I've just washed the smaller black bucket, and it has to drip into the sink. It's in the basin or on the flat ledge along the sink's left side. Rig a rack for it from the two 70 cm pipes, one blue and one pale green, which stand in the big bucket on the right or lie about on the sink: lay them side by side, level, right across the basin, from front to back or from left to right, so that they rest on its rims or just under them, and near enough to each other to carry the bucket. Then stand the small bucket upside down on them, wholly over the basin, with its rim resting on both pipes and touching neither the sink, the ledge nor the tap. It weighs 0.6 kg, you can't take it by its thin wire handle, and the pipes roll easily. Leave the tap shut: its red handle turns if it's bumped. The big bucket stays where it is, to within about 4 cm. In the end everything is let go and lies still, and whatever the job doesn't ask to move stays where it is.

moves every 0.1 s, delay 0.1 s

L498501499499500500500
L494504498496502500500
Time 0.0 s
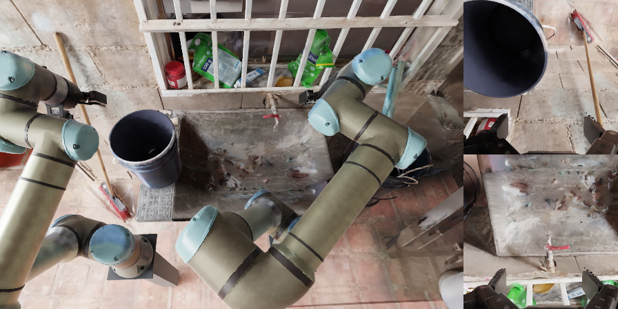C559 R572665396495589546400496497087 L393660390499587550400501496088

L487508495492504500500
L481511493488506499500
L475513490486507497500
L471514488485507493500
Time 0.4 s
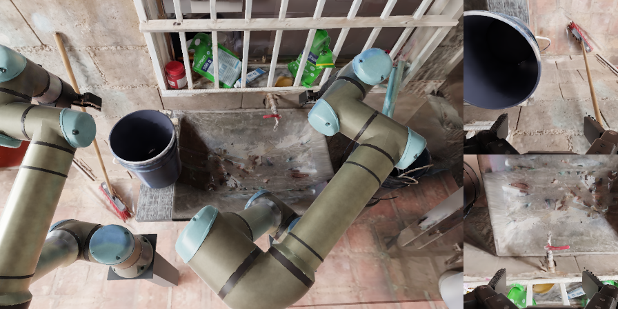C559 R572665396495589546400496497087 L387664387503593538400502502088

L467513486486508490500
L465510486489507486500
L462506487492507483500
L461502488496505480500
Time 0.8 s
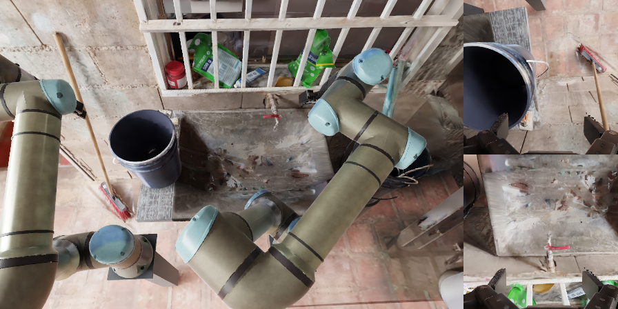C559 R572665396495589546400496497087 L375668382521595522402519509088

L459498489500504480500
L459495491504501481500
L460494492507500483500
L464493493508498486500
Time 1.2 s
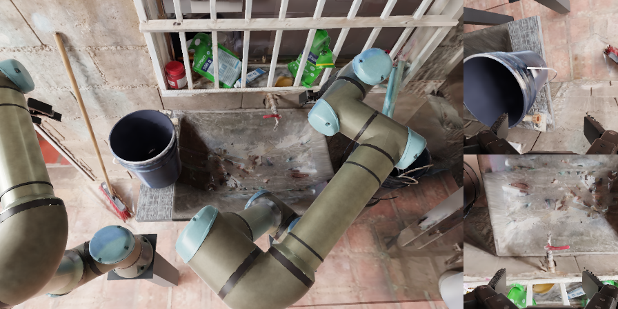C559 R572665396495589546400496497087 L362667379542588523409540513088

L471494494507498490500
L481496497505498494500
L492498499502500497500
L498499500
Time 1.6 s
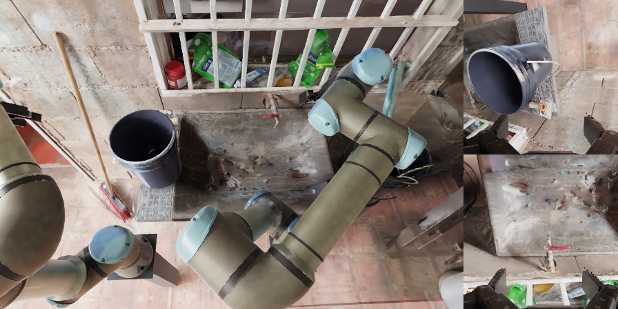C559 R572665396495589546400496497087 L353666377551580530414549515088

hold
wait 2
R502500501
R508502505500501499500
R517504511500502497500
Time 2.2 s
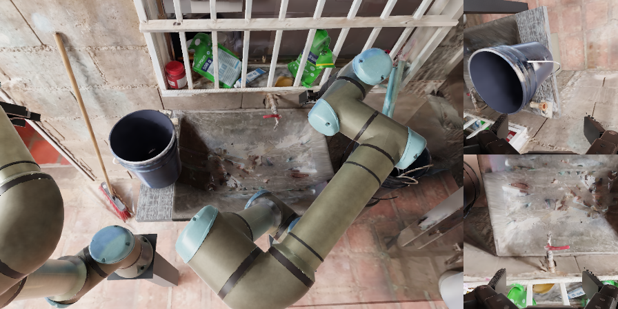C559 R572665396495589546400496497087 L353665377552580530414550515088

R528506517500503495500
R536508522499504494500
R544511526499505493500
R550513531500506492500
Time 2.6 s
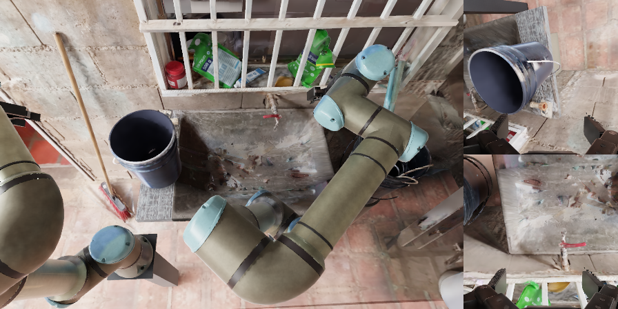C559 R585668404504589545400504502087 L353665377552580530414550515088

R556516534501506490500
R560520537501507490500
R563523538500508489500
R565525539501509489500
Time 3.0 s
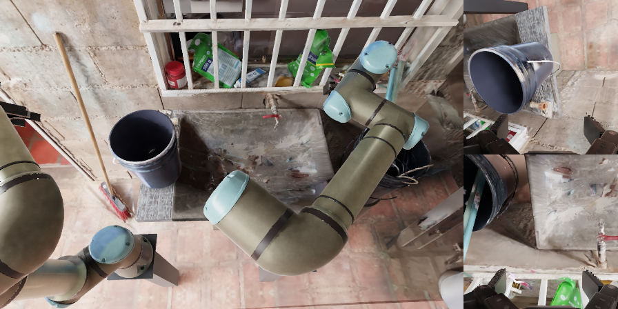C559 R603673415517588545402515509087 L353665377552580530414550515088

R566527539502510488500
R566529538503511487500
R564534536503511487500
R561536533503512487500
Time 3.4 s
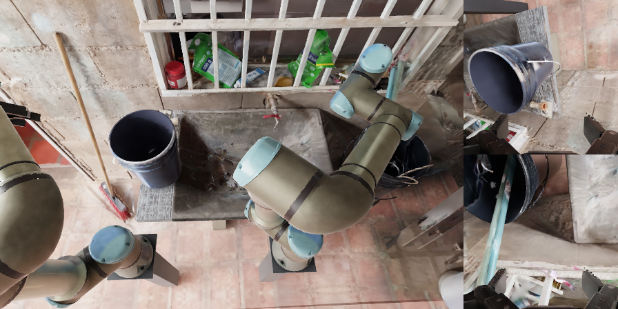C559 R630685430539581544408531524087 L353665377552580530414550515088

R558538530504512488500
R553539526504512488500
R549539522505512488500
R543540517505512489500
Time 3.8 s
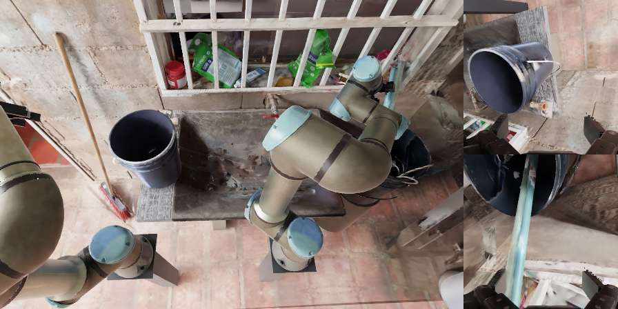C559 R650698440557571541419543539087 L353665377552580530414550515088

R538540513506512489500
R532539509506511490500
R527538505507511490500
R522537500506510491500
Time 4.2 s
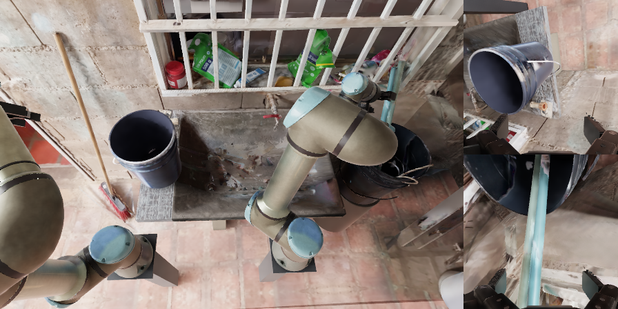C559 R663712444572560536432549554087 L353665377552580530414550515088

R517535497506510492500
R513531495505509493500
R510527495505508494500
R507523494505506495500
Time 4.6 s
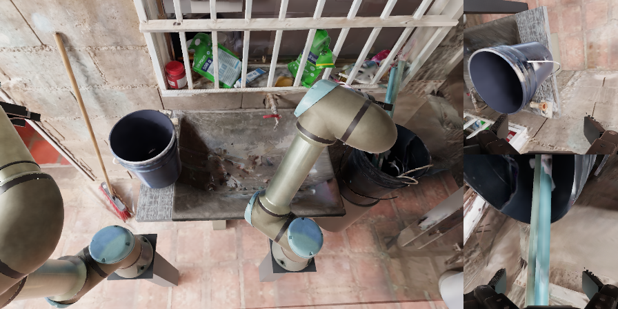C559 R668723443581550531443551565087 L353665377552580530414550515088

R505519495504505496500
R503514495503504497500
R502509497501502498500
R500503499
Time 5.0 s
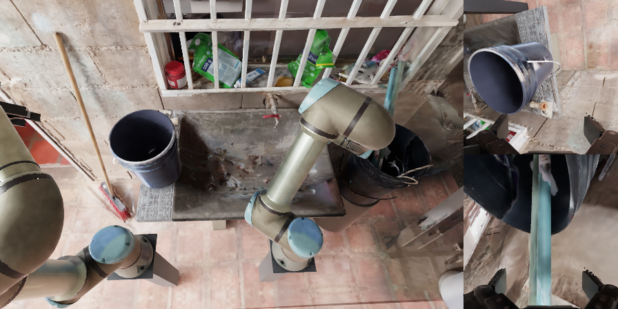C559 R670729441584545529449550570087 L353665377552580530414550515088

hold
hold
hold
hold
R505504502500500500486
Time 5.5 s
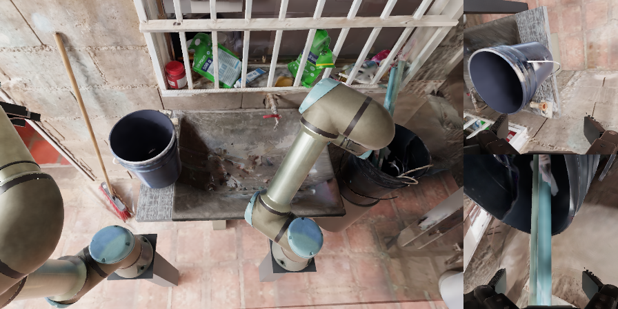C559 R670729441584545529449551570087 L353665377552580530414550515088

R510507503500500500486
R512507503500500500486
R512506503500500500475
R511505503500500500476
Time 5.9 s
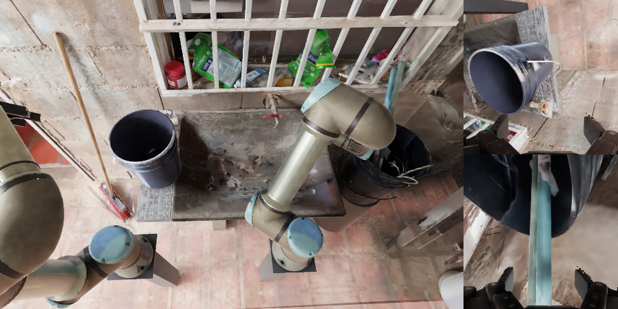C559 R672731442584545529449551570073 L353665377552580530414550515088

R512505504500500500477
R510505503500500500491
R510504503
R509504502
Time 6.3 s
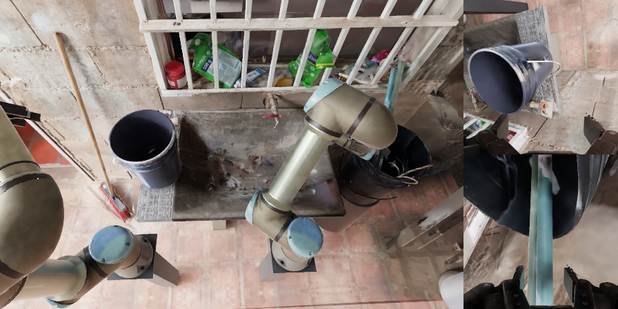C559 R676733443584545529449551569050 L353665377552580530414550515088

R508503502
R507504502
R506503502
R506502502
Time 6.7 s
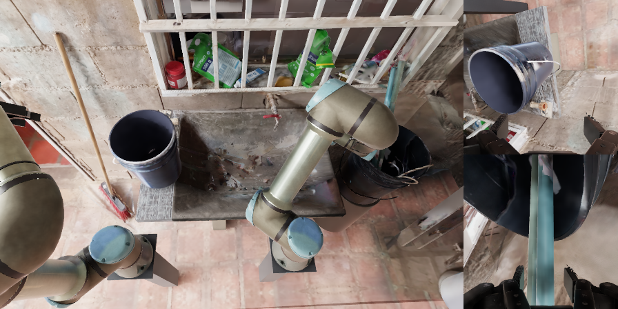C559 R679735444584545529449551569050 L353665377552580530414550515088

R506502502
R505501501
R504501501501501500494
R503501501501501500494
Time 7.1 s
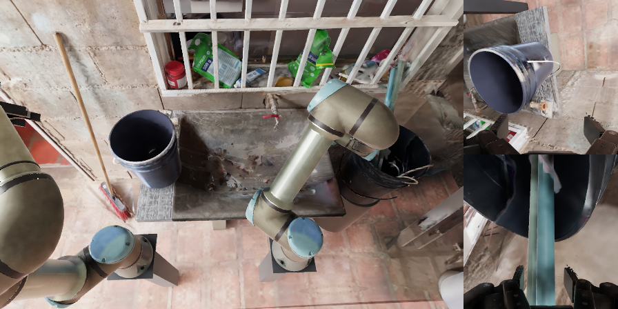C559 R680735444584545529449551570050 L353665377552580530414550515088

R504501502501500500494
R504501501
R504501501
R503501501
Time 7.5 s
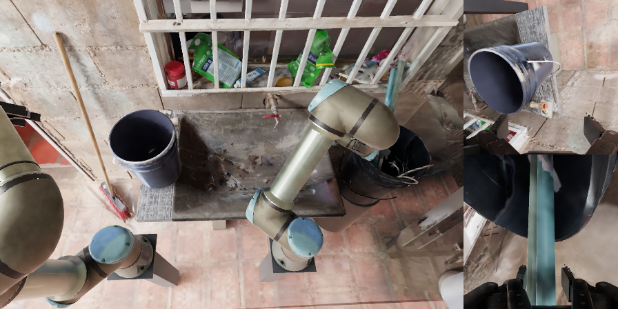C559 R681736444584545529449550570044 L353665377552580530414550515088

R503501501
R503500501
R504501501
R503500501
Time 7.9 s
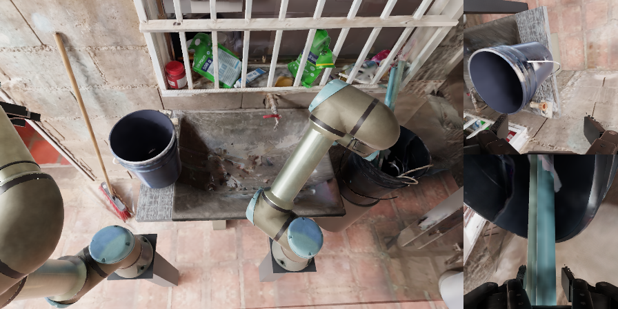C559 R682736445584545529449550570044 L353665377552580530414550515088

R503501501
R503501501
R504501501
R504501501
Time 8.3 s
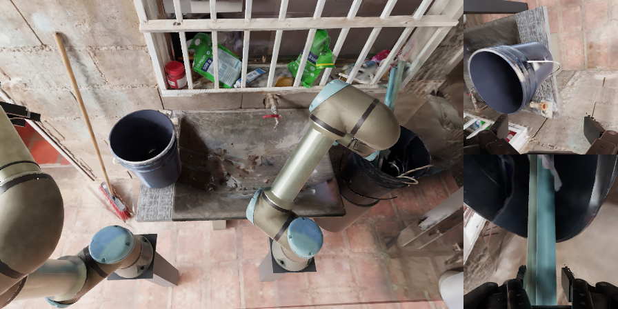C559 R683737445584545529449550570044 L353665377552580530414550515088

R503500501
hold
hold
hold
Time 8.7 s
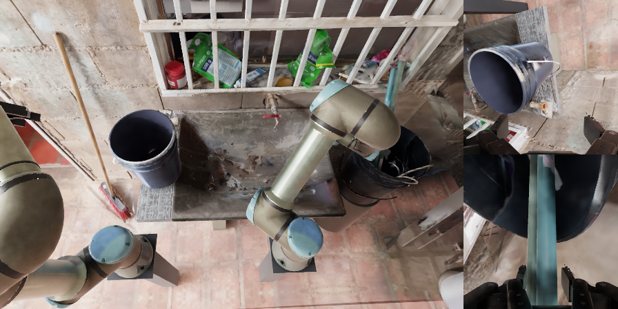C559 R684737445584545529449550570044 L353665377552580530414550515088

hold
R500500500499500500460
R500500500499500500460
R500500500500500499460
R499500501501500500473
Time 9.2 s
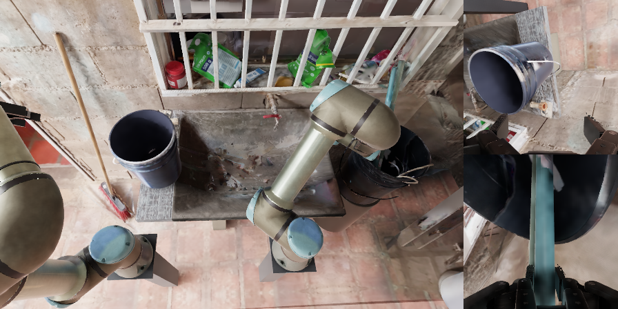C559 R684737445584545529449551570025 L353665377552580530414550515088

R499500501501500500475
R499500501500500500475
R499500501500500500475
R499499500
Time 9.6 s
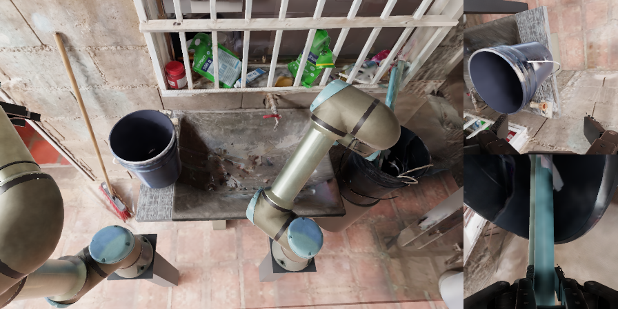C559 R684737445585545529449550570025 L353665377552580530414550515088

R499499500
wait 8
R500494500
R499488500
R498474500501498501490
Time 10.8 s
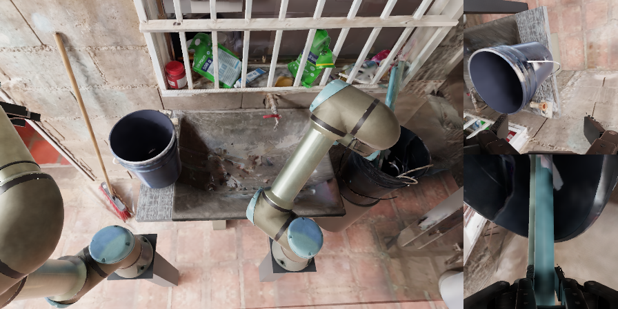C559 R684735445585545529449550570025 L353665377552580530414550515088

R497463499501497502490
R496449499502496502490
R495442499501496502490
R495438499502496503490
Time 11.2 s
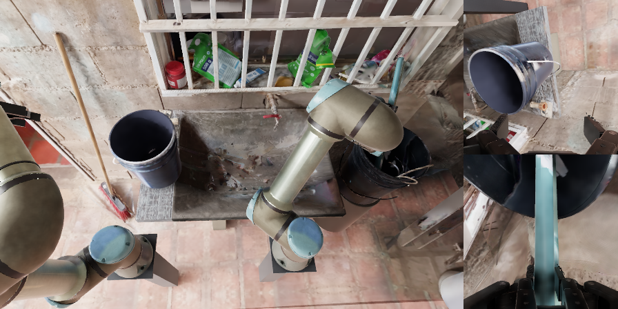C559 R682719445582546534445548569025 L353665377552580530414550515088

R495438498502496503490
R496438498502496503490
R496437499502496502490
R496437499502496502490
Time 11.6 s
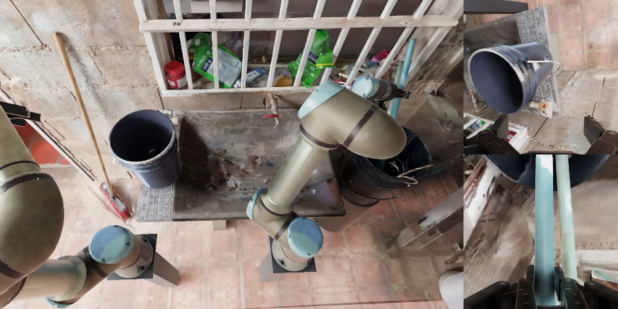C559 R680699445579548538440544567025 L353665377552580530414550515088

R495437499502496502490
R496437499502496503490
R500500500500500500490
R500500500
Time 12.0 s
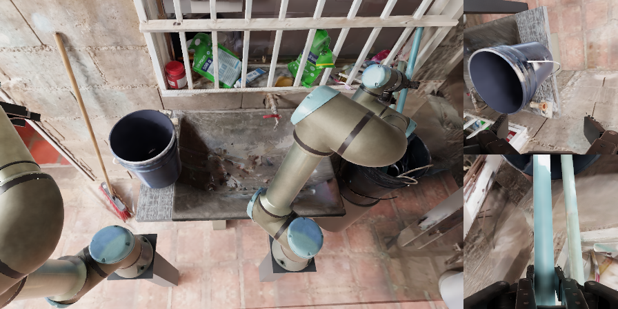C559 R678685445575551542436541565026 L353665377552580530414550515088

R501531501500503497490
R501531501500503498490
R498506503
R501505500
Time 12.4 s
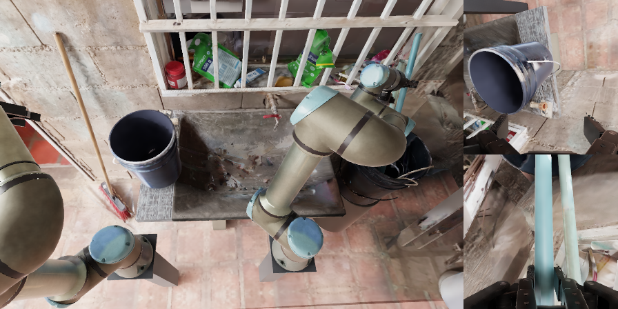C559 R678689445576550541437542566025 L353665377552580530414550515088

R501502500
hold
hold
hold
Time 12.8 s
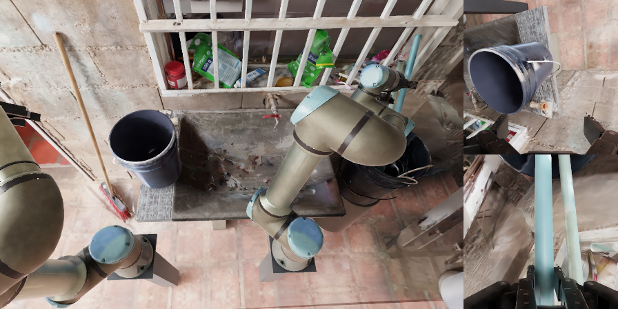C559 R678690445576550541437542566025 L353665377552580530414550515088

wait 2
R500499496
R500499492502500500490
R499498486503500500490
R499497485504499500490
R499496483504500500490
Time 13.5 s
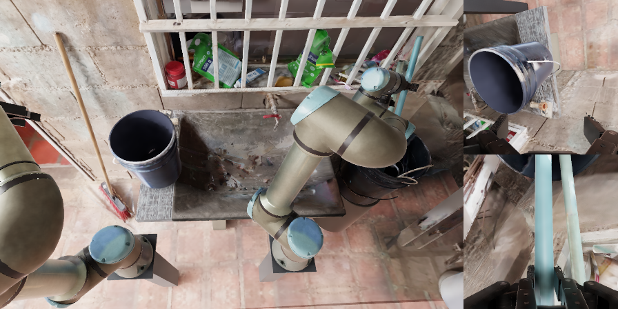C559 R678690442576549542437540567025 L353665377552580530414550515088

R499497487504500500490
R498486486505499501490
R498475484505498501490
R497457486505498502490
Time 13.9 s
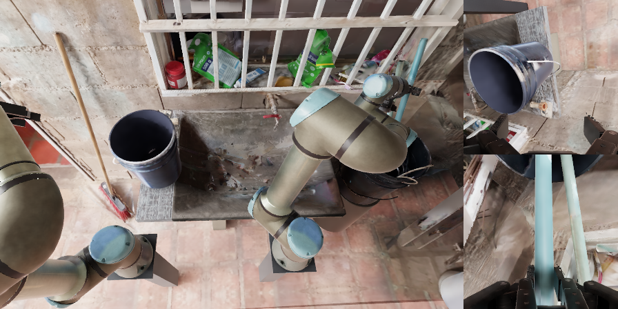C559 R678685436575547546436535568025 L353665377552580530414550515088

R497448492504498502490
R497438499503497502490
R497436500503496501490
R496435501502496501490
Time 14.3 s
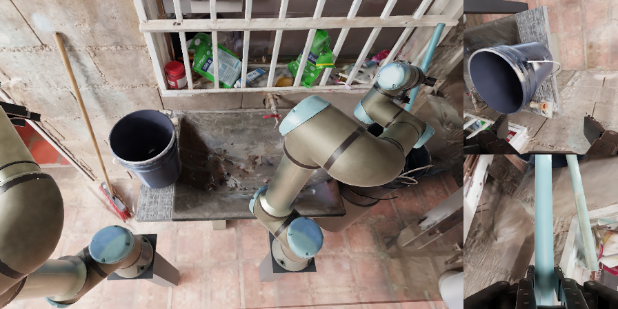C559 R677666435572547550433531567025 L353665377552580530414550515088

R497435501503496501490
R497434501502497501490
R497436501503497501490
R496435500502497502490
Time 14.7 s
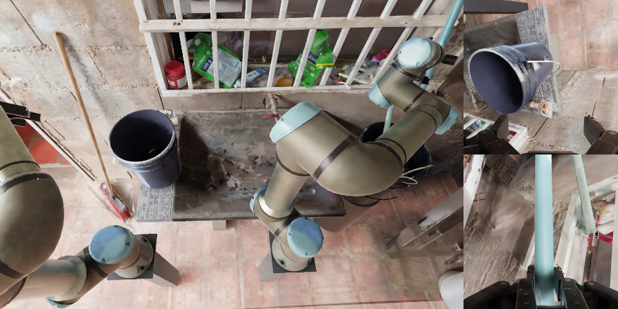C559 R676645435570547554430529565025 L353665377552580530414550515088

R497436500503496502490
R497440500502497501490
R497447501502497501490
R497462501
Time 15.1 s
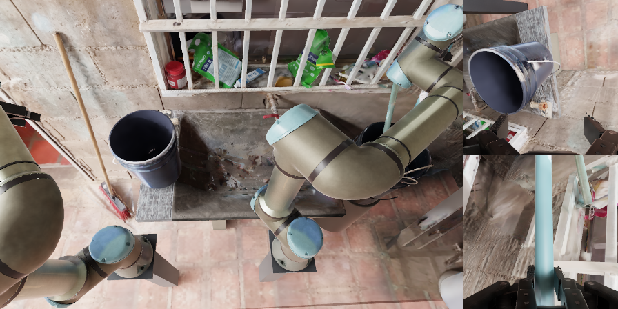C559 R675621435566547558427525563025 L353665377552580530414550515088

R498473500
R499489500
R500495500
hold
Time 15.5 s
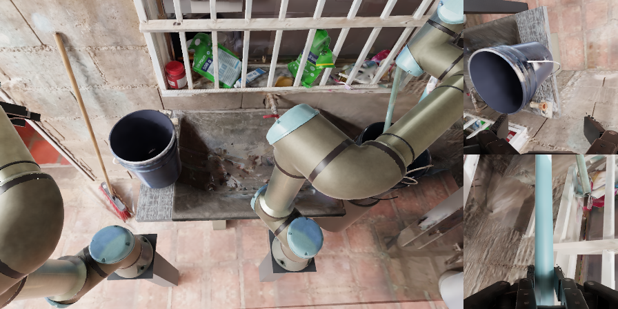C559 R674615436566547559426524563025 L353665377552580530414550515088

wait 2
R487503500500498502490
R454511499500495508490
R407524495499492516490
R365538485498489523490
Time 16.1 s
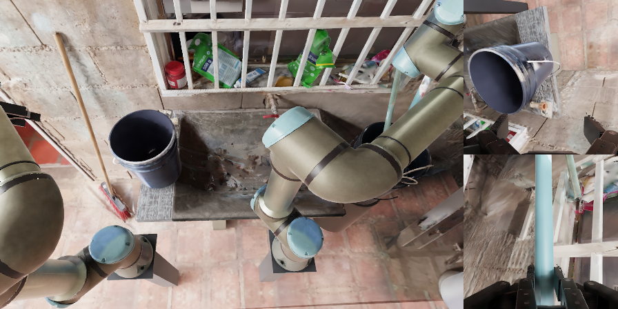C559 R665617435561551561423520560025 L353665377552580530414550515088

R403529487498493516490
R391536476497492518490
R375548464495492522490
R388544467495492520490
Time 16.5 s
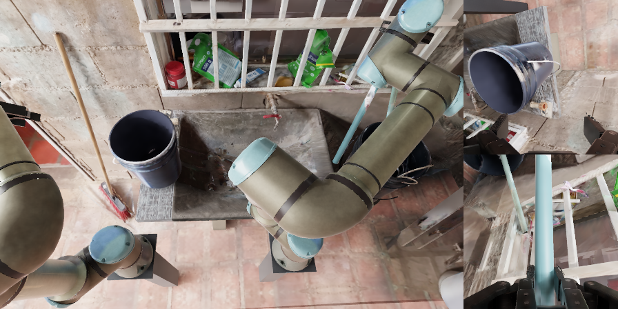C559 R625630429540565564414502551025 L353665377552580530414550515088

R398545461494494518490
R404548456493494518490
R413542459495495515490
R439532467496496511490
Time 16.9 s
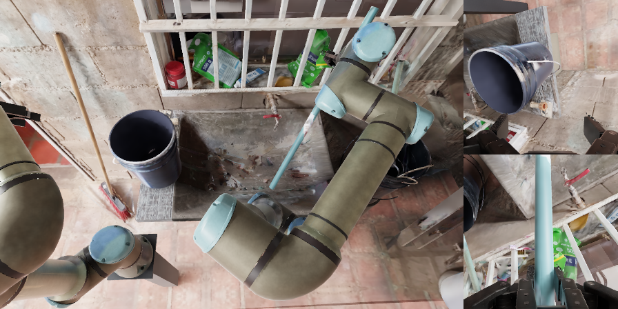C559 R585648413516577561411484544025 L353665377552580530414550515088

R461522478497498507490
R467519481497498507490
R492505495
hold
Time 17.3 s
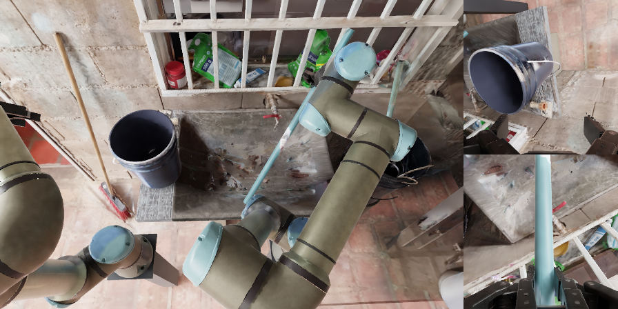C559 R571655405508581559412478542025 L353665377552580530414550515088

hold
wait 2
R496505503498500501490
R487519510494498505490
R471538519487496510490
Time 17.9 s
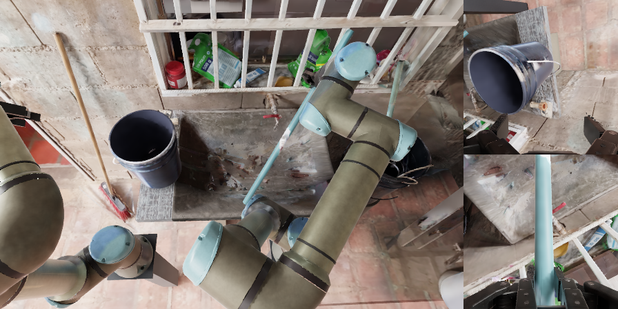C559 R570657406506582557412477542025 L353665377552580530414550515088

R453558525480495514490
R434575526473494515490
R419589520468494514490
R407596508464493510490
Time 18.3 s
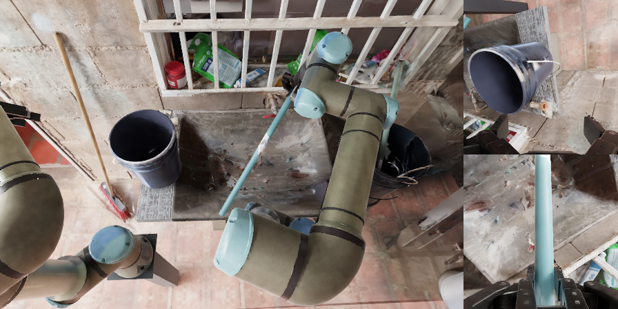C559 R548682415487595529413474543025 L353665377552580530414550515088

R402599493462493504490
R403596478463492498490
R412589466467492494490
R427576461472493492490
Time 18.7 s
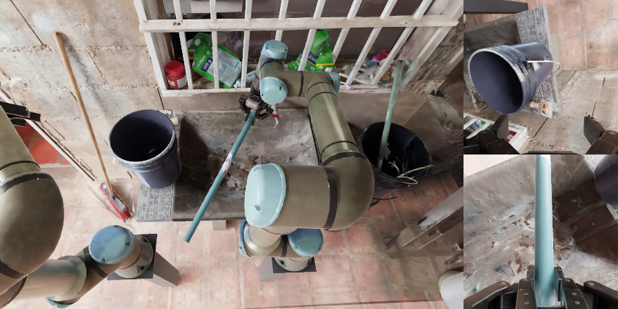C559 R518713410484598488410491543025 L353665377552580530414550515088

R446558464479494491490
R467536476487496493490
R485516489494498497490
R497504497
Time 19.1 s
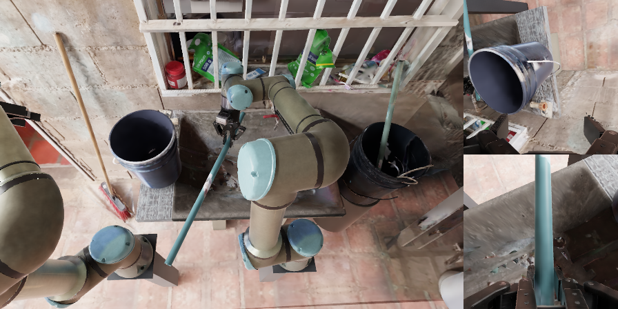C559 R500732399495593464408509537025 L353665377552580530414550515088

hold
hold
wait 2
R489507509502497502490
R459526531505488509490
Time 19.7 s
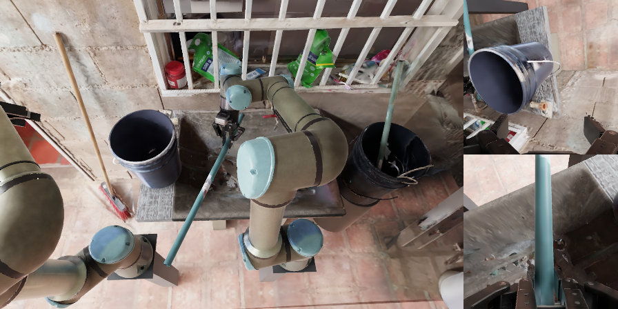C559 R499733399495593463408510537025 L353665377552580530414550515088

R421550555509478518490
R396568563510471524490
R396571551510471523490
R423554531507478516490
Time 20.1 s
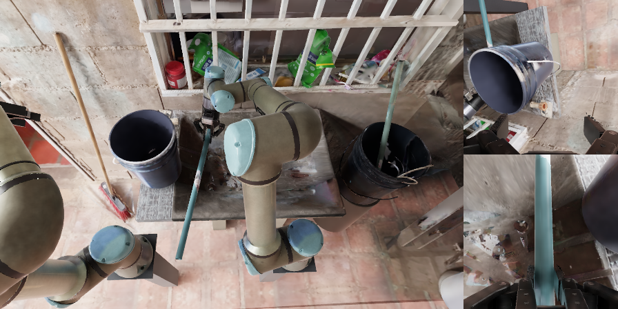C559 R467753418481593470402482506025 L353665377552580530414550515088

R462527512504489508490
R490508503501497502490
hold
hold
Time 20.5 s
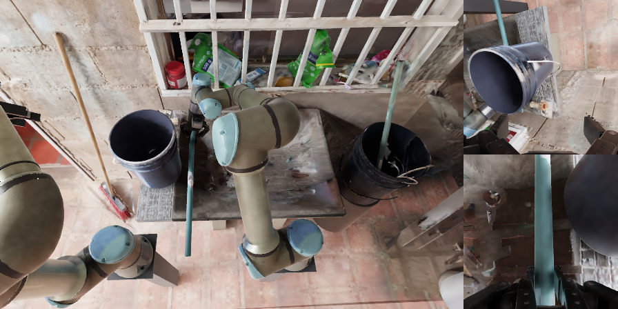C559 R458760421478593471403476496025 L353665377552580530414550515088

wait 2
R500500501
R499501502
R499502503
R500502503
R500501502
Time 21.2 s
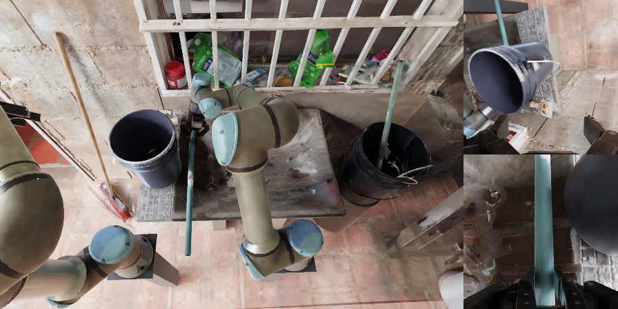C559 R458760422478593471403476496025 L353665377552580530414550515088

R500501502
R500502503
R501502503
R501502503
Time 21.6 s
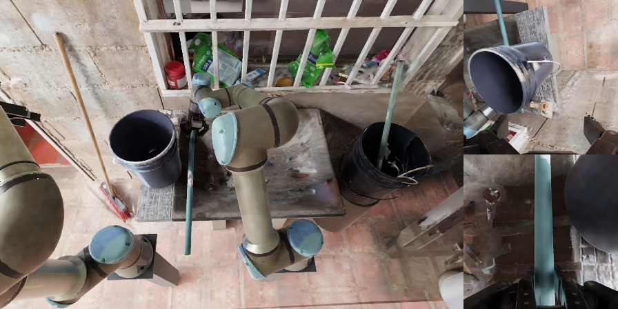C559 R457761423478593471403476496025 L353665377552580530414550515088

R501501502
R500501503
R500501503
R500502503
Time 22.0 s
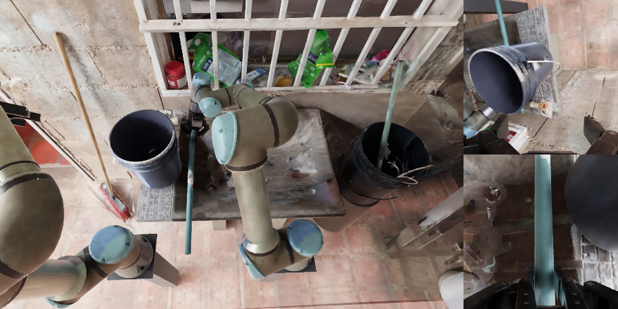C559 R457761424478593471403476496025 L353665377552580530414550515088

R501502502
R501502503
R500501503
R500502503
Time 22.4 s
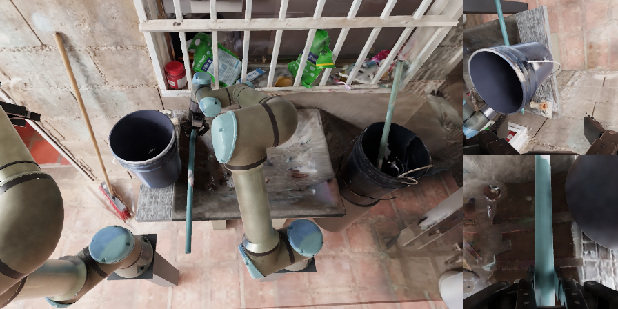C559 R457762425478593471403476496025 L353665377552580530414550515088

R500502502
R501502503
R501501503
R501501503
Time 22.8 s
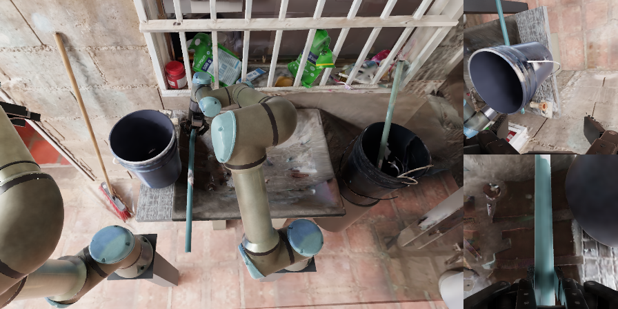C559 R457762425478593471403476496025 L353665377552580530414550515088

R500502503
R500502503
R500502503
R501501502
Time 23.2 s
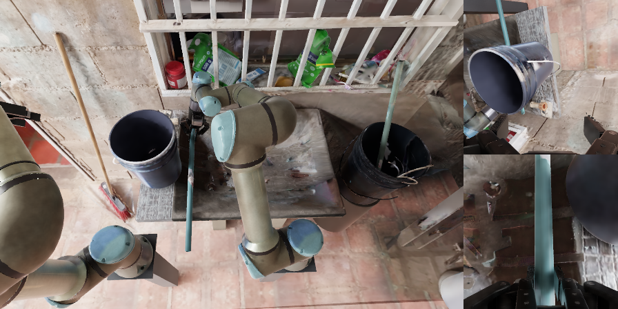C559 R457763426478593471403476496025 L353665377552580530414550515088

R501502503
R501502503
R500502503
R500502502
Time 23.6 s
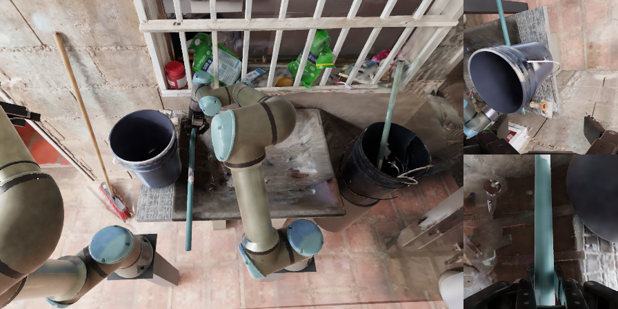C559 R457763427478593471403476496025 L353665377552580530414550515088

R500501501
R500502502
R500502502
R500502503
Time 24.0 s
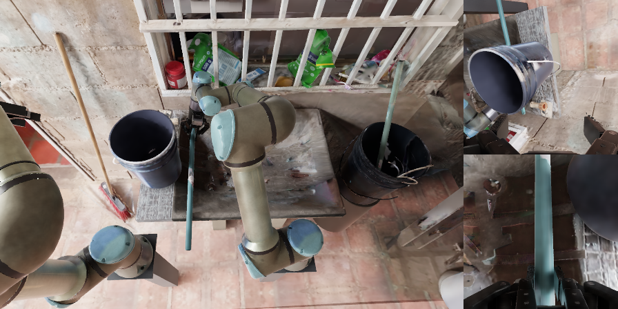C559 R457764428478593471403476496025 L353665377552580530414550515088

R501502502
R501502503
R501502502
R500503502
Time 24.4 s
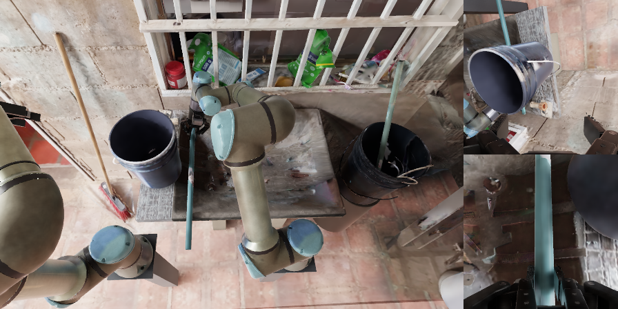C559 R457764428478593471403476496025 L353665377552580530414550515088

R500503502
R500503502
hold
R500502501
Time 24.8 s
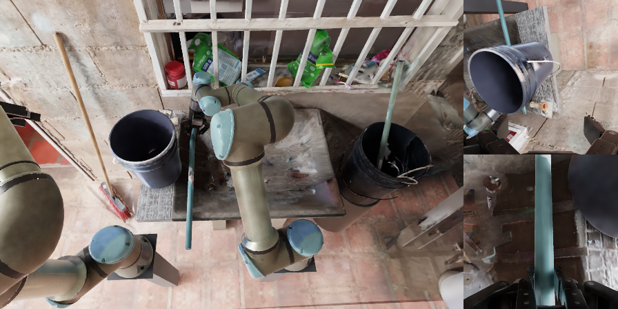C559 R457765429478593471403476496025 L353665377552580530414550515088

R500502501
R500502500
R501502500
R501503500
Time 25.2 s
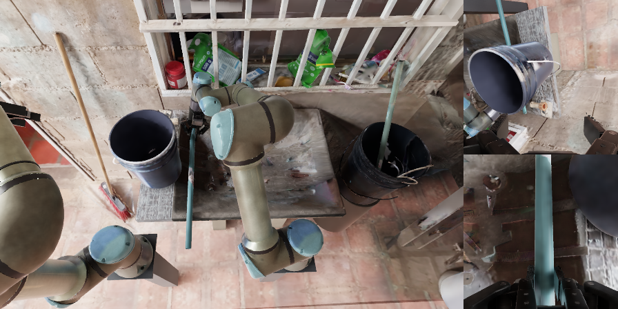C559 R457765429478593471403476496025 L353665377552580530414550515088

R501503500
R500503499
R500503499
R500503499
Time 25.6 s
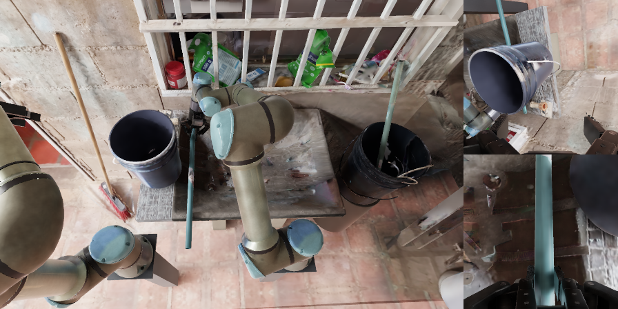C559 R457766429478593471403476496025 L353665377552580530414550515088

R500500500
hold
R500499499
hold
R500500499500500500528
R500500499500500500528
R500500499500500500528
R500499500500500500519
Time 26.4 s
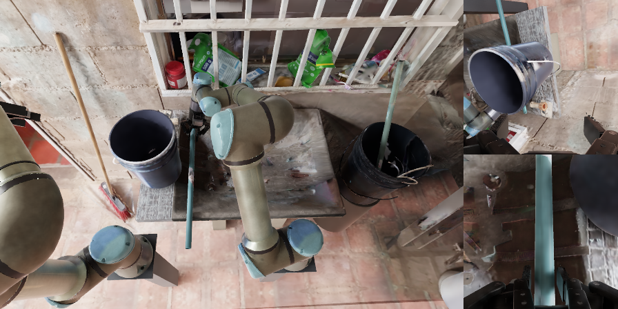C559 R457766429478593471403476496040 L353665377552580530414550515088

R500499500500500500506
hold
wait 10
R502493497
R504486494
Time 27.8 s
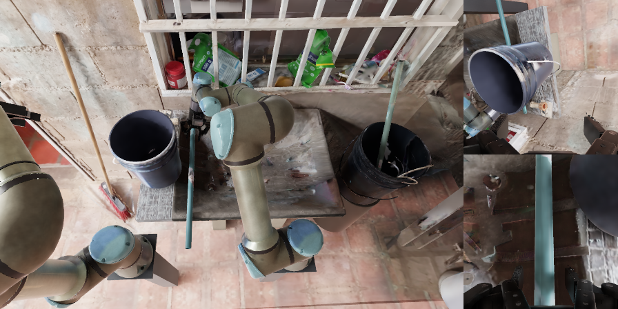C559 R457766429478593471403476496052 L353665377552580530414550515088

R508471486500500500507
R511462482500500500507
R510464483500500500509
R508474488
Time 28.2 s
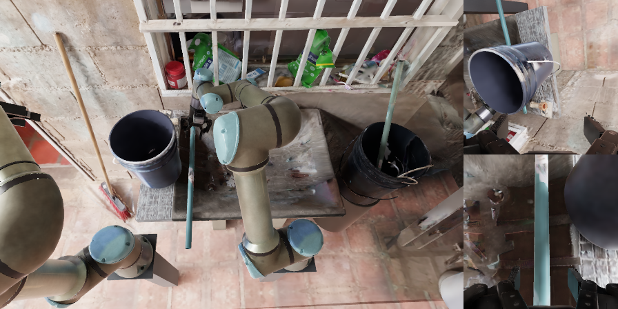C559 R460755424478593471403476496059 L353665377552580530414550515088

R504489494
R503495497
R501501500
hold
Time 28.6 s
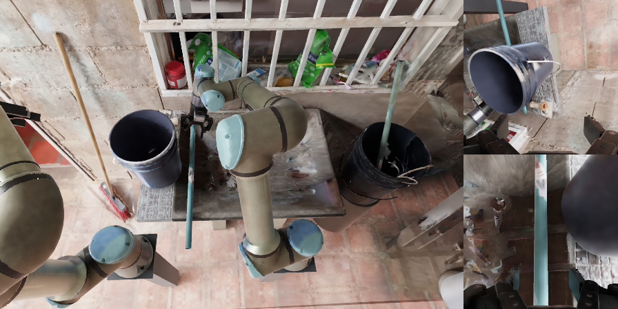C559 R461750422478593471403476496061 L353665377552580530414550515088

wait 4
R505499502501501501500
R517491508503503504500
R536480515506507509500
R555467521511510513500
R570460522515512516500
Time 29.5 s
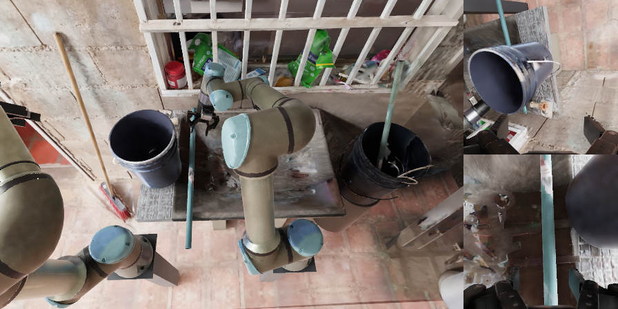C559 R469746426470593477405469500061 L353665377552580530414550515088

R581454519520513517500
R588453512523514517500
R590453503526515514500
R586456494528514511500
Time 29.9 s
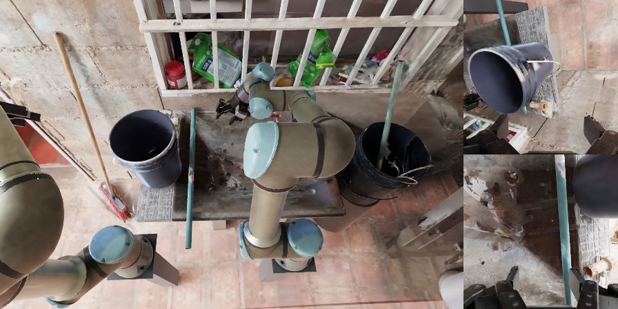C559 R499731432450586506414449505061 L353665377552580530414550515088

R579461486529513508500
R569467481529512505500
R557474479526511502500
R543480479522509499500
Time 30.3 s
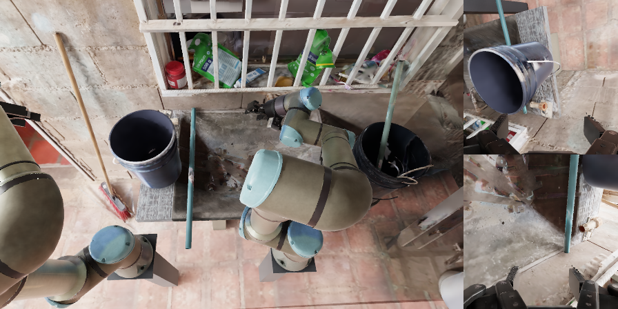C559 R529716426447570547420440498061 L353665377552580530414550515088

R530486483516507498500
R517492489510504498500
R507496495505502499500
hold
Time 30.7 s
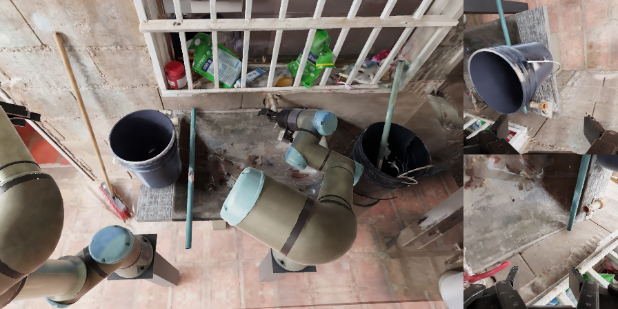C559 R537713422451563560418442494061 L353665377552580530414550515088

hold
hold
hold
R509500506501501499500
R537501521503503493500
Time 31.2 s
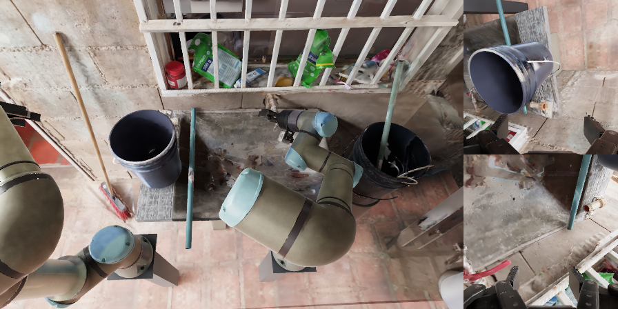C559 R538712422452563561418443494061 L353665377552580530414550515088

R580503541506507485500
R624505554508510476500
R660510556508513471500
R612508535505509480500
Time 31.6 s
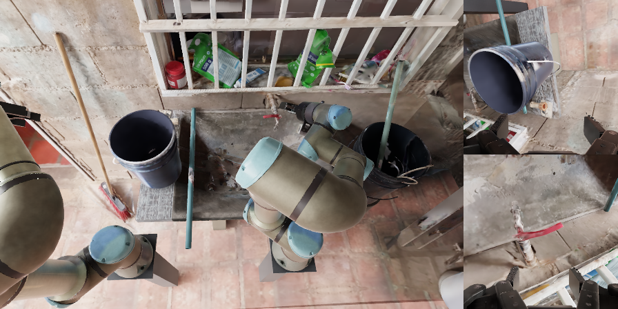C559 R568714436471566570408461498061 L353665377552580530414550515088

R627513526504511478500
R649518516503513474500
R635516513502511477500
R629519499500511478500
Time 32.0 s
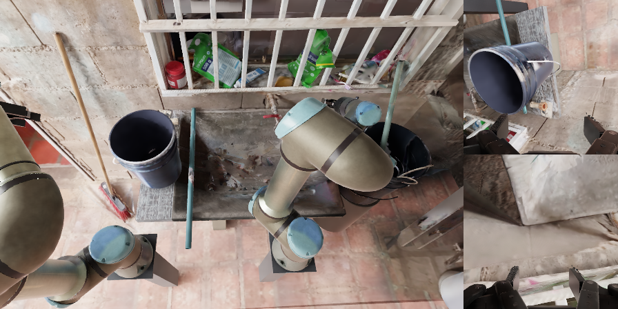C559 R619719446502566575401490511061 L353665377552580530414550515088

R633522486498512477500
R619520487498511480500
R596520479497510484500
R579517478498508486500
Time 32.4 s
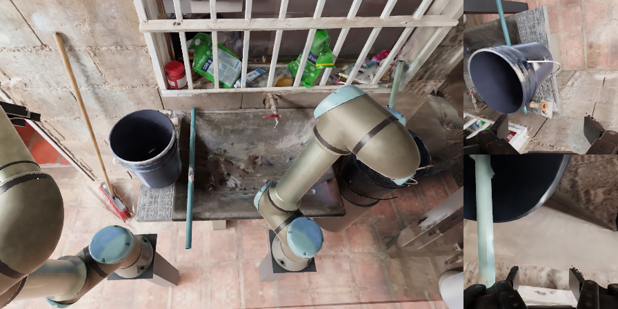C559 R661726443528563572404515524061 L353665377552580530414550515088

R581517476498508486500
R535508488499503494500
R509502497
hold
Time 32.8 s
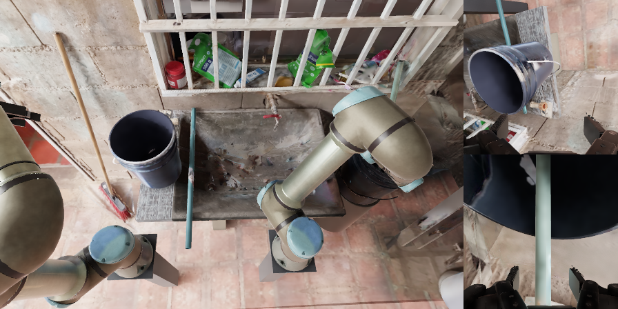C559 R683730437541560569409528531061 L353665377552580530414550515088

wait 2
R502504504
R504507508
R504508509
R504507509500500500487
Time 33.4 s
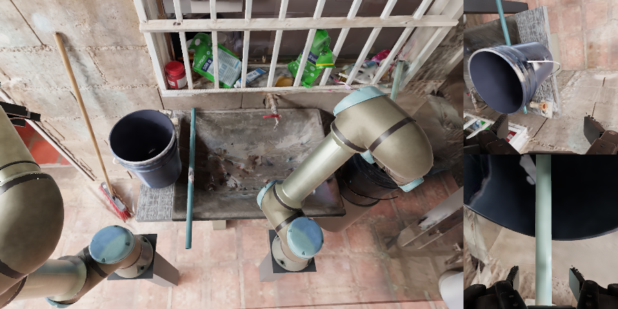C559 R684732439541560569409528531061 L353665377552580530414550515088

R504507508500500500487
R505507509500500500488
R504506508
R503506508
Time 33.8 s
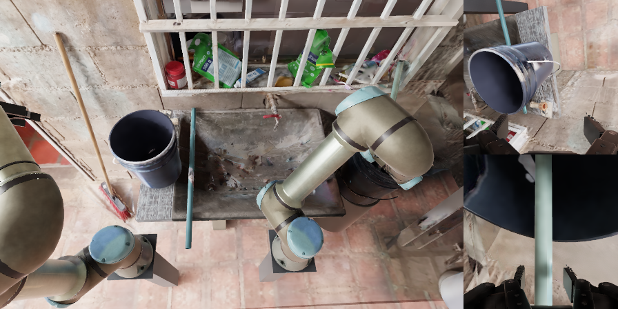C559 R685734441541560568409528531048 L353665377552580530414550515088

R503505507
R503505506
R503504505
R502504505
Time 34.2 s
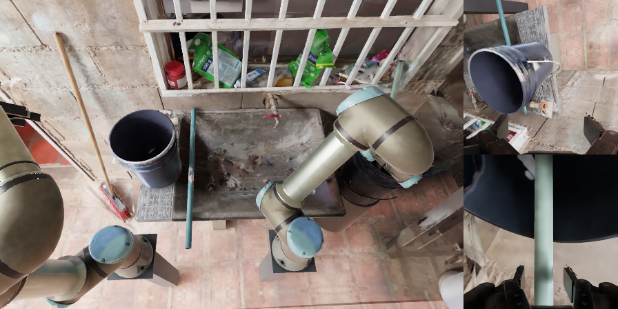C559 R686736444541560568409528531049 L353665377552580530414550515088

R502503505
R502503505
R501502503
R501502503500500500495
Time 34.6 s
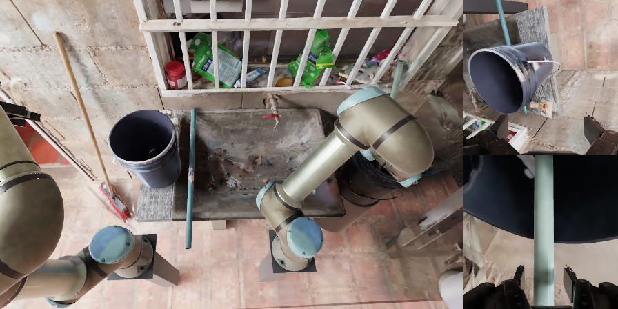C559 R687737445541560568409528531049 L353665377552580530414550515088

R501502502500500500495
R501503503500500500495
R501502503
R501502503
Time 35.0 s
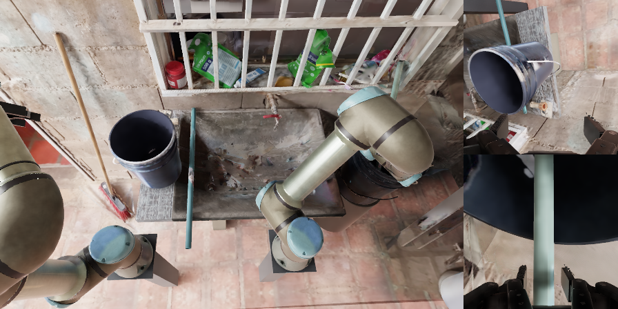C559 R687738446541560568409528531043 L353665377552580530414550515088

R501502503
R501502502
R501502503
R501502502
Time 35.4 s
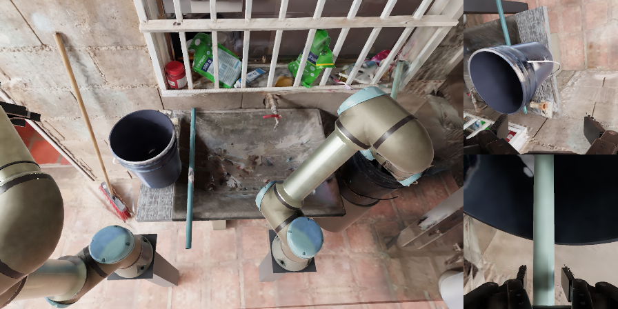C559 R688738446541560568409528531043 L353665377552580530414550515088

R501502503
R501501502
R501502503
R500503502
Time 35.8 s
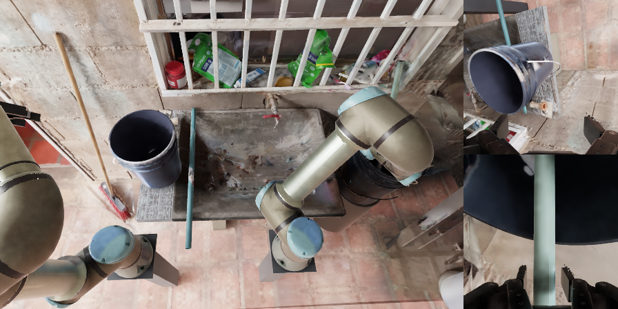C559 R688739447541560569409528531043 L353665377552580530414550515088

R501502503
hold
hold
hold
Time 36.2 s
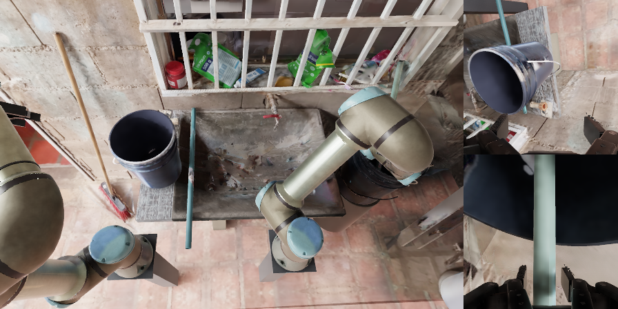C559 R689739448541560569409528531043 L353665377552580530414550515088

hold
R499500500499500500460
R500500500500500500460
R500499500500500500460
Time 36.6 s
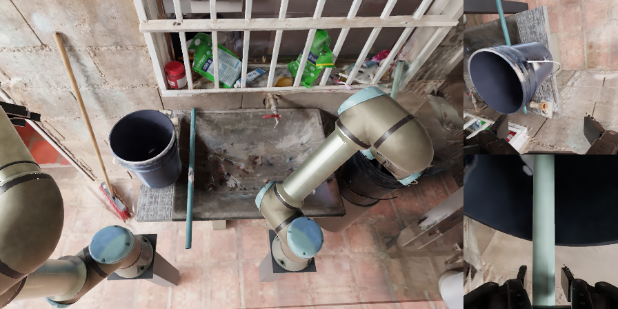C559 R689740448541561568409528531034 L353665377552580530414550515088

R500498500500500499474
R500500500500500500475
R500500500500500500475
hold
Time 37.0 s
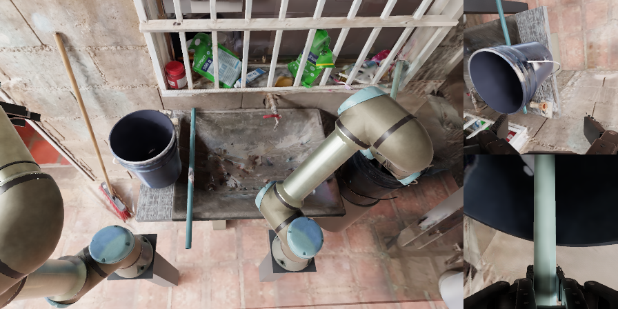C559 R688740448541560568409528530025 L353665377552580530414550515088

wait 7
R499495497
R498490495502501500490
R495478489505501501490
R493469485507501502490
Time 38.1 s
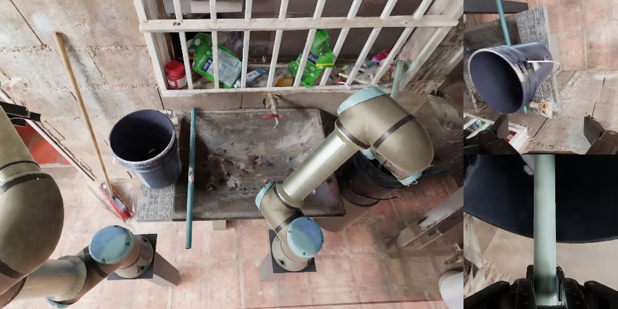C559 R688737447541559569409527531025 L353665377552580530414550515088

R490458479509500502490
R489455477510501502490
R489451477510501502490
R489449479509501503490
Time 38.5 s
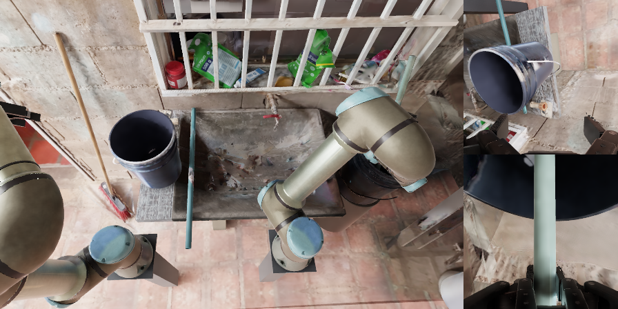C559 R685723440541553575409521535025 L353665377552580530414550515088

R490444485507500502490
R491442489506500501490
R493437495504500500490
R494435497503500500490
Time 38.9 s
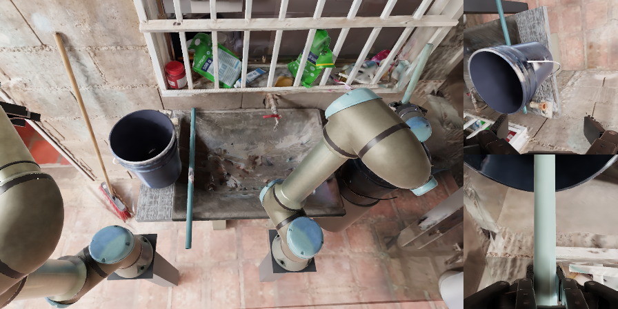C559 R681703434540547579408516537025 L353665377552580530414550515088

R494433499503500500490
R494434498
R494434498503500500490
R494433499503499500490
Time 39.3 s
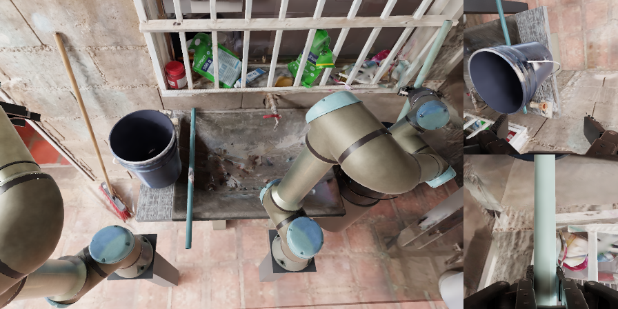C559 R679677433540544581408514538025 L353665377552580530414550515088

R493433499503499500490
R493433499503499499490
R493434498
R494434499503500500490
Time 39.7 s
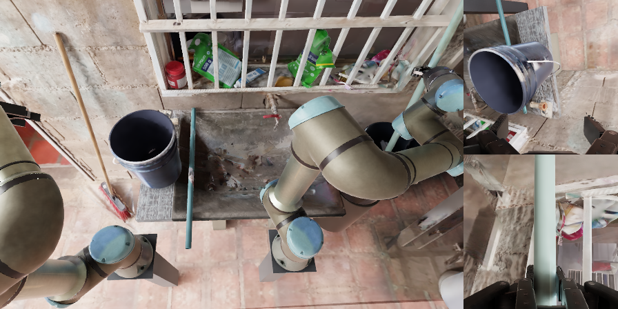C559 R677656433539541582408513537025 L353665377552580530414550515088

R494433499503500500490
R494434499503500500490
R494439498502500499490
R495445498502500500490
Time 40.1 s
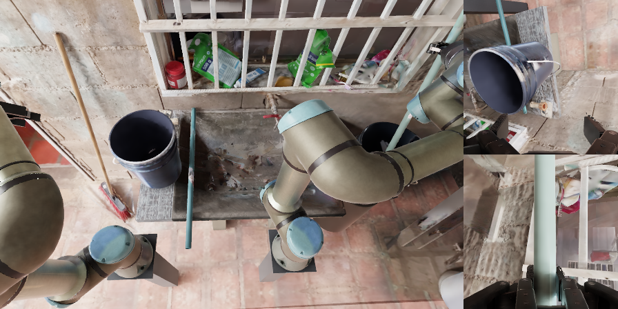C559 R674632433539538584408512538025 L353665377552580530414550515088

R496460499
R497473500
R498488500
R499494500
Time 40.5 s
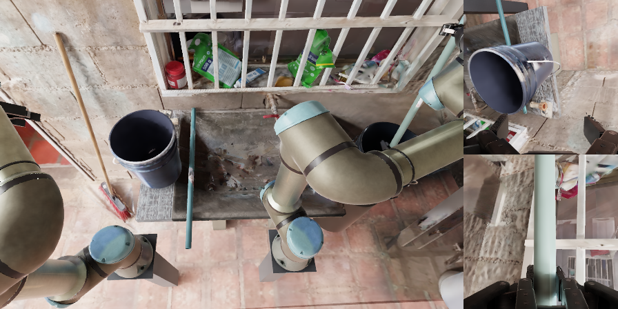C559 R673618432539537584408511538025 L353665377552580530414550515088

hold
hold
R485506504500499504490
R444525512499498514490
R384554518496496529490
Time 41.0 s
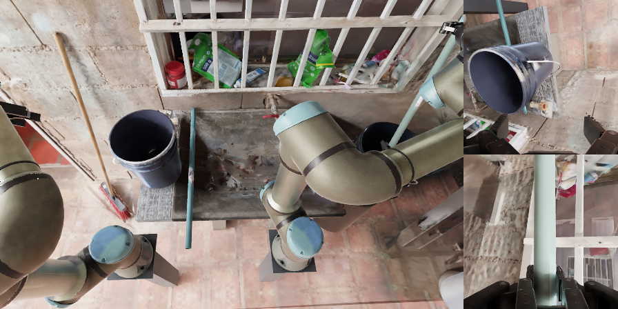C559 R667620434536539584407506537025 L353665377552580530414550515088

R405544513496497523490
R376560503492497529490
R346583484486497535490
R359576484487497531490
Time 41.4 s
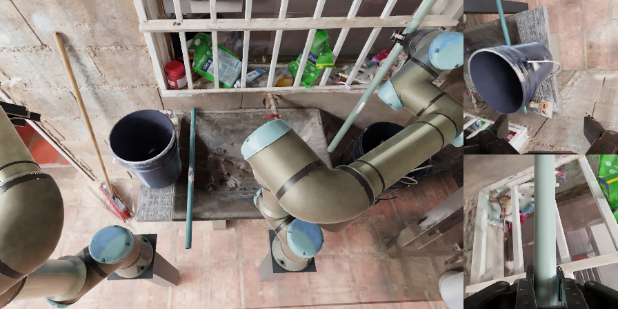C559 R619644436513558580410473534026 L353665377552580530414550515088

R362581463483498529490
R358592442478500528490
R372582446480499525490
R400572440481500518490
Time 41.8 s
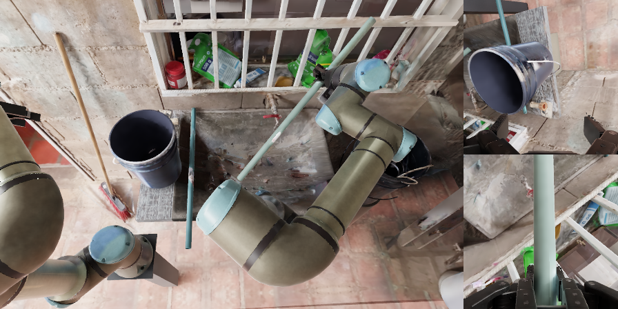C559 R574671421491574566421454541026 L353665377552580530414550515088

R420564440482500515490
R429557447485500513490
R466529470491500506490
R489510490497500502490
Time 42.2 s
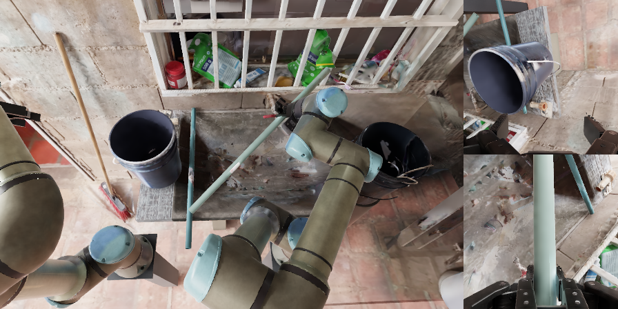C559 R548691402478583551429450550026 L353665377552580530414550515088

R491509491497500501490
hold
hold
hold
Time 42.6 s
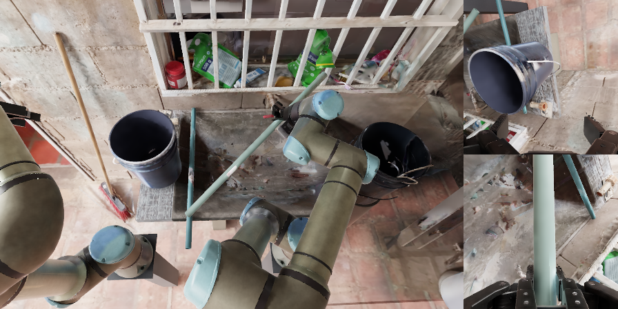C559 R545693400477584549430451552026 L353665377552580530414550515088

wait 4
R497502501498499501490
R489508502493497501490
R477518503485493501490
R464529503478488499490
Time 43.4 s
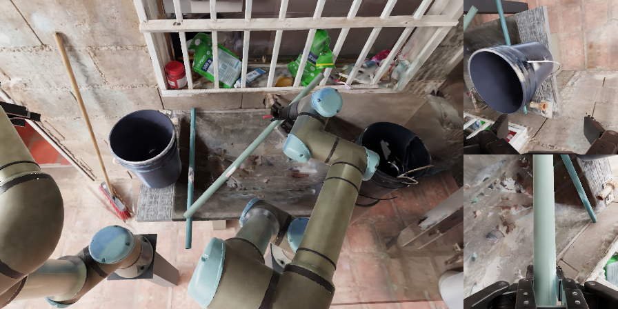C559 R542696400474587541429454553026 L353665377552580530414550515088

R453538502473485496490
R444546499470482492490
R439552495470480488490
R437555490472479485490
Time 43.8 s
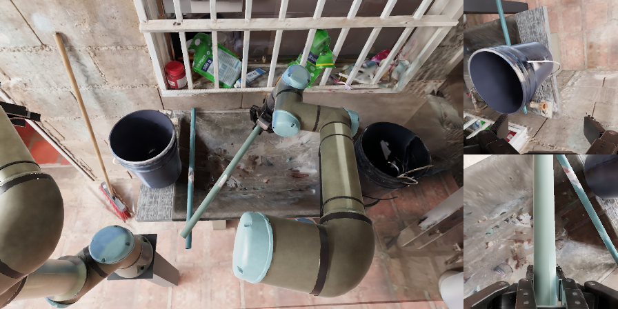C559 R526710400476597507417475550026 L353665377552580530414550515088

R440554486475479483490
R447548484480481483490
R458539486485484486490
R473525490491490491490
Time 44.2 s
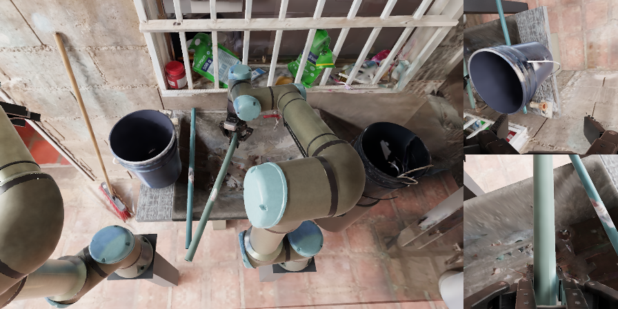C559 R505729395498597475405506530026 L353665377552580530414550515088

R488511496496496496490
R498502499
hold
hold
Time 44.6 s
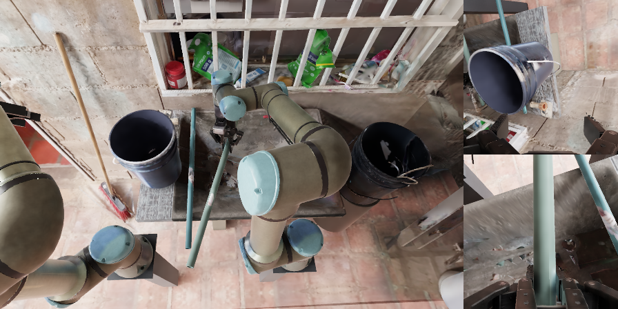C559 R500733393505595469404513524026 L353665377552580530414550515088

hold
R497506505501498500490
R490523517503493503490
R481546531506487505490
R475563538508483508490
R473569536509482507490
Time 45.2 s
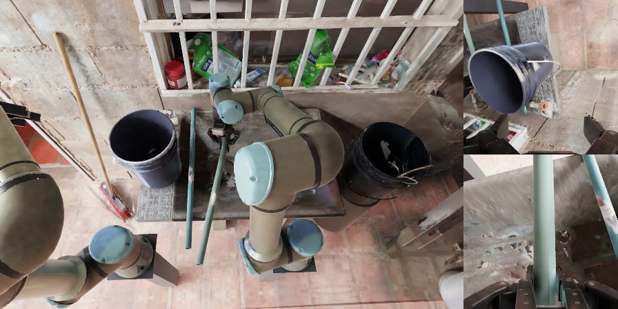C559 R496743401504597475401508515026 L353665377552580530414550515088

R476561529507484507490
R483543518505489504490
R492520507502495502490
R497506501
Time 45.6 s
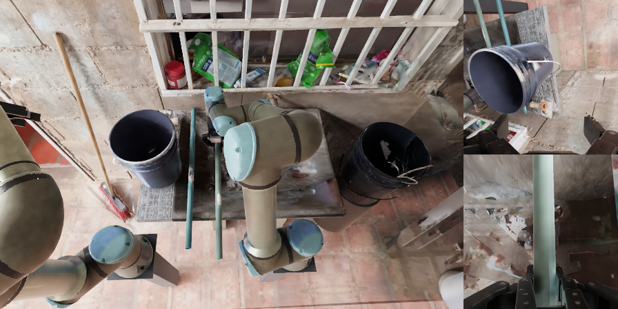C559 R488763411501599484400500497026 L353665377552580530414550515088

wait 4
R500501500
R500502501
R500502502
R500502503
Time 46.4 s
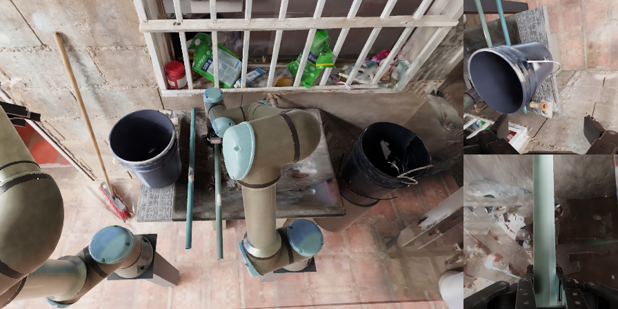C559 R488764411501599484400500497026 L353665377552580530414550515088

R500501503
R500502503
R501501503
R501501503
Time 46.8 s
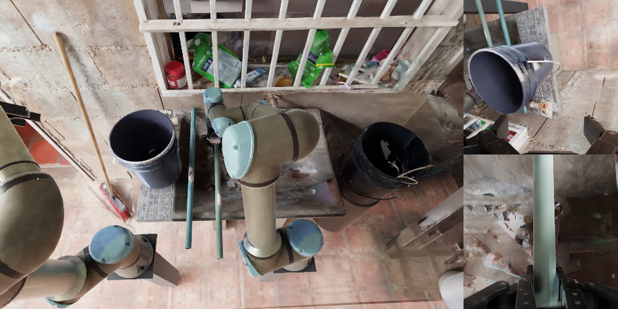C559 R488764411501599484400500497026 L353665377552580530414550515088

R501501503
R500502503
R500502503
R500501503
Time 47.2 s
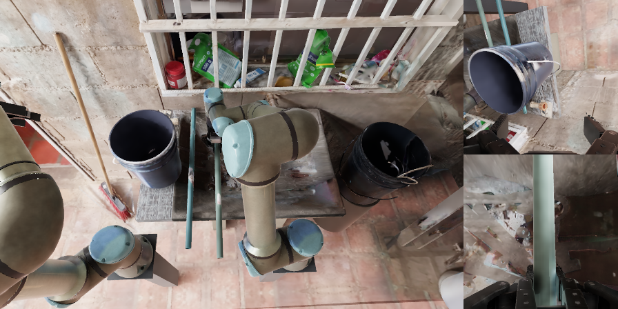C559 R488765412501599484400500497026 L353665377552580530414550515088

R500501503
R501502503
R501502504
R501502503
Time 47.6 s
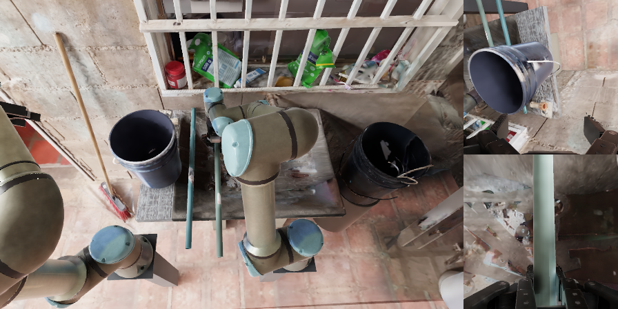C559 R488765413501599484400500497026 L353665377552580530414550515088

R500501503
R500502502
R500502503
R501502503
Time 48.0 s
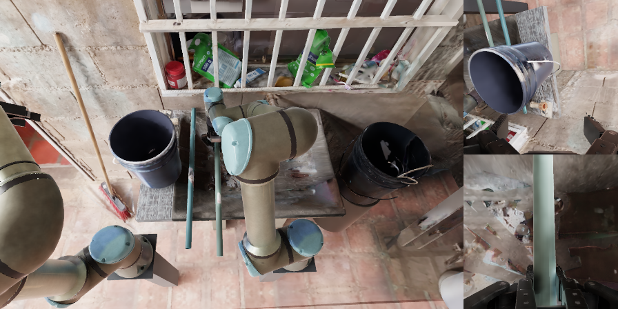C559 R488766413501599484400500497026 L353665377552580530414550515088

R501501503
R501501502
R500501502
R500502503
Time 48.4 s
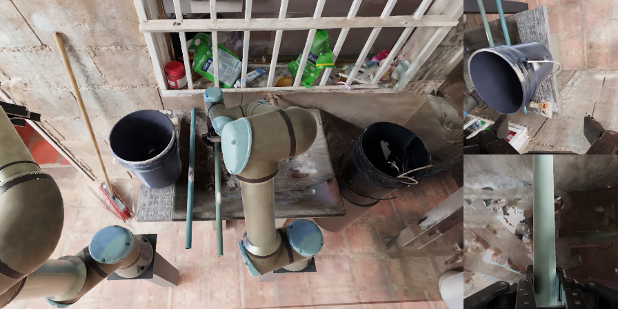C559 R488766414501599484400500497026 L353665377552580530414550515088

R500502503
R500502502
R501501502
R501502502
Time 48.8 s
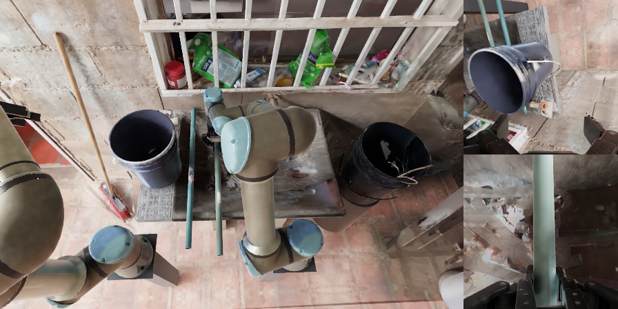C559 R488767415501599484400500497026 L353665377552580530414550515088

R501502502
R500502501
R500502501
R500503501
R500503500
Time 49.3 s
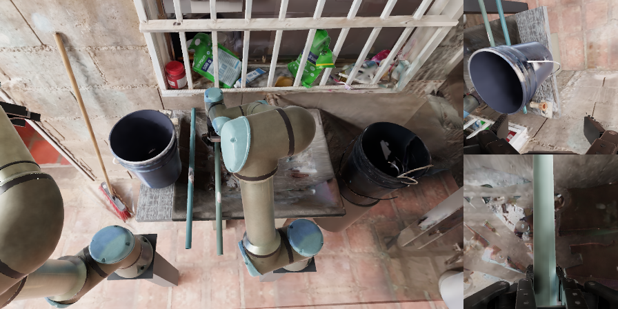C559 R488768415501599484400500497026 L353665377552580530414550515088

R501503500
R501503500
R501502500
hold
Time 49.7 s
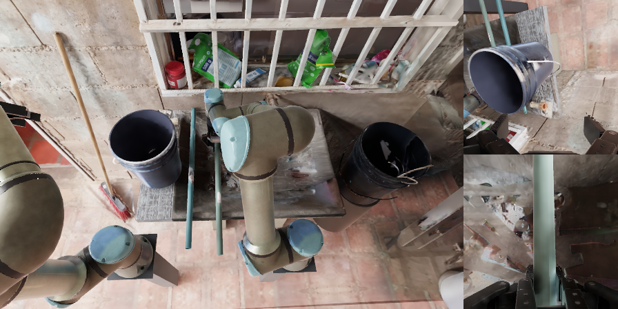C559 R488769415501599484400500497026 L353665377552580530414550515088

hold
hold
R500500500500500500527
R500500499500500500527
R500500499500500500527
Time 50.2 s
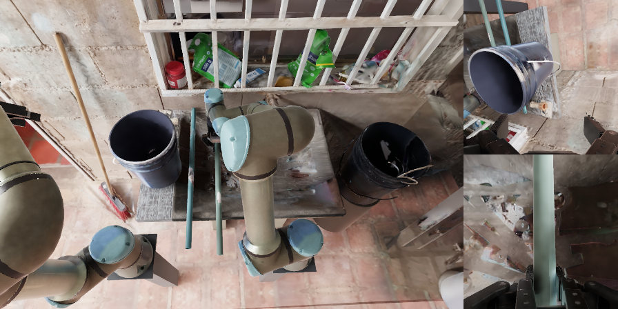C559 R488769415501599484400500497033 L353665377552580530414550515088

R500500499500500500519
R500500500500500500505
hold
hold
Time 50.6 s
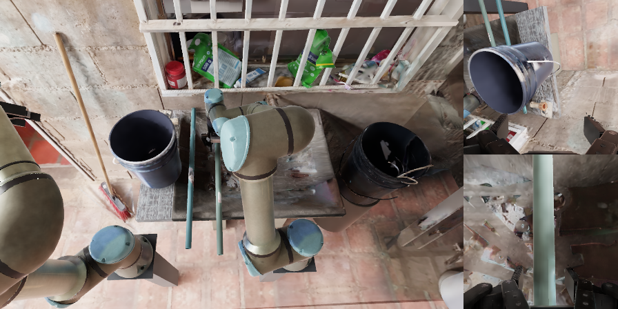C559 R488769415501599484400500497052 L353665377552580530414550515088

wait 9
R500493501500500500504
R500486501
R500472501500500500514
R499463501500500500510
R499465501500500500513
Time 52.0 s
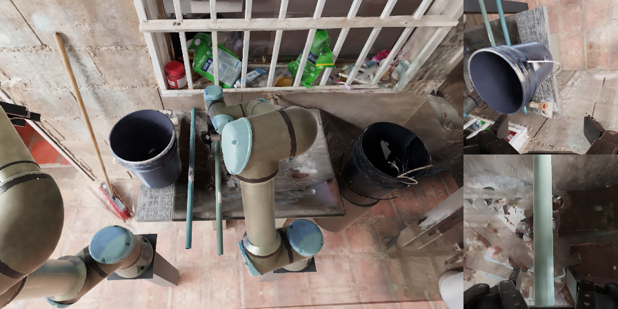C559 R488763415501599484400500497061 L353665377552580530414550515088

R499473501
R500488500
R500494500
hold
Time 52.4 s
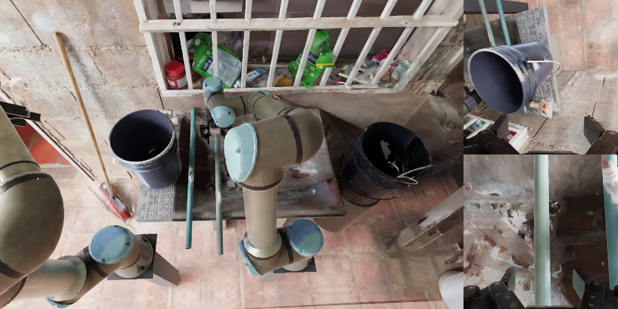C559 R488754415501599484400500497070 L353665377552580530414550515088

hold
R499499500
R498498501500502500500
R496495502500505500500
R493492503501508501500
R491489503501511501500
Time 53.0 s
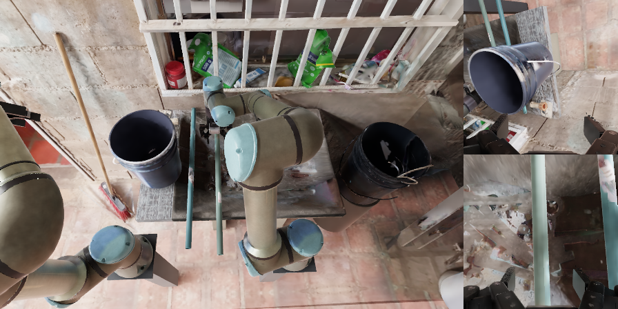C559 R487754415500599484400500501070 L353665377552580530414550515088

R489486503500513501500
R488484503500516501500
R486481504499518501500
R485479504499520501500
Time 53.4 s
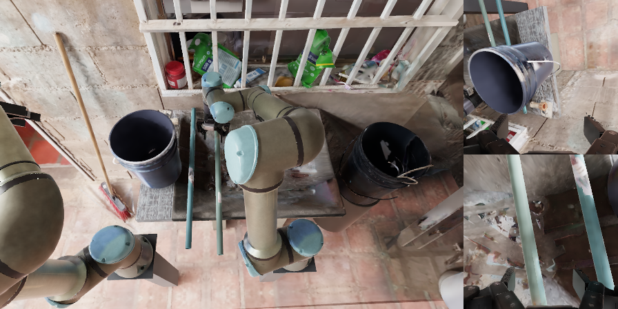C559 R483749416496599484402499518070 L353665377552580530414550515088

R484476504499521501500
R483475503499523501500
R482473503498524501500
R481471503497526502500
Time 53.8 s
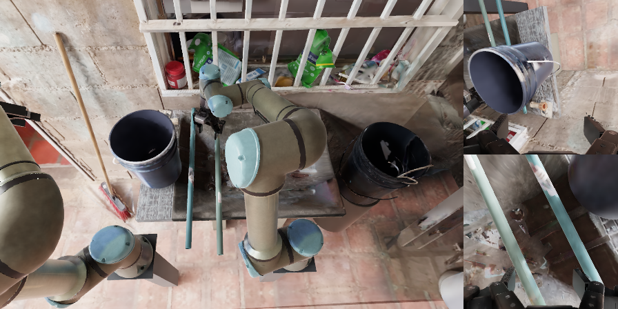C559 R478740418491598484410499544070 L353665377552580530414550515088

R480469502497527502500
R480468502497528502500
R479467501496528501500
R480465500495528501500
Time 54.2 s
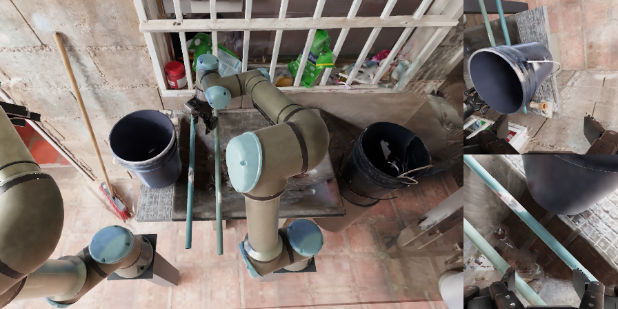C559 R470728419483597485433500574070 L353665377552580530414550515088

R479464499494528502500
R480463498494528502500
R480463497493529502500
R481463496493528501500
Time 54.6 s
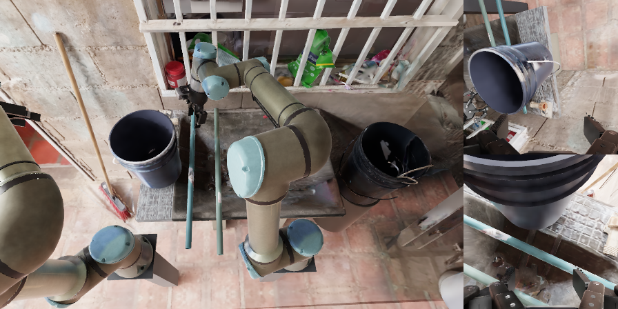C559 R464717418477596485459504591070 L353665377552580530414550515088

R482463496492528502500
R482463495492527502500
R483464494491526502500
R484465493491524501500
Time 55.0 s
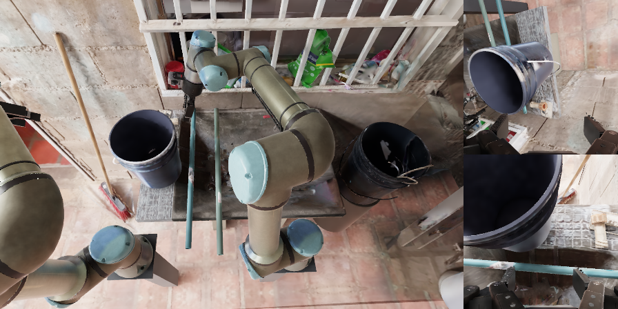C559 R456702416469594485497515599070 L353665377552580530414550515088

R485466493491523501500
R486467493492522501500
R487469493492521501500
R488471492492519501500
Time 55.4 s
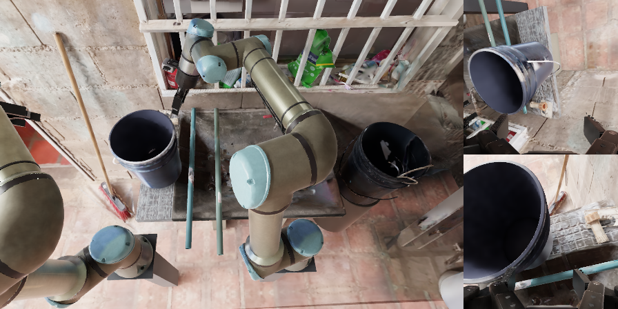C559 R452692414464592484521524595070 L353665377552580530414550515088

R489474493492518501500
R491476493493516501500
R492479494494514501500
R493482494494511501500
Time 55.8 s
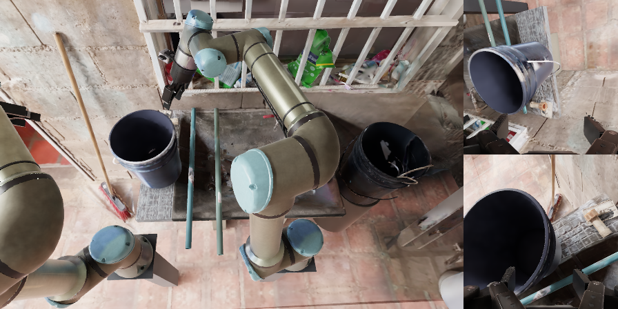C559 R448683411460590484541533585070 L353665377552580530414550515088

R494486496495509501500
R496489497497506500500
R498494498498504500500
R499496499
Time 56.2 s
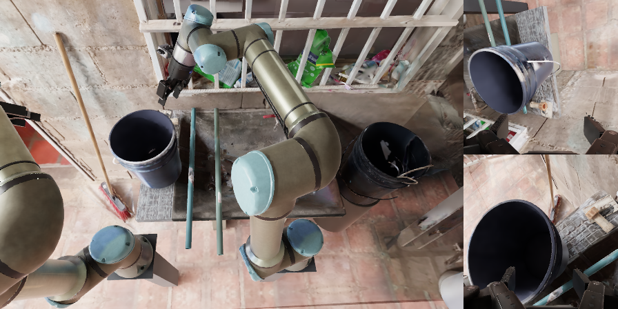C559 R447678410457589484549538579070 L353665377552580530414550515088

R499499500
hold
hold
hold
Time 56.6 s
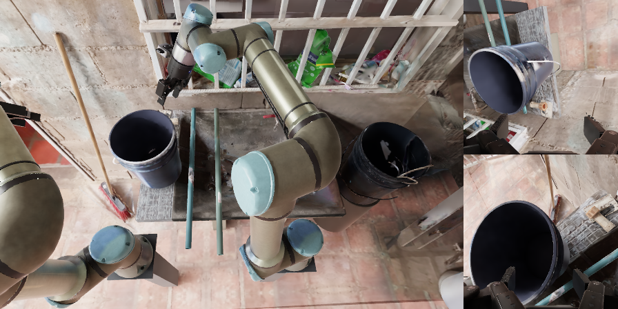C559 R446678410457589483550538578070 L353665377552580530414550515088

hold
R498501500499502500500
R495502500497505500500
R492503501495508500500
R490504501493510501500
R488504501492512501500
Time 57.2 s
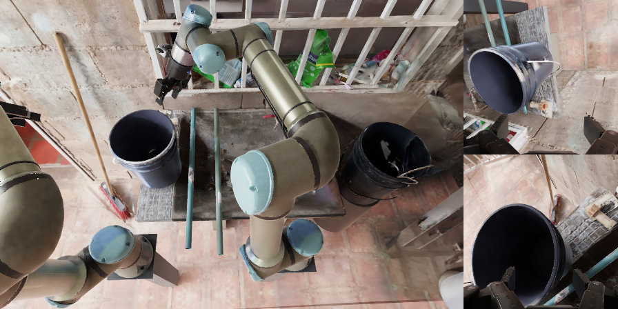C559 R445678410456588483555542573070 L353665377552580530414550515088

R486505501490514501500
R484508501488516500500
R482508501487518500500
R481507501486519500500
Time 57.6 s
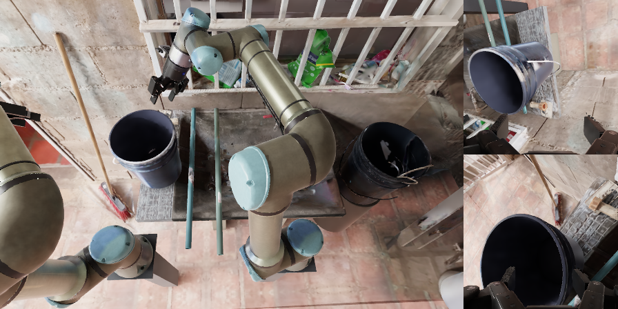C559 R440680410452585480566550556070 L353665377552580530414550515088

R480507501484520500500
R479508501482521500500
R478508501481522499500
R478508501481522499500
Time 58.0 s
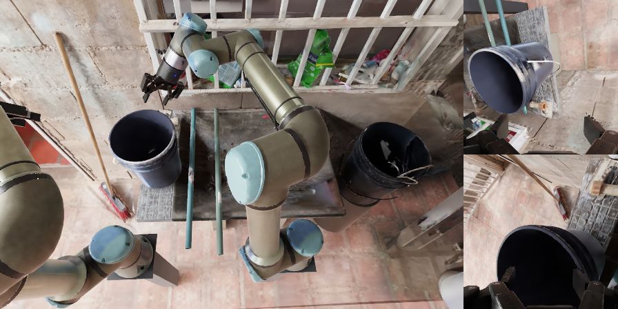C559 R432683411446581476577558526070 L353665377552580530414550515088

R477508501480522499500
R477508501479522499500
R477509500478522498500
R478509500477522497500
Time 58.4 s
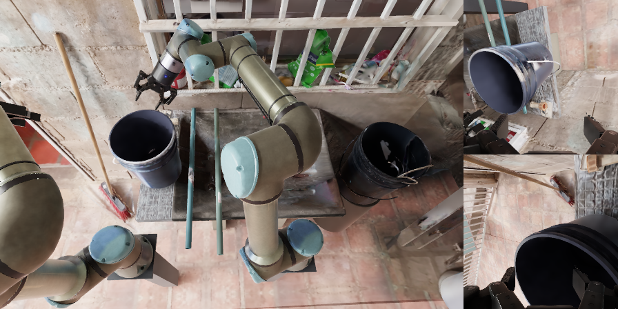C559 R424685411440575472580559488070 L353665377552580530414550515088

R478508500477521497500
R478508499477520497500
R479507499477519497500
R480507499477518497500
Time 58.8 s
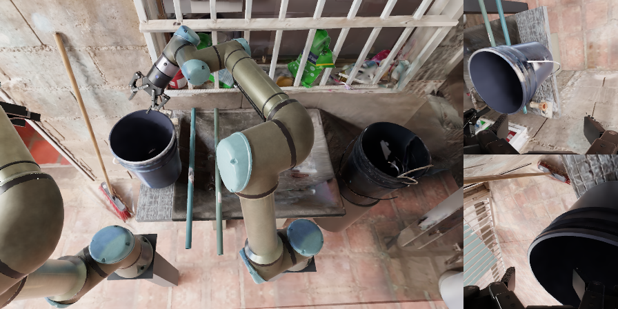C559 R416688411435569468574547452070 L353665377552580530414550515088

R481506500478517496500
R482506499479516496500
R483506499480515496500
R485506498480514497500
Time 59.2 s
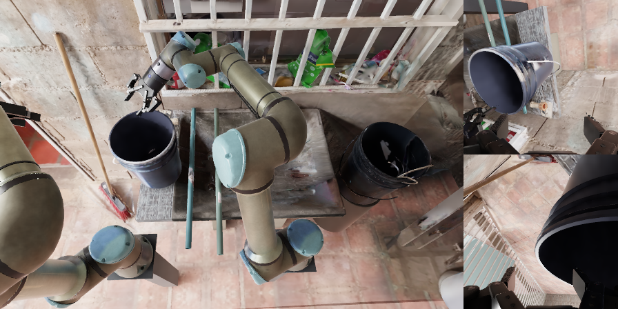C559 R409690411430562464561524425070 L353665377552580530414550515088

R486506498482512497500
R488506498483511497500
R489505498485509497500
R491504499487508497500
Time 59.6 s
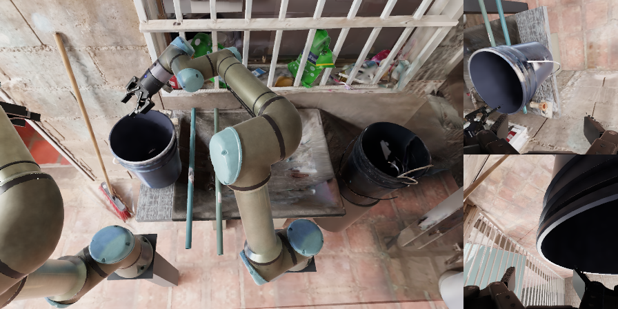C559 R404692411427557461550505413070 L353665377552580530414550515088

R493504499490506498500
R495503499493504498500
R497502499496502499500
R498502499
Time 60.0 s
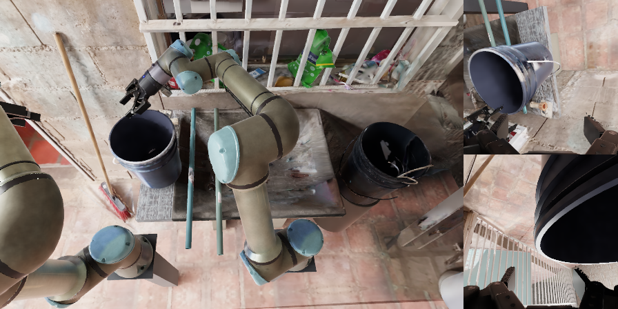C559 R402693411426555460545495411070 L353665377552580530414550515088

hold
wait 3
R500505500
R501509500
R501511500
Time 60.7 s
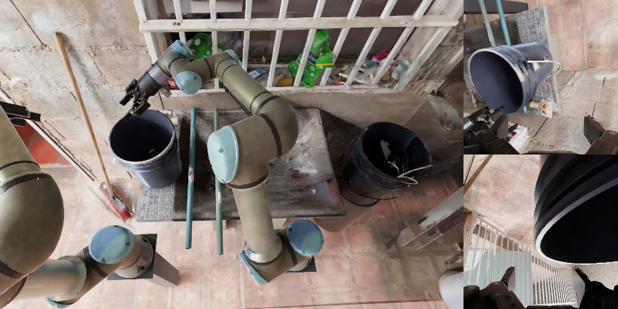C559 R402694410426555460544494411070 L353665377552580530414550515088

R501510500500500500491
R501510500500500500491
R501510500500500500491
R501509500
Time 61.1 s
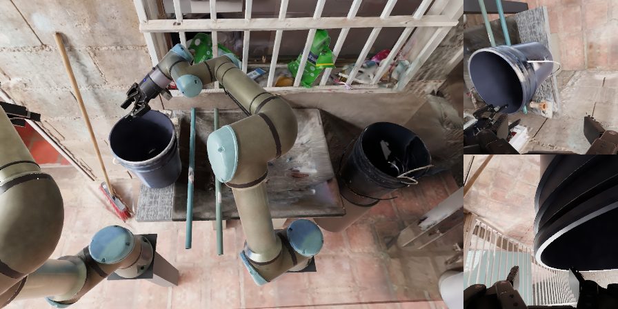C559 R402697410426555460544494411061 L353665377552580530414550515088

R501508500
R502508500
R502507500
R501506501
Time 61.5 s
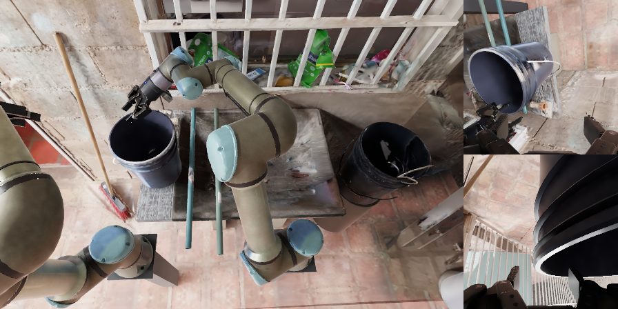C559 R402700410426555460545494411060 L353665377552580530414550515088

R501505501
R501506500
R501505500
R501504500
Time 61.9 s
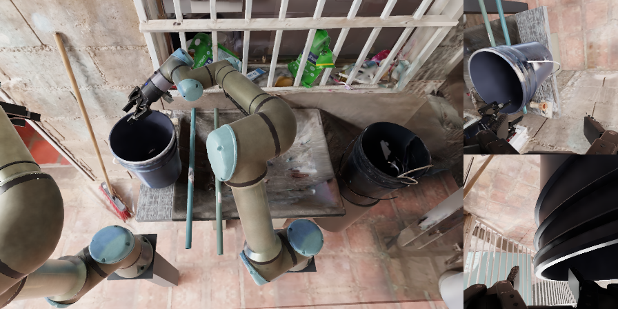C559 R403701410426555460545494411060 L353665377552580530414550515088

R501503500
R501503500
R501504500
R501504501
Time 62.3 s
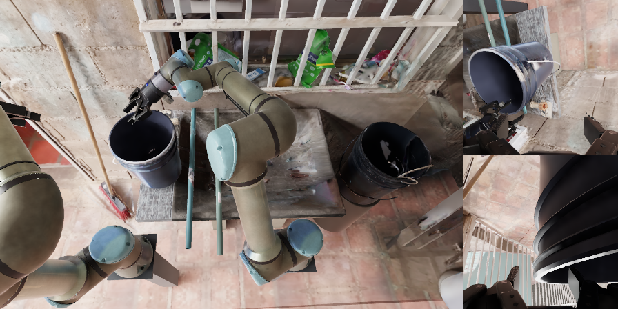C559 R403702410426555460545494411060 L353665377552580530414550515088

R501504500
R501503500
R501504500
R501503500
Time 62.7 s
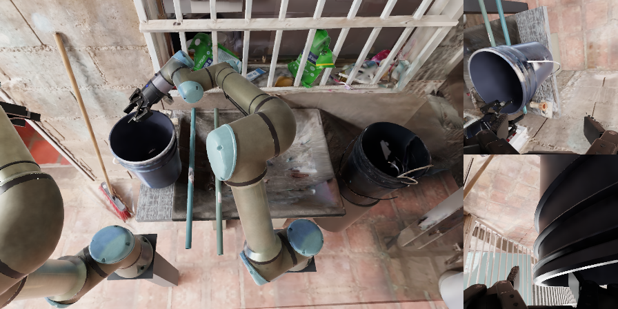C559 R403703410426555460545494411060 L353665377552580530414550515088

R501504500
R501504500
R501504501
R501503501
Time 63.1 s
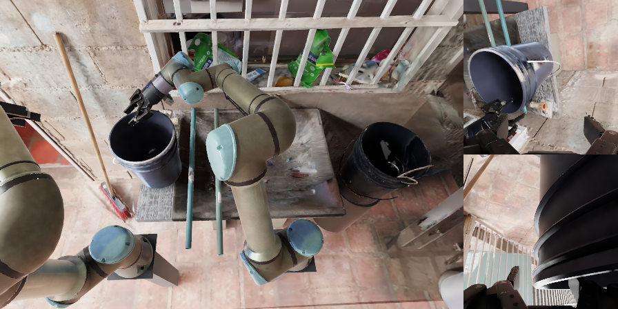C559 R403704410426555460545494411060 L353665377552580530414550515088

R501501501
R500500500
hold
R500501500
R501502500
R501503500
R500503500
R500503500
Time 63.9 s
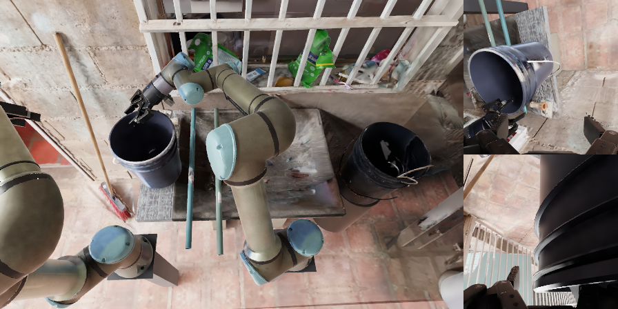C559 R403705410426555460544494411060 L353665377552580530414550515088

R500503500
R500503499
R500502500
R500502500
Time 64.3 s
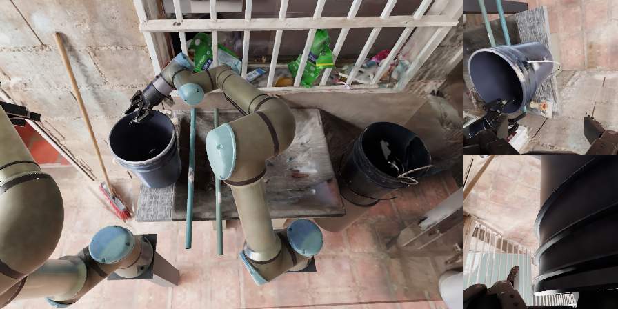C559 R403706410426555460544494411060 L353665377552580530414550515088

R500503500
R500503500
R500503500
R500502499
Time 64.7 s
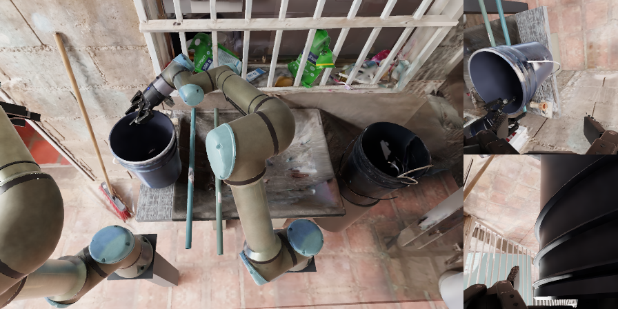C559 R403707410426555460544494411060 L353665377552580530414550515088

R500503499
R500503499
hold
R500502500
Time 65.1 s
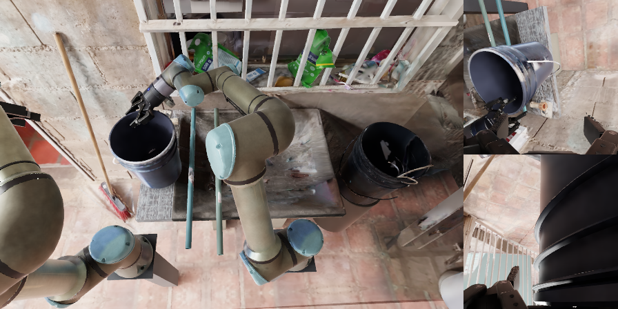C559 R403708410426555460544494411060 L353665377552580530414550515088

R500503500
R500504500
R500500500
hold
R500499500
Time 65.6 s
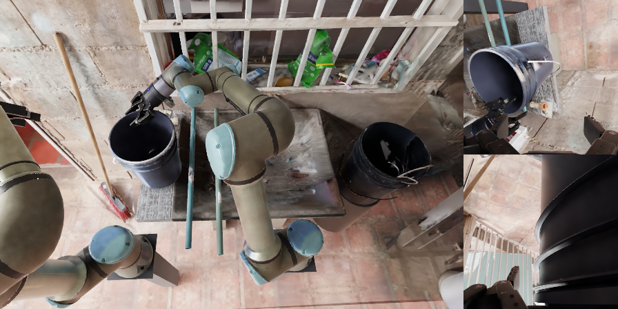C559 R403708410426554460544494411060 L353665377552580530414550515088

R500498500
hold
hold
hold
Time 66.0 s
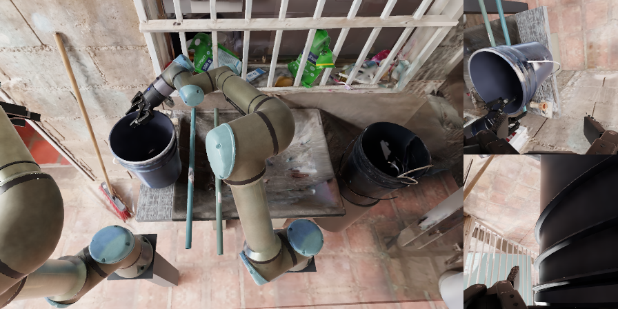C559 R403708410426554460544494411060 L353665377552580530414550515088

R500499500501500500460
R500499500501500500460
R500499500501500501460
R500500500500500500460
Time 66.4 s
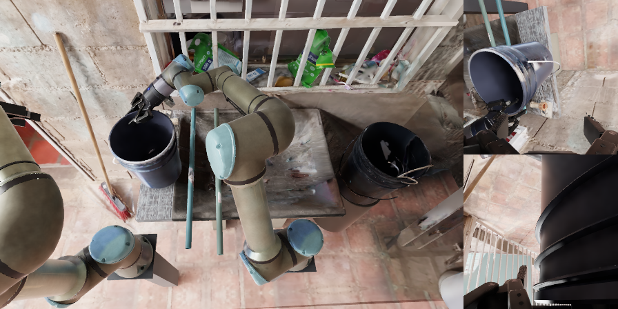C559 R403707410426555460544495411034 L353665377552580530414550515088

R500500500500500500474
R500500501500500500480
R500500500500500500488
R500500500500500500488
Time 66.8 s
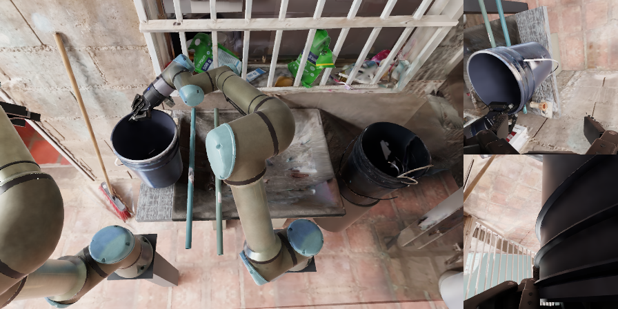C559 R403707410426555460544495411012 L353665377552580530414550515088

R500500500500500500488
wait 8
R500493500
R500485500
R500468500
R499456500
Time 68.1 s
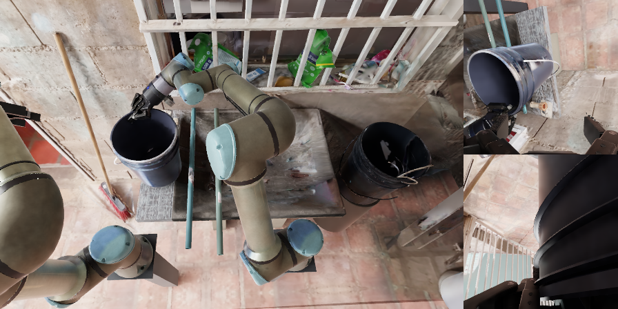C559 R403705410427555460544494411012 L353665377552580530414550515088

R499459500
R500470500
R500485500
R500492500
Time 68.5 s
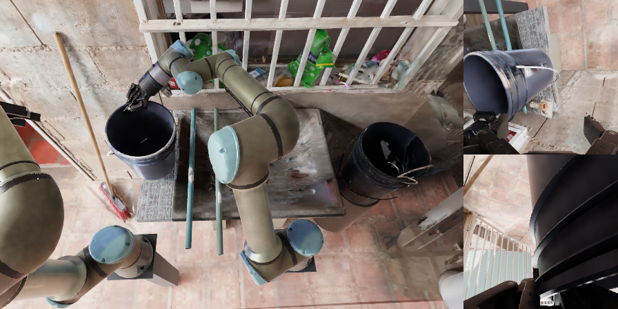C559 R403692410426555460544495411012 L353665377552580530414550515088

R500498500
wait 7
R502498499501499501490
R504496497502497501490
R511492494505494503490
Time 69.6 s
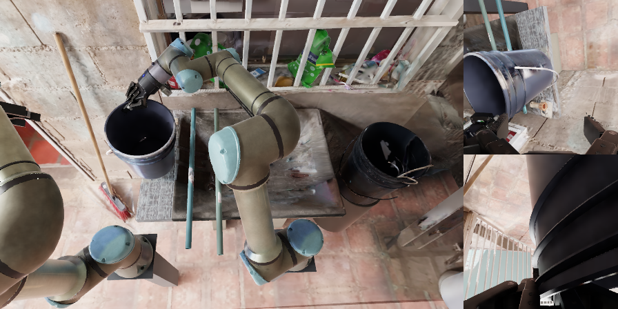C559 R403691410426555460545496411012 L353665377552580530414550515088

R515489492508491504490
R521484489511488507490
R523484487512487507490
R525482487513486508490
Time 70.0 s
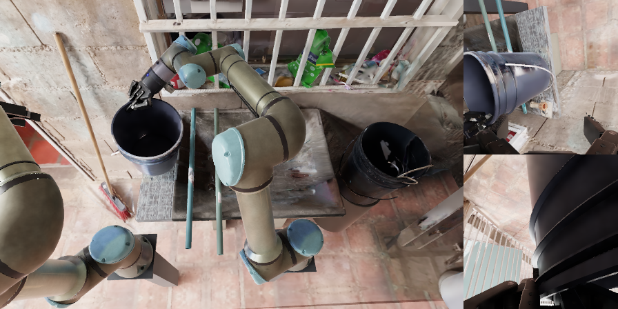C559 R409687407428554457555508417012 L353665377552580530414550515088

R525483486512486509490
R521486489510488508490
R516488491508491507490
R512492493506493505490
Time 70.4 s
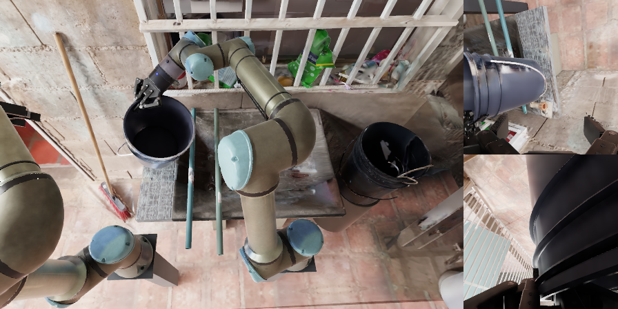C559 R417681402429553453566525429012 L353665377552580530414550515088

R512493493506493505490
R513493493506493505490
R513491493506493506490
R514492493506493506490
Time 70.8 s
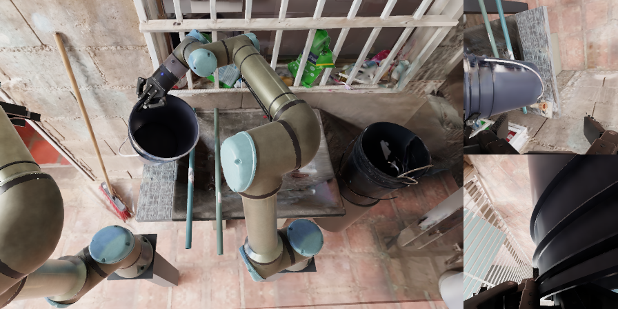C559 R421678400430552451570535437012 L353665377552580530414550515088

R512494494505493506490
R512493494505493506490
R512494493505493507490
R513493493506493507490
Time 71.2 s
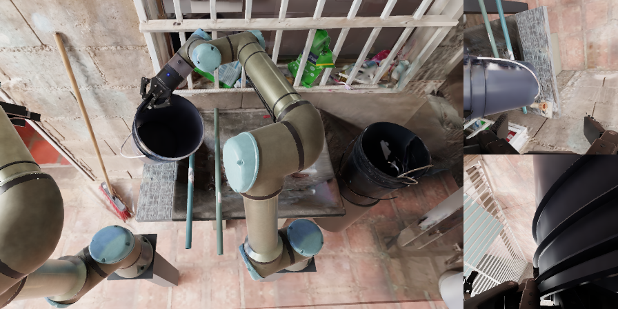C559 R426676397431550448572544446011 L353665377552580530414550515088

R511494494505494506490
R511496494505494506490
R512495493506494508490
R514495492507493509490
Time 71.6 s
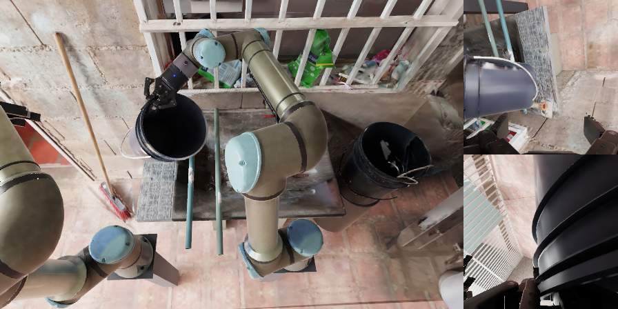C559 R430674395431547446572553455011 L353665377552580530414550515088

R510497494504495506490
R510498495504495507490
R512498494505494508490
R514498493506493510490
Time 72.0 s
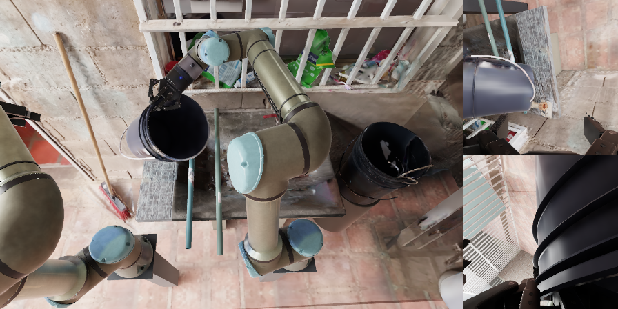C559 R435672392430544443568565465011 L353665377552580530414550515088

R514500492506493511490
R514502492506493511490
R513502492506494511490
R512503493505495511490
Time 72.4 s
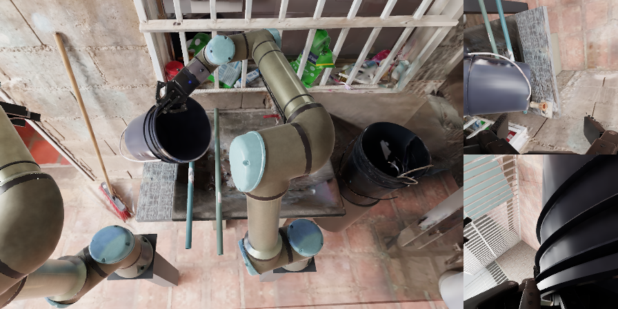C559 R440672389429538441561576476011 L353665377552580530414550515088

R513505492505495512490
R512505494505495512490
R511507493505496511490
R511508494505496512490
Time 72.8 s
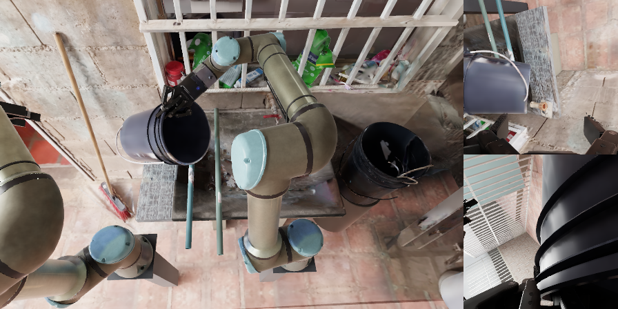C559 R444674387428533439552584484011 L353665377552580530414550515088

R510509494505497512490
R510508494505497512490
R510510494505497512490
R510509494504497512490
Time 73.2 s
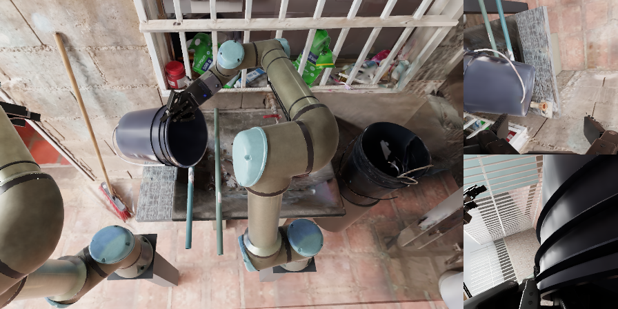C559 R447677385426526438539592491011 L353665377552580530414550515088

R509511495504497512490
R509512494504498512490
R509511494505498512490
R509511494504498512490
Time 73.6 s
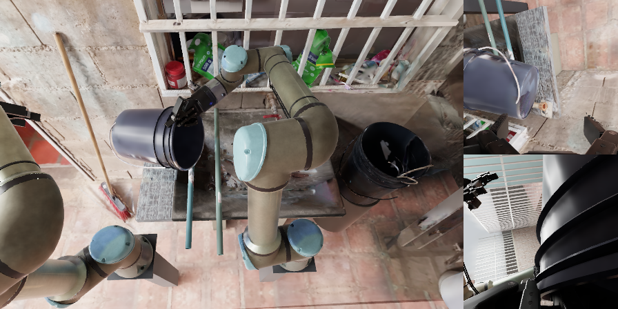C559 R451680383425518437525597498011 L353665377552580530414550515088

R509511494504498513490
R509511494504499512490
R509510494504499512490
R509510493504499513490
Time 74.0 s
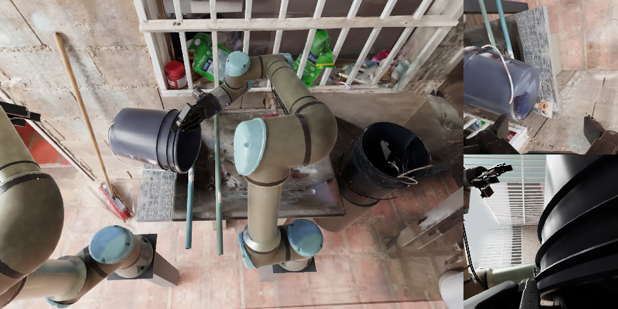C559 R454683380424510436509599504011 L353665377552580530414550515088

R508509494504498512490
R509509493505499512490
R510509493505499513490
R509508493504500512490
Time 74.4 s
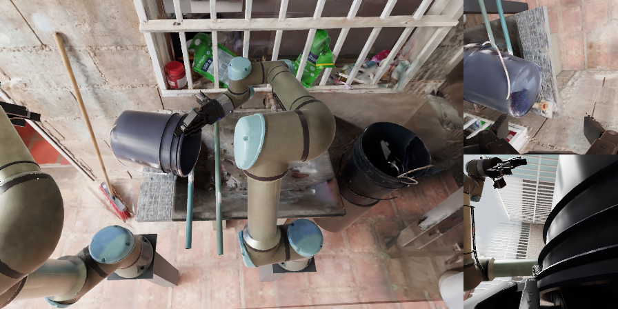C559 R457686378424502435494599510013 L353665377552580530414550515088

R509507493504499512490
R510507492504499513490
R510507493504499512490
R509507493504500512490
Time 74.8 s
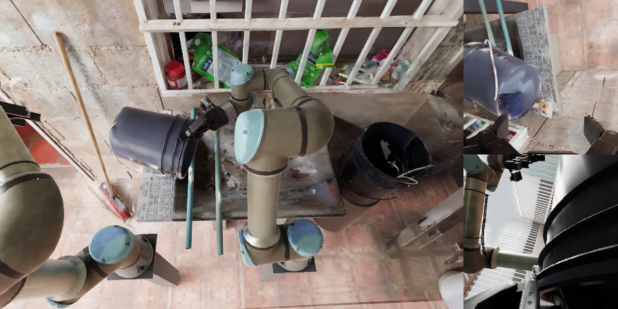C559 R460689376424493435478596516013 L353665377552580530414550515088

R510507493504500512490
R510506493504500512490
R510506493504500512490
R510507492504501513490
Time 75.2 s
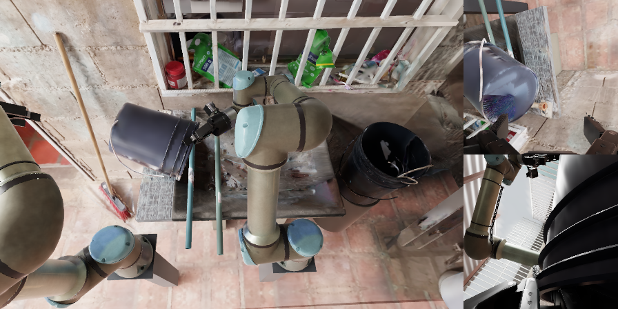C559 R463691373426485434463590522013 L353665377552580530414550515088

R510507492504501512490
R511507493504501511490
R511507493505501511490
R511508493505501512490
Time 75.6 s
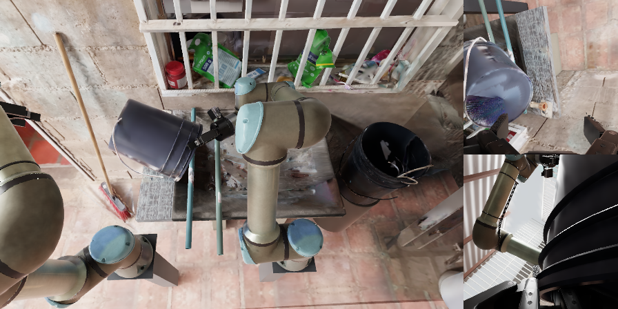C559 R467694370428478435450582528013 L353665377552580530414550515088

R511507492505501512490
R512507492504501512490
R513508492505501512490
R512509493505502512490
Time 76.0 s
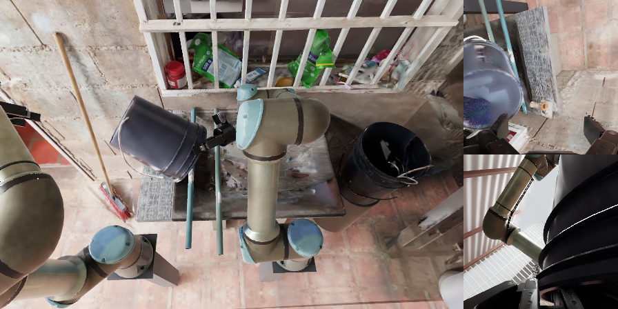C559 R470696368430473434440573533013 L353665377552580530414550515088

R512509493505502511490
R513510493505502511490
R509507495503501508490
R509507495504502508490
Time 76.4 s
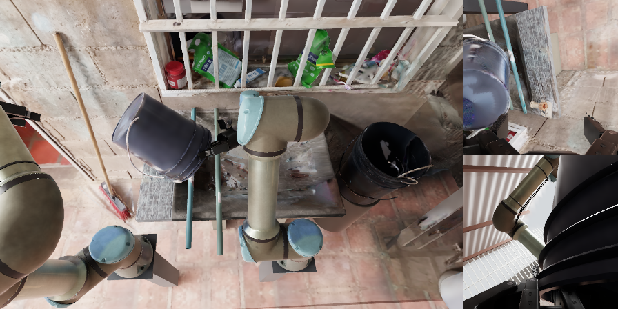C559 R475699366432468434432562539013 L353665377552580530414550515088

R509507495504502508490
R513510493505502510490
R510508495503501508490
R510508495504502508490
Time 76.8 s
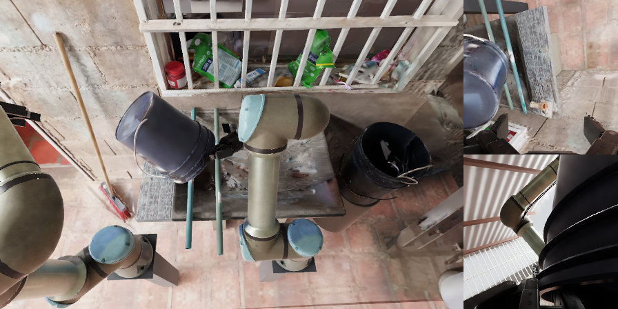C559 R478702363434464434427551545013 L353665377552580530414550515088

R510508495505503508490
R513510494506503510490
R511509495504502508490
R511509495504502508490
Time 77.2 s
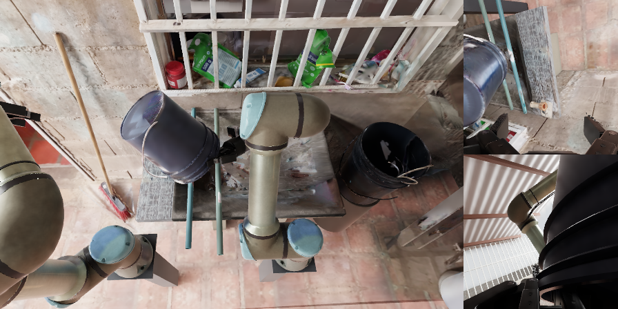C559 R481705362435462434424542550013 L353665377552580530414550515088

R511510495504502508490
R512510494505503509490
R511509495505502508490
R510508495505503507490
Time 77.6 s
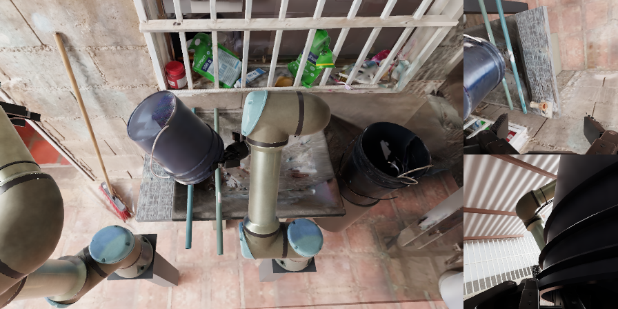C559 R485708360437460434422531555013 L353665377552580530414550515088

R509508496504502506490
R509508496504502506490
R508507496503501506490
R507506496503502505490
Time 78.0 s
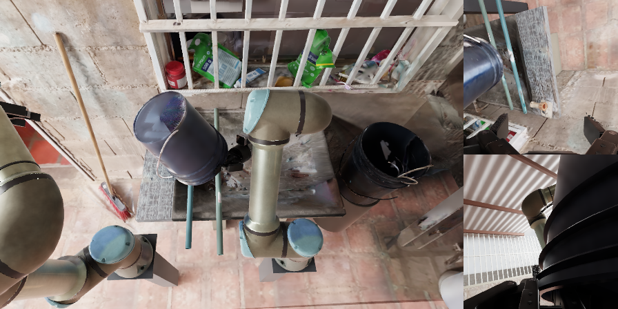C559 R488712359439459433422521559013 L353665377552580530414550515088

R506505497503502504490
R505504498502501503490
R505503498502500503490
R505503497501500503490
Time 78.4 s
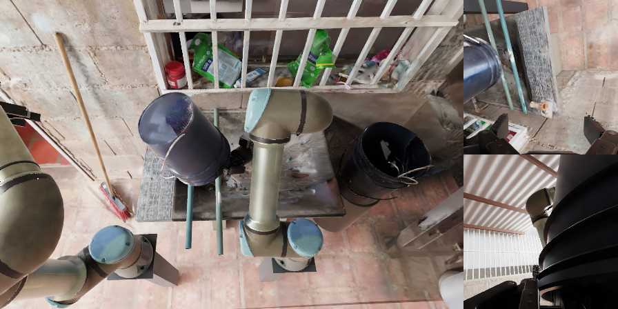C559 R490713358439458433422516561013 L353665377552580530414550515088

R505504497502501503490
R505504498502501503490
R504503498502501503490
R504503498501500503490
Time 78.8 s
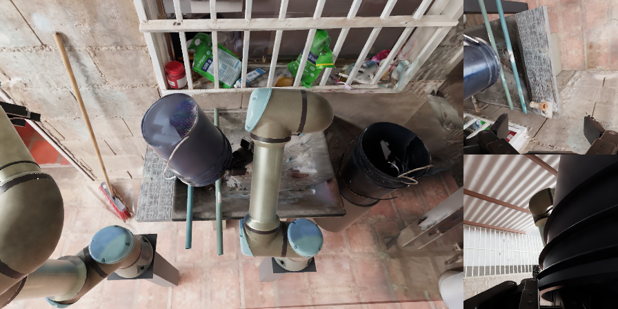C559 R491714357439458432423512562013 L353665377552580530414550515088

R504502498
R504503499501500502490
R503502499
R503502499501501502490
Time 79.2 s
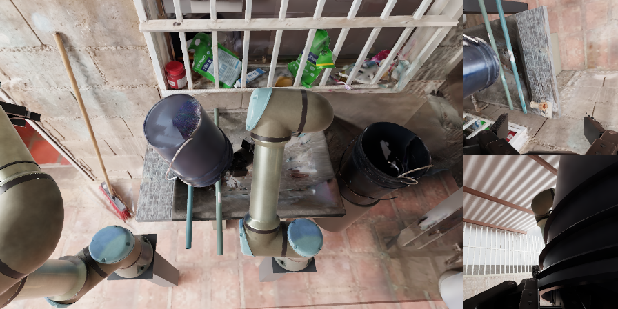C559 R492715357440458432423508563013 L353665377552580530414550515088

R503502499
R503502499501501502490
R502502498
R503501498501500502490
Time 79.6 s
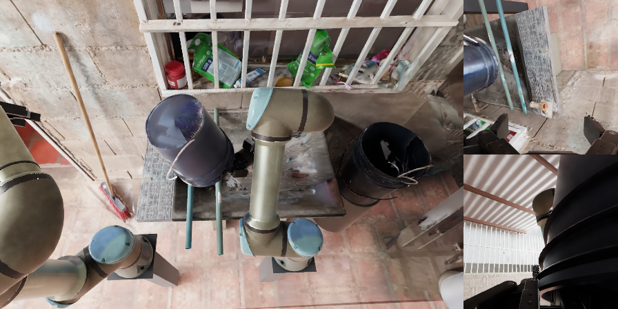C559 R493716357440458432423507564013 L353665377552580530414550515088

R503501498
R503502499501500502490
R503502499
R503502499501501502490
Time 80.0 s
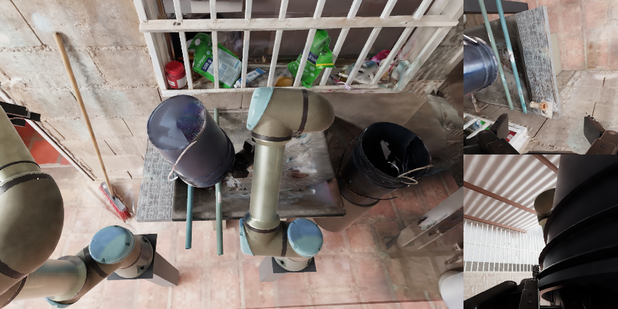C559 R494717356440458432423504564013 L353665377552580530414550515088

R503501499
hold
hold
hold
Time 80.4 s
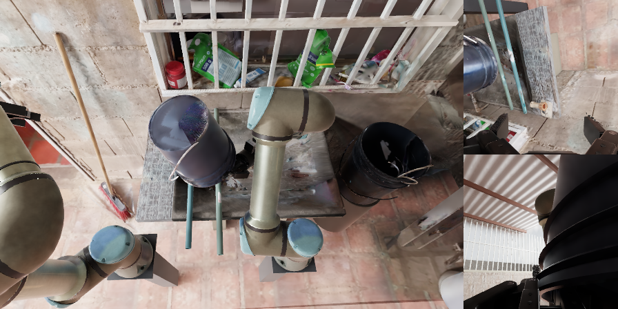C559 R494717356440458432424503565013 L353665377552580530414550515088

hold
R501505496499499501490
R501509492498499500490
R501509493
R501509493498500500490
R501511494498500500490
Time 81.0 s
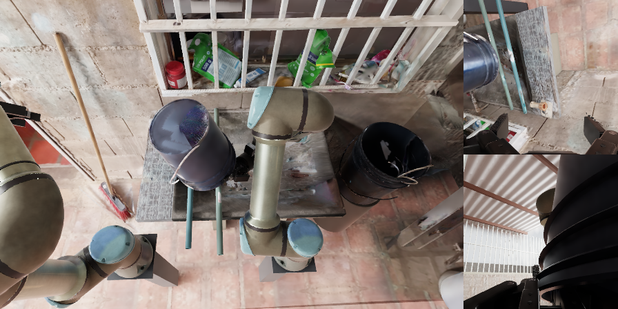C559 R495719354441457432423504564013 L353665377552580530414550515088

R501514492
R501514492498499500490
R502514492
R502511494
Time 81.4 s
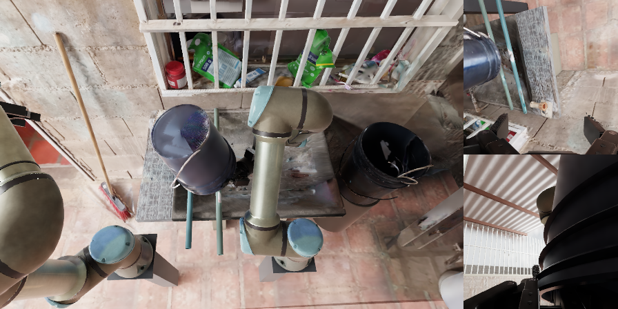C559 R495725351441455433423506564013 L353665377552580530414550515088

R501512496499500500490
R500513499
R500517499
R500517500499499499490
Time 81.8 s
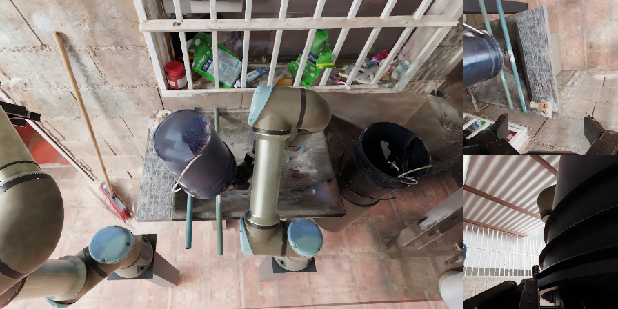C559 R495729350441454433423506564013 L353665377552580530414550515088

R501517499
R501516500
R501511499
R500510502
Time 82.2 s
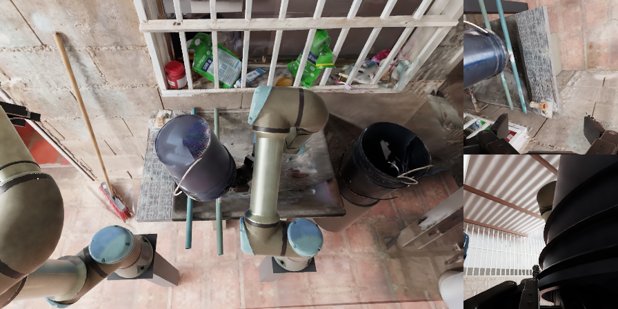C559 R495735349441454433423507563013 L353665377552580530414550515088

R500509503
R500511504
R500510504
R500509503
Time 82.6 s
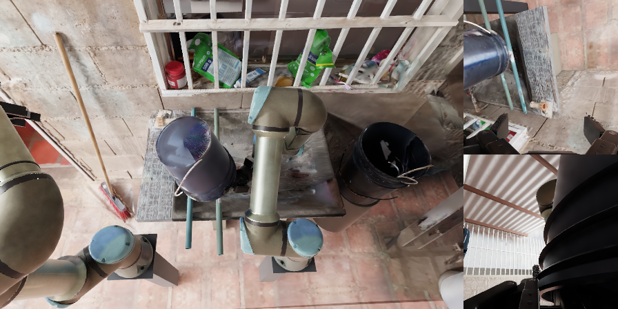C559 R496738351441454433423507563013 L353665377552580530414550515088

R500508503
R500507502
R500507503
R500507502
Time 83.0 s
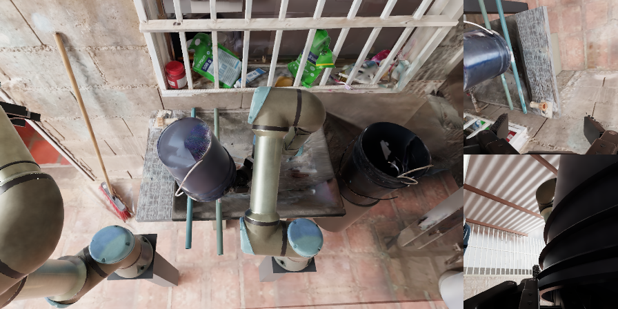C559 R496740351441454433423507563013 L353665377552580530414550515088

R500506502
R500505502
R500504502
R500503501
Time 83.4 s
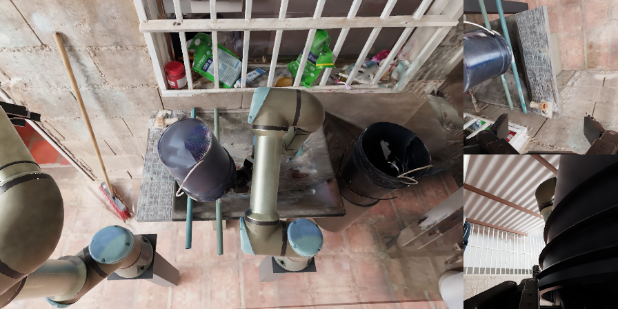C559 R496742352441454433423507563013 L353665377552580530414550515088

R500503501
R500503501
R500504502
R500503502
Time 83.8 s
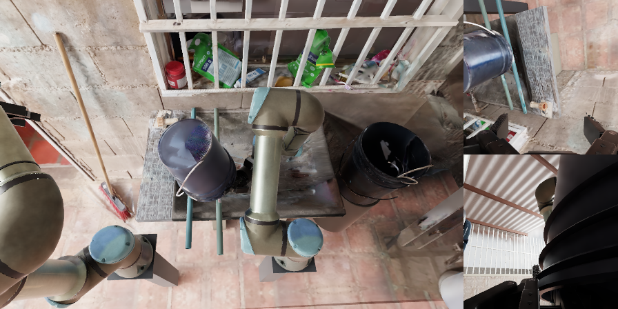C559 R496743352441454433423507563013 L353665377552580530414550515088

R500503502
R500503501
R500503501
R500503501
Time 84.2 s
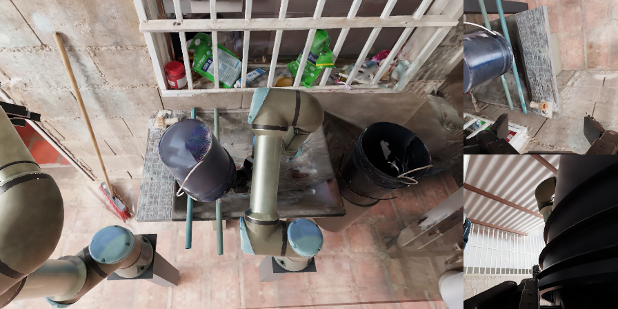C559 R496744353441454433423507563013 L353665377552580530414550515088

R500503502
R500503502
R500503502
R500503501
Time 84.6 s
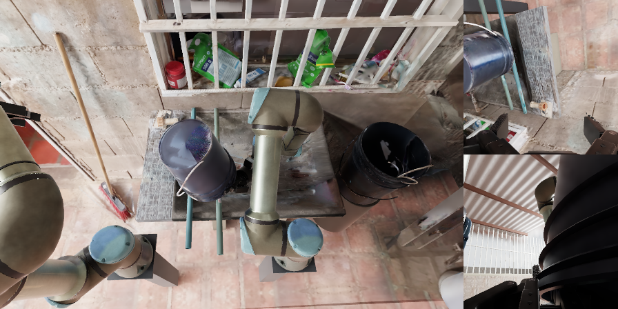C559 R496745353441454433423507563013 L353665377552580530414550515088

R500502501
hold
hold
hold
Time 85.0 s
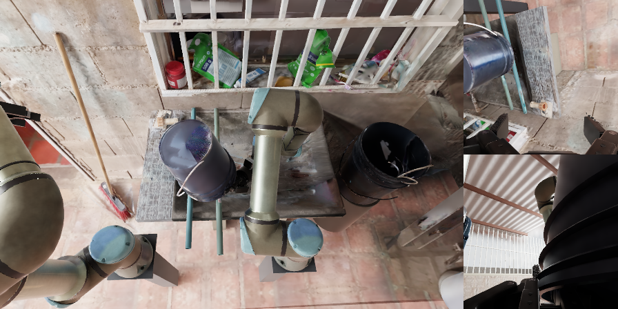C559 R496746354441454433423507563013 L353665377552580530414550515088

hold
R500502500
R500502500
R500503500
R500503500
R500503500
R500503500
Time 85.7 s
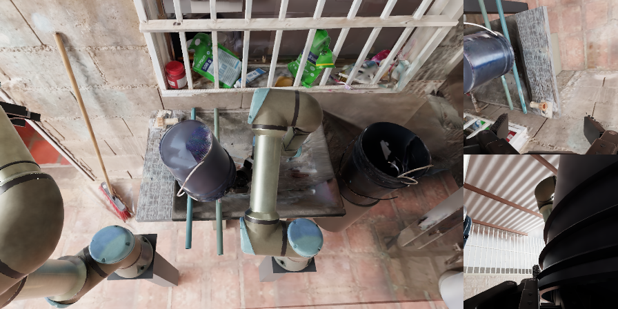C559 R496747354441454433423507563013 L353665377552580530414550515088

R500500500
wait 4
R500501500
hold
R500503500
R500503500
R500504500
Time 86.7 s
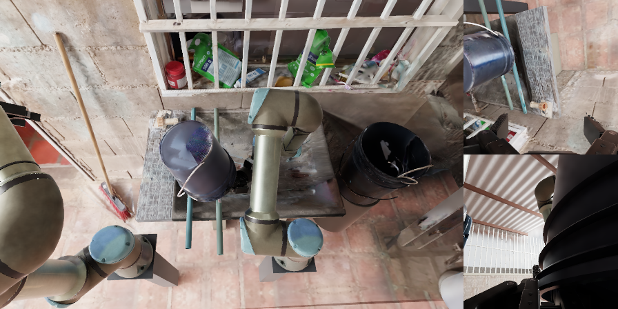C559 R496747354441454433423507563012 L353665377552580530414550515088

R500504500
R500504500
R500503500
R500503500
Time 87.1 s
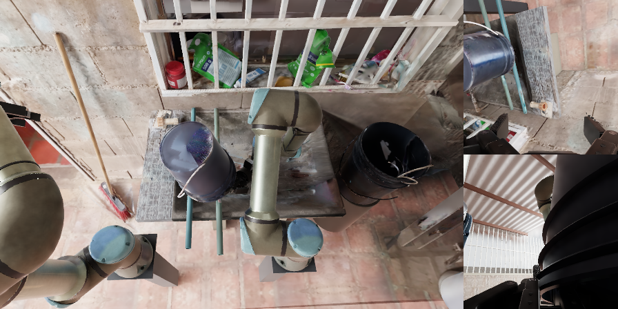C559 R496748354441454433423507563012 L353665377552580530414550515088

R500504500
R500504500
R500503500
R500500500
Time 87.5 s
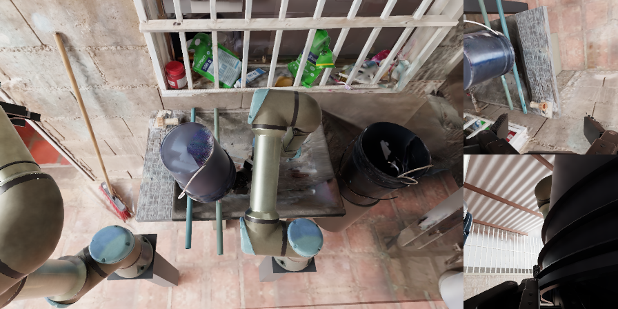C559 R496749354441454433423508563012 L353665377552580530414550515088

R500500500
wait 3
R500500500500500500514
R500500500500500500512
R500500500500500500512
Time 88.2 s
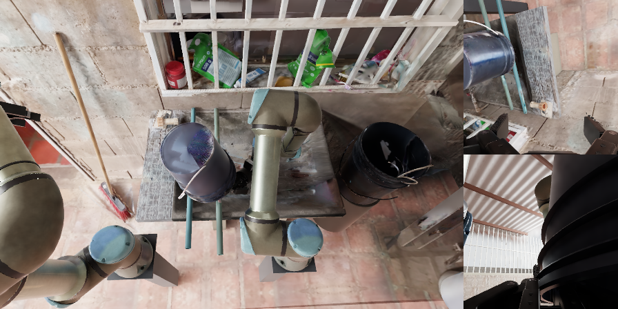C559 R496749354441454433423507563019 L353665377552580530414550515088

hold
hold
hold
hold
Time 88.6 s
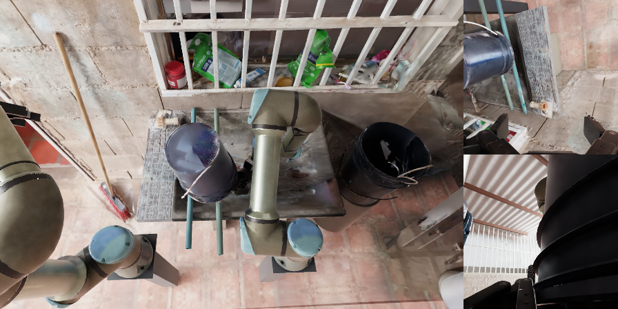C559 R496749354441454433423507563024 L353665377552580530414550515088

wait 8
R500502500
R500503500501500499500
R501507501502500498500
R501509502503500497500
R502511502504500497500
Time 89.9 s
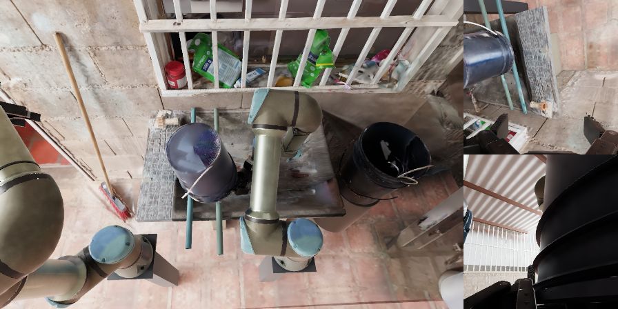C559 R496751354441456433423508563024 L353665377552580530414550515088

R501511502504500497500
R502512502504500497500
R501511502503500497500
R502511502504500497500
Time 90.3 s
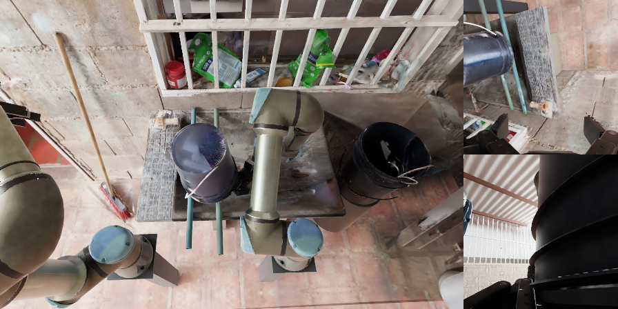C559 R497755354439461431423508563024 L353665377552580530414550515088

R501511502504500496500
R502512503504500496500
R501512503504501496500
R502512503504501497500
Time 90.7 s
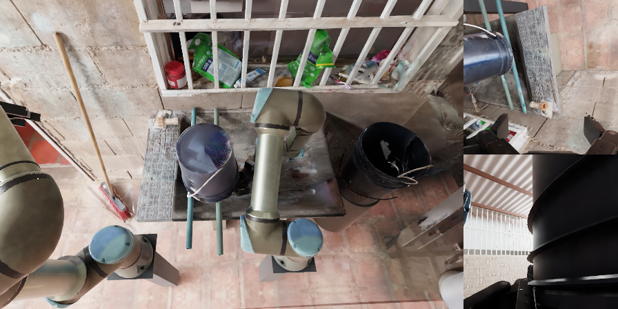C559 R497759355438467429423509563024 L353665377552580530414550515088

R501512502504500497500
R502511502504500497500
R502512502504500497500
R502511503504500497500
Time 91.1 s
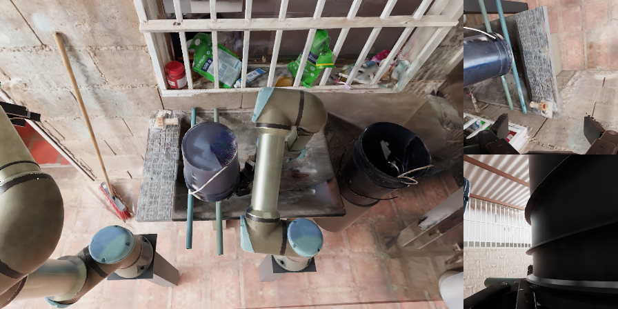C559 R498762355437472428423508564024 L353665377552580530414550515088

R501512503504500497500
R501511502504500497500
R501511502504500497500
R502507501502500498500
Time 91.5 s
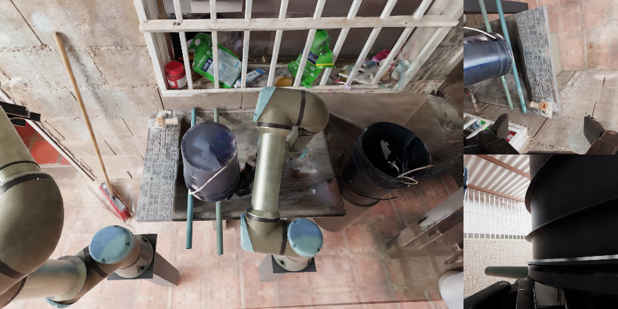C559 R498767356436479426424508564024 L353665377552580530414550515088

R503505501501501498500
R507502501
R510501500501502499500
R513500500501503500500
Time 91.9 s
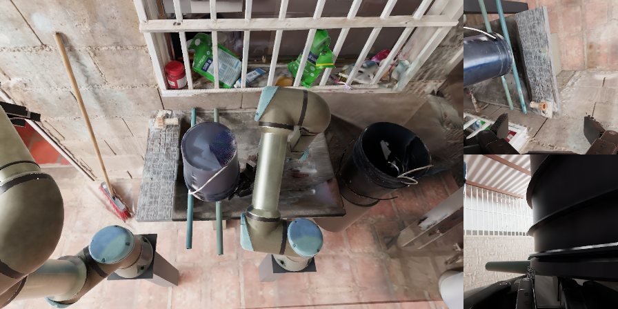C559 R500768356435480427425509565024 L353665377552580530414550515088

R514500500501504500500
R515501501500504500500
R516501500500504500500
R516501500500504500500
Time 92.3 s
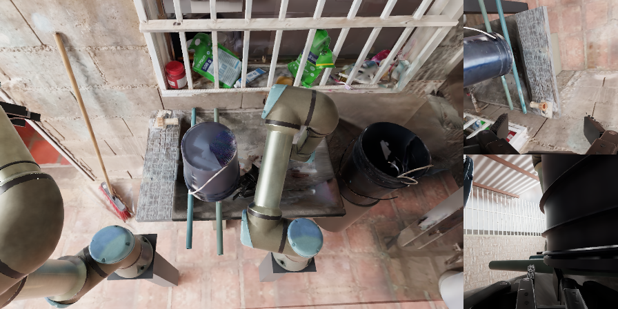C559 R505768356431480430428509569024 L353665377552580530414550515088

R516501500500504500500
R515501500500504500500
R515500500500504500500
R516499500501503500500
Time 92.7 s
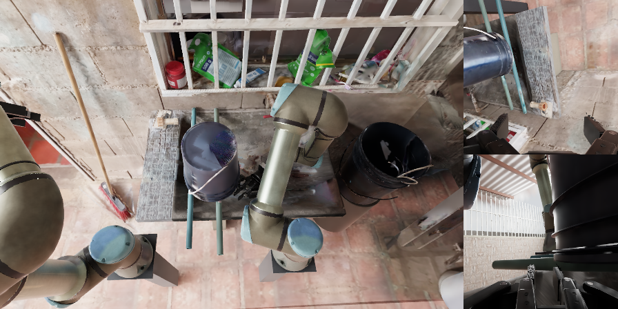C559 R510768356428480434431509572024 L353665377552580530414550515088

R516498500
R517491498501497500500
R517483496500492500500
R517471494500486500500
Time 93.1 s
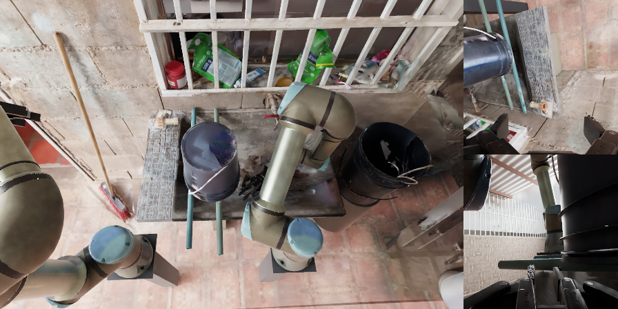C559 R516766356428480433431508572024 L353665377552580530414550515088

R517465493500482499500
R514456494500485499500
R512452496500491500500
R507444499500500500500
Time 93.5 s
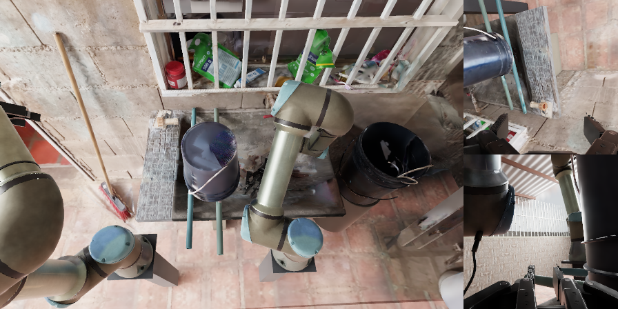C559 R522752354441480421419509558024 L353665377552580530414550515088

R504440499501504500500
R502438500501507500500
R502441500500506500500
R502455501500505500500
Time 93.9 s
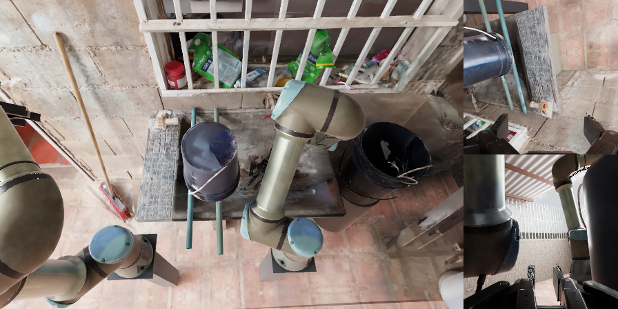C559 R523728353437480424422508562024 L353665377552580530414550515088

R501468501500504500500
R500486500
R500494500
hold
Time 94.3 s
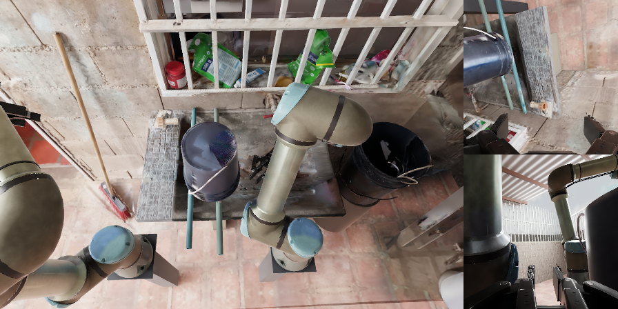C559 R523720353435480427424508565024 L353665377552580530414550515088

hold
hold
R501500500500500500540
R501500500500500500540
R500500500500500500540
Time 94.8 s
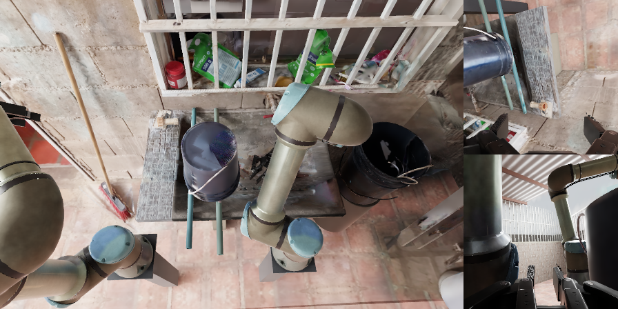C559 R524720353435480427424508565038 L353665377552580530414550515088

R500501500500500500532
R500501500500500500519
R500500500500500500506
hold
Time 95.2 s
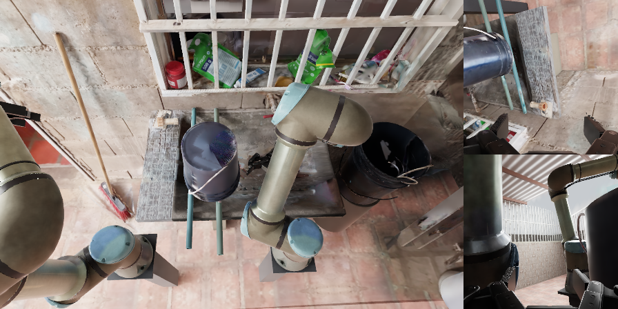C559 R524720353435480427424508565070 L353665377552580530414550515088

hold
hold
hold
hold
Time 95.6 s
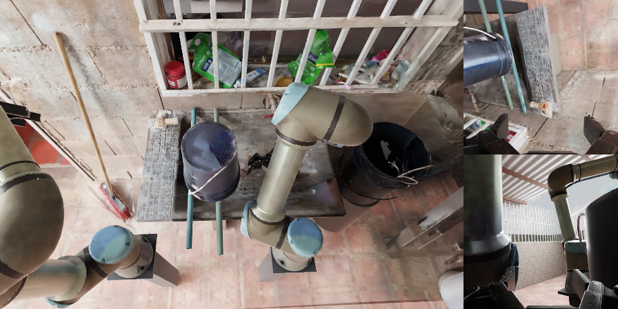C559 R524720353435480427424508565070 L353665377552580530414550515088

hold
hold
hold
hold
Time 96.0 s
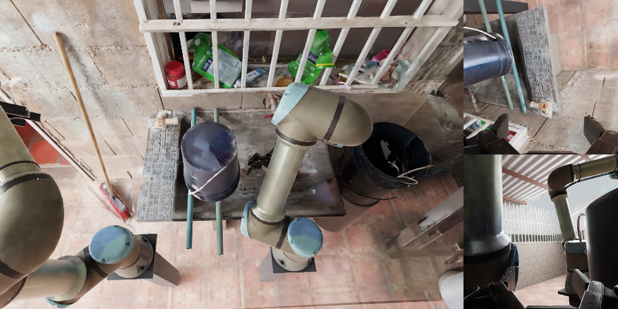C559 R524720353435480427424508565070 L353665377552580530414550515088

hold
hold
hold
hold
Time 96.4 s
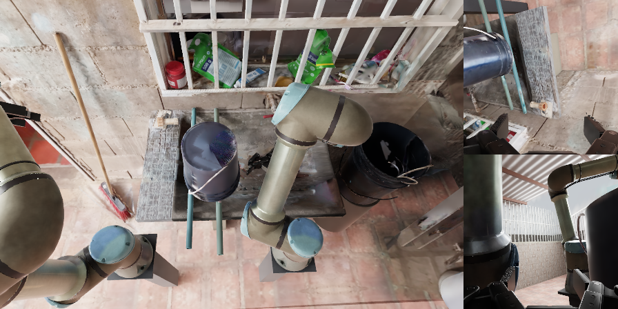C559 R524720353435480427424508565070 L353665377552580530414550515088

done
